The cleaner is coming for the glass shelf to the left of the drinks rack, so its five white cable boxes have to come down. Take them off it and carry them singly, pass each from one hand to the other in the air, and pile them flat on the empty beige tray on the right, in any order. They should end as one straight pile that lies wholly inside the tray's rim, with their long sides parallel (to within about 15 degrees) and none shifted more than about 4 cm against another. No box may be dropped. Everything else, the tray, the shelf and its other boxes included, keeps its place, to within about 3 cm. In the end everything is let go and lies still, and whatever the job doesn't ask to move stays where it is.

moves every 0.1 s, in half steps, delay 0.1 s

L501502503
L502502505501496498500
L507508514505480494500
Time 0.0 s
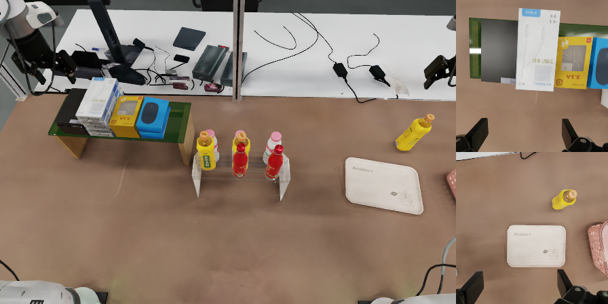C559 R651650385505600508599497483088e633609265 L374654400503600499600497498088e369611285

L513512525509464489500
L518518537518442480500
L521524540523426473500
L521524536526414468500
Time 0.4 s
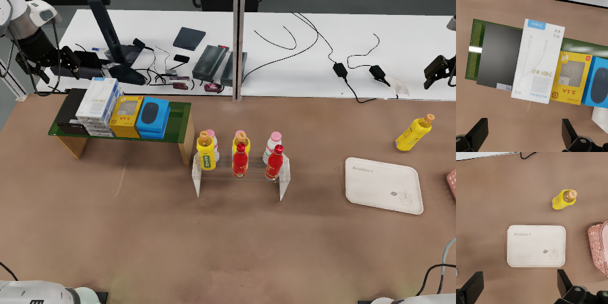C559 R651650385505600508599497483088e633609265 L376656406507600506598492516088e369611284

L519522526526410466500
L520520518526408466500
L519518515526408466500
L522518514526408466500
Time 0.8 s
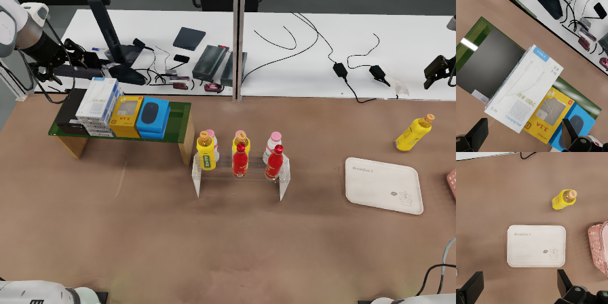C559 R651650385505600508599497483088e633609265 L378660415514596525579474555088e368609279

L526520516526408466500
L530520516526410466500
L529520518526412466500
L519516511522426475500
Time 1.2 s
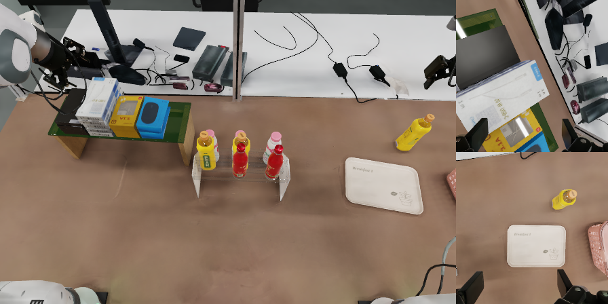C559 R651650385505600508599497483088e633609265 L382663422513588545540453579088e369607272

L510512507517440481500
L503502497511462490500
L497496492507478494500
L492490488504488500500
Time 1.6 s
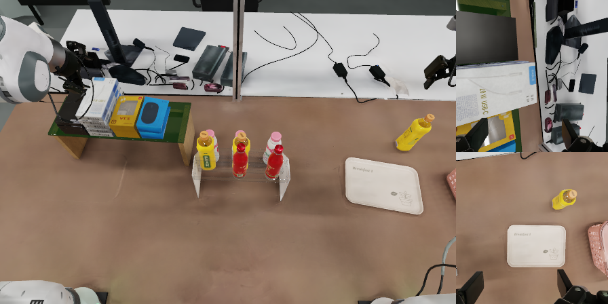C559 R651650385505600508599497483088e633609265 L385667425508583555511444582088e370607270

L491490487504492502500
L491490487504494502500
L491490487504496502500
L492492488
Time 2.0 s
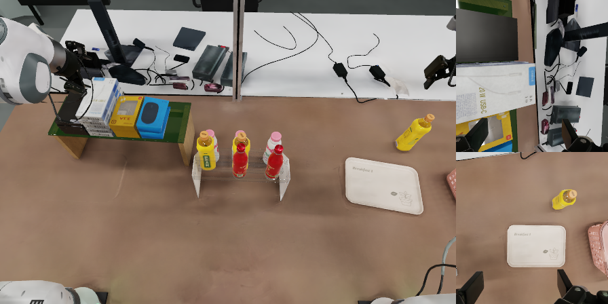C559 R651650385505600508599497483088e633609265 L385666425507582556508443582088e370606270

L494496489
L498498495
hold
hold
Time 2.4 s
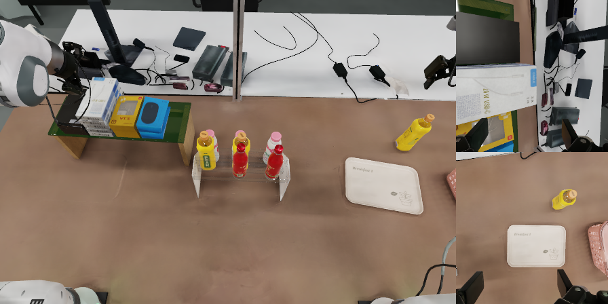C559 R651650385505600508599497483088e633609265 L384665423506582557508443582088e370606267

L500502504
L500502504
L500502504
L500500504
L500500504
L500500504
L500500504
L500500504
L500500504
L500500504
L500500504
L502500505
L500500504
L500500504
L501498503
L501498503
L501498503
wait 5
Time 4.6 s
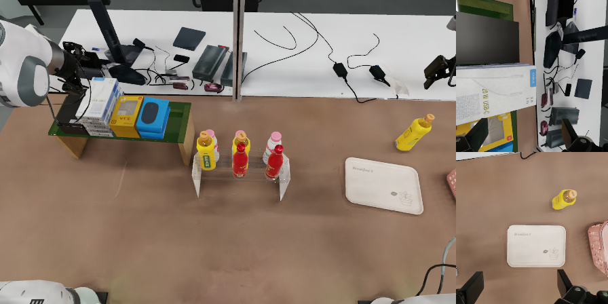C559 R651650385505600508599497483088e633609265 L384665423506582557508443581088e370606268

hold
L501500507
L502500516
L502500554
L504502589
L503518633
L504534666
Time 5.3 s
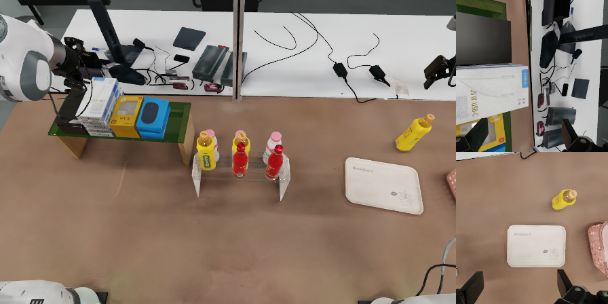C559 R651650385505600508599497483088e633609265 L384665428506581558507442581088e370607272

L505570682
L505598689
L507616659
L509618627
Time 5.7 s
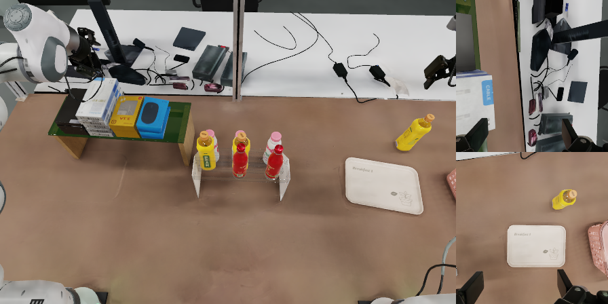C559 R651650385505600508599497483088e633609265 L384675453506582557508443582088e369617296

L509584581
L509550544
L505512504
L501488478
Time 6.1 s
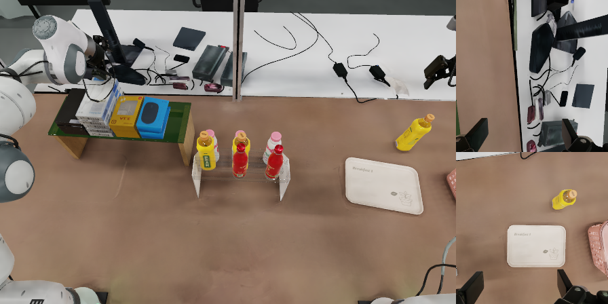C559 R651650385505600508599497483088e633609265 L385692466507582556508443582088e369628311

L496480432
L490484390
L487490358
L483494339
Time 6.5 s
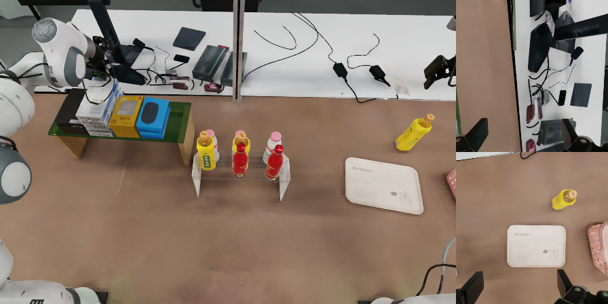C559 R651650385505600508599497483088e633609265 L385691463507581558508442581088e369625308

L482496360
L485500388
L489494423
L492490450
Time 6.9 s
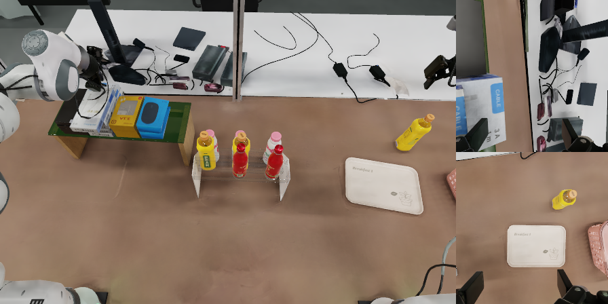C559 R651650385505600508599497483088e633609265 L383689449506582557510442581088e369616296

L494460464494494493500
L496432470490492489500
L489418447473480468500
L483412426459470451500
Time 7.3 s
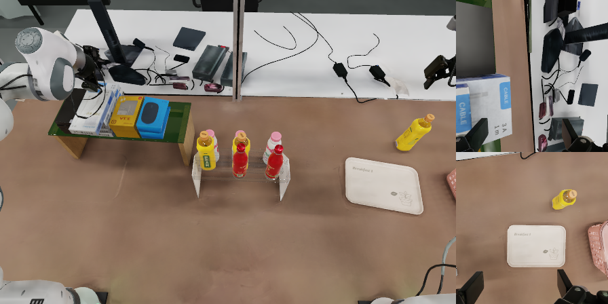C559 R651650385505600508599497483088e633609265 L382685445506583555506445583088e369614292

L464434385444460431500
L452458358435454420500
L444478337429452413474
L442488327427450410474
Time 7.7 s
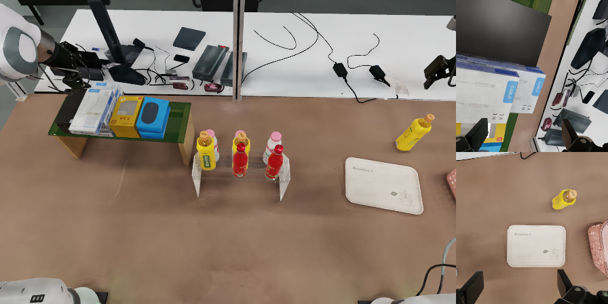C559 R651650385505600508599497483088e633609265 L376677430527591532475475593087e365613289

L448488323427448408475
L452486325427448408491
L459486328427446408500
L464486332427446408500
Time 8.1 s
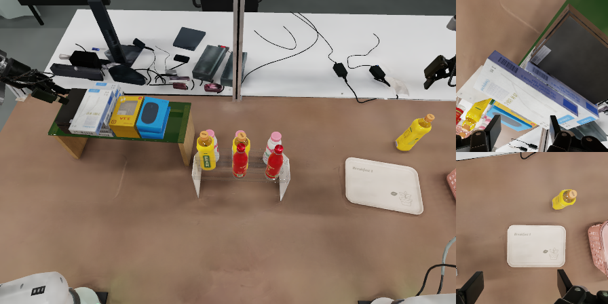C559 R651650385505600508599497483088e633609265 L364676404561578509451529583062e358612285

L480504364426446407500
L494520396426446407500
L512558444426444407500
L520590480426446405500
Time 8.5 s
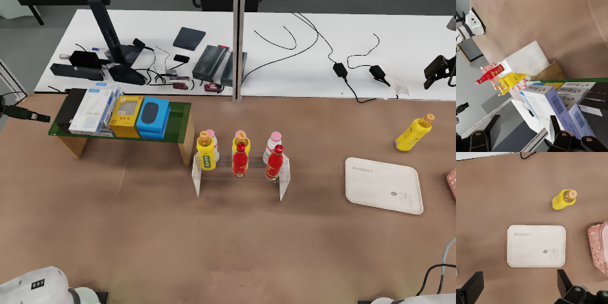C559 R651650385505600508599497483088e633609265 L357679384589546505457577548062e351613284

L524596511432450412500
L521588527438456419500
L515548531454468442500
L509512528472478461500
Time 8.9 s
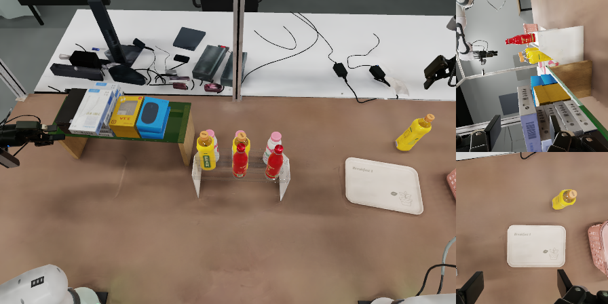C559 R651650385505600508599497483088e633609265 L359695385598511518487599510062e344619292

L505484518486486478500
L505468509492490488500
L505466504495492491500
L504468502497492492500
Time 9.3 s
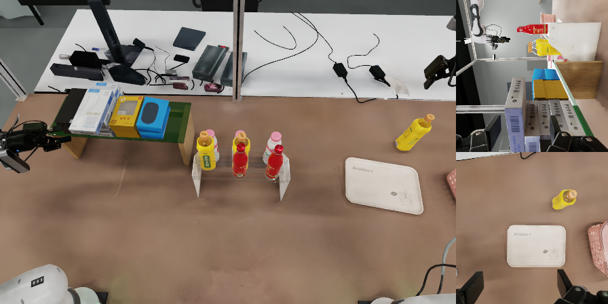C559 R651650385505600508599497483088e633609265 L359699387597503522497600501062e342622297

L504468502499494493500
L504468500499494493500
L505474498500494496500
L504484495
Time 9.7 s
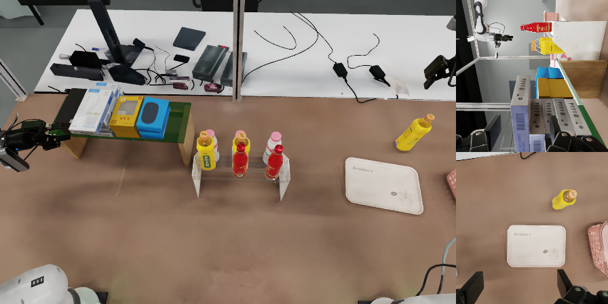C559 R651650385505600508599497483088e633609265 L359696388597501523499600500062e342622296

L505492494
L502500495
L501504498
L499506502
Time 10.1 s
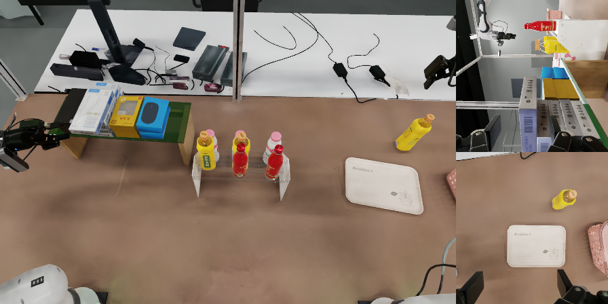C559 R651650385505600508599497483088e633609265 L360694387597499525501600500062e343620294

L498506505
L498506505
L498504504
L498504504
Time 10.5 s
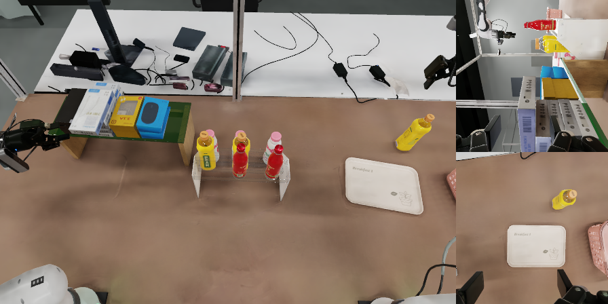C559 R651650385505600508599497483088e633609265 L360695387597500525501600500062e343620294

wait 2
L505502504
L512500508
L536500516
L561500525
L579500529
L586498528
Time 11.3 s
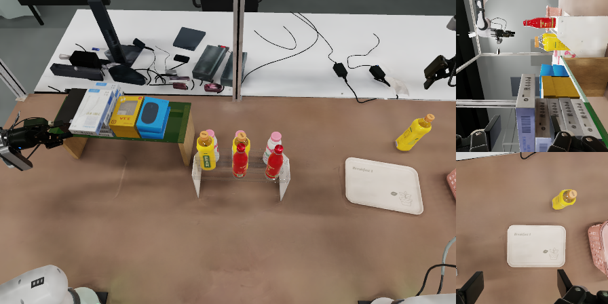C559 R651650385505600508599497483088e633609265 L364695390597500526500600500062e344620295

L565496516
L541496506
L517494497498498499460
L504496495498498499460
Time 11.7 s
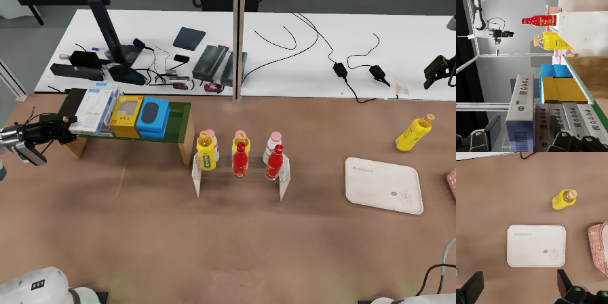C559 R651650385505600508599497483088e633609265 L373695394597500525500600501061e347619296

L504496495498498499460
L504496495498498499460
L504496495498498499470
L504496495498500499477
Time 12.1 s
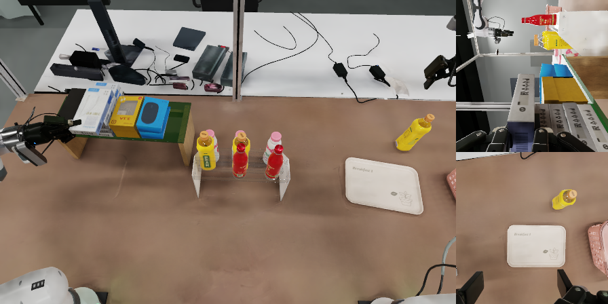C559 R651650385505600508599497483088e633609265 L373695394597500525500600500023e347619295

R494500499 L503492497500500500477
R490500498501500503500 L503490499500500500477
R452498489503498512500 L503462499
R415496484508496521500 L502436496
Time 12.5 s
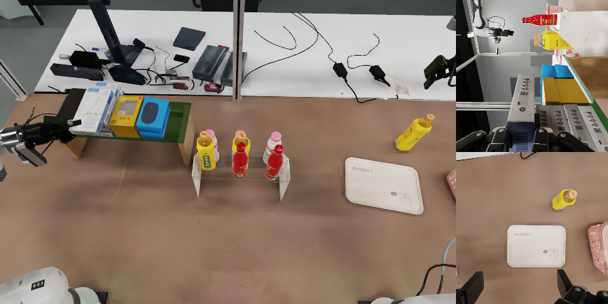C559 R651650385505600508599497483088e633609265 L373695393597500526500600500023e348619294

R364492471513494534500 L504392482
R333486457517492541500 L507360466
R314484445519494546500 L535336441504502495490
R309484438518494548500 L563328423505504494490
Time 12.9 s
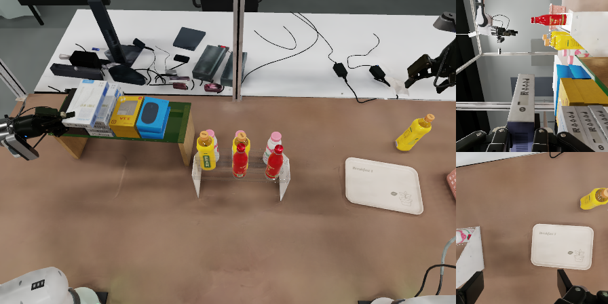C559 R632649385488598512598514489088e632608260 L374680392597500526500600500023e352614286

R309486436520496548500 L609342413509506491490
R311490437519496550500 L644360414511506490490
R313492438517496549472 L670402419512508488490
R315494438517496549472 L679442425512506488490
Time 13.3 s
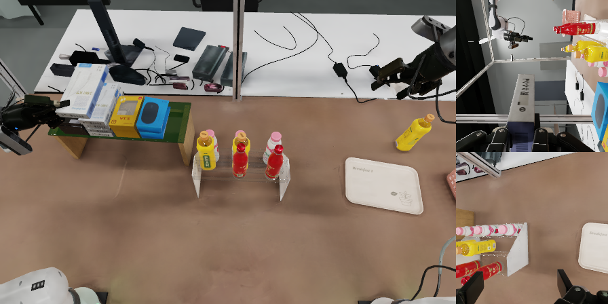C559 R602646378463591520592539496087e631606247 L389655381597495523504600505023e361607268

R319492440517496549473 L676476430512506488490
R320492441518496548490 L671494432515506487490
R322490442520494548500 L666500434518506489490
R324488442520494548500 L665500436520506489490
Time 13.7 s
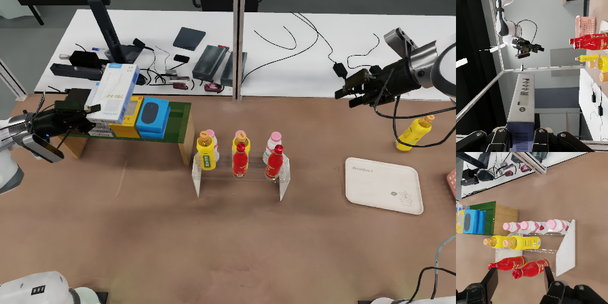C559 R572645372440577524579561503060e630606238 L416650370597487518512599509023e369605254

R326488443520492548500 L665496436520506489490
R330488445521492547500 L667490437523506488490
R331488448521492547500 L667488437523506488490
R332486450519494546500 L667486437523506488490
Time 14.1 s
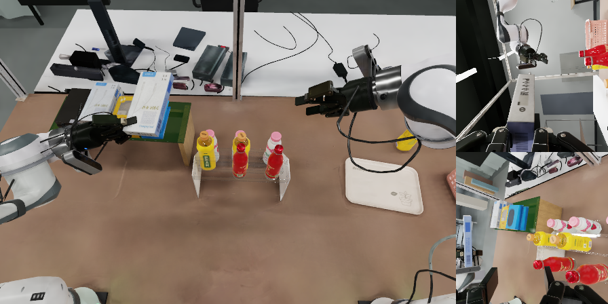C559 R546643366424559527563577512060e631606233 L439652362597480515518597514023e372605248

R333486453519494546500 L666486439523506488490
R334488460517494545500 L666484439523506488490
R358494475514494537500 L641484450520506489490
R382498489513496530500 L618484463518506490490
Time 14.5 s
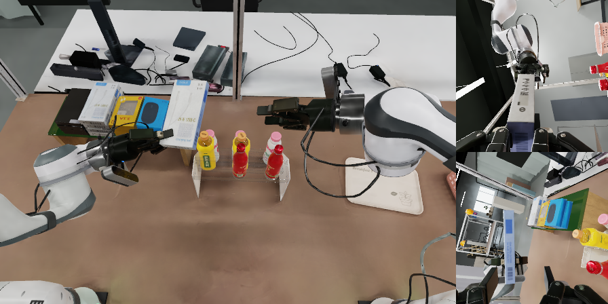C559 R517640356409532527539589523060e630606235 L467652350596474510524595522023e374606246

R423494505509500519500 L576486486515504491490
R454486514506502511500 L547484504512502492490
R477482516504502506500 L528484517510502493490
R489480515504502506500 L522480519507502494490
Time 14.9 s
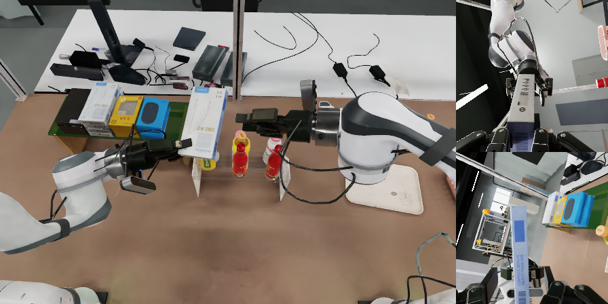C559 R505642353406524526530592526060e627606240 L477652344596472508526594525023e375606246

R492484512504504506500 L522478519507502494490
R492488512504504506500 L522478519508502493490
R493490510 L522478519508502493490
R492492507 L521480516507502494490
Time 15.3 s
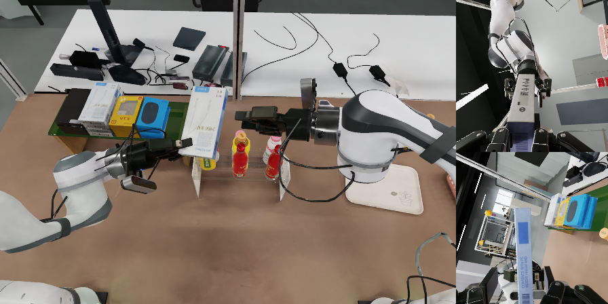C559 R505641354406522527529592527060e627606240 L477652345595471508526593525023e375606247

R493496506 L517488512504502495490
R494498504 L507492508
R497500503 L501496503
L496498498
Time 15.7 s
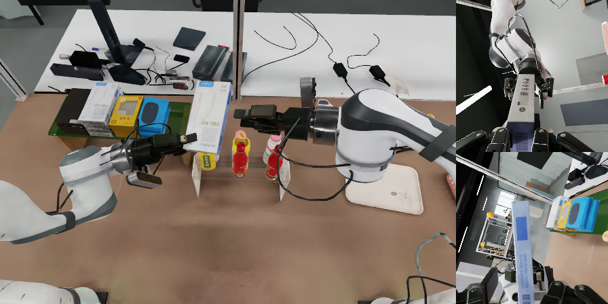C559 R504640355406520528528592528060e627606241 L480650347595469506528592527023e375605251

L494496493
L494496493
L494498493
L494498493
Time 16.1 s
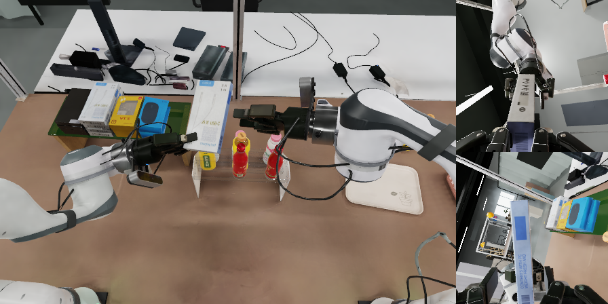C559 R504640355406520528528592527060e627606241 L480650348595469506529592527023e375605252

L494500493
L496500494
L496500494
L496500494
L496500494
L496500494
L496500494
L497500497
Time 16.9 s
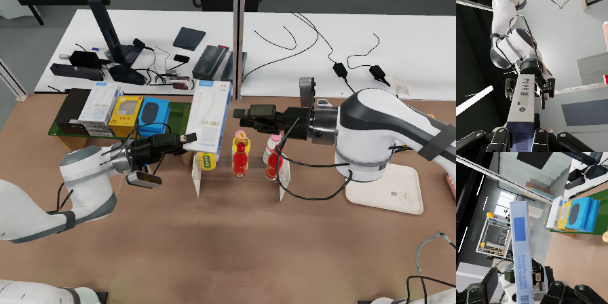C559 R504640355406520528528592527060e627606241 L480650347595469506529592528023e375605251

hold
hold
hold
hold
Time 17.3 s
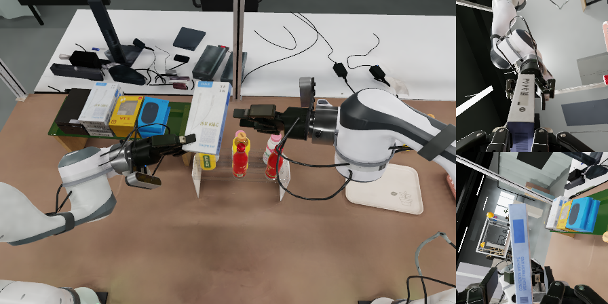C559 R504640355406520528528592528060e626606241 L480650346595469506528592528023e375605250

hold
R493500501501498498500
R486502502
R453510507503498497500
R424518514503496497500
R401526521
R393530528
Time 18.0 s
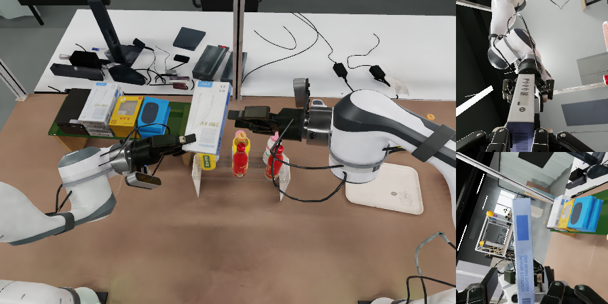C559 R499640354406521527529591529060e625606243 L480650346595469506528592528023e375605250

R416524530
R443516529
R470506524502500501460
R488498517502502501460
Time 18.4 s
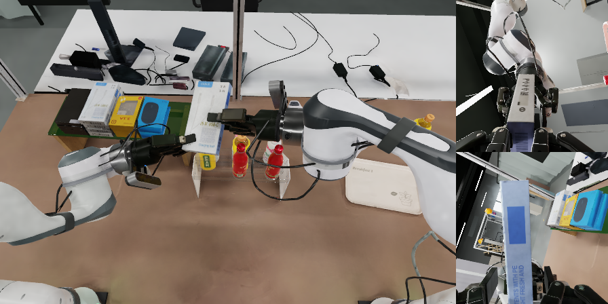C559 R488644356406522526529591530059e619607251 L480650346595469506528592527023e375605250

R493496510502502501460
R493498506500500500460
R491498505500500500474
R492498503500500500477
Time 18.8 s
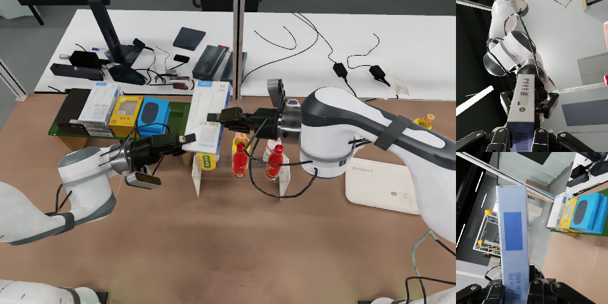C559 R487644358406521527529591530024e618607252 L480650346595469506529592527023e375605250

R492498503500500500477 L501502503500500500540
R492498503500500500477 L499502502500500500540
R492498503 L493504501500500500540
R494500504 L487508501500500500540
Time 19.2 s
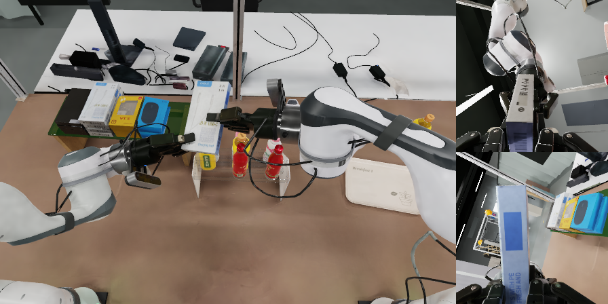C559 R487644357406521527529591530023e618607253 L479650347595469506529592527039e375605250

R511502505500498500490 L465514500500500500540
R528504506499496497490 L443522494500502500530
R572504506501486494490 L433526498505504504518
R613504503500476489490 L431528502508506510505
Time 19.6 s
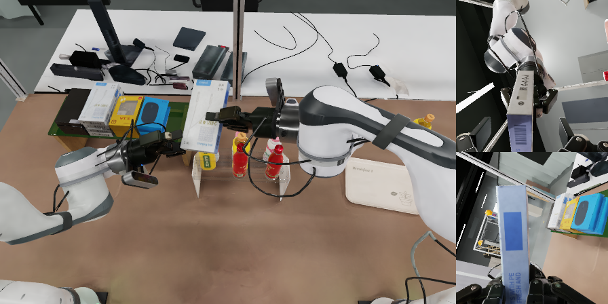C559 R487643358406521527529591530023e618607253 L475650348594468508529592527085e374605251

R657506498499466482490 L423526525522508525500
R686506487496462479490 L417526544535512540500
R698508475495458476490 L406522567550516555500
R696510465494458473490 L400520586561518565500
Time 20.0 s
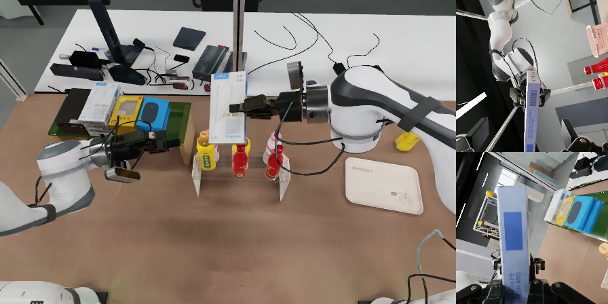C559 R505643364404526512529588539023e623607253 L464655352598480502519592534087e373605252

R690516463493458471490 L399526602567520570500
R685516465492458470490 L400534610568522573500
R680512471492458470490 L401540613568524573500
R677512481493458471490 L399542617568524573500
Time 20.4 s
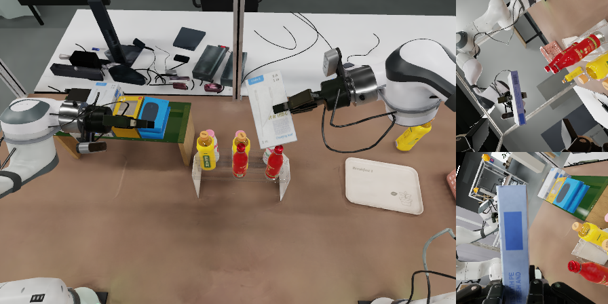C559 R533643362407537492529584546023e628607253 L447656364598517494491579560087e372605256

R675528491494456469490 L395540615567524574500
R676548498496454470490 L393538616567526574500
R677590501494454469490 L389534614567526574500
R679624502493452471490 L387532614566526574500
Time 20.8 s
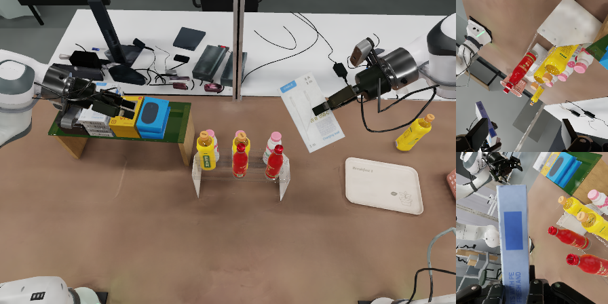C559 R558644361416548474529580553023e630608261 L431661380584554497472548583087e371606264

R682652501493452471490 L387532614566526574500
R683666497493452471490 L388532612565528575500
R685668494493454471490 L388532612564528577500
R687662490491454472490 L388530612564528577500
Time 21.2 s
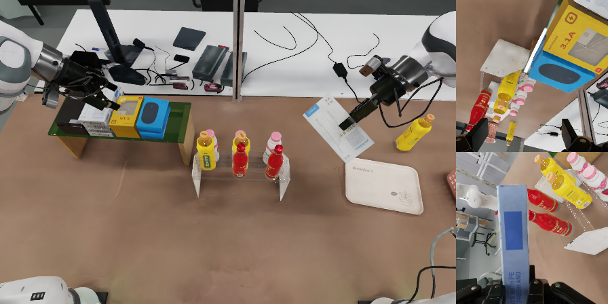C559 R583667364431558458526575561023e631613277 L414665396558580513469506595087e370606267

R690656487491454472490 L387528609562528576500
R691650485491454472490 L387526609562528576500
R693648486491456472490 L392530598558526575500
R691646485491456472490 L396532589555526573500
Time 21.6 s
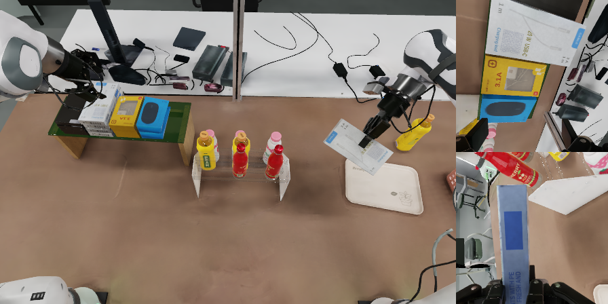C559 R608694365450567445521571567023e632621291 L397667414527588538483465592087e371606268

R691644485491456472490 L422530561540522558500
R692646488493458473490 L442524540526518545500
R687642490494460473490 L462518520513514530500
R680636489494462475490 L475510511508512521500
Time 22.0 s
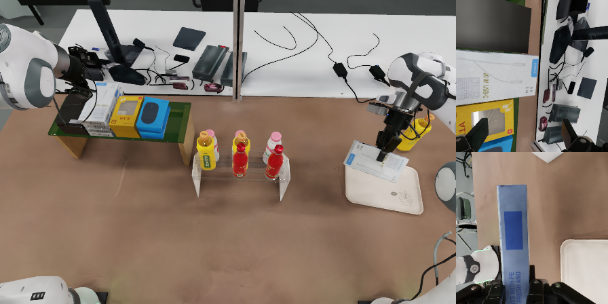C559 R634719366472572436513569572023e634631302 L387670423509583555499445583087e371606269

R647600485492470479490 L484508506504510515500
R616568482492478483490 L488508503502510514500
R576528482493486486490 L488510501501510513500
R553498480494492489490 L488510501501508513500
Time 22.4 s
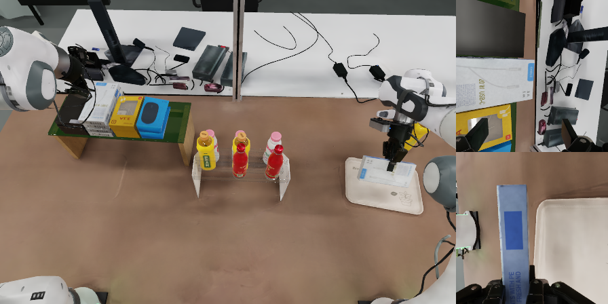C559 R652738367487574433507568573023e636639308 L386670424507582557502443582087e371606269

R540480479493496490490 L491508500500506509500
R535476476493498492490 L495506502500504504500
R534476474493498492490 L497504501
R535478472491498491490
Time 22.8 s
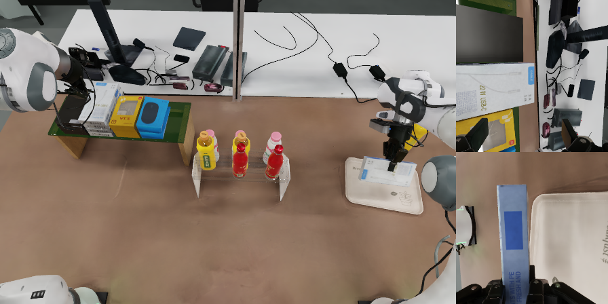C559 R654740368489574434507567574023e636640309 L384671424505582557507443582087e371606269

R528480471492500494490
R517482477493500497490
R507486485
R501490492
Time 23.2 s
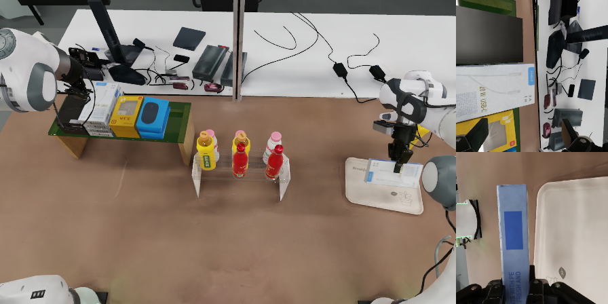C559 R658738365492572431508569571023e637640309 L384672424505582557508443582087e371606270

R497494497
R496498498
R496500498
R496502498
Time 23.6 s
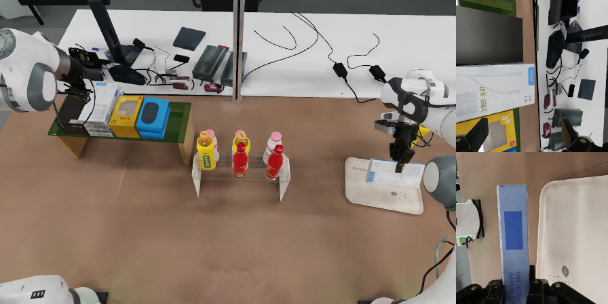C559 R658737365492572431509570571023e637639309 L384672424505582557508443582087e371606270

R496502498
R497504497
R497502497
R499502497
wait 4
R500508500 L500498509
R500516500 L501498518
R501550498 L500500557
R505582498 L499498594
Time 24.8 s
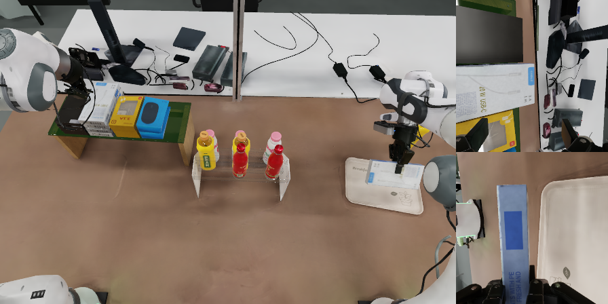C559 R657738364492571430508570571023e637640309 L384672425505582557508443582087e371607271

R507616499 L499516642
R510636498 L500534675
R509624500 L502574690
R509602504 L505604693
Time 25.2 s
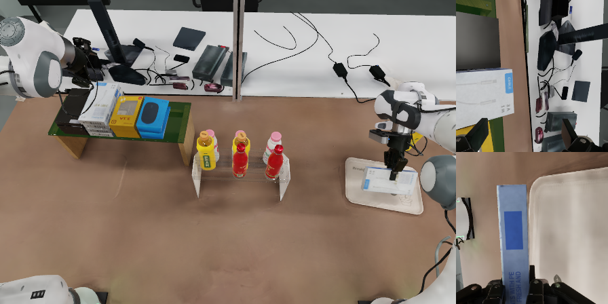C559 R657748363492572431508570571023e637641310 L383672438505581558509442581087e368610282

R507568510 L505620658
R507544514 L505618625
R505526518 L503582580
R505520518504504500490 L504546546
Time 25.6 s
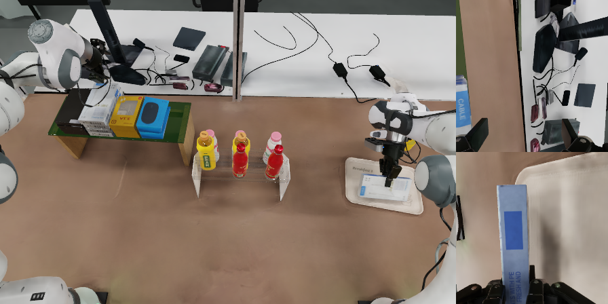C559 R658760361493571430508571570023e637646313 L384693462507583556508444582087e365625308

R505518518504504500540 L499508506
R503516517504504500540 L495486478502496505500
R502516514504504502540 L488480433502496505500
R502516514504504502540 L484486390500496504500
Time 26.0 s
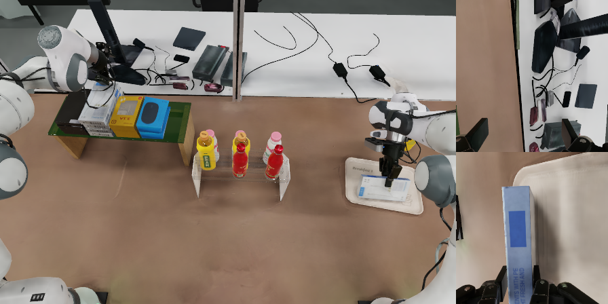C559 R658761361493571430508570571040e637646313 L385698466508582557508443581087e365628312

R501516512502504501540 L482490360498496505500
R500516511502504501528 L478492345497496503500
R498522514500502500516 L482494369495496502500
R497524516 L488496400496496500500
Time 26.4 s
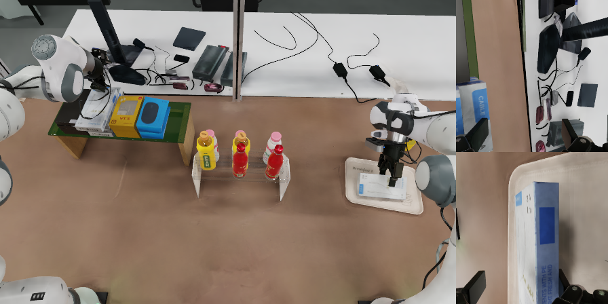C559 R659762362492572431508569572086e638647314 L383697454506581558510442581087e365621303

R496524518 L495490434
R496522518 L499484458
R497516521 L501452470493494490500
R498508523 L501424474490490484500
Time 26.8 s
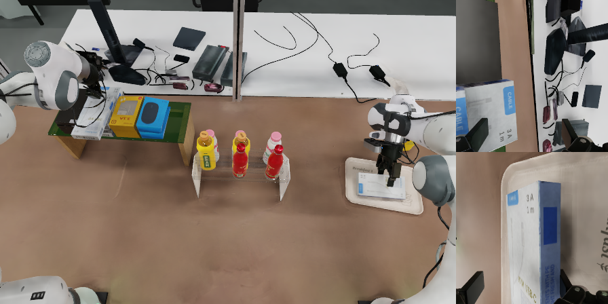C559 R659765363493572431508569571087e638649315 L382695446505582557510442581087e366616295

R499502532 L489414447469480466500
R498500539 L481412426455474449500
R497494531 L464436385441466432500
R496492524 L451458360434460422500
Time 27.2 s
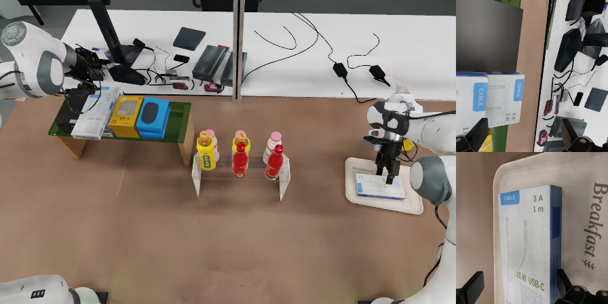C559 R660766367493573432508568573087e639653316 L379686439514588545489456589087e365614291

R492468512 L445478339429456415474
R490442502 L443486329428452412474
R487404494 L444486328427450410475
R488370488 L448484327425448409491
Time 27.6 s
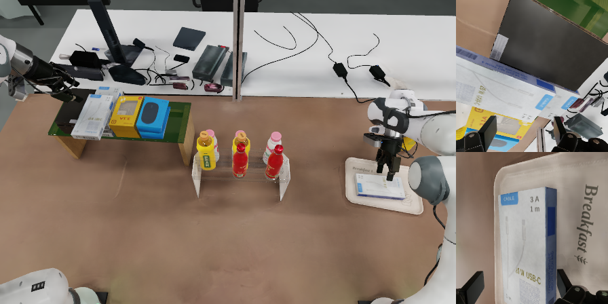C559 R660765369493573432508569572087e639654317 L370683419541588521462496592071e361612286

R487344481 L456486331424448411500
R489332475 L461486338424448411500
R490334469 L478506374424448411500
R491342465 L492526411423446408500
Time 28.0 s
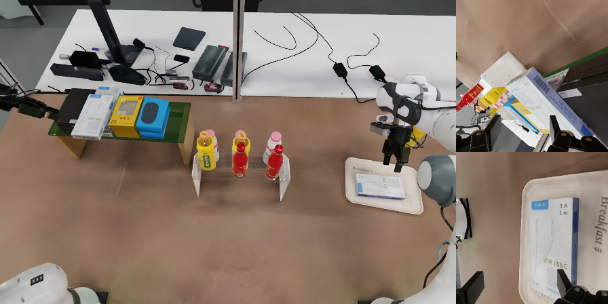C559 R659744370491573432508569572087e639646313 L358683391578562505451556567061e352612284

R494374464 L507564455423448408500
R496402465 L517594488422448406500
R496442470 L519594515429456413500
R497470472495500496500 L516580532439460422500
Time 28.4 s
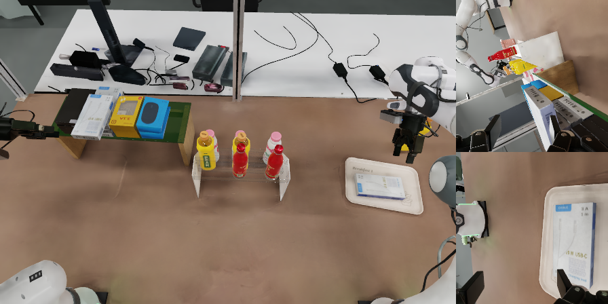C559 R658726368491573433507568573087e639638307 L356691383595530511468589531061e345615286

R498486475495500496500 L510540531457474443500
R498490475495500496500 L506506527473484463500
R499490478495500496500 L502478516485492480500
R497488481 L500464509492494490500
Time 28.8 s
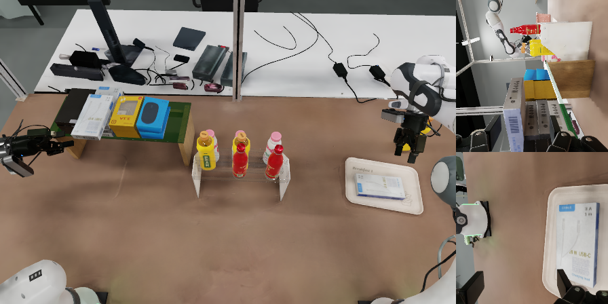C559 R658724367491573432508568573087e639636306 L359706387597503523496600503061e336624296

R497486483 L499462506494496493500
R495488487 L500466504496496494500
R495490491 L501468503498498495500
R497496497 L501468503498498495500
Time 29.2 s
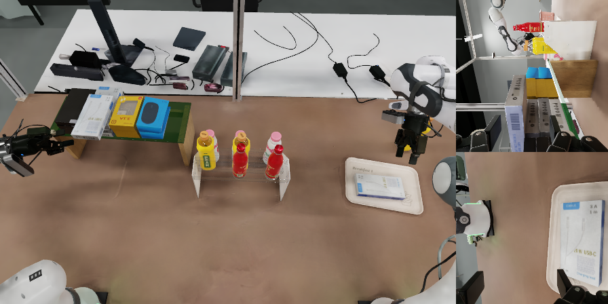C559 R658722365492572431509569572087e638635305 L359705388597502524498600501061e336624296

L500474500
L500482500
R501504503 L501492498
R503504503
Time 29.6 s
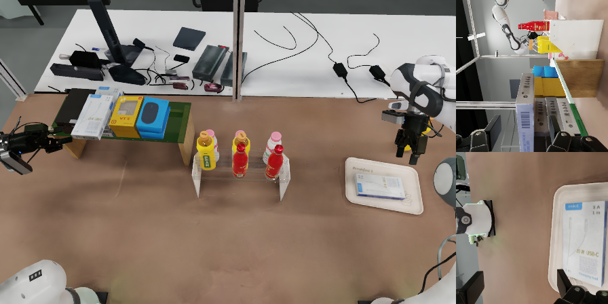C559 R658722364492572431509569572087e638634305 L359701388597500524500600500061e337624295

R503502503 L502504496
R503502503 L502504496
R503502503 L502504496
R503502503 L503504499
R503502503
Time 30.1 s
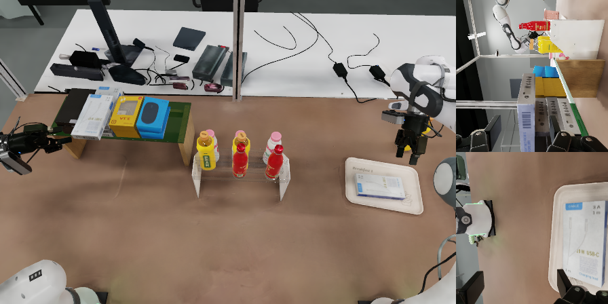C559 R658722364492572431509569572087e638634305 L358701388597500524500600500061e337623295

R503502503
R503502503
R503502503
R501502503
R500502504
R500502504
R500502504
R500502504
R500502504
R500500504
hold
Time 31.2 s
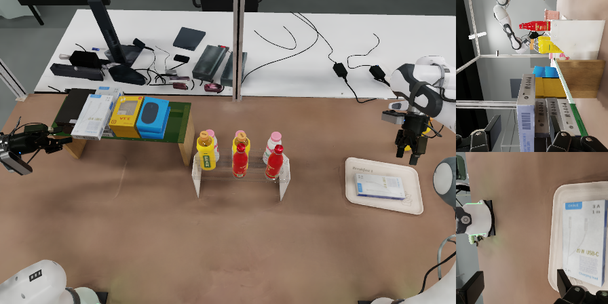C559 R658722365492572431509569572087e638635305 L359701388597500524500600499061e337623295

hold
hold
hold
hold
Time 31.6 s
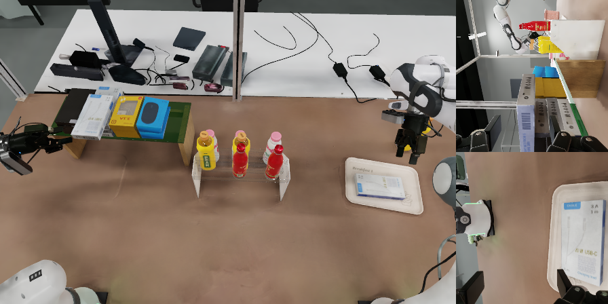C559 R658722365492572431509569572087e638635305 L359701388597500524500600500061e337623295

hold
L505500502
L511500505
L538500513
L563498522
L581498525
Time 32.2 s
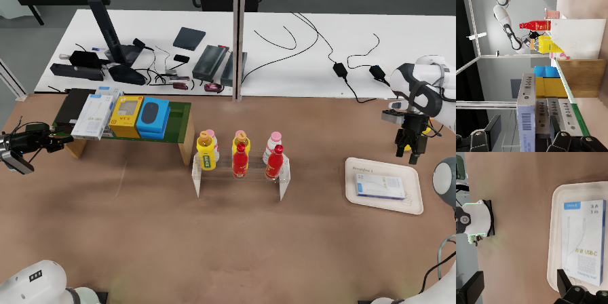C559 R658722365492572431509569572087e638635305 L361701389597499524501600500061e338623296

L587496526
L566496514
L540494505
L514494498499498502460
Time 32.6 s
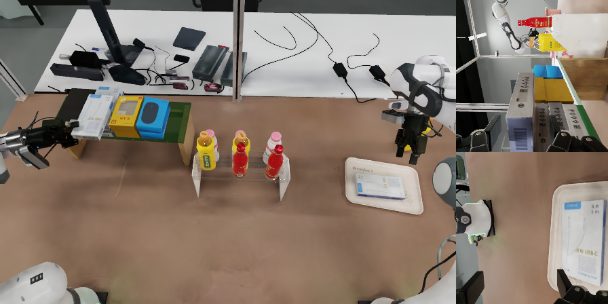C559 R658722365492572431509569572087e638635305 L372701394597499523501600500061e341623297

L500494496499496502460
L500494496499496502460
L500494496500498500460
R496486500 L501494494500498500471
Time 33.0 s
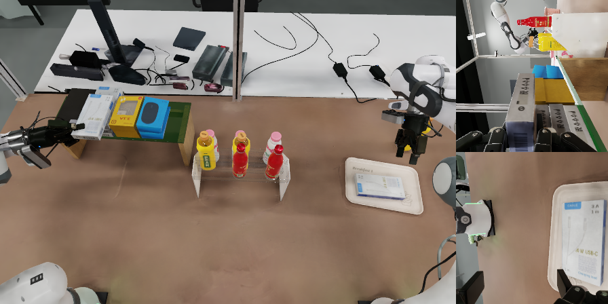C559 R658722365492572431509569572087e638635305 L373701394597500524500600500026e342622297

R492474499499502502500 L500496496500498500477
R461446498499512506500 L502492496500498500477
R431424497500520511500 L503488499500500500477
R380404494502534516500 L503462499
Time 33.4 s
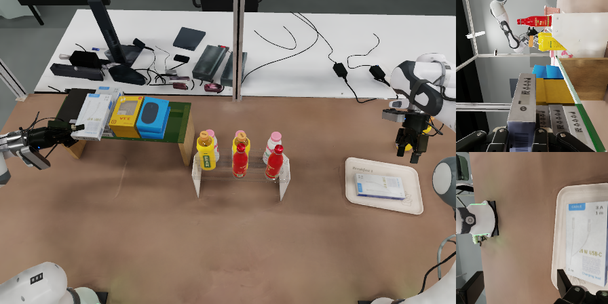C559 R656718364490571430509571570087e638634305 L373701393597500525500600500023e343621296

R341392492502546521500 L503436499
R320384487503552523500 L503392484
R311382481502554525500 L506358468
R310384473499556526500 L534334443498502495490
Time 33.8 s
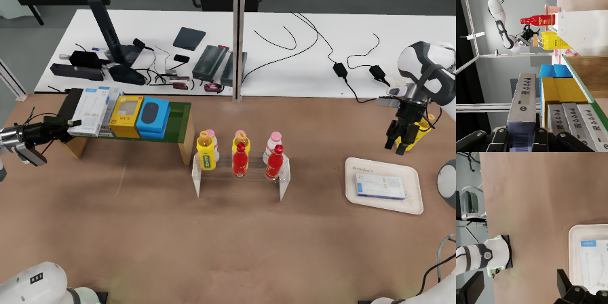C559 R638706365473569433515572568087e637631302 L373695393597500525499600502023e344619293

R309388466497556525500 L562324425499502493490
R308392464497558525500 L608328417502504490490
R307396466497558525500 L643336416505506489490
R307396466497560525472 L669368418506508487490
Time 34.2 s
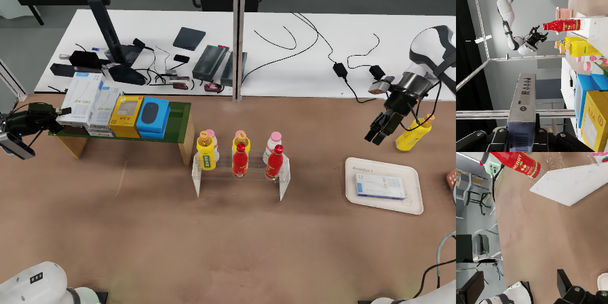C559 R607687364446563444522575562087e634621290 L382667385597496524503600506023e356609276

R308396464497560525472 L679396420506508487490
R311396463496562524473 L676440426506508487490
R313398462496562524490 L671470432508506488490
R316398461496562524500 L668486435508506488490
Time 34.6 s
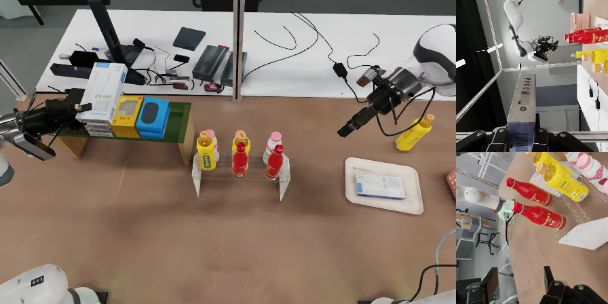C559 R578671363426554460527579555059e631613275 L409652373597489519509599511023e370605258

R319400462493562525500 L668492435512508488490
R324400462493562525500 L669490436515508487490
R328402464491562525500 L669488436515508487490
R333410466491562525500 L669484436517508488490
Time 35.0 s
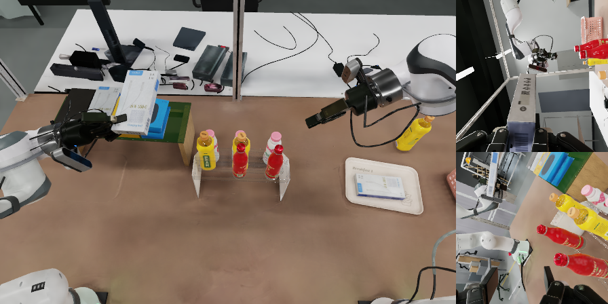C559 R549654361411542482529583547060e629607257 L435652363597481516516597516023e376606249

R337418468491562525500 L669482436517508488490
R343444469489560524500 L669478436517510488490
R350468472489558524500 L669476438517510488490
R378492478489552519500 L647474448515510487490
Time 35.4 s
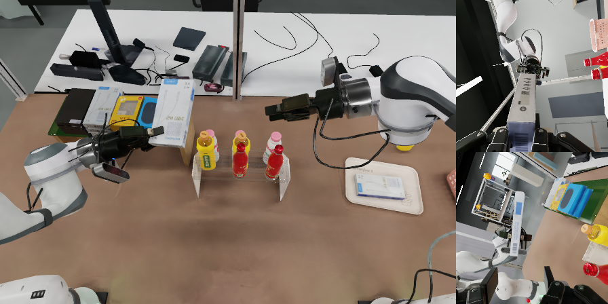C559 R520640358404529507529588539060e627606243 L461653353596475512521595523023e378606245

R405508486488544517500 L624474459512508488490
R452514494491530509500 L581474482508508488490
R487514505495520506500 L551474499504506491490
R509514515497514503500 L530474511502506490490
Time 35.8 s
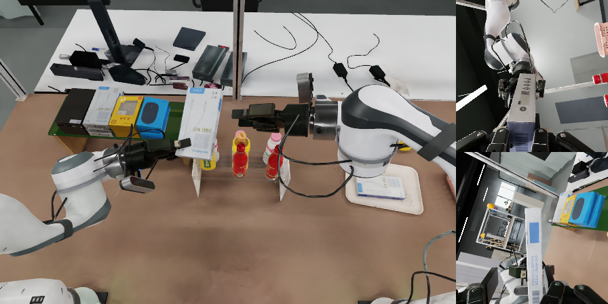C559 R503638353405522522528591530060e625606240 L476653345596473508524593527023e379606244

R514514517497512503500 L523472517501504492490
R514516513497510501500 L524470515501504492490
R512516512497510501500 L524468515501506492490
R512516512497510501500 L525468513501506492490
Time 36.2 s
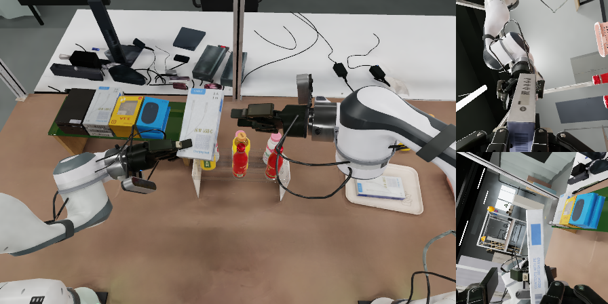C559 R503638354405521524528592529060e624606240 L477653345596473508524593527023e379606245

R510514507498508499500 L523472513501506492490
R505510502 L517480512501504494490
R503504499 L507488508
L500494504
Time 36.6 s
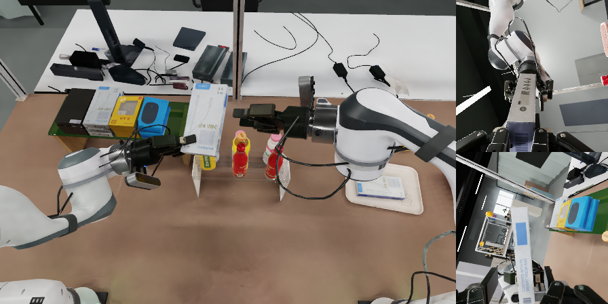C559 R504640355406521527529592527060e624606240 L480650347595470506527592527023e379606248

L496498498
R503498499 L495498496
R503496497 L495498491
R503496497 L495498491
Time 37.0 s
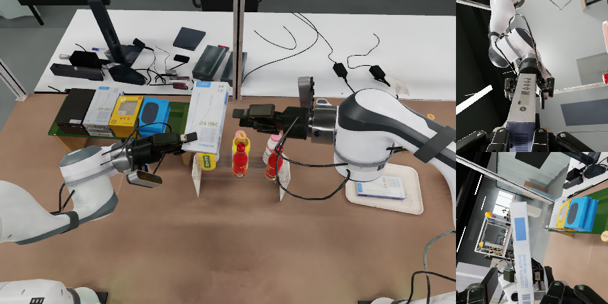C559 R504640356406522527529592527060e624606240 L480650348595469506528592527023e378606250

R502496496 L497498492
R502496496 L496500494
R502496496 L496500494
R502496496 L496500494
R502496496 L496502494
L496502494
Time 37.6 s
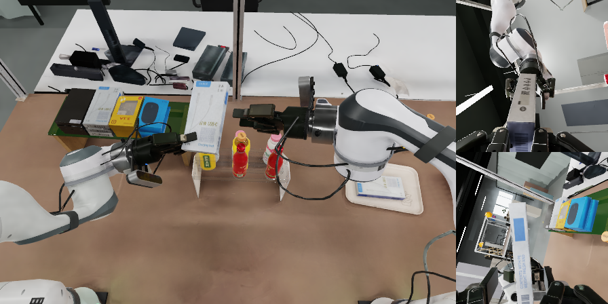C559 R504640355406521528529592527060e624606239 L480650348595469506529592527023e378606250

L496502494
L496502494
R501504498 L498500495
R501504498
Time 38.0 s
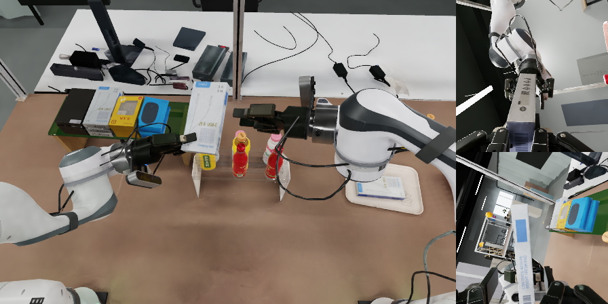C559 R504640355406521528529592527060e624606239 L480650347595469506528592528023e378606249

hold
hold
hold
hold
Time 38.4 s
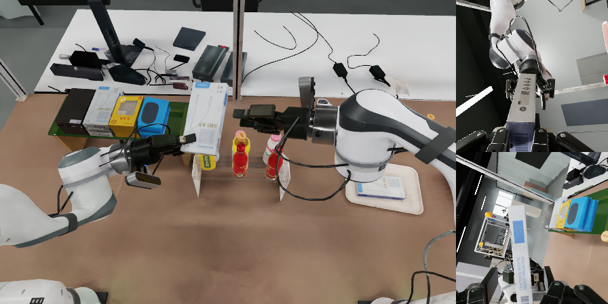C559 R504640355406522528529592527060e624606239 L480650346595469506528592528023e378606248

R493500501502498501500
R484504502
R450512508504498500500
R416520515506496501500
R394526525506498501500
R382528537
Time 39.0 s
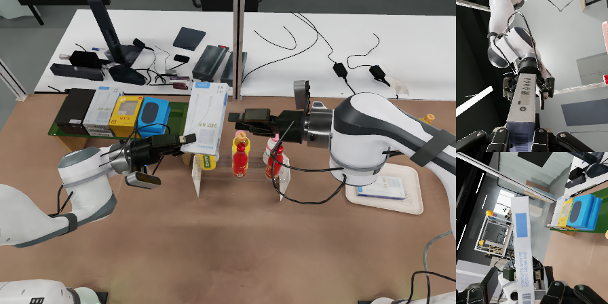C559 R501641353406521527529591529060e624606239 L480650346595469506528592528023e378606248

R401524543
R427516544
R454508539499500502460
R473500532501500503460
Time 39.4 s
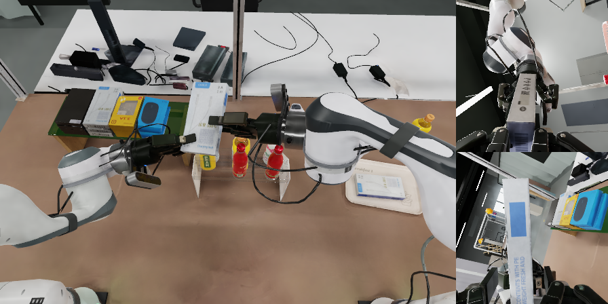C559 R488644354406521526529591531059e619607248 L480650346595469506528592528023e378606248

R479498523502502501460
R479498521502502501460
R480500520502502501474
R479500517502500501478
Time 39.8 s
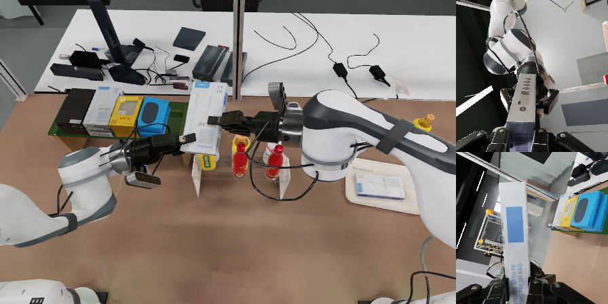C559 R488644356406521526529591530023e618607250 L480649347595469506528592528023e378606248

R482500516502500501478 L503504499500500500540
R486502511500498500478 L504504495500502500540
R490502507 L501508492500502500540
R496504505 L497508492500504500540
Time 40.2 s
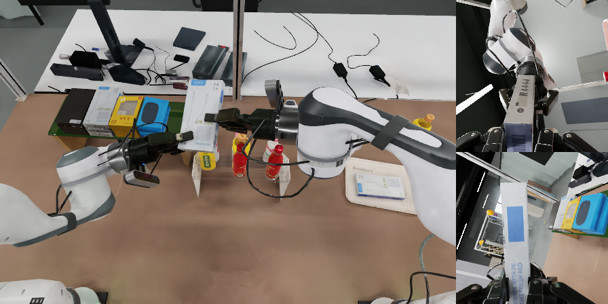C559 R485644358406520527528591531023e617608253 L478649348595469507528592528039e378606249

R516504503 L470516493500502500540
R533500500502496496490 L446524493500502500530
R576498497501486492490 L433528503502502505518
R613498492501476487490 L427528511507502510506
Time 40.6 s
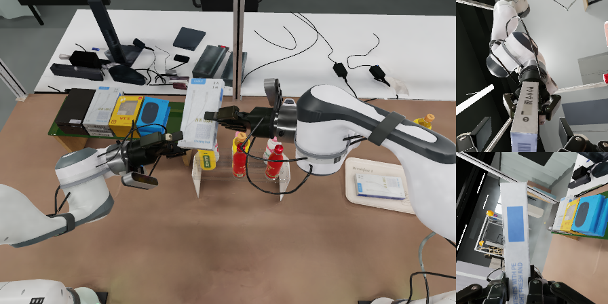C559 R486645360406520527528591531023e617608255 L476651347595468506529592527084e378606249

R658502486499466482490 L421526534522506525500
R690504478495462476490 L413528553534510537500
R701506468494460473490 L401526578550514554500
R700510461493460473490 L395526597562516561500
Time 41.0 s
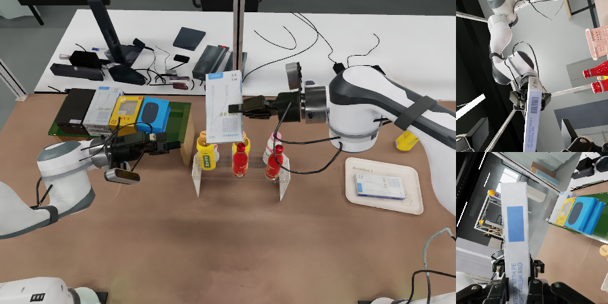C559 R504644365404525511528587540023e622607254 L464655350598481501518593534087e377606251

R692512459492460470490 L394532612567518565500
R685514460492458470490 L395538621568520568500
R680516467492458470490 L396542624570522569500
R677520477492458470490 L393542625570522569500
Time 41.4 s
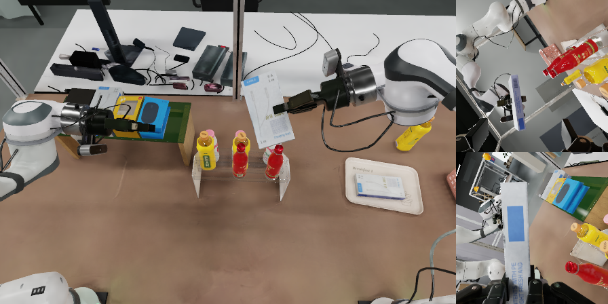C559 R533644363407537492529583548023e627607254 L447659363598518493490579560087e375605256

R675554487492456470490 L391540624570524569500
R674584493493454471490 L390538622569524571500
R675618496493454471490 L387536620567524570500
R678636495493454473490 L387534620567526570500
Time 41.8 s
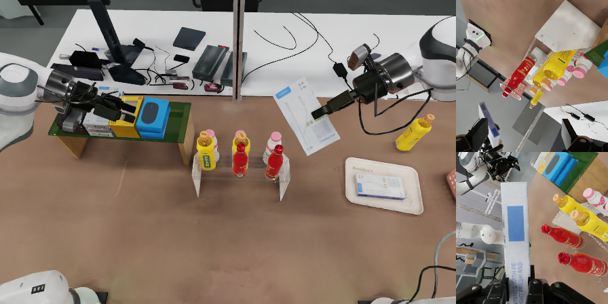C559 R559651362417549474529579554023e629608262 L431665379583555496472548583087e372606264

R681642492491454472490 L387534620566526572500
R683638488491454472490 L389534619566528572500
R686632487491454472490 L389534619566528572500
R686626487493454473490 L388534616564528573500
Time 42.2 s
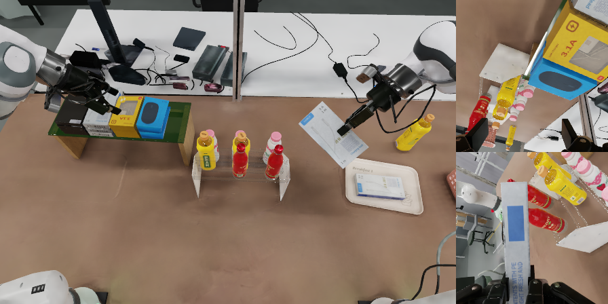C559 R584674364431559457526575561023e632614278 L413670395557581513470506595087e372606267

R687624485493454473490 L387534614564528573500
R688620486493456473490 L388534612563528575500
R689618484490456474490 L392538603559528573500
R689616484490456474490 L399540593555526569500
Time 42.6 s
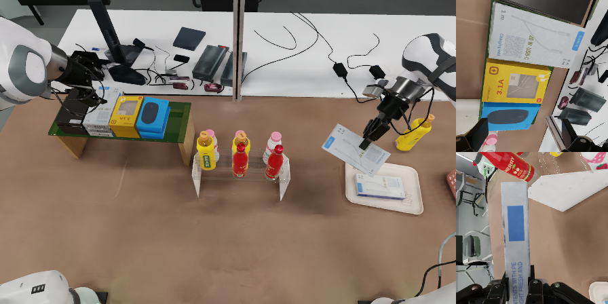C559 R610697366451567445520570568023e635622292 L396673413526589538483465592087e372606268

R691614485490458474490 L424534567542522554500
R690614487490458474490 L444528547528518541500
R680608489492462474490 L464520526514516526500
R671600490494464475490 L476512515507512519500
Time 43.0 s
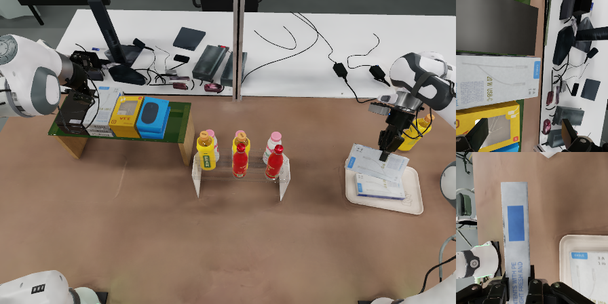C559 R637719366474572435512569571023e638631302 L386677423508583555500445583087e372606270

R633568488494474480490 L482508510505510513500
R601538486494484484490 L486508507503508512500
R565504483494492489490 L489508506502508510500
R546484481495496491490 L489510506502508510500
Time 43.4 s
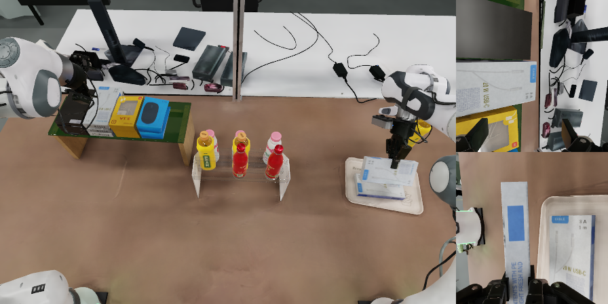C559 R653734368488573432507569572023e639638308 L385677424507582557503443582087e372607270

R535474481497500492490 L489508506501506507500
R532474477496500494490 L493506506500504504500
R531476475494500493490 L497504503
R530476472494502493490
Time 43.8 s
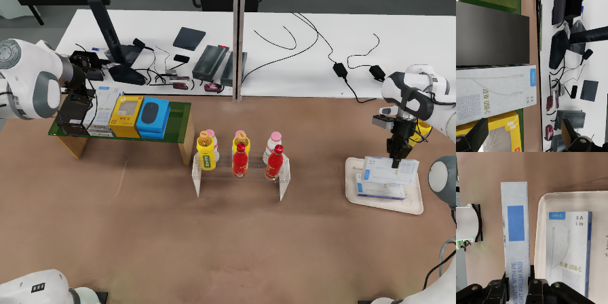C559 R655734368490573433506568573023e640639308 L383678424505582557507443582087e372607270

R523476473494502495490
R513478477495502498490
R501482483
R494490489
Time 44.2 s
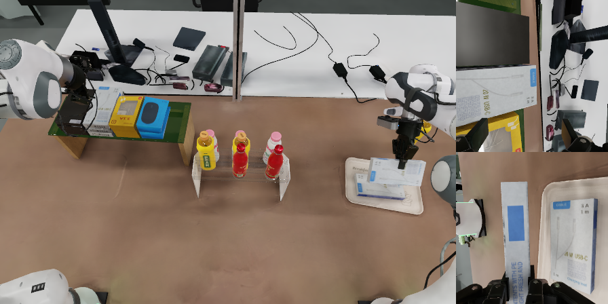C559 R659732366492572431508569572023e640639308 L383678424505582557508443582087e372607270

R493496492
R494502493
R498504495
R499504497
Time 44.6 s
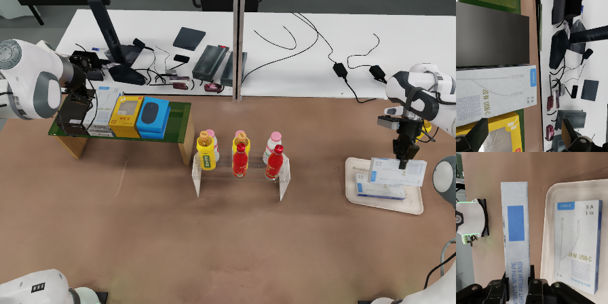C559 R658731365492572431507570571023e640638307 L383678424505582557508443582087e372607270

hold
hold
hold
hold
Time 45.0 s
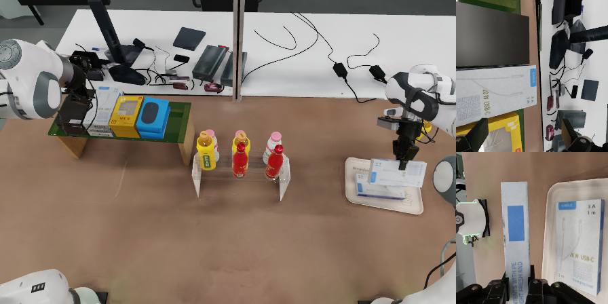C559 R658731365492571430508570571023e640638307 L383678424505582557508443582087e372607270

hold
hold
R500502504
R501502503
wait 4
R500508500 L500502509
R500514500 L502502516
R502546501 L501502555
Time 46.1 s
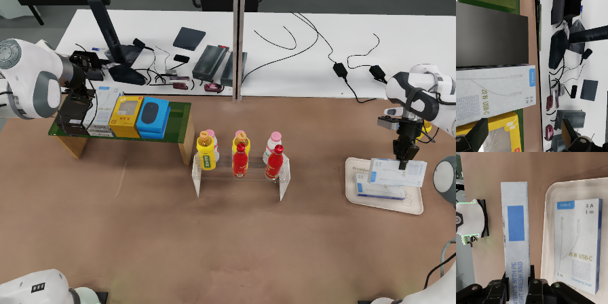C559 R658731365492572431508570571023e641638307 L383678424506582557508443582087e371607271

R504574500 L500502592500496500500
R507604499 L502518637
R511624500 L507536670499494497500
R511610500 L512574688
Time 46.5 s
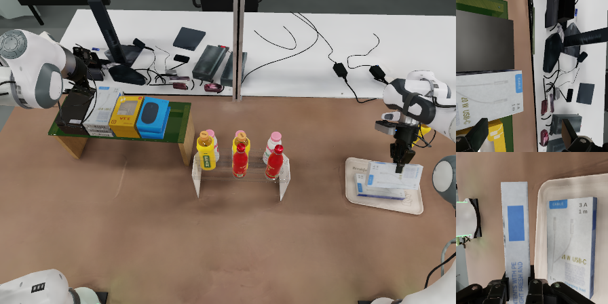C559 R659740365492573432508569572023e641639308 L382677435503582558508442581087e368610281

R507590503 L512606692
R505558504 L510624663
R503536508 L511628632
R503520508 L510592586
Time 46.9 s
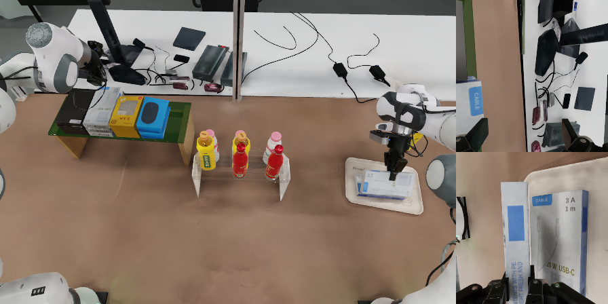C559 R660753364492572431508570571023e642644311 L382693459505582556507443582087e363623305

R502514510 L510554551
R503510508500500500540 L508514512
R505510509500500500540 L503490484
R503510508500500500540 L499482438
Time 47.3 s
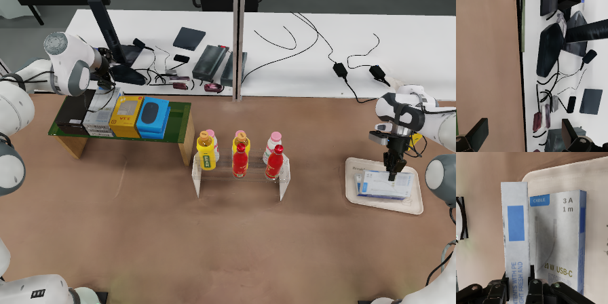C559 R659753364492572431508569572023e642645312 L383705467506583556506444583087e362632315

R504510506500500500540 L495484395
R504512506500500500540 L492490362
R503514508498500499529 L486492342
R501524512498500499517 L487494363
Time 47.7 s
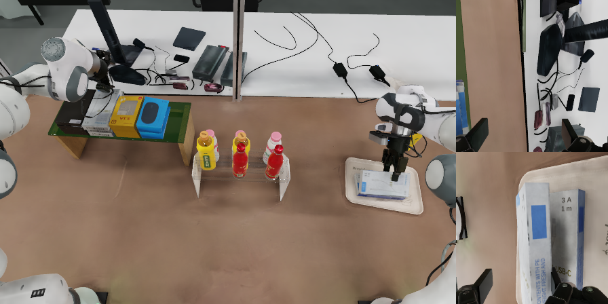C559 R660754365492572431508569572077e642645312 L383703460505581558507442581087e362626309

R502532516 L492498391
R503534519 L501494426
R503532517 L507488450
R503520517 L509458465493496490500
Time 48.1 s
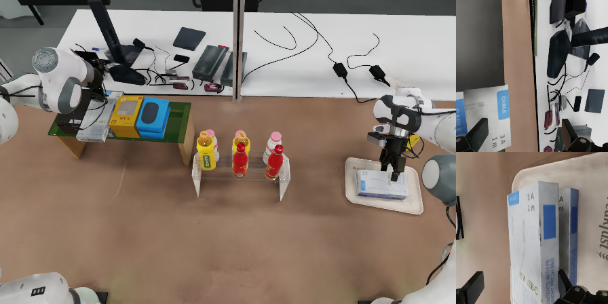C559 R660757365492572431508570571088e642648313 L381702448503582557508443581087e363619299

R503510519 L508426468491492485500
R504502521 L496406446475484469500
R502496525 L487394426460476451500
R500492520 L470416386446468434500
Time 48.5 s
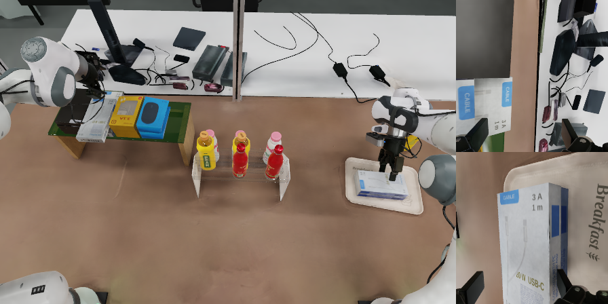C559 R660761368492572431508569572088e643651315 L381694444509586551495449586087e363616295

R499490513 L457444358439460422500
R497464503 L449472336433456415474
R495440496 L448488327432454412474
R493402490 L449494326430452411475
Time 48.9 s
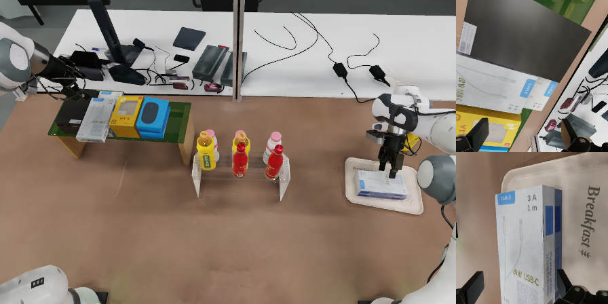C559 R661759370492573432508569572088e643652315 L373685423536590526463488592079e360613288

R491368485 L450496324428448411491
R489342480 L455496328427446410500
R489330475 L459496332426444412500
R488334473 L476512368426444412500
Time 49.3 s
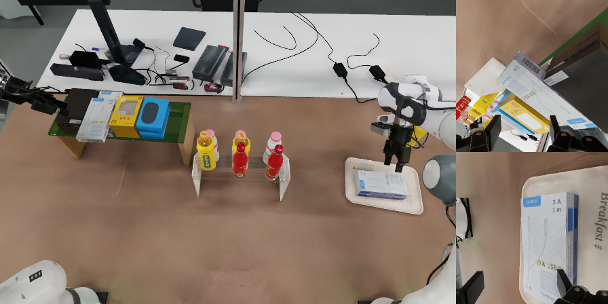C559 R660744370491572431508569572088e642646312 L362685398571570507450543575061e353612284

R488342468 L492528402424444411500
R489374471 L508570449425444409500
R490402474 L516604483423446408500
R494440480 L518618513429452413500
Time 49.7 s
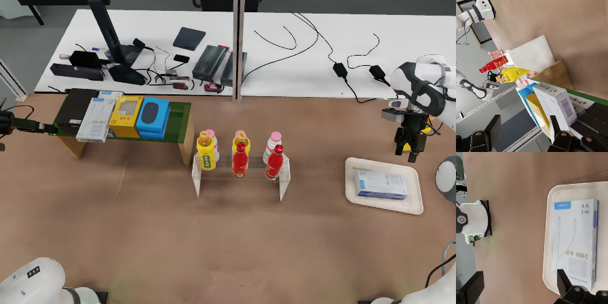C559 R659722368491573432508569572088e641637307 L358690383593536510463585538061e345614284

R497468483 L517614530435456420500
R498484486 L511576534452468441500
R498488486 L507538529467478461500
R497488488 L503504519481488478500
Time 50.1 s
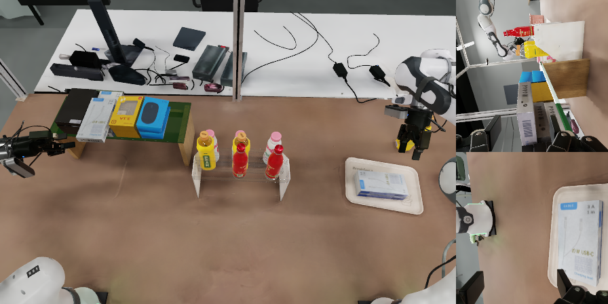C559 R658718367491573432509568572088e641635305 L360708386597505523494600506061e334624293

R497488488 L499482513489492491500
R498490490 L499476508494494495500
R499492493 L499478506493494497500
R498494495 L501482503493494497500
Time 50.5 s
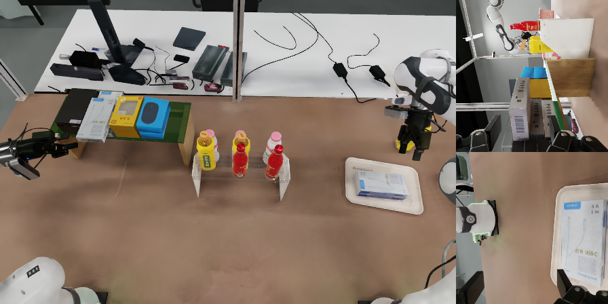C559 R658717366492572431509570571088e641635305 L360710388597501525499600502061e332626295

R499494497 L503484503495494496500
R499496497 L503486499496496498500
L504490495
L505496494
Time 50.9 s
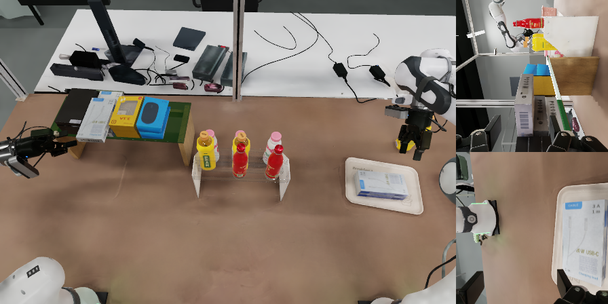C559 R658716366492572431509570571087e641635305 L360708389597500526500600501061e332626295

L505500494
L504502495
L501504498
L500504500
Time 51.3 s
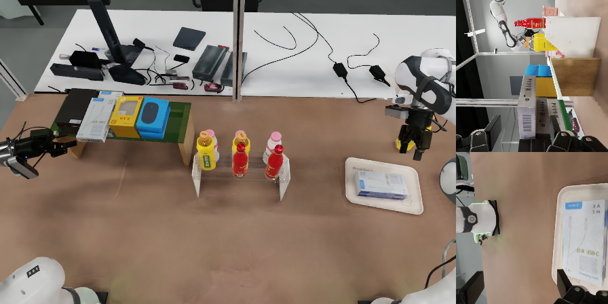C559 R658716365492572431509570571087e641635304 L360707388596500527500600500061e333625294

L499504502
L501504503
L501504503
L501504503
L501504503
L501504503
hold
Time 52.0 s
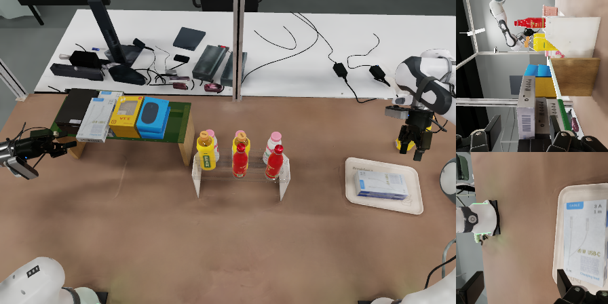C559 R658716365492572431509570571087e641634304 L360707388596500527500600499061e333625294

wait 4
L505500504
L511500505
L536498516
L561496525
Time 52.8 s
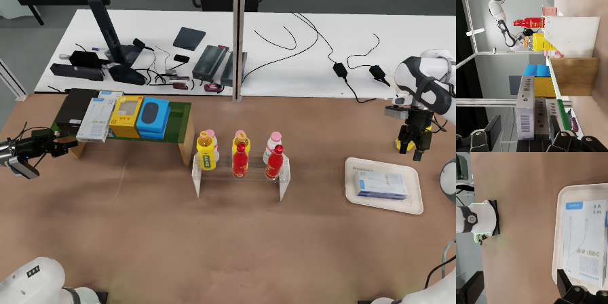C559 R658716365492572431509570571087e641634304 L361708388596500527500600499061e333625294

L577496528
L584496527
L563494515
L539494507
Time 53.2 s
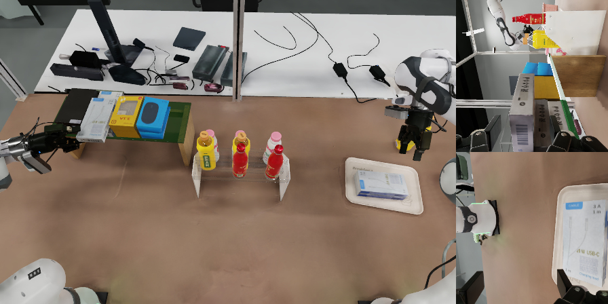C559 R658716365492572431509570571087e641634304 L371708394596500526500600500061e337624296

L514494498500498500460
L500494496501498498460
L498496495501498498460
L500496496501498498460
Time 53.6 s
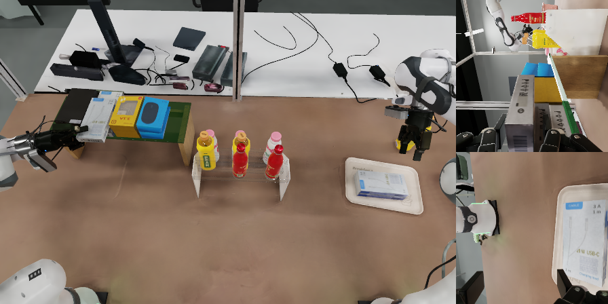C559 R658716365492572431509570571087e641634304 L375707394597500526500600500037e338624297

R500496500 L500496496501498498471
R500494500 L500496496501498498475
R489474500501504503500 L500492496501500498476
R477456498500506504500 L500488496500500500476
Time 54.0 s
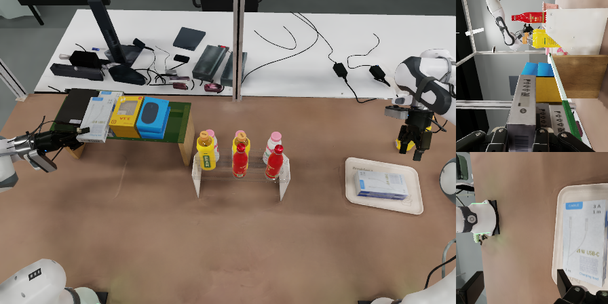C559 R658716365492572431509570571087e641634304 L374708394596500527500600500024e338624297

R432428496500518511500 L501460494
R388406491499530517500 L503432493
R341394492498542523500 L503386479
R318388490498548528500 L502352466
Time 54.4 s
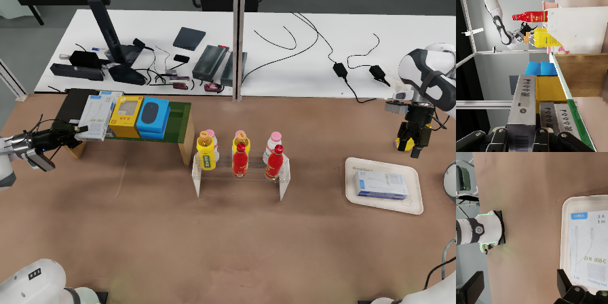C559 R650708364484572432513570571087e640631301 L374703394596500527500600502024e340622294

R309388486497552531500 L514330449496502498490
R306392478496552533500 L528322438496502498490
R307392474494552532500 L572324429498504495490
R307396474497554531500 L610328427501504492490
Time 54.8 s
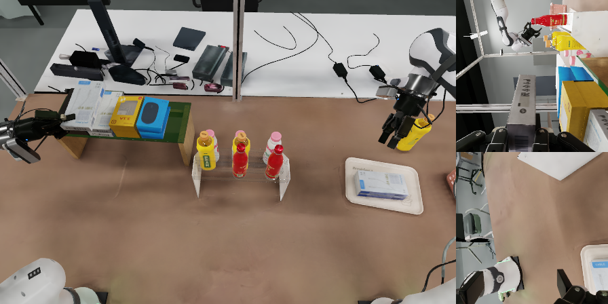C559 R622692364459568439522572566087e638624294 L376679389596498526501600504024e349613282

R308396479497554531472 L646348425505506489490
R308396477497554531472 L671364423505508489490
R308394477499556532474 L680404423505510489490
R310394478499556530490 L678436422506510487490
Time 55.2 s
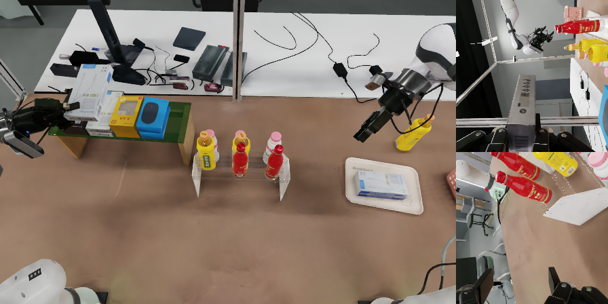C559 R593678362436560452528577558065e634615280 L396656380597492523506599510024e366606266

R311392476499556530500 L672468424508508488490
R314388475497556531500 L668486429508508488490
R317388479497556531500 L667494431511508490490
R320388480497556531500 L669494432514508489490
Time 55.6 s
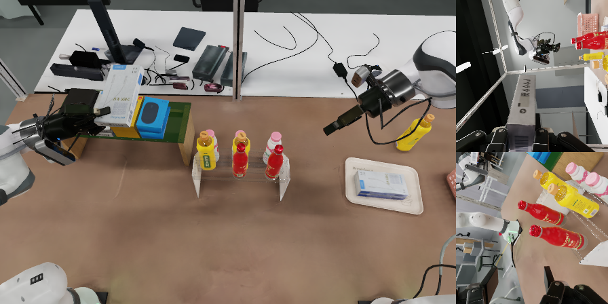C559 R564663360418550472533581549060e630608262 L423651369597484518513598514024e377605254

R322388481497556531500 L669490432514508489490
R324388482497556531500 L671488432514508489490
R327400484497554531500 L672486431516510490490
R329414484497554531500 L672484431516510490490
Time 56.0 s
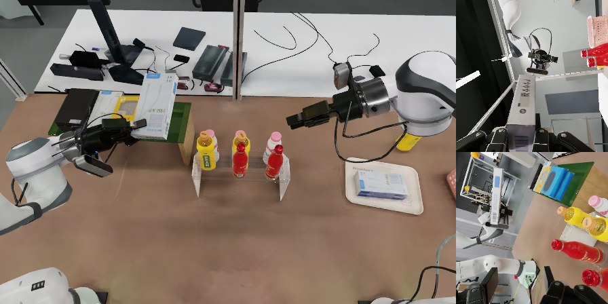C559 R535650358408538497534585539060e627606245 L449652359596477514520596520024e381606247

R341438487497550531500 L660480436514510489490
R353456491496544529500 L649478442514510489490
R396470497496532524500 L610478460511508490490
R431472506498520519500 L579478476507508490490
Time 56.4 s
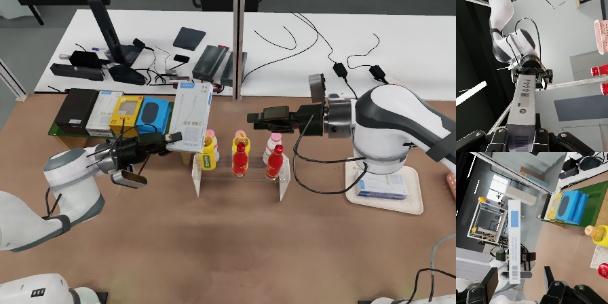C559 R510644354406528521533589530060e624606236 L472653348596473509524593526024e383607244

R466470517500510515500 L546476496503506493490
R482470525501504513500 L529476509501506492490
R485470524501502513500 L523476513501506492490
R486470522501500512500 L523474513501506492490
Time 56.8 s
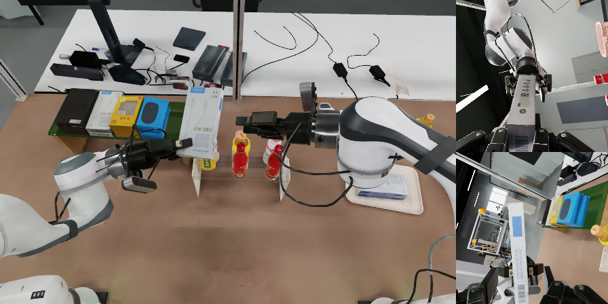C559 R506644352407526527533590527060e623607235 L477653345596472508525593528024e383607244

R484470521501500512500 L524472511501506494490
R484470521501500512500 L524470511501506494490
R484472521501500512500 L520474509501506494490
R487478518501500507500 L515482507498504495490
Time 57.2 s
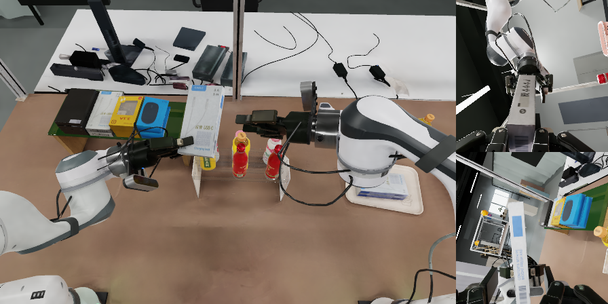C559 R505642353407524527531591527060e623607236 L478651346595471507526592528024e382607245

R492488514 L507492503
R494494508
R497498501
L497500497
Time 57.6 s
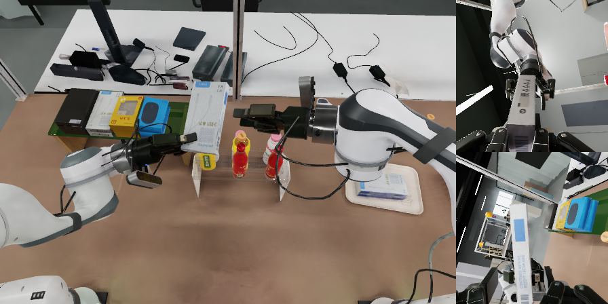C559 R504640356406521528529592527060e623606238 L480650347595469506529592527024e382606248

R501500494 L497498497
R501500494 L495500496
R501500494 L495500496
R501500494 L497500497
R502500495 L497500497
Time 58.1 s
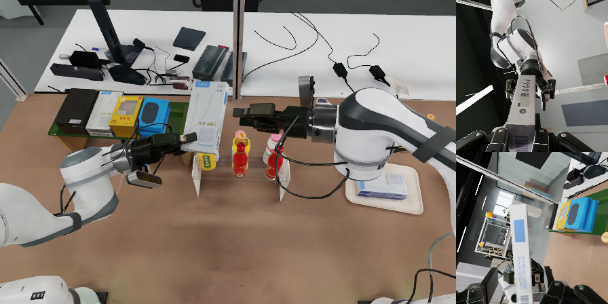C559 R504640356406521527529592527060e623606239 L480650347595468506529592527024e381606249

R502500495 L497500497
R504498495 L497500497
R504498495 L497502497
R504498495 L498502495
R504498495 L498502495
R504498495 L498502495
R504500495 L497500497
R503502497
R503504497
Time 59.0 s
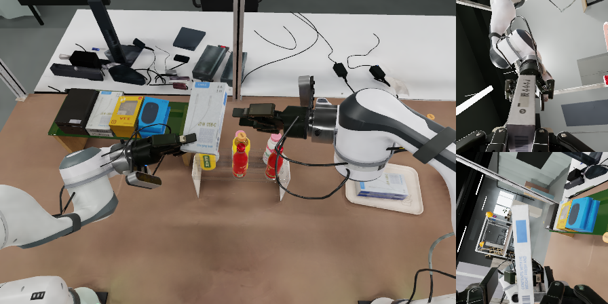C559 R504639356406521527529592528060e623606238 L480650347595469506529592527024e382606248

R503506497
R503506497
R501504498
hold
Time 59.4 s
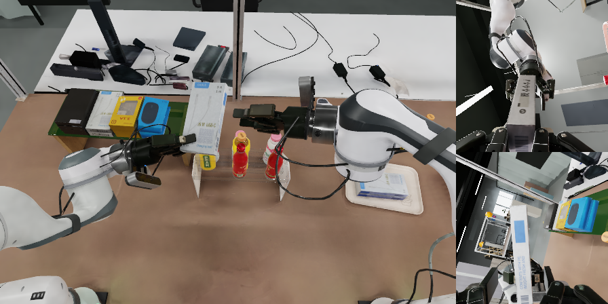C559 R504640355406521528529592527060e623606238 L480650346595469506528592528024e382606247

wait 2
R493500501
R483502503502498501500
R449512510
R417520518504498500500
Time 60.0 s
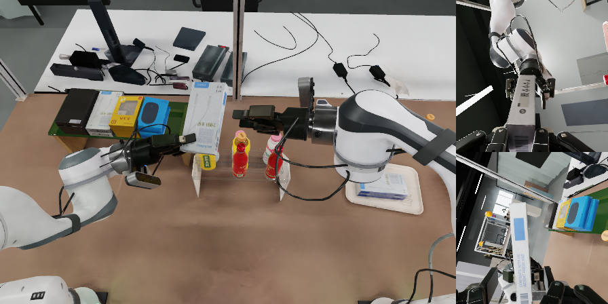C559 R503640354406522527529592528060e622606238 L480650347595469506528592528024e382606247

R395526529
R380528542
R402522546
R427514546
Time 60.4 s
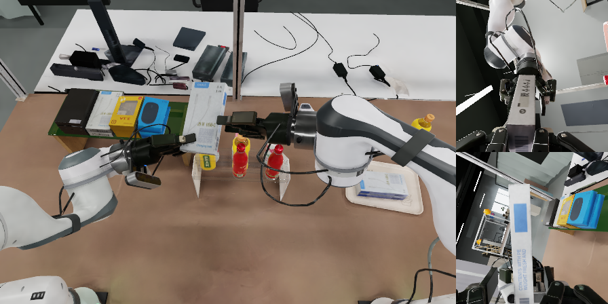C559 R492643353406523527530591529060e620607243 L480650347595469506528592527024e382606247

R455508541501500503460
R472502533501502503460
R478498525504502502460
R478498521504502502460
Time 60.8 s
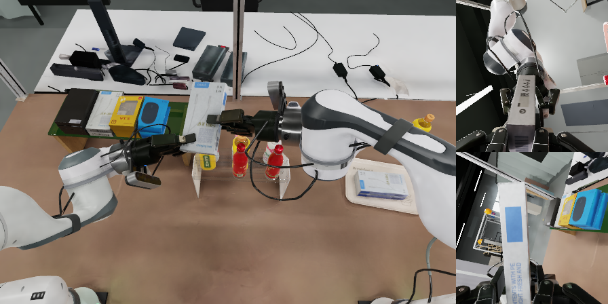C559 R488645356406522526529591528042e618607250 L480650347595469506528592527024e382606247

R478502519502502501474
R479502517502500501477
R480502515502500501477 L502502496502502501540
R480502515502500501477 L502502496502502501540
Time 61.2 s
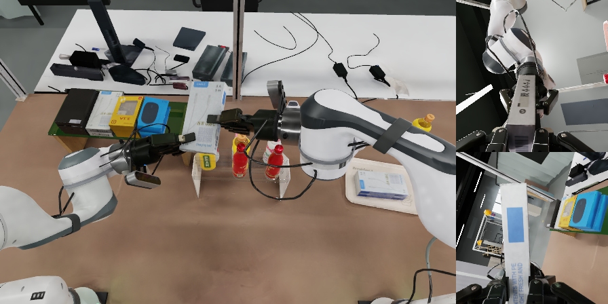C559 R487645357406522527530591529023e617607251 L479650347595469507528592527024e382606247

R483502514 L496504494502502501540
R488502512 L489508495502502501540
R511500509500498500490 L465514495502502501540
R532498506501496498490 L443522494502502501529
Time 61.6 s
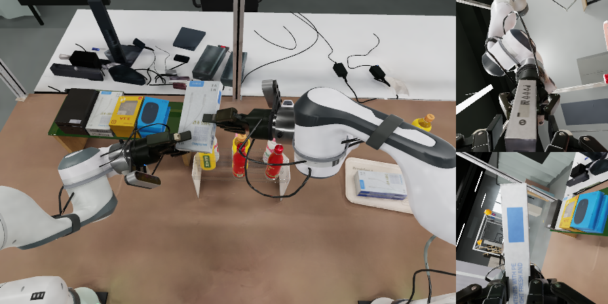C559 R484645358406522527529591529023e617608254 L479650347595469507529592527064e381606247

R577496500501486494490 L429528501505502504517
R615496493501476487490 L427532506507504508500
R660500487500466480490 L419536529522508525500
R692504479498462475490 L412538550536510538500
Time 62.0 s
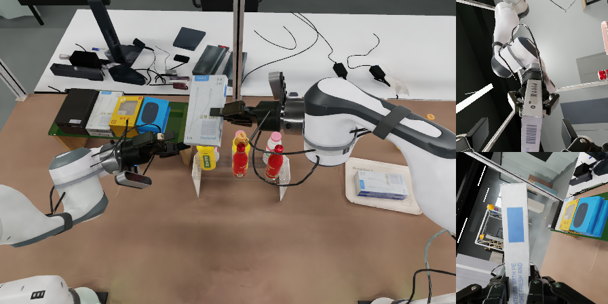C559 R491644363405522521528590534023e618608255 L471652348595470506527592527087e381606248

R704508467495458472490 L399540577550514554500
R703514460494458469490 L392538598560518562500
R697518457492458468490 L390544613564520568500
R689518460492460468490 L391546620565522569500
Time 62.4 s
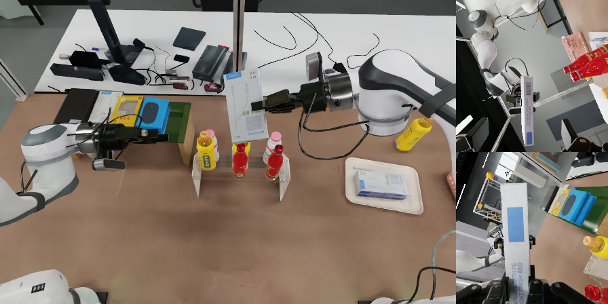C559 R519643365405531501528586543023e624607254 L456658356600498497503588547087e379606252

R684518467492458468490 L391550620567522570500
R681524474493456466490 L389552619567524570500
R678554484495454467490 L386552617567526570500
R680584491494454469490 L384550616565526571500
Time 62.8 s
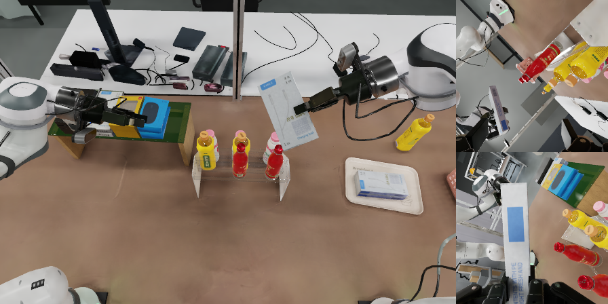C559 R546645363411543482529581550023e628607258 L441664372592538494478565573087e376606261

R682614495492454470490 L381548617565526571500
R686632492492454470490 L381548617565526571500
R687636490492454470490 L381548617564526573500
R688632486492454470490 L380550615564528573500
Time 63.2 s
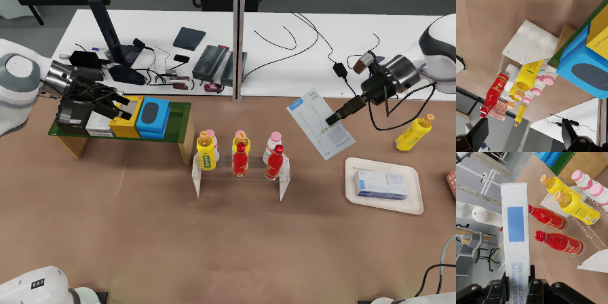C559 R572662365423554465527577558023e631611272 L424670388571570505467527591087e373606266

R689626484492454470490 L381550613561528574500
R692620483492454468490 L379550612561528574500
R694616484492454468490 L379548612560528575500
R696612483492454470490 L379552608559528577500
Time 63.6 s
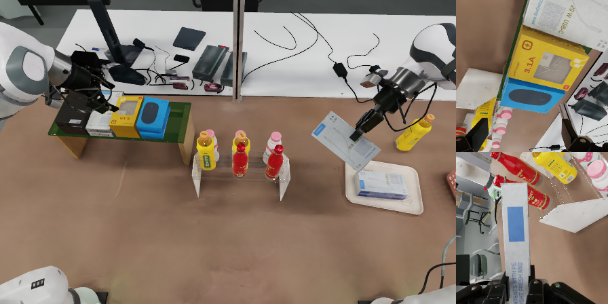C559 R598684366441563450522573565023e635618286 L407675405541587526473484595087e373606268

R696610483492456470490 L386556598555526573500
R698608484492458470490 L392556589551526571500
R699606482492458470490 L416548565536522556500
R698604484492458470490 L437540546525518542500
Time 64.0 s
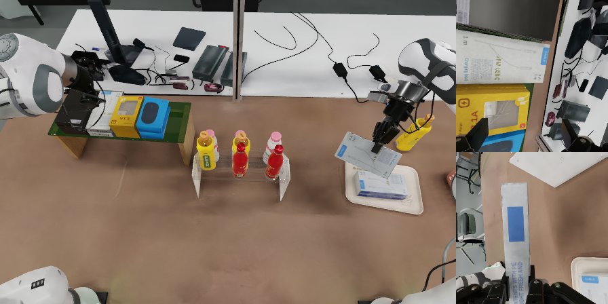C559 R625706367463570439515569571023e638627298 L391680420513585551493450586087e373607270

R684594486493462473490 L458530525513512525500
R670584489494468473490 L470522513505508518500
R629552486494478480490 L475518506501506512500
R596522482495486482490 L479516504500506511500
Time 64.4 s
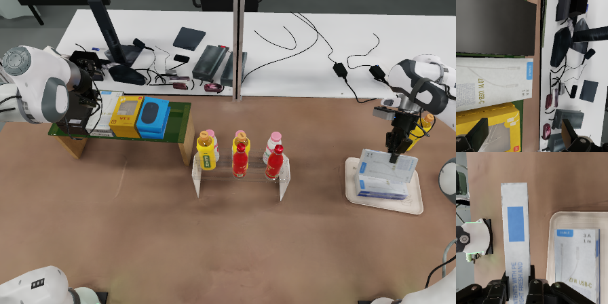C559 R648724368484573433507568573023e641635305 L387682424506581558502442582087e372607272

R564492480495494487490 L479518504498504510500
R547474479495498487490 L479518502498504510500
R539468478494500489490 L483516503498504505500
R538470475494500489490 L492514503
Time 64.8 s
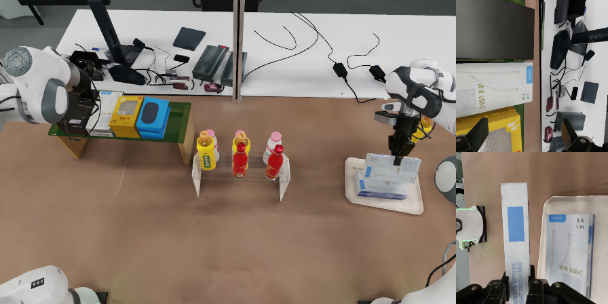C559 R653729369488573433505568573023e642638307 L385682425505582558504442581087e372607272

R537472473494500489490 L497508503
R536472470493500490490 L501504503
R526472472493502492490
R517476477495504496490 L501496503
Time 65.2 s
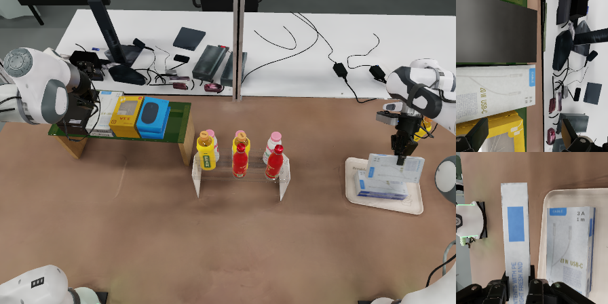C559 R657728368491573432506569573023e642638307 L384685425504582557505443582087e371607273

R507480485 L501496503
R498488490 L499496502
R494496493 L499496502
R492502494 L499496502
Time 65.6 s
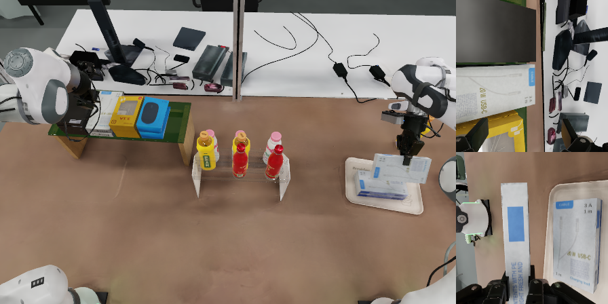C559 R659725366491572431508569572023e643637306 L384684425504582557506443582087e371607273

R494506493 L499496502
R498506495
R501504498
hold
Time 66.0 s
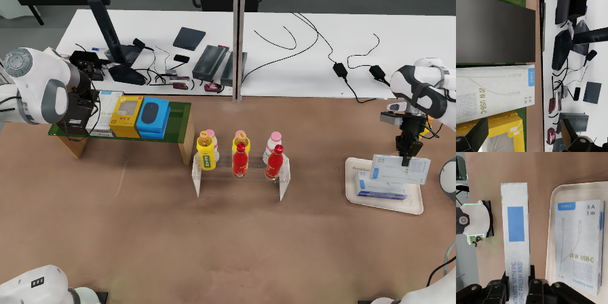C559 R658725365491571431508570571023e643636306 L384684425504582557506443582087e371607273

R503502503
R503502503
R500502504
R501502503
hold
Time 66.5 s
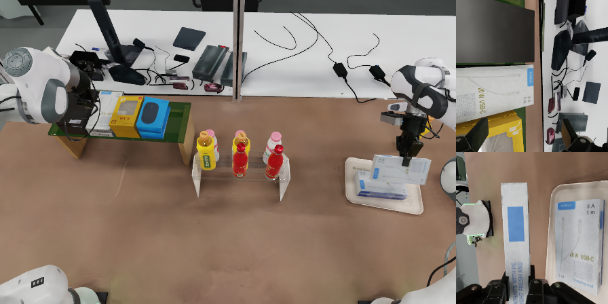C559 R658725365491572431509570571023e643636306 L384684425504582557506443582087e371607273

hold
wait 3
R500506500 L501502507
R500514500 L502502516
R504544502 L500502553
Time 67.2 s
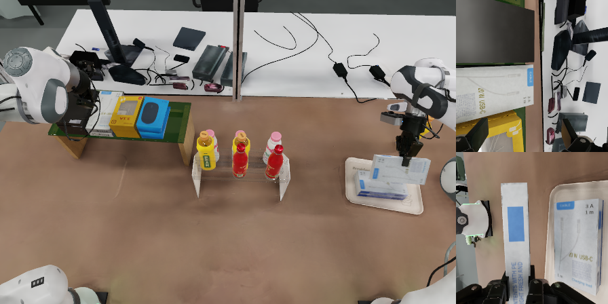C559 R658726366491572431509569572023e643636306 L384684425505582557506443582087e371607274

R506572501 L501504590
R508600501 L499522638
R512618503 L501542672
R511606505 L507582690
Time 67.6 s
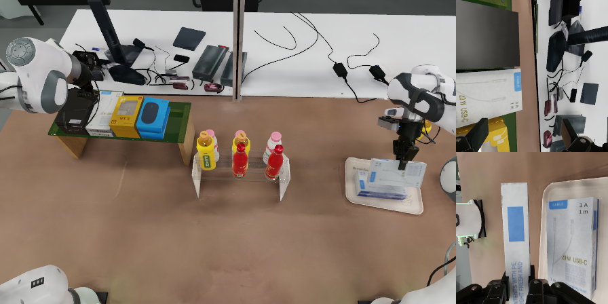C559 R659734365491573432509568573023e643637306 L383683435504582557508443582087e367611283

R510588507 L509616693
R507558508 L513630660
R505538509 L514628625
R505522509 L513588578
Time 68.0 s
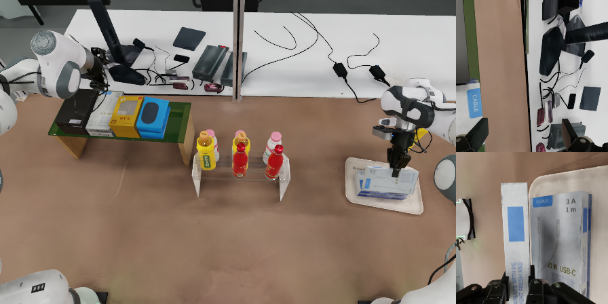C559 R659746365491572431509569572023e644642309 L382697457506583556508444582087e360623305

R505516509 L512546547505496502500
R505512509498498499540 L507506508505494502500
R505510509498498499540 L505486478505494502500
R505512509498498499540 L502480433505494502500
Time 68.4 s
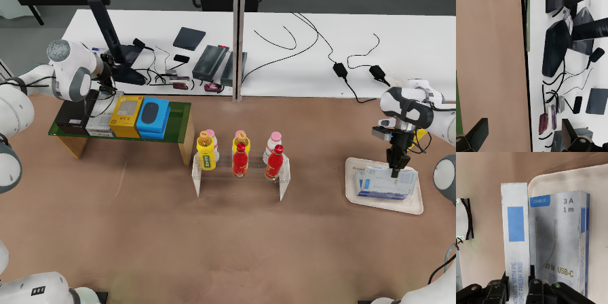C559 R659747365491572432509569572023e644642310 L383712466507583555507445583087e359634316

R503512508498498499540 L497484389505494504500
R503514508498498499540 L495488361503494503500
R502516510498498499529 L490492346500494504500
R502528514498498499516 L492494371499494502500
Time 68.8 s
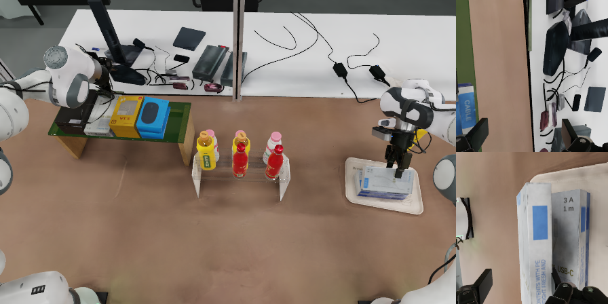C559 R660747365491572431509569572078e644642310 L383710458506582557508443581087e359627310

R504540520 L499496401
R505544524 L505488434
R505542524 L511482457
R504532526 L513448466496492489500
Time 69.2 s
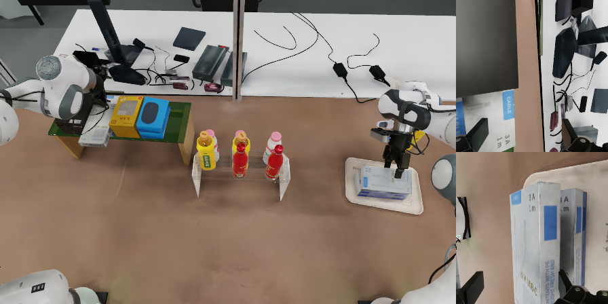C559 R660750365492572431509569572088e644644311 L380709447504582557509443582087e360620301

R504522526 L512416468490490484500
R504514530 L498386442472480465500
R505508533 L486364419459472451500
R505504528 L468382380445464433500
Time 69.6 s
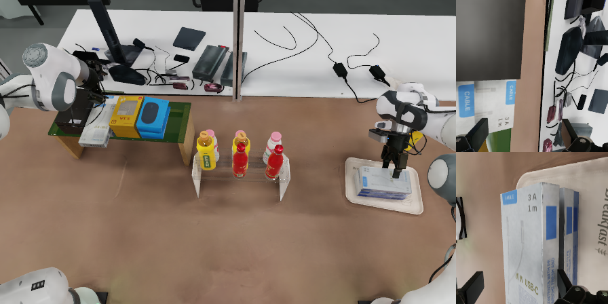C559 R660753367492572431508569572088e645647312 L381701444509585552498448585087e360617297

R504500521 L455410352438458424500
R500474511 L448452334431454419474
R498450504 L444482328430452416474
R496412498 L444498328427450414475
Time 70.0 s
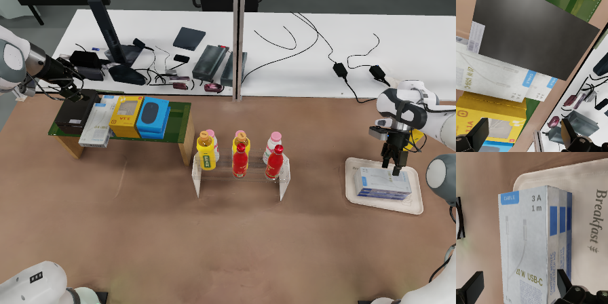C559 R660752369492573432509568573088e645647313 L373684421540588524464491593079e358612286

R494378493 L442504327424446415491
R492354488 L446508333422444416500
R490342484 L452508338419442417500
R490344484 L471528375417442416500
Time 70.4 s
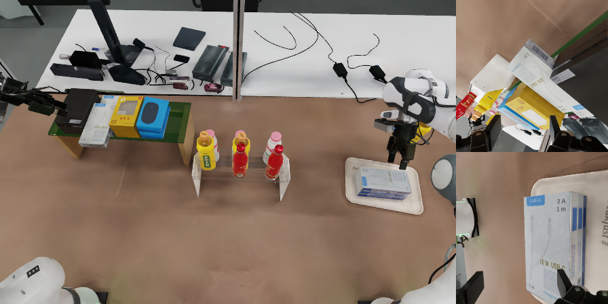C559 R660737369492572431509569572088e644642310 L363683396574566507453544576061e352612282

R490352482 L488548409415444416500
R491382485 L505592450414446413500
R494410489 L514628478413448410500
R496448494 L518648504422454416500
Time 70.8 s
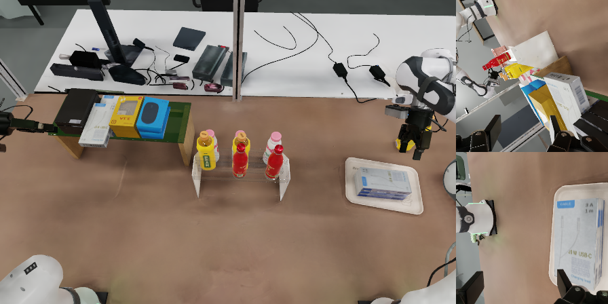C559 R659715366492573432509568572088e643634304 L358689383594532512466585539061e343615283

R497474497 L517652516429462424500
R498490499 L513618525447474447500
R497496501 L508586530462484467500
R497496501 L507544523473492486500
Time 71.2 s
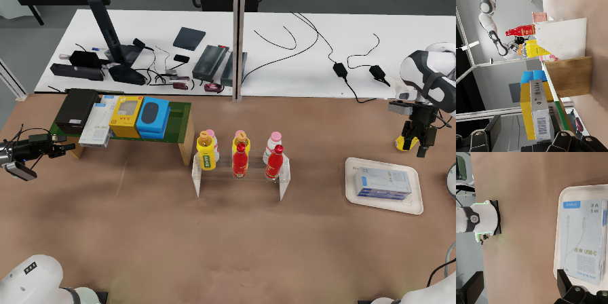C559 R658711366492573432509568573088e642633303 L359710385597501524497599510061e330625292

R497496501 L505514518479496497500
R498496504 L506500511482498501500
R499500506 L510500507483500503500
R501502507 L513502501486500502500
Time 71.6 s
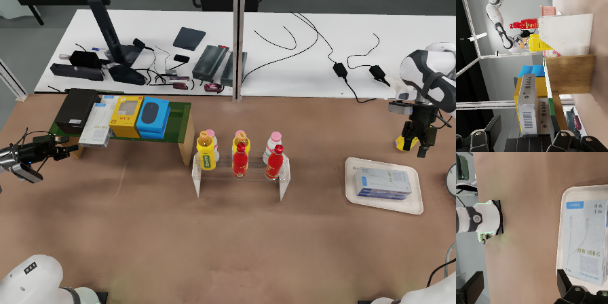C559 R658710365492572431509569572088e642633303 L359713387596497527501600507061e326630294

R502504505 L513504499486500502500
R501504503 L512504499488500503500
L511502496490500502500
L507502494495498502500
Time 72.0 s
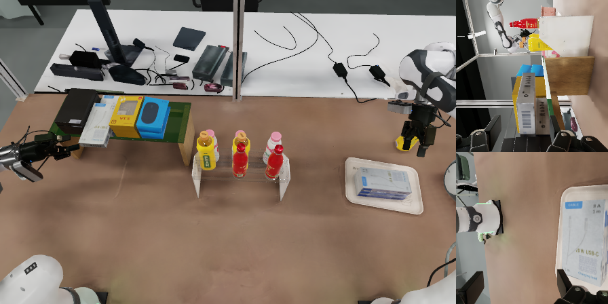C559 R658711366492572431509570571088e643634304 L360714388597499526501600502061e327629295

L504502491
L501502492
L501500494
hold
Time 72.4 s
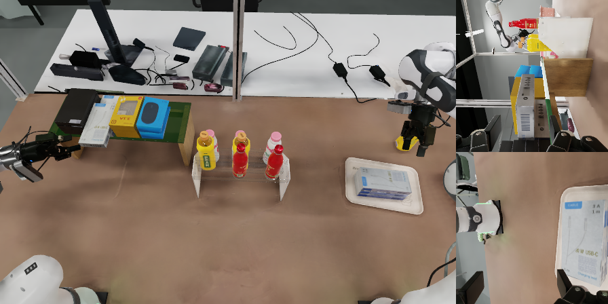C559 R658711366492572431509570571088e643634304 L361714388596500526500600500061e328628294

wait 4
L504500502
L509500504
L534500513
L556500521
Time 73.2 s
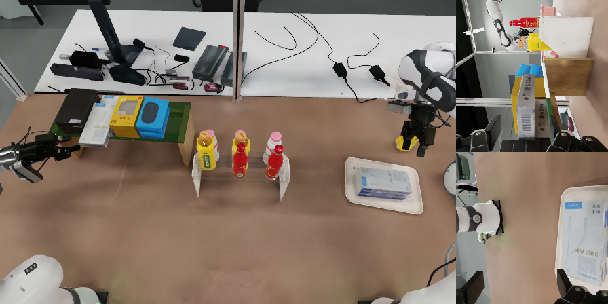C559 R658711366492572431509570571088e642634304 L361714388596500528500600499061e328628294

L574500527
L580498527
L560498518
L537498510
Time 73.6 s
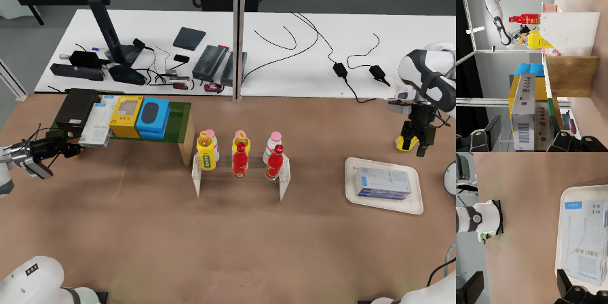C559 R658711366492572431509570571088e642634304 L370714392596499527501600499061e331627296

L514498502504502502460
L503500499504500502460
L503500499502500501460
L503500499503500499460
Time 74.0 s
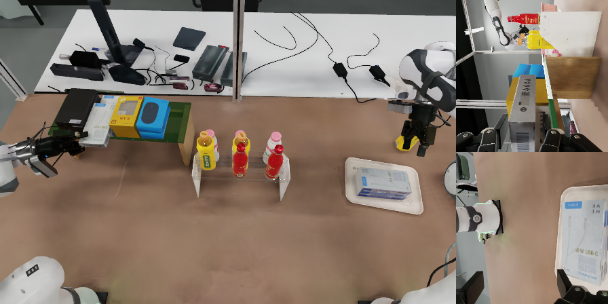C559 R658710366492572431509569571088e642634304 L372713392596500527500600499037e332627296

L504498500503500499471
L503498499504500500474
R498494499 L503494499504500500475
R500488500 L502492501503500499475
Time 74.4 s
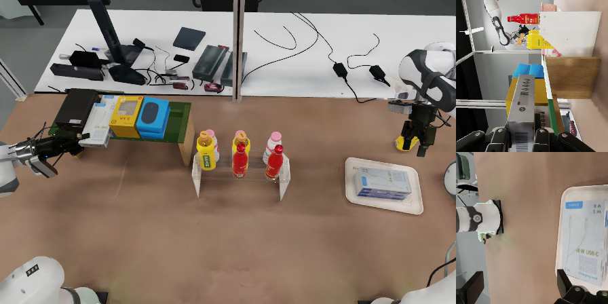C559 R658710366492572431508570571088e642634304 L372714392596500527500600499025e332627296

R478468499501506503500 L503462499
R459448499499512506500 L502434496
R409428498501526513500 L502388481
R359414500500542520500 L502352466
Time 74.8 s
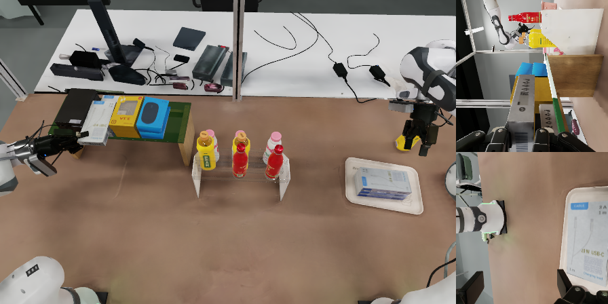C559 R656706364491571430508571570088e642632302 L372710393596499528500600501025e334625294

R326408501501552522500 L504330451
R310404498500556524500 L506324443
R304406493497558525500 L537326442498502499490
R302406485497558527500 L565330444501504498490
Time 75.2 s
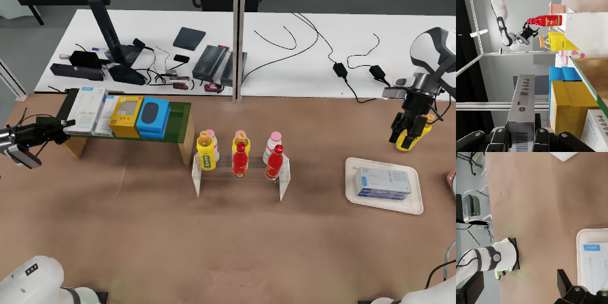C559 R636694364471570434515571569088e640628298 L372689389596498527501600502025e342616286

R302410485497560527500 L611336438503506493490
R302412487497562527500 L645342436504508491490
R302410487497562527472 L672374431507508490490
R302408485495562526472 L680400428507510490490
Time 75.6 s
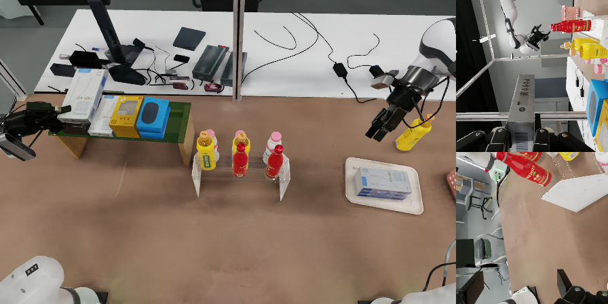C559 R603679362443562446523575562087e636618285 L387660381597493525505600507025e362607270

R304406486495562526474 L681440424509510491490
R306406487494562528490 L674468425508510488490
R308404488494564528500 L671486428508508488490
R312402490492564527500 L669496432512508488490
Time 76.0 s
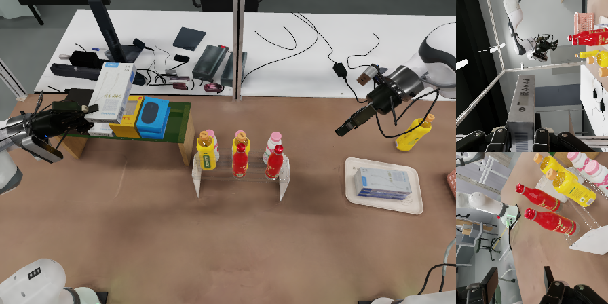C559 R574665360423553463528579555060e632610268 L415650371597486520511599512025e378606256

R314402489492564527500 L670498434514508489490
R316398489491564529500 L672496435516508490490
R320402491491562529500 L672494435516508490490
R323406493489562530500 L673492433516508490490
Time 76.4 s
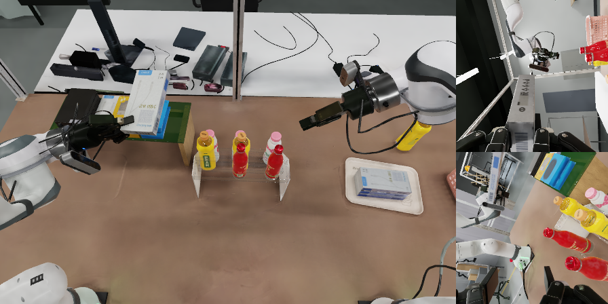C559 R544652357410541487532583546060e627606250 L441651361596478515519597518025e384607248

R327424494489560530500 L673490433516510490490
R328442497489560530500 L672488435516510490490
R355462500488552527500 L648486444515510491490
R378474502487542525500 L627484456513510491490
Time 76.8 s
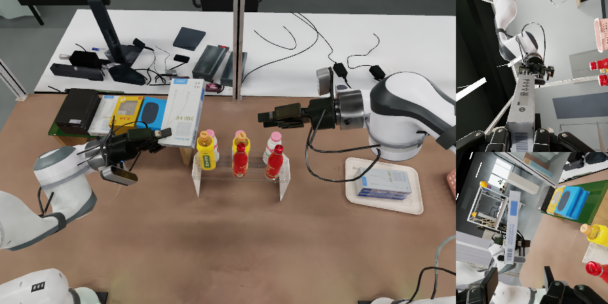C559 R519643355405531510532586538060e624606238 L463652352596473511524594524025e386608243

R425476510488528521500 L585480477508508493490
R460474519490518517500 L554478496505506494490
R482474529491512516500 L533476509503506493490
R490474531493508515500 L526474512501506492490
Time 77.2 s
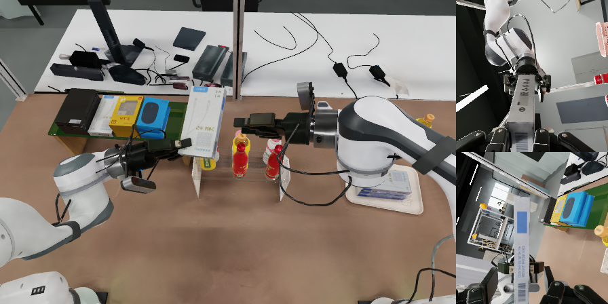C559 R505643352407526525533589531060e622607235 L477653345596472508525593528025e386608241

R489474528493506515500 L524476511501506492490
R488476527494506513500 L524476511501506492490
R488476526494506513500 L524474511501506492490
R488480526495504511500 L523478508501506494490
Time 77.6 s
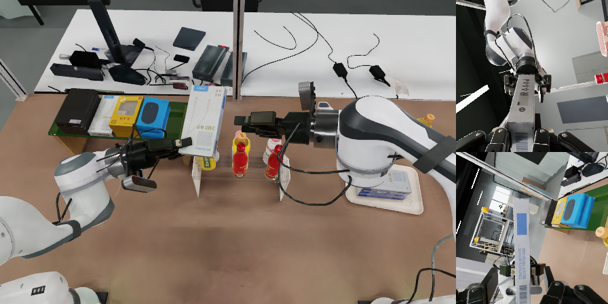C559 R505642352407524526532590529060e622607235 L477652346596471508525593528025e386608243

R488484521497502507500 L517486506500504496490
R490490517 L510494502
R491494509
R494498504 L499504497
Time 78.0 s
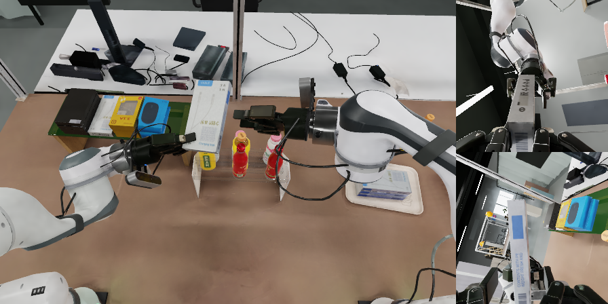C559 R504640355406521527529592527060e622607237 L480649347595469506529592528025e385607246

L497504497
R500500496 L498502495
R502500495 L498502495
R504500495 L498502495
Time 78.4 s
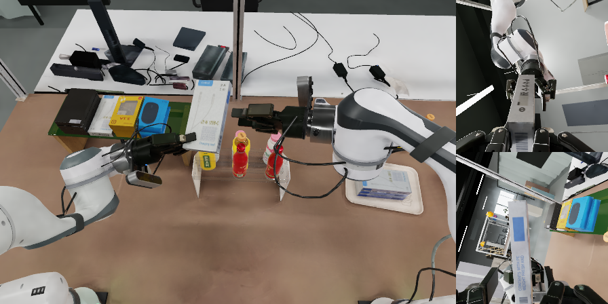C559 R503640356406521527528592527060e621607239 L480650347595468506529592527025e385607247

R504500495 L498502495
R504498495 L497502497
R504500495 L498502495
R504500495 L498502495
R504500495 L498502495
R504500495 L498500495
R504500495 L498502495
R504500495 L497502497
R504500495 L497502497
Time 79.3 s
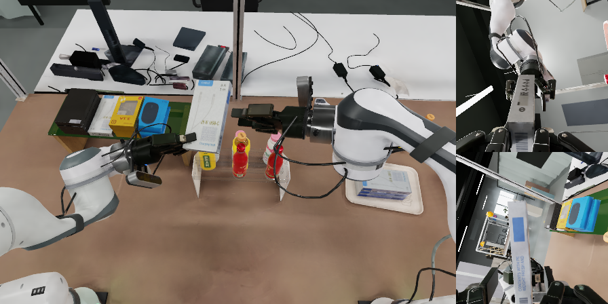C559 R503640356406521527528592527060e621607238 L480650347595469506528592528025e385607246

R504500495
R503502497
R503504497
R501504498
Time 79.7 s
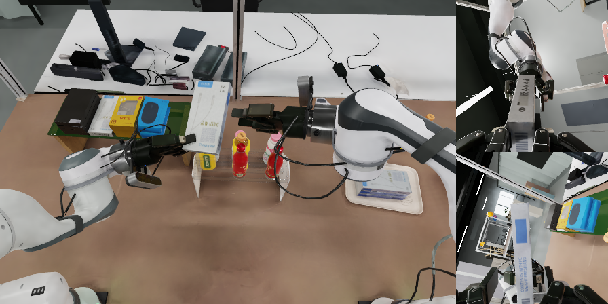C559 R503640356406521527528592528060e622607238 L480650346595469506528592528025e385607245

hold
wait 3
R491500500
R484502502
R454510510502500501500
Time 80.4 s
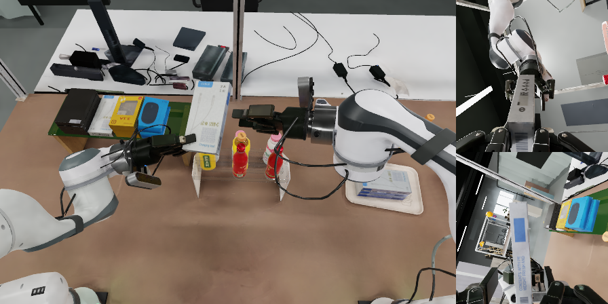C559 R503640355406521527529592528060e622607238 L480650346595469506528592528025e385607245

R424516518504500500500
R402520528
R389522538
R409516542
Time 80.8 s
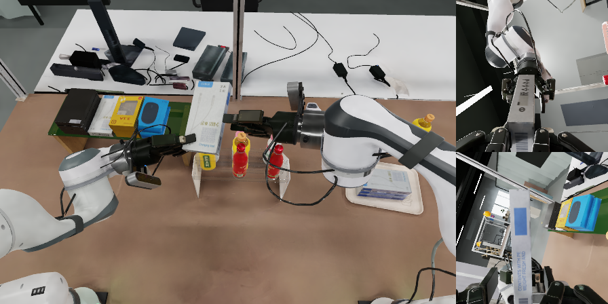C559 R496642354407522528531591529060e620607240 L480650347595469506528592528025e385607245

R433510542
R457504538499500506460
R472500529500500504460
R477496522500500504460
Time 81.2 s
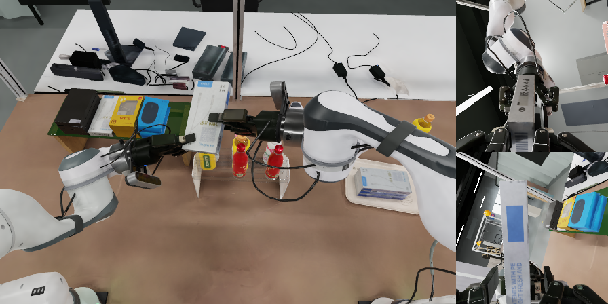C559 R489645356406522528530591529058e618607249 L480650347595469506528592528025e385607245

R477496516501500503460
R477498516501500503474
R478500514501498503476
R481500513499498502476 L504502495500502500540
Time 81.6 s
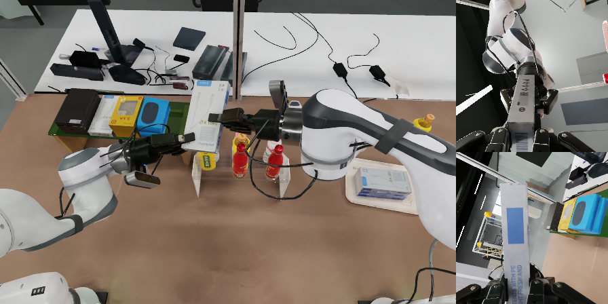C559 R488644358407521528530591529024e617607250 L479650347595469507528592528025e385607245

R485502509499498502476 L506504492500502500540
R489504504 L503506488500504500540
R496504500 L496508489500504500540
R517502501 L469518497500500500540
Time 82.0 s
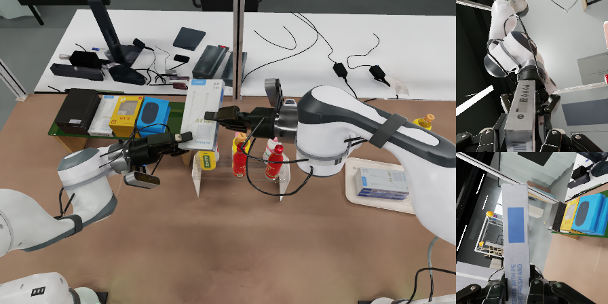C559 R485644359406520527528591529024e617608253 L479649346595469506529592528052e384607245

R537496501501498498490 L442526502500498500529
R581492501501488494490 L426530513503498503516
R621494495501476487490 L421530524506498507500
R665498489502466481490 L414534549521500522500
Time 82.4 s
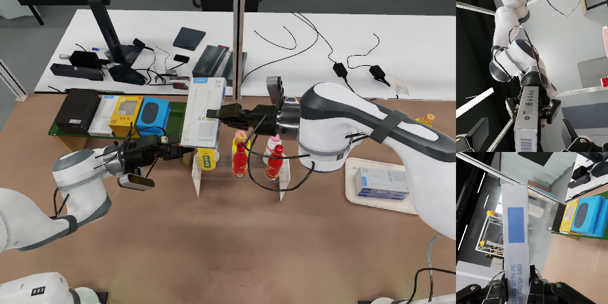C559 R488644362405520525527591531024e617608254 L474652345595470504528592527087e384607246

R695504481498460475490 L407538570533504535500
R707510470496458470490 L396538594548508548500
R705514465495458467490 L391536615558510557500
R696520464493458466490 L390538628564514562500
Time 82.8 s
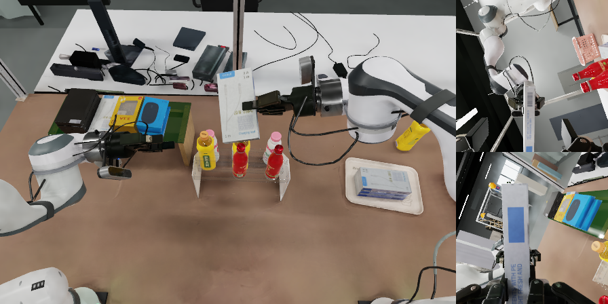C559 R513643365404527506527587541024e622607253 L460658351600491496510591540087e383606250

R688520467493458466490 L391540635568516564500
R685536474493458466490 L393540634569518562500
R682556481493456466490 L393542634567520561500
R682588490494454469490 L392542631567522561500
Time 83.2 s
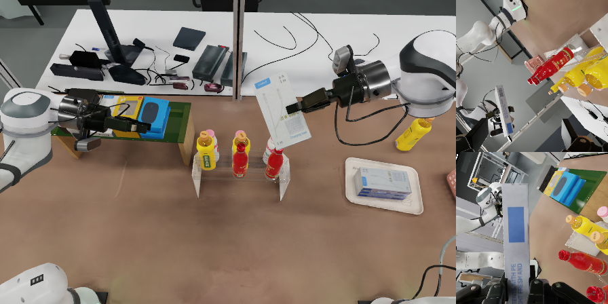C559 R541645363409540487529583548024e627607256 L443665366595531492482572567087e379606259

R682612495494452469490 L391542629566524563500
R686624496492452470490 L391540629566524563500
R689624495492452470490 L392540627566524563500
R690618492492452468490 L394540623566526563500
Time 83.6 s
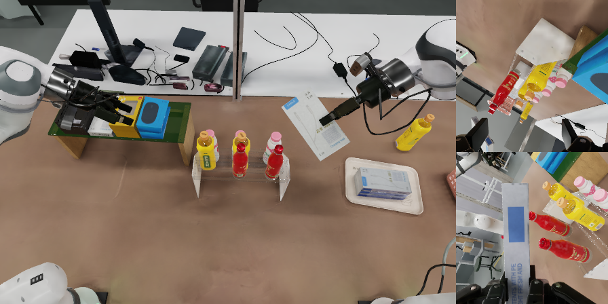C559 R567661364420551468528578556024e631610269 L426671383575566499468537587087e375606265

R693612491492452468490 L395542621565526565500
R694606489492454468490 L394544619563526566500
R696602490494454469490 L394544619563528566500
R698600489494454469490 L395546617562528567500
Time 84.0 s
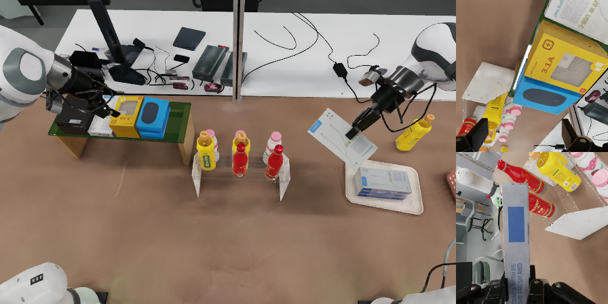C559 R593681366437561452523574564024e635617284 L409677400546587520471494595087e375606267

R701596488492454468490 L394552614560528567500
R701594488492456468490 L400558604556526565500
R703592488492456470490 L405560593551526562500
R703590488492458470490 L429552569538522548500
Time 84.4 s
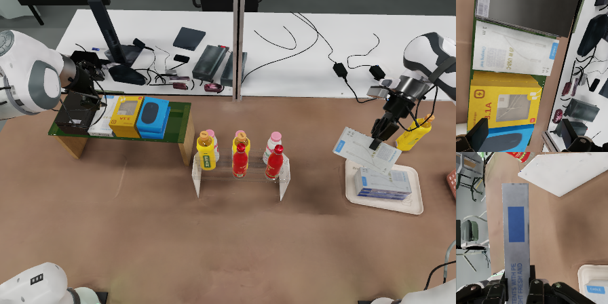C559 R620700367459569441516569570024e639626296 L392680417516588545489456589087e374606269

R702586486492458470490 L449544549525518533500
R680572485491464472490 L469532530512512517500
R660558487494470473490 L481522518505506509500
R616530486495482478490 L489518510503504503500
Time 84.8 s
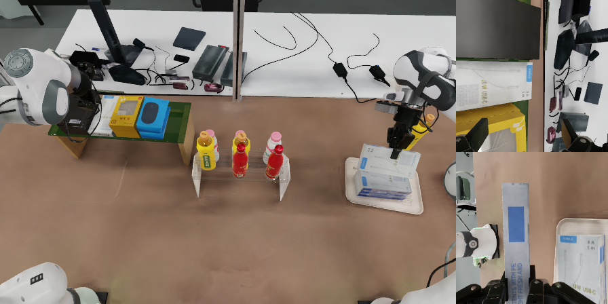C559 R645717368481572433507569572024e642634304 L385684423504582556504443582087e372607272

R582504484497490483490 L492516507
R557482482495496487490 L495518506
R546472481497500488490 L493520506
R542472480496500489490 L493518506
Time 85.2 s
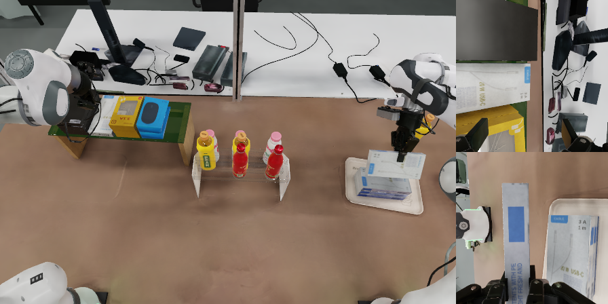C559 R653722369488573433505568573024e643637306 L385684424504582557505443582087e372607272

R541474477494502489490 L495514506
R540474474494502489490 L498508505
R540476474494502489490 L500502504
R531476475493502490490
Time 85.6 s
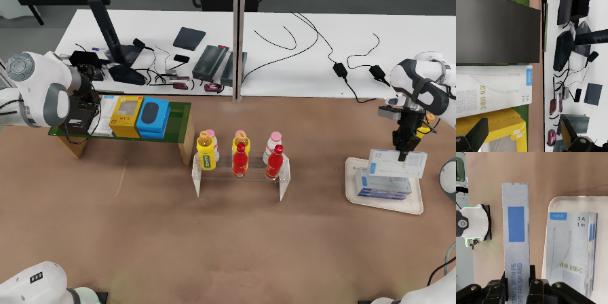C559 R655722369490573433505568573024e643637306 L384687424504582557505443582087e372607273

R518478480496502494490 L502496501
R507482485 L502496501
R497486492 L502496501
R493494492 L500496500
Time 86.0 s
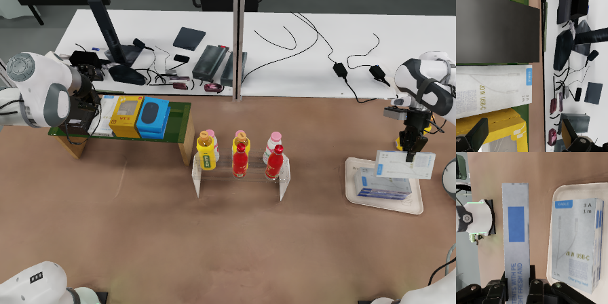C559 R659719367492572431507569572024e644636305 L384687424504582557506443582087e371607273

R492500494 L500496500
R496504494 L500496500
R499506493 L500496500
R502506496
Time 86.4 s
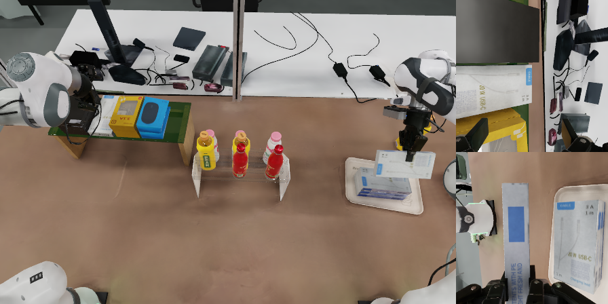C559 R658718366492572431508569572024e643635305 L384687424504582557506443582087e371607273

hold
hold
R500500504
R500502504
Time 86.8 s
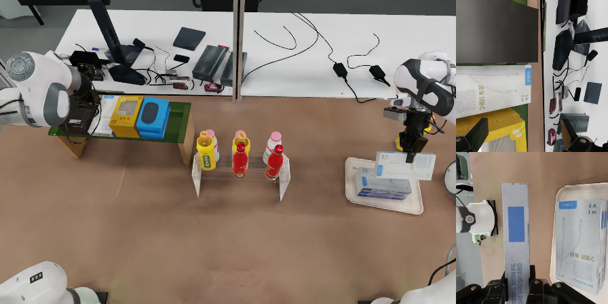C559 R658719365492572431508570571024e644635305 L384687425504582557506442582087e371607273

R500502504
hold
hold
hold
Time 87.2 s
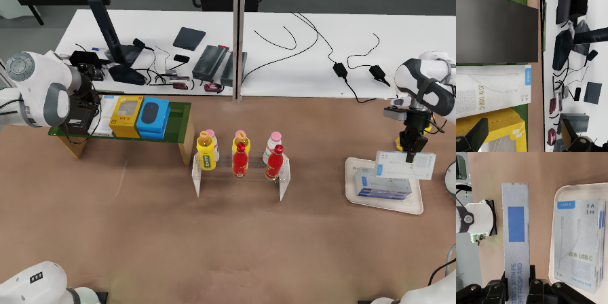C559 R658719366492572431508569572024e644635304 L384687425504582557506442581087e371607274

hold
R500508500 L499500506
R500514500499502502490 L500500515
R502546501500504504490 L500500553498502499500
R504574500499508506490 L500504592
R504604500499508508490 L502526641497502497500
R504622500499508508490 L505550678499502493500
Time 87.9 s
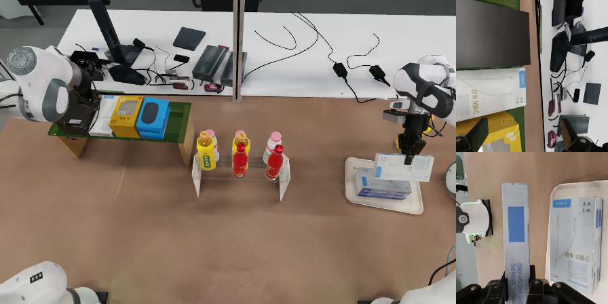C559 R659724366491573432509568572024e644636305 L383685429502582558510443581087e368609278

R498610504499506508490 L510598696498502490500
R493588506499506508490 L514640702498500490500
R490556508499504508490 L516662669498498490500
R489534510499504506490 L518664635499496493500
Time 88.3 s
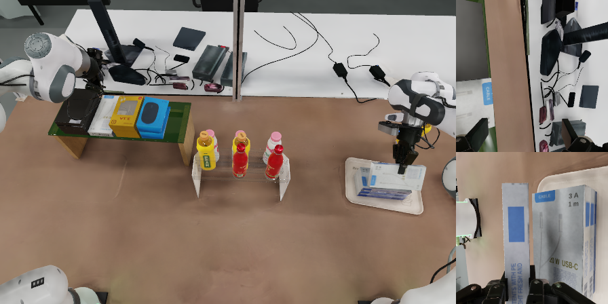C559 R661740364490572432509569572024e646639307 L382695453504582557511443581087e359620300

R488518512499504506490 L517622589500496496500
R490514513499504506490 L513576554
R490510513499504506540 L510528518504496500500
R492510514499504506540 L505502489504496500500
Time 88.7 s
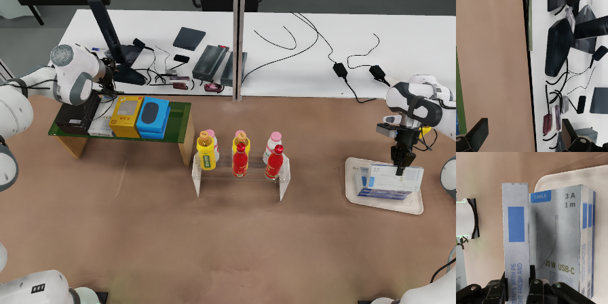C559 R661742364490572431509569572024e646640308 L383716465507583555510445583087e357635316

R492510512499506506540 L500494443504496500500
R491512511499506506540 L495496399
R492512512499504506540 L491502369
R494512513500504504528 L489504350498494499500
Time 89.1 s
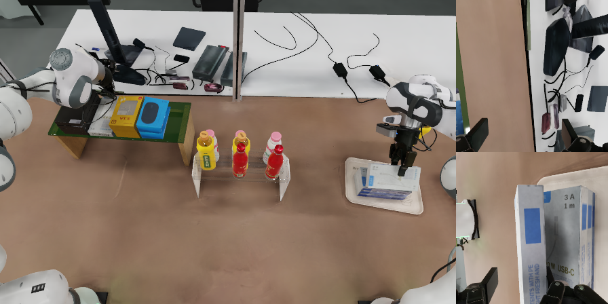C559 R660742364489572431509569571066e646641308 L383715462507582557510442581087e357632314

R494520517500504504515 L492506371498494499500
R495528522 L499508401496494498500
R496532523 L505502434497494497500
R496532523 L512496459498494495500
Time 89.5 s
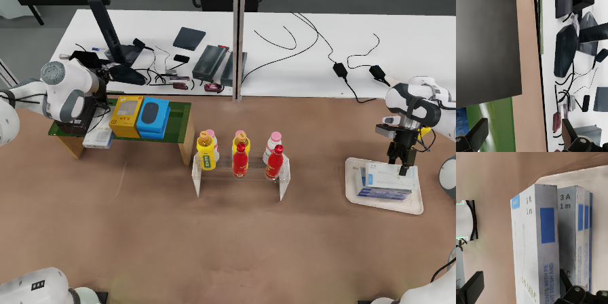C559 R660744365488572431509570571088e647642309 L380714448504582557511443581087e357623304

R496524524 L515462472495492487500
R496514524 L514430473490490482500
R496506529 L499392449472480465500
R496502533 L485360427457472450500
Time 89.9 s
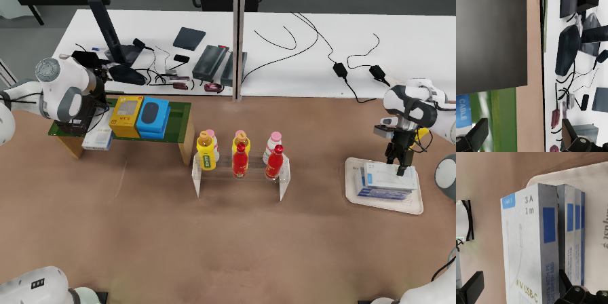C559 R661748366488572431509570571088e647645311 L381710446506583556507444583087e357620301

R496498529 L467360389443464432500
R495494522 L453374360436458423500
R491468511 L446420342432454417474
R489444504 L443460336429452413474
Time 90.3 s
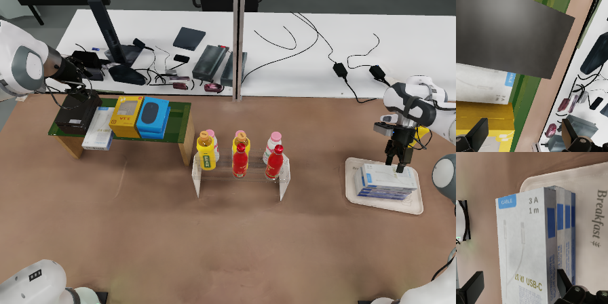C559 R661747370488573432509569572088e647647312 L375688428529591531473477593087e356614289

R486406496498498499500 L444488337428450411475
R484374491498494495500 L444502338425446409491
R485348484498494495500 L447508346424444411500
R487336481498494495500 L451510351421444412500
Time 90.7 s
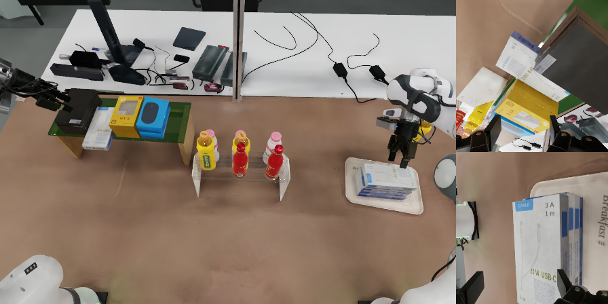C559 R661739370488572432508569572088e647645311 L366683405560579511455523586061e353612283

R492340479498496495500 L468528387419444413500
R495348478498498495500 L483546420419444413500
R497380481 L501588463418444410500
R498408484 L510622492417446408500
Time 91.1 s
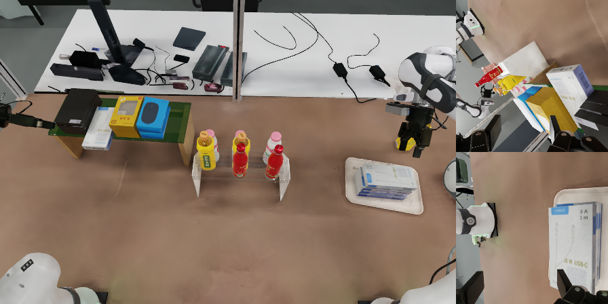C559 R658713368489572432508569572088e645637305 L357686383589544506459576550061e344614281

R500444489 L514650508423452413500
R501470492 L512662517431456420500
R501486494 L508648532449468444500
R501492494 L507630543462478463500
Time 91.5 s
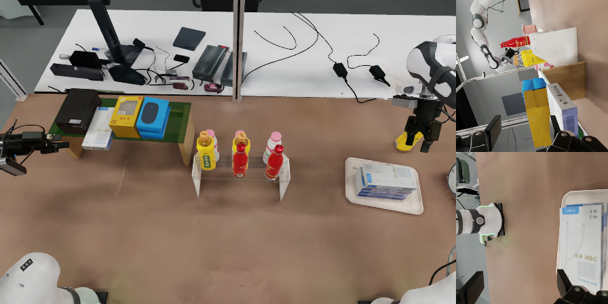C559 R658705367490573432508568572088e644634303 L358706382598509518489598514061e329623287

R500492496 L509584544476488480500
R502492496 L507548543482494492500
R503494499 L504520535486496498500
R504496502 L502508525487496501500
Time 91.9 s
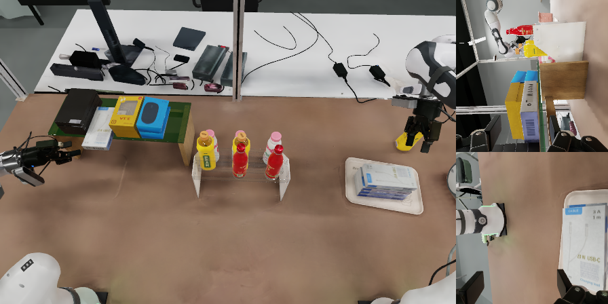C559 R658704366490572431508569571088e644634303 L359719385597498523501600505061e320634293

R505498502 L503508519488496501500
R504500502 L503510512489496500500
R504502502 L506512511489496500500
R504504502 L507512510487496499500
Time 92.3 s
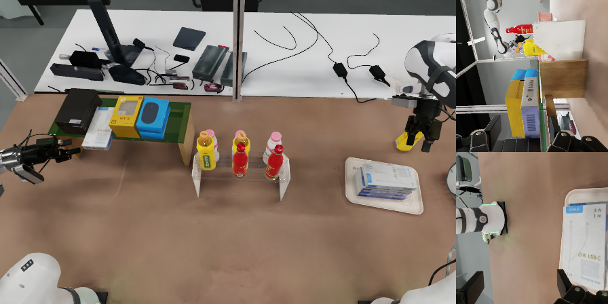C559 R658703366491572431509570571088e644634303 L358719387597499523500600505061e320634293

R502504501 L507512510489496500500
L506508505494496499500
L504506502
L502504496
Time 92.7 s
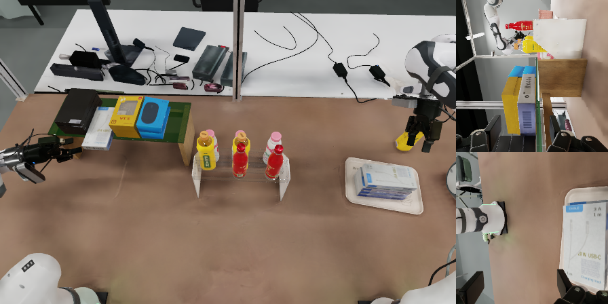C559 R658704366491572431509570571088e644634304 L359720389597500524500600501061e320634294

L501502494
L501500494
L502500496
hold
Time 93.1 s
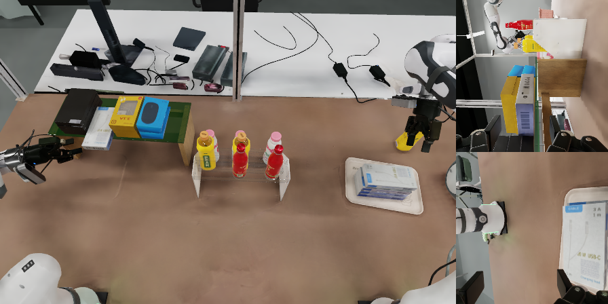C559 R658704366491572431509570571088e644634304 L359720388597499525501600500061e320634294

hold
hold
hold
hold
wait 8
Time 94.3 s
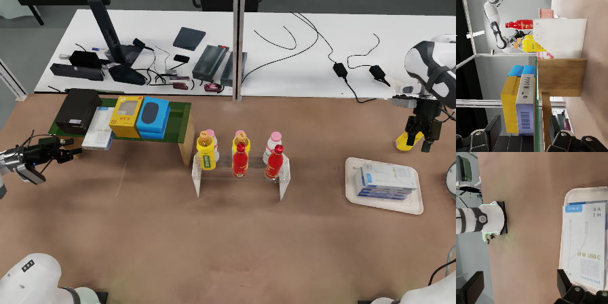C559 R658704366491572431509570571088e644634304 L359720388597499525501600500061e320634294

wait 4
L505500502
L513498506
L540496514
L564496523
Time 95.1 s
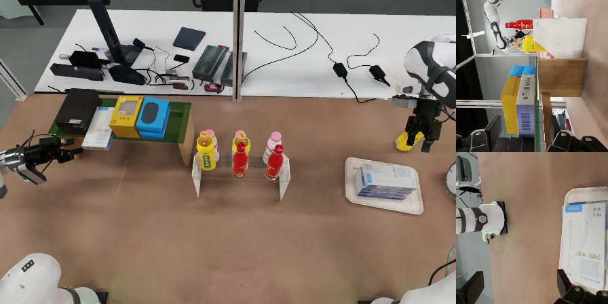C559 R658704366491572431509570571088e644634304 L360720389597499525501600500061e321634294

L581496525
L587498526
L564500518
L539500511
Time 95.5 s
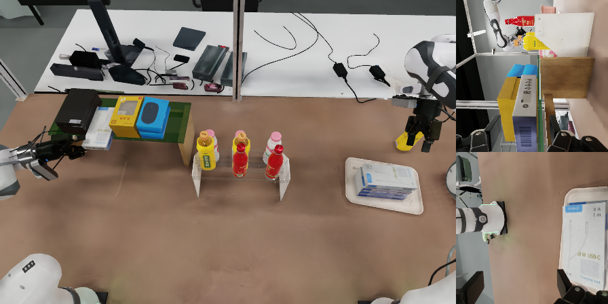C559 R658704366491572431509570571088e644634304 L369719392597498526502600500061e323633296

L514500504499500502460
L499500502499500502460
L497500503499500502460
L499500502499500502460
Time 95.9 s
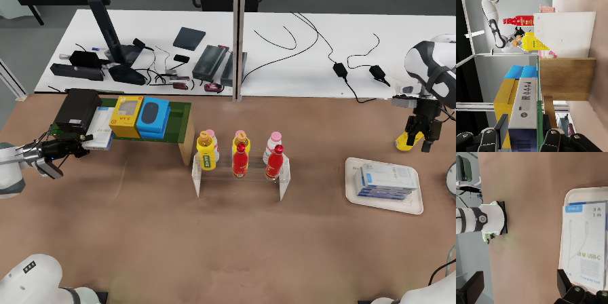C559 R658704366491572431509570571088e644634304 L374719393597499525501600500037e325632297

L499500502499500502471
L499500502500500500477
L499496502500500500477
R500498500 L502494501500500500477
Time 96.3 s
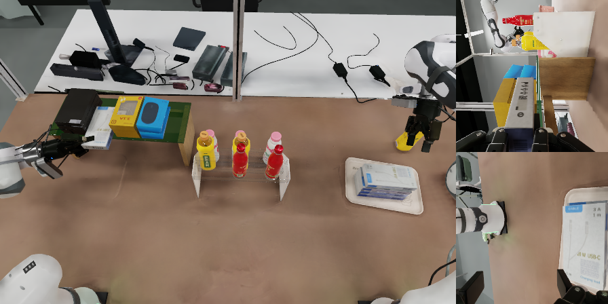C559 R658704366491572431509570571088e644634304 L374719393597500526500600500023e325632296

R496486500 L503464499
R491476500502502501500 L502436496
R455452497499512506500 L502390481
R419432494500522511500 L500358465
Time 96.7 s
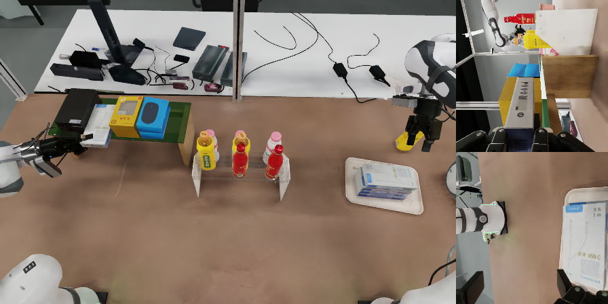C559 R658703366491572431509570571088e643634304 L374715394596499526501600502023e328629295

R364416489499536517500 L499336453
R328406486500548520500 L497328444493502501490
R309400482499554522500 L512330448493500501490
R301400474496556523500 L527332455496500500490
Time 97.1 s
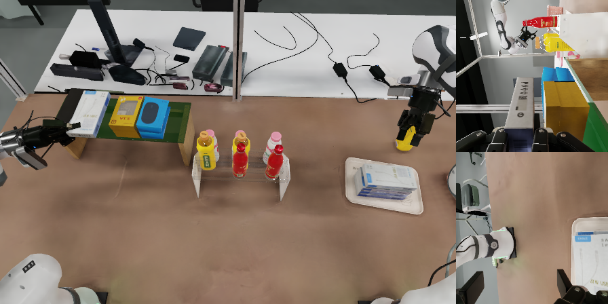C559 R640693367473570434513571569088e642632301 L373691389597498525501600503023e339618286

R301404465494556524500 L572338451499502497490
R301412465494558524500 L608340446501506494490
R299416464494560524472 L643356435502508490490
R298418461494560524472 L666370430504508491490
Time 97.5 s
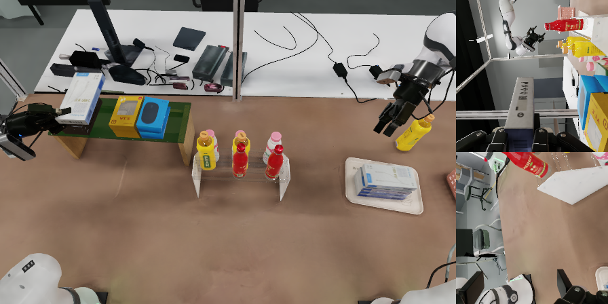C559 R611678366448563443520574564087e639623292 L383665384597495524504600507023e357609273

R299418460494562524474 L676410426505508489490
R300418458494562524490 L677444424507508490490
R304418458492564523500 L673474422507508490490
R306420458492564523500 L670490425508508488490
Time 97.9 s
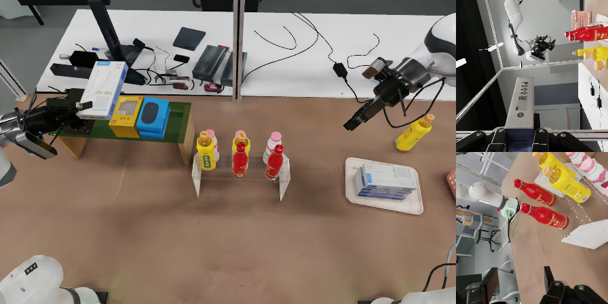C559 R581665364426554459525578557060e634613276 L410651374597488520510599512023e377606261

R310422460492564523500 L666498428509508489490
R314422460489564524500 L667500431511508490490
R318424462489564524500 L668500433513508491490
R321426463489564524500 L670498434513508491490
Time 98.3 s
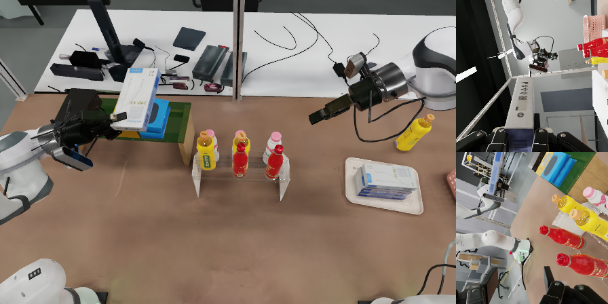C559 R550651361411542481529583548060e628607257 L436650363597480516517597517023e388607250

R325440465489562524500 L673496433513510491490
R330452467488562526500 L673494433514510489490
R346476472487558525500 L662492437512510488490
R361494477487554523500 L653490444511510490490
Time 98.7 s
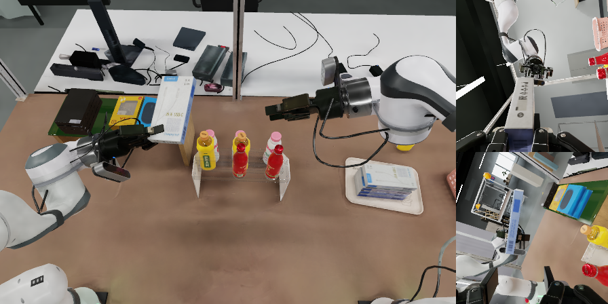C559 R520640358405529507529587540060e624606242 L461651353596474511523594524023e390609242

R406504484486540516500 L612490461508510493490
R444506492488530512500 L581486477506508492490
R483502503491518509500 L547480497501506492490
R503502512494514508500 L530478507499506493490
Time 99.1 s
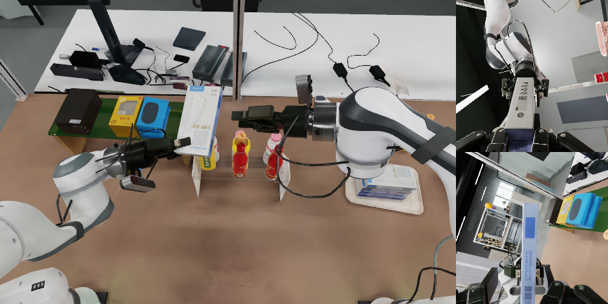C559 R503640354405523523529590531060e621607238 L476652345596472508525593528023e391609239

R508502512496510505500 L524478511499506493490
R508504510496508505500 L524478511499506493490
R507504508496506505500 L524478511499506493490
R506504507496506505500 L524478511499506493490
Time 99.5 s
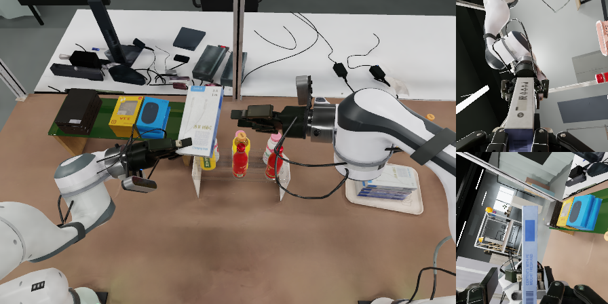C559 R503639354406522525529591530060e621607237 L477652345596472508525592529023e391609240

R506504505497506503500 L522482510498506495490
R505504504 L516490507498504495490
L509498504
L504504502
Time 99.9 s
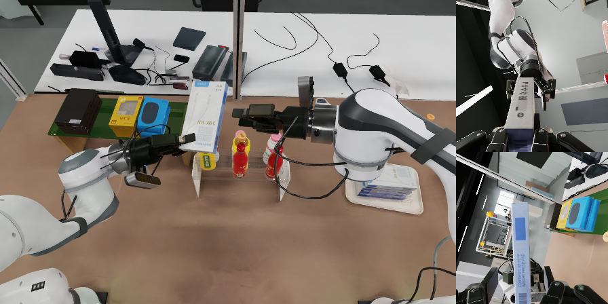C559 R503640356406521527528592527060e621607237 L480649347595469506528592528023e389609243

L499504497
L498504495
L499502493
L499500493
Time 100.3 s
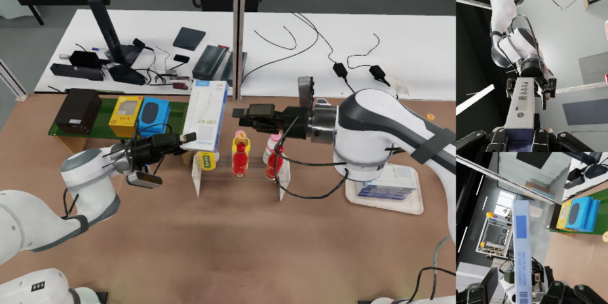C559 R503640356406521527528592527060e621607237 L480650347594468506530592527023e388608245

L498500495
L498500495
L498500495
L498500495
L498500495
L498502495
L497502497
L497504497
L496504498
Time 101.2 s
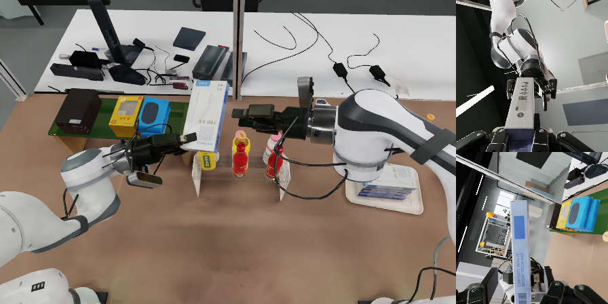C559 R503640356406521527528592527060e621607237 L480649347595468506529591528023e389608244

L496504498
L496504498
L496504498
hold
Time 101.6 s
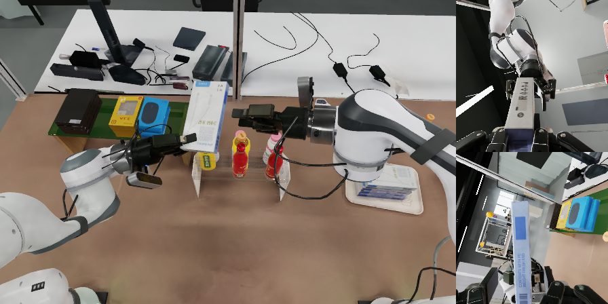C559 R503640355406521527528592527060e621607237 L480650347595469506529592528023e389608244

hold
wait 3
R493504501
R483504503
R449512510501498498500
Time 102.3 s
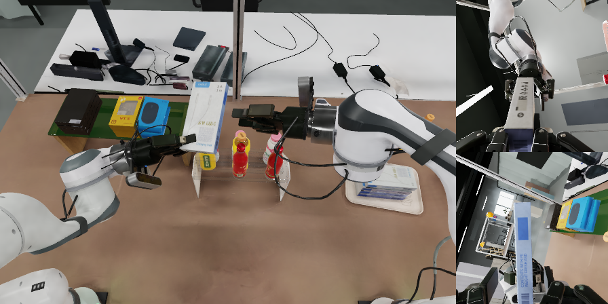C559 R503640355406521528528592527060e621607237 L480650347595469506528592528023e389608244

R417518519
R392520530
R378520542
R401516545498496504500
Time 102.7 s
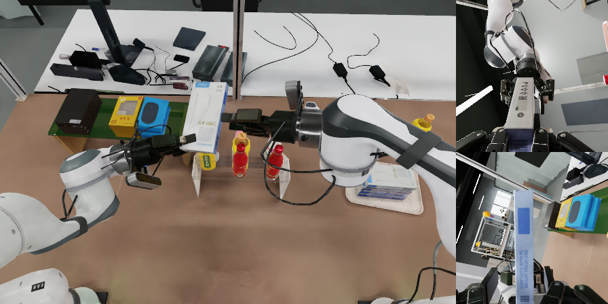C559 R497642354407523528531591528060e619607240 L480650347595469506528592528023e389608244

R427512544498496505500
R458506540498498504460
R475500531500498504460
R480496520501498503460
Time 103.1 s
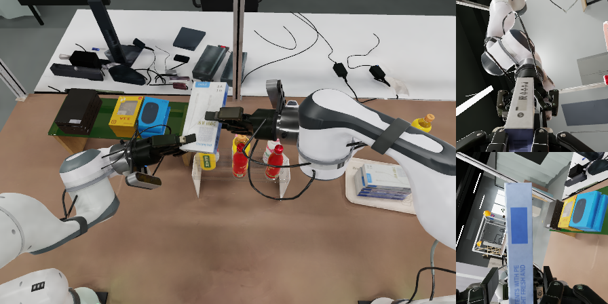C559 R487644357406522527530591528050e617607251 L480650346595469506528592528023e389608244

R480496515501498503460
R481496513501498503474
R481496513501498503477
R481498513499498502477 L502504501499500502540
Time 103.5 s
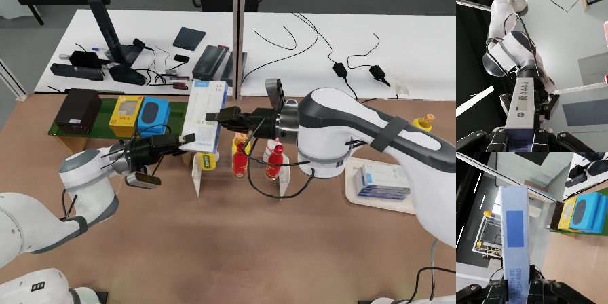C559 R486644358406522528530591528024e617608252 L479649346595468506529592528023e389608244

R483498512499498502477 L503504499499502502540
R487500509 L499508497499502502540
R493500506 L492508499499500502540
R515502505501498498490 L465512500500500500540
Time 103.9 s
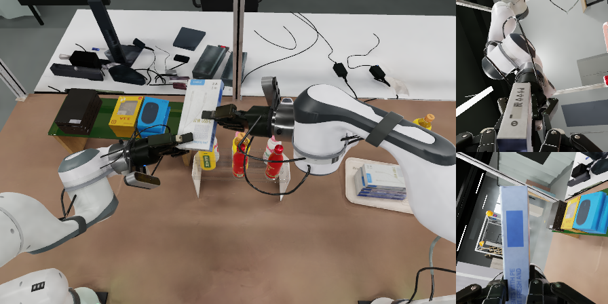C559 R484644359406521527528592528024e616608255 L479650346595469505528592528051e389608244

R537502501502496496490 L441518500500500500530
R582502498502486490490 L424516499501498498518
R621502493502476486490 L419514501501498498505
R668506488500466480490 L421508500
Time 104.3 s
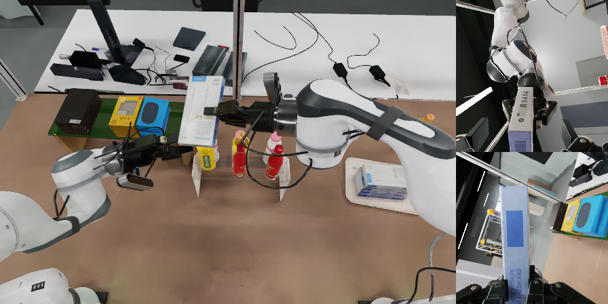C559 R487643363405520524527591531024e617608256 L473652346595470505528592526087e388608244

R698508480496462474490 L425504497
R708512471495460472490 L427500498
R707514464494460469490 L429498497
R697518462494460469490 L444498497
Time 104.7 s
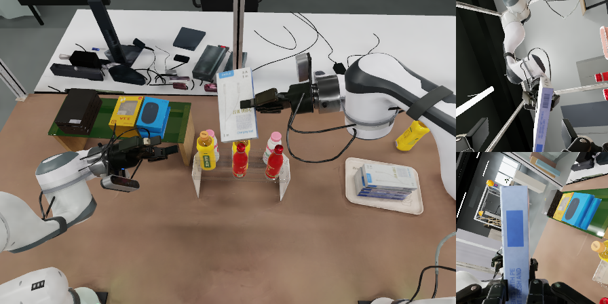C559 R512642366404529504528587541023e622607255 L463653345595469504528592527087e387608244

R691518466493460471490 L457498498
R684530471493458471490 L472498498
R683546479495456472490 L480498500
R681574487494454473490 L487498501
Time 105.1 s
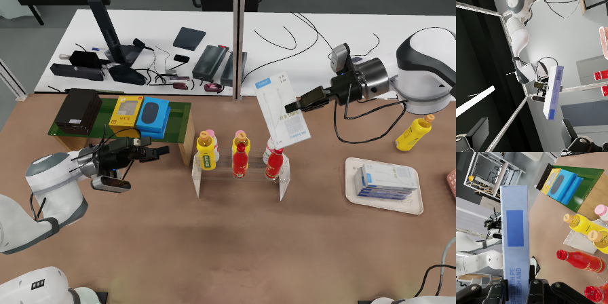C559 R541645364410542486531583547023e626607257 L458653345595469505528592527087e387608243

R681596494494452473490 L487498501
R682606495494452475490 L486498502
R682606495494452475490 L486500502
R683602493494452475490 L488500501
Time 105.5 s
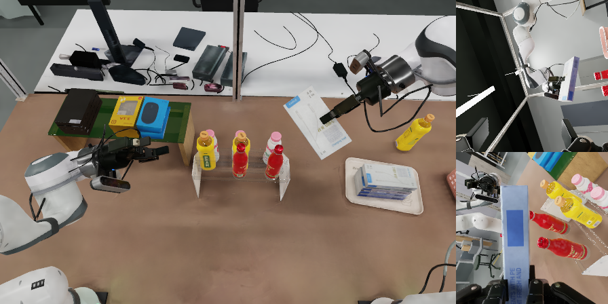C559 R568660365422553467530578556023e631611270 L457653345595469505528592527087e387608243

R687596490494452473490 L493500501
R689590489494452473490
R689586489494452473490
R691584490494454475490
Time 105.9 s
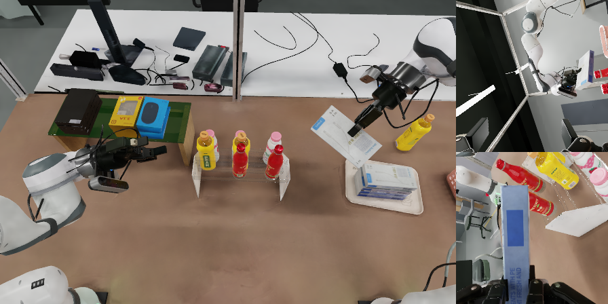C559 R595678366439563451525573563023e636618285 L456653345595469505528592527087e387608242

R691582490494454475490
R692582488492456474490
R692580488492456474490
R692576488494458475490
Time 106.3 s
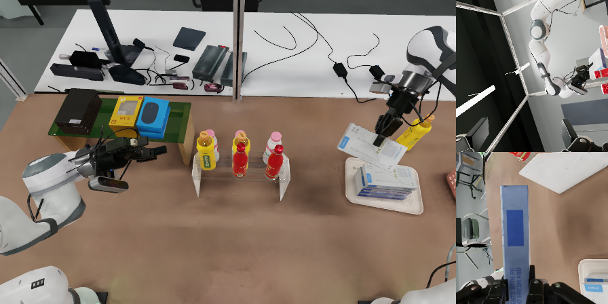C559 R622696368461570440518570569023e640627297 L456653345595469505528592528087e387608242

R690574487494458475490
R667558485492464479490
R643546485493472481490
R598520487495482487490
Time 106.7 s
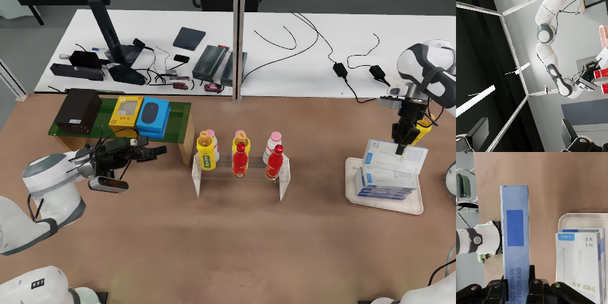C559 R648711369484572433509569572023e643634304 L456653345595469505528592528087e387608242

R565498483496490489490
R541480481497496492490
R531472479497500492490
R527472479496500494490
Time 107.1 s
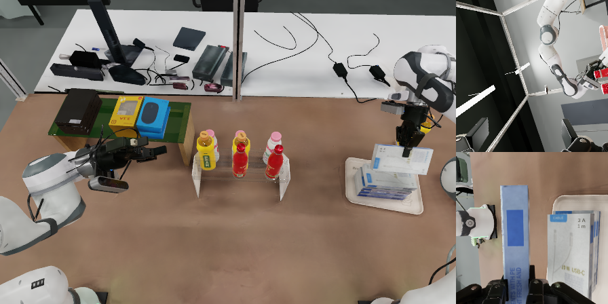C559 R655716370490572432506569572023e644638307 L456653345595469505528592528087e387608242

R526474477496502494490
R524474476496502494490
R525474474496502494490
R520476474495502496490
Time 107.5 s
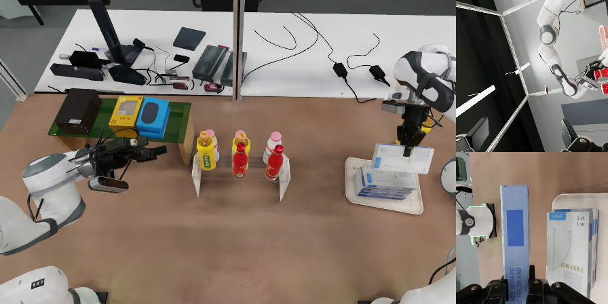C559 R656715370491573432507568573023e644638306 L456653345595469505528592528087e387608242

R513476477
R504482482
R497490488
R495498491
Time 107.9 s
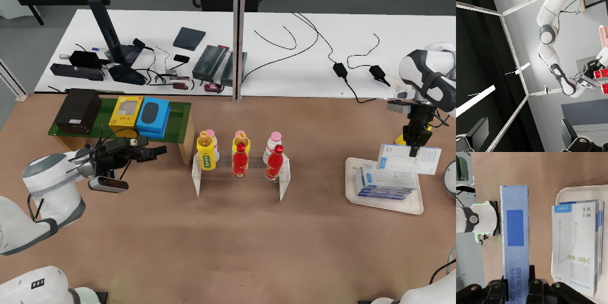C559 R659713368491572431509569572023e645637306 L456653345595469505528592528087e387608242

R494502493
R496504494
R499504497
hold
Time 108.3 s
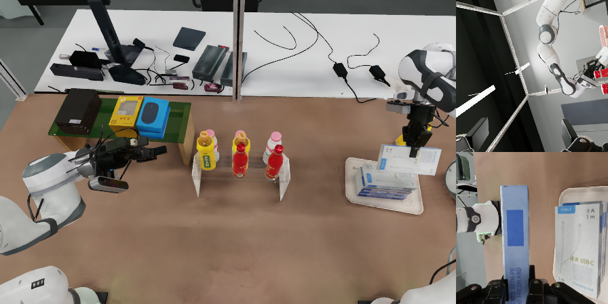C559 R658712367492571431508570571023e644636305 L456653345595469505528592528087e387608242

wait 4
R498502504
R498502504
R498502504
R499502502
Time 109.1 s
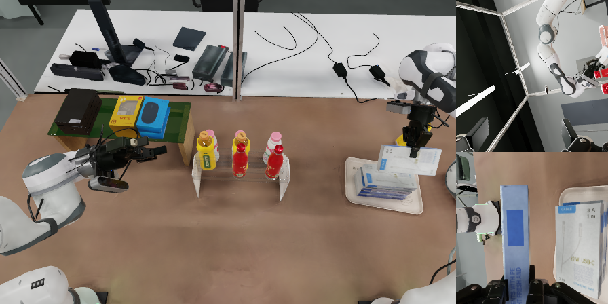C559 R658712367491572431508570571023e644636305 L456653345595469505528592528087e387608242

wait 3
R500508500
R500516500
R501548498500504504490
R502578496501506507490
R503606493501506507490
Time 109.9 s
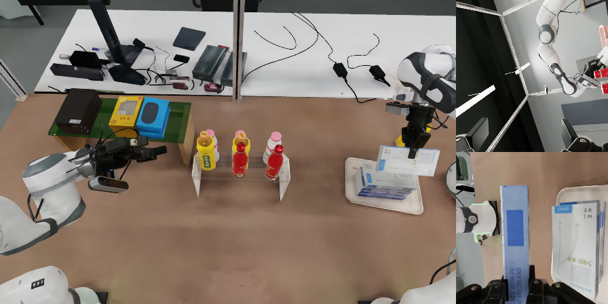C559 R658715367492572432509569572023e645636305 L456653345595469505528592528087e387608242

R500622491499508508490
R494606495499506508490
R489586500499506508490
R489556506499504506490
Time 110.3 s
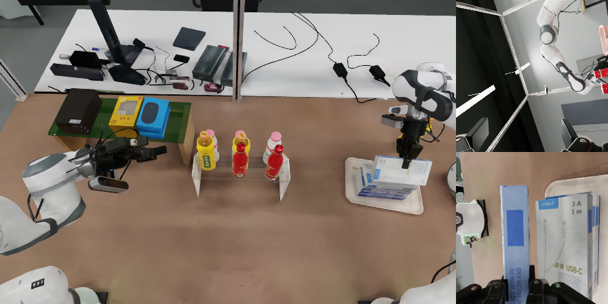C559 R660731365490572432509569572023e646637305 L456653345595469505528592528087e387608242

R488534508499504506490
R489520510499504506490
R489514510499504506490
R491512511499504506540
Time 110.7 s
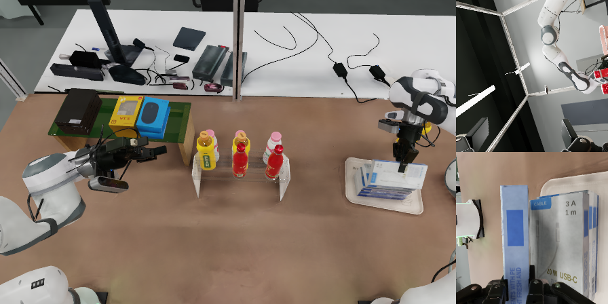C559 R660736365490572431509569572023e647639307 L456653345595469505528592528087e387608242

R490510513499504506540
R491512511499504506540
R491512511499504506540
R491514511499504506540
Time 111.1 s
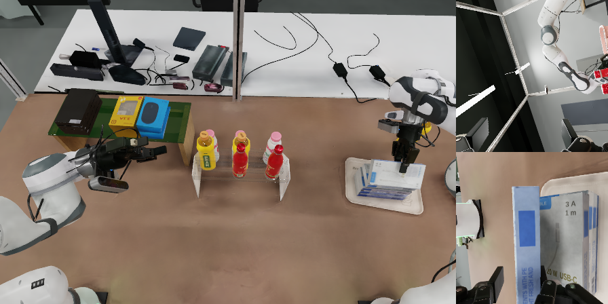C559 R660736365490572431509569572047e647639307 L456653345595469505528592528087e387608242

R491514511499504506528
R493522516500504504516
R493530521502504505500
R492530523502506505500
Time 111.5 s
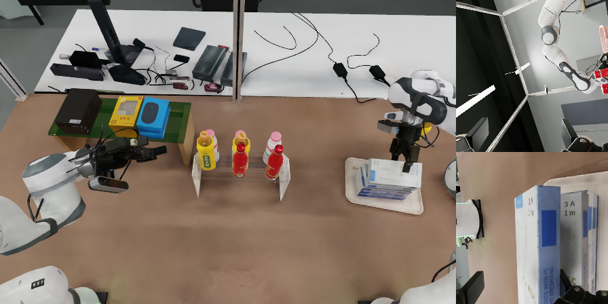C559 R660737365490572431509569572087e647639307 L456653345595469505528592528087e387608242

R492530523500506504500
R493522525499506506500
R493514530500504504500
R494510537500504504500
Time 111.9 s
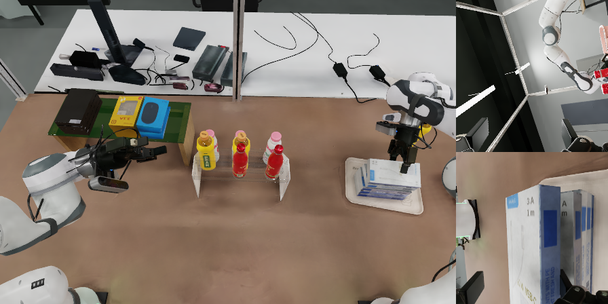C559 R660740365490572432509569572087e647641308 L456653345595469505528592528087e387608242

R495506544500504504500
R493500539498504505500
R493496530498504505500
R491472520496504505500
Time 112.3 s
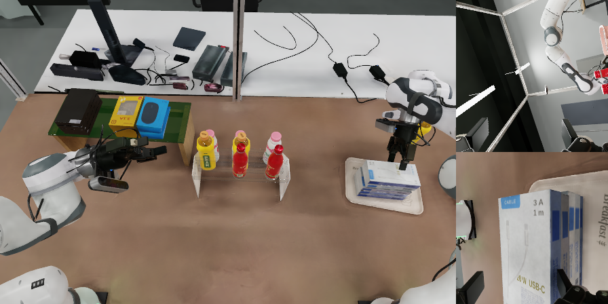C559 R660741370489573433509568573087e648644310 L456653345595469505528592528087e387608242

R489448510496504505500
R488408503496500500500
R486378496497496497500
R484356491497496497500
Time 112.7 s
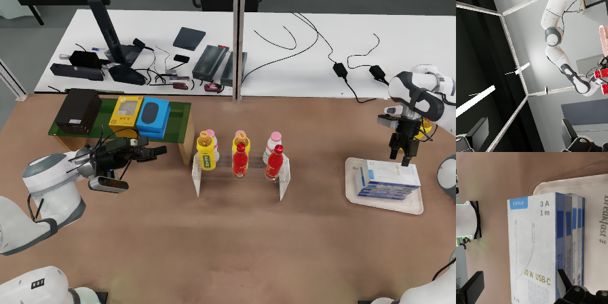C559 R660734371489572432508569572087e647644310 L456653345595469505528592527087e387608242

R487342485
R491344485
R494352484
R497382488
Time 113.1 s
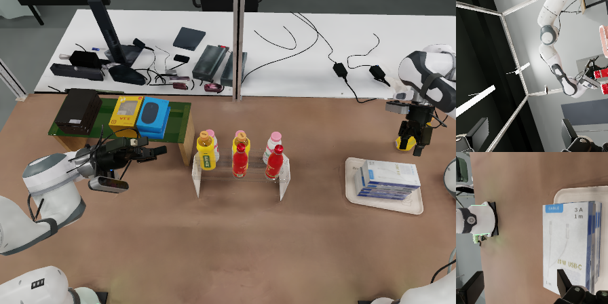C559 R658712369490572432508569572087e645637306 L456653345595469505528592527087e387608242

R498408490
R498446495
R498472499
R498488499
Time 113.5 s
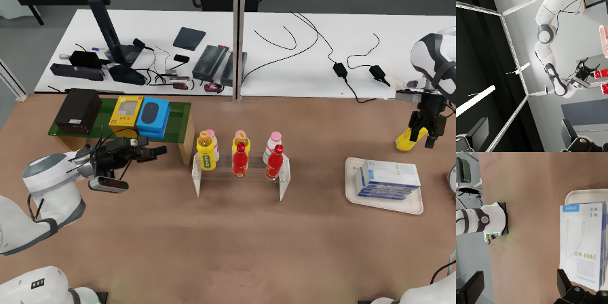C559 R658698367491573432509568572087e645634303 L456653345595469505528592527087e387608242

R498494499
R497494501
R497494501
R499496502
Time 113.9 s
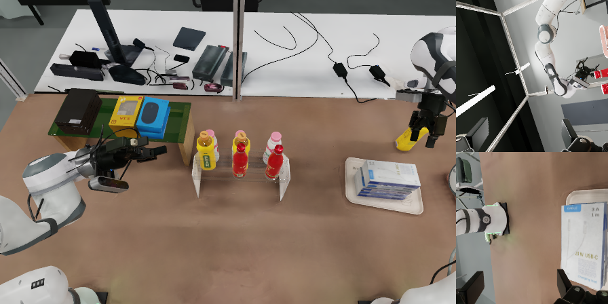C559 R658698367491572432509569572087e645634304 L456653345595469505528592527087e387608242

R500498504
R504502506
R506504505
R507504503
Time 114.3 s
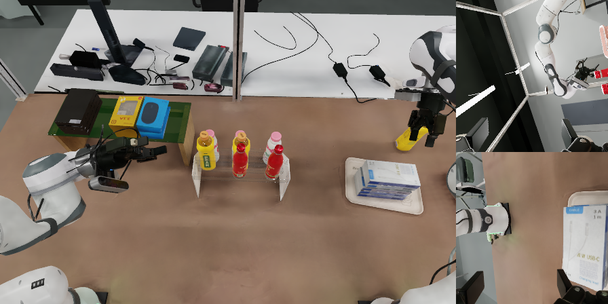C559 R657697367491572431509570571087e644635304 L456653345595469505528592527087e387608242

R506502501
hold
R501496498
R501496498
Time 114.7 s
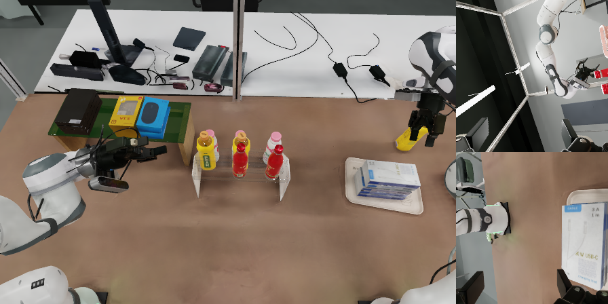C559 R658698367491571431509570571087e644636305 L456653345595469505528592527087e387608242

hold
hold
hold
hold
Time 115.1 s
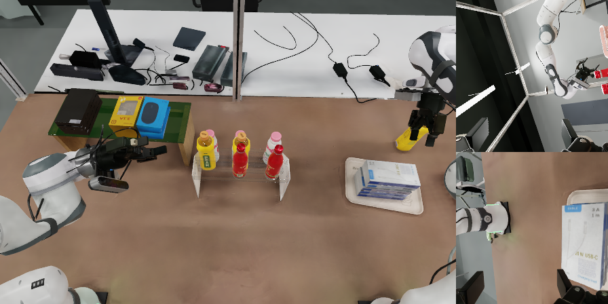C559 R658698368491572431508570571087e644636305 L456653345595469505528592527087e387608242

hold
hold
hold
hold
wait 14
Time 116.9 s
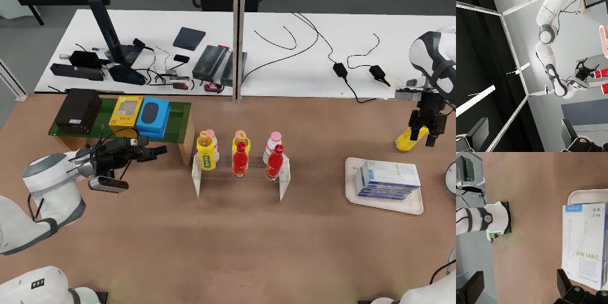C559 R658697367491572431508570571087e644636305 L456653345595469505528592527087e387608242

done
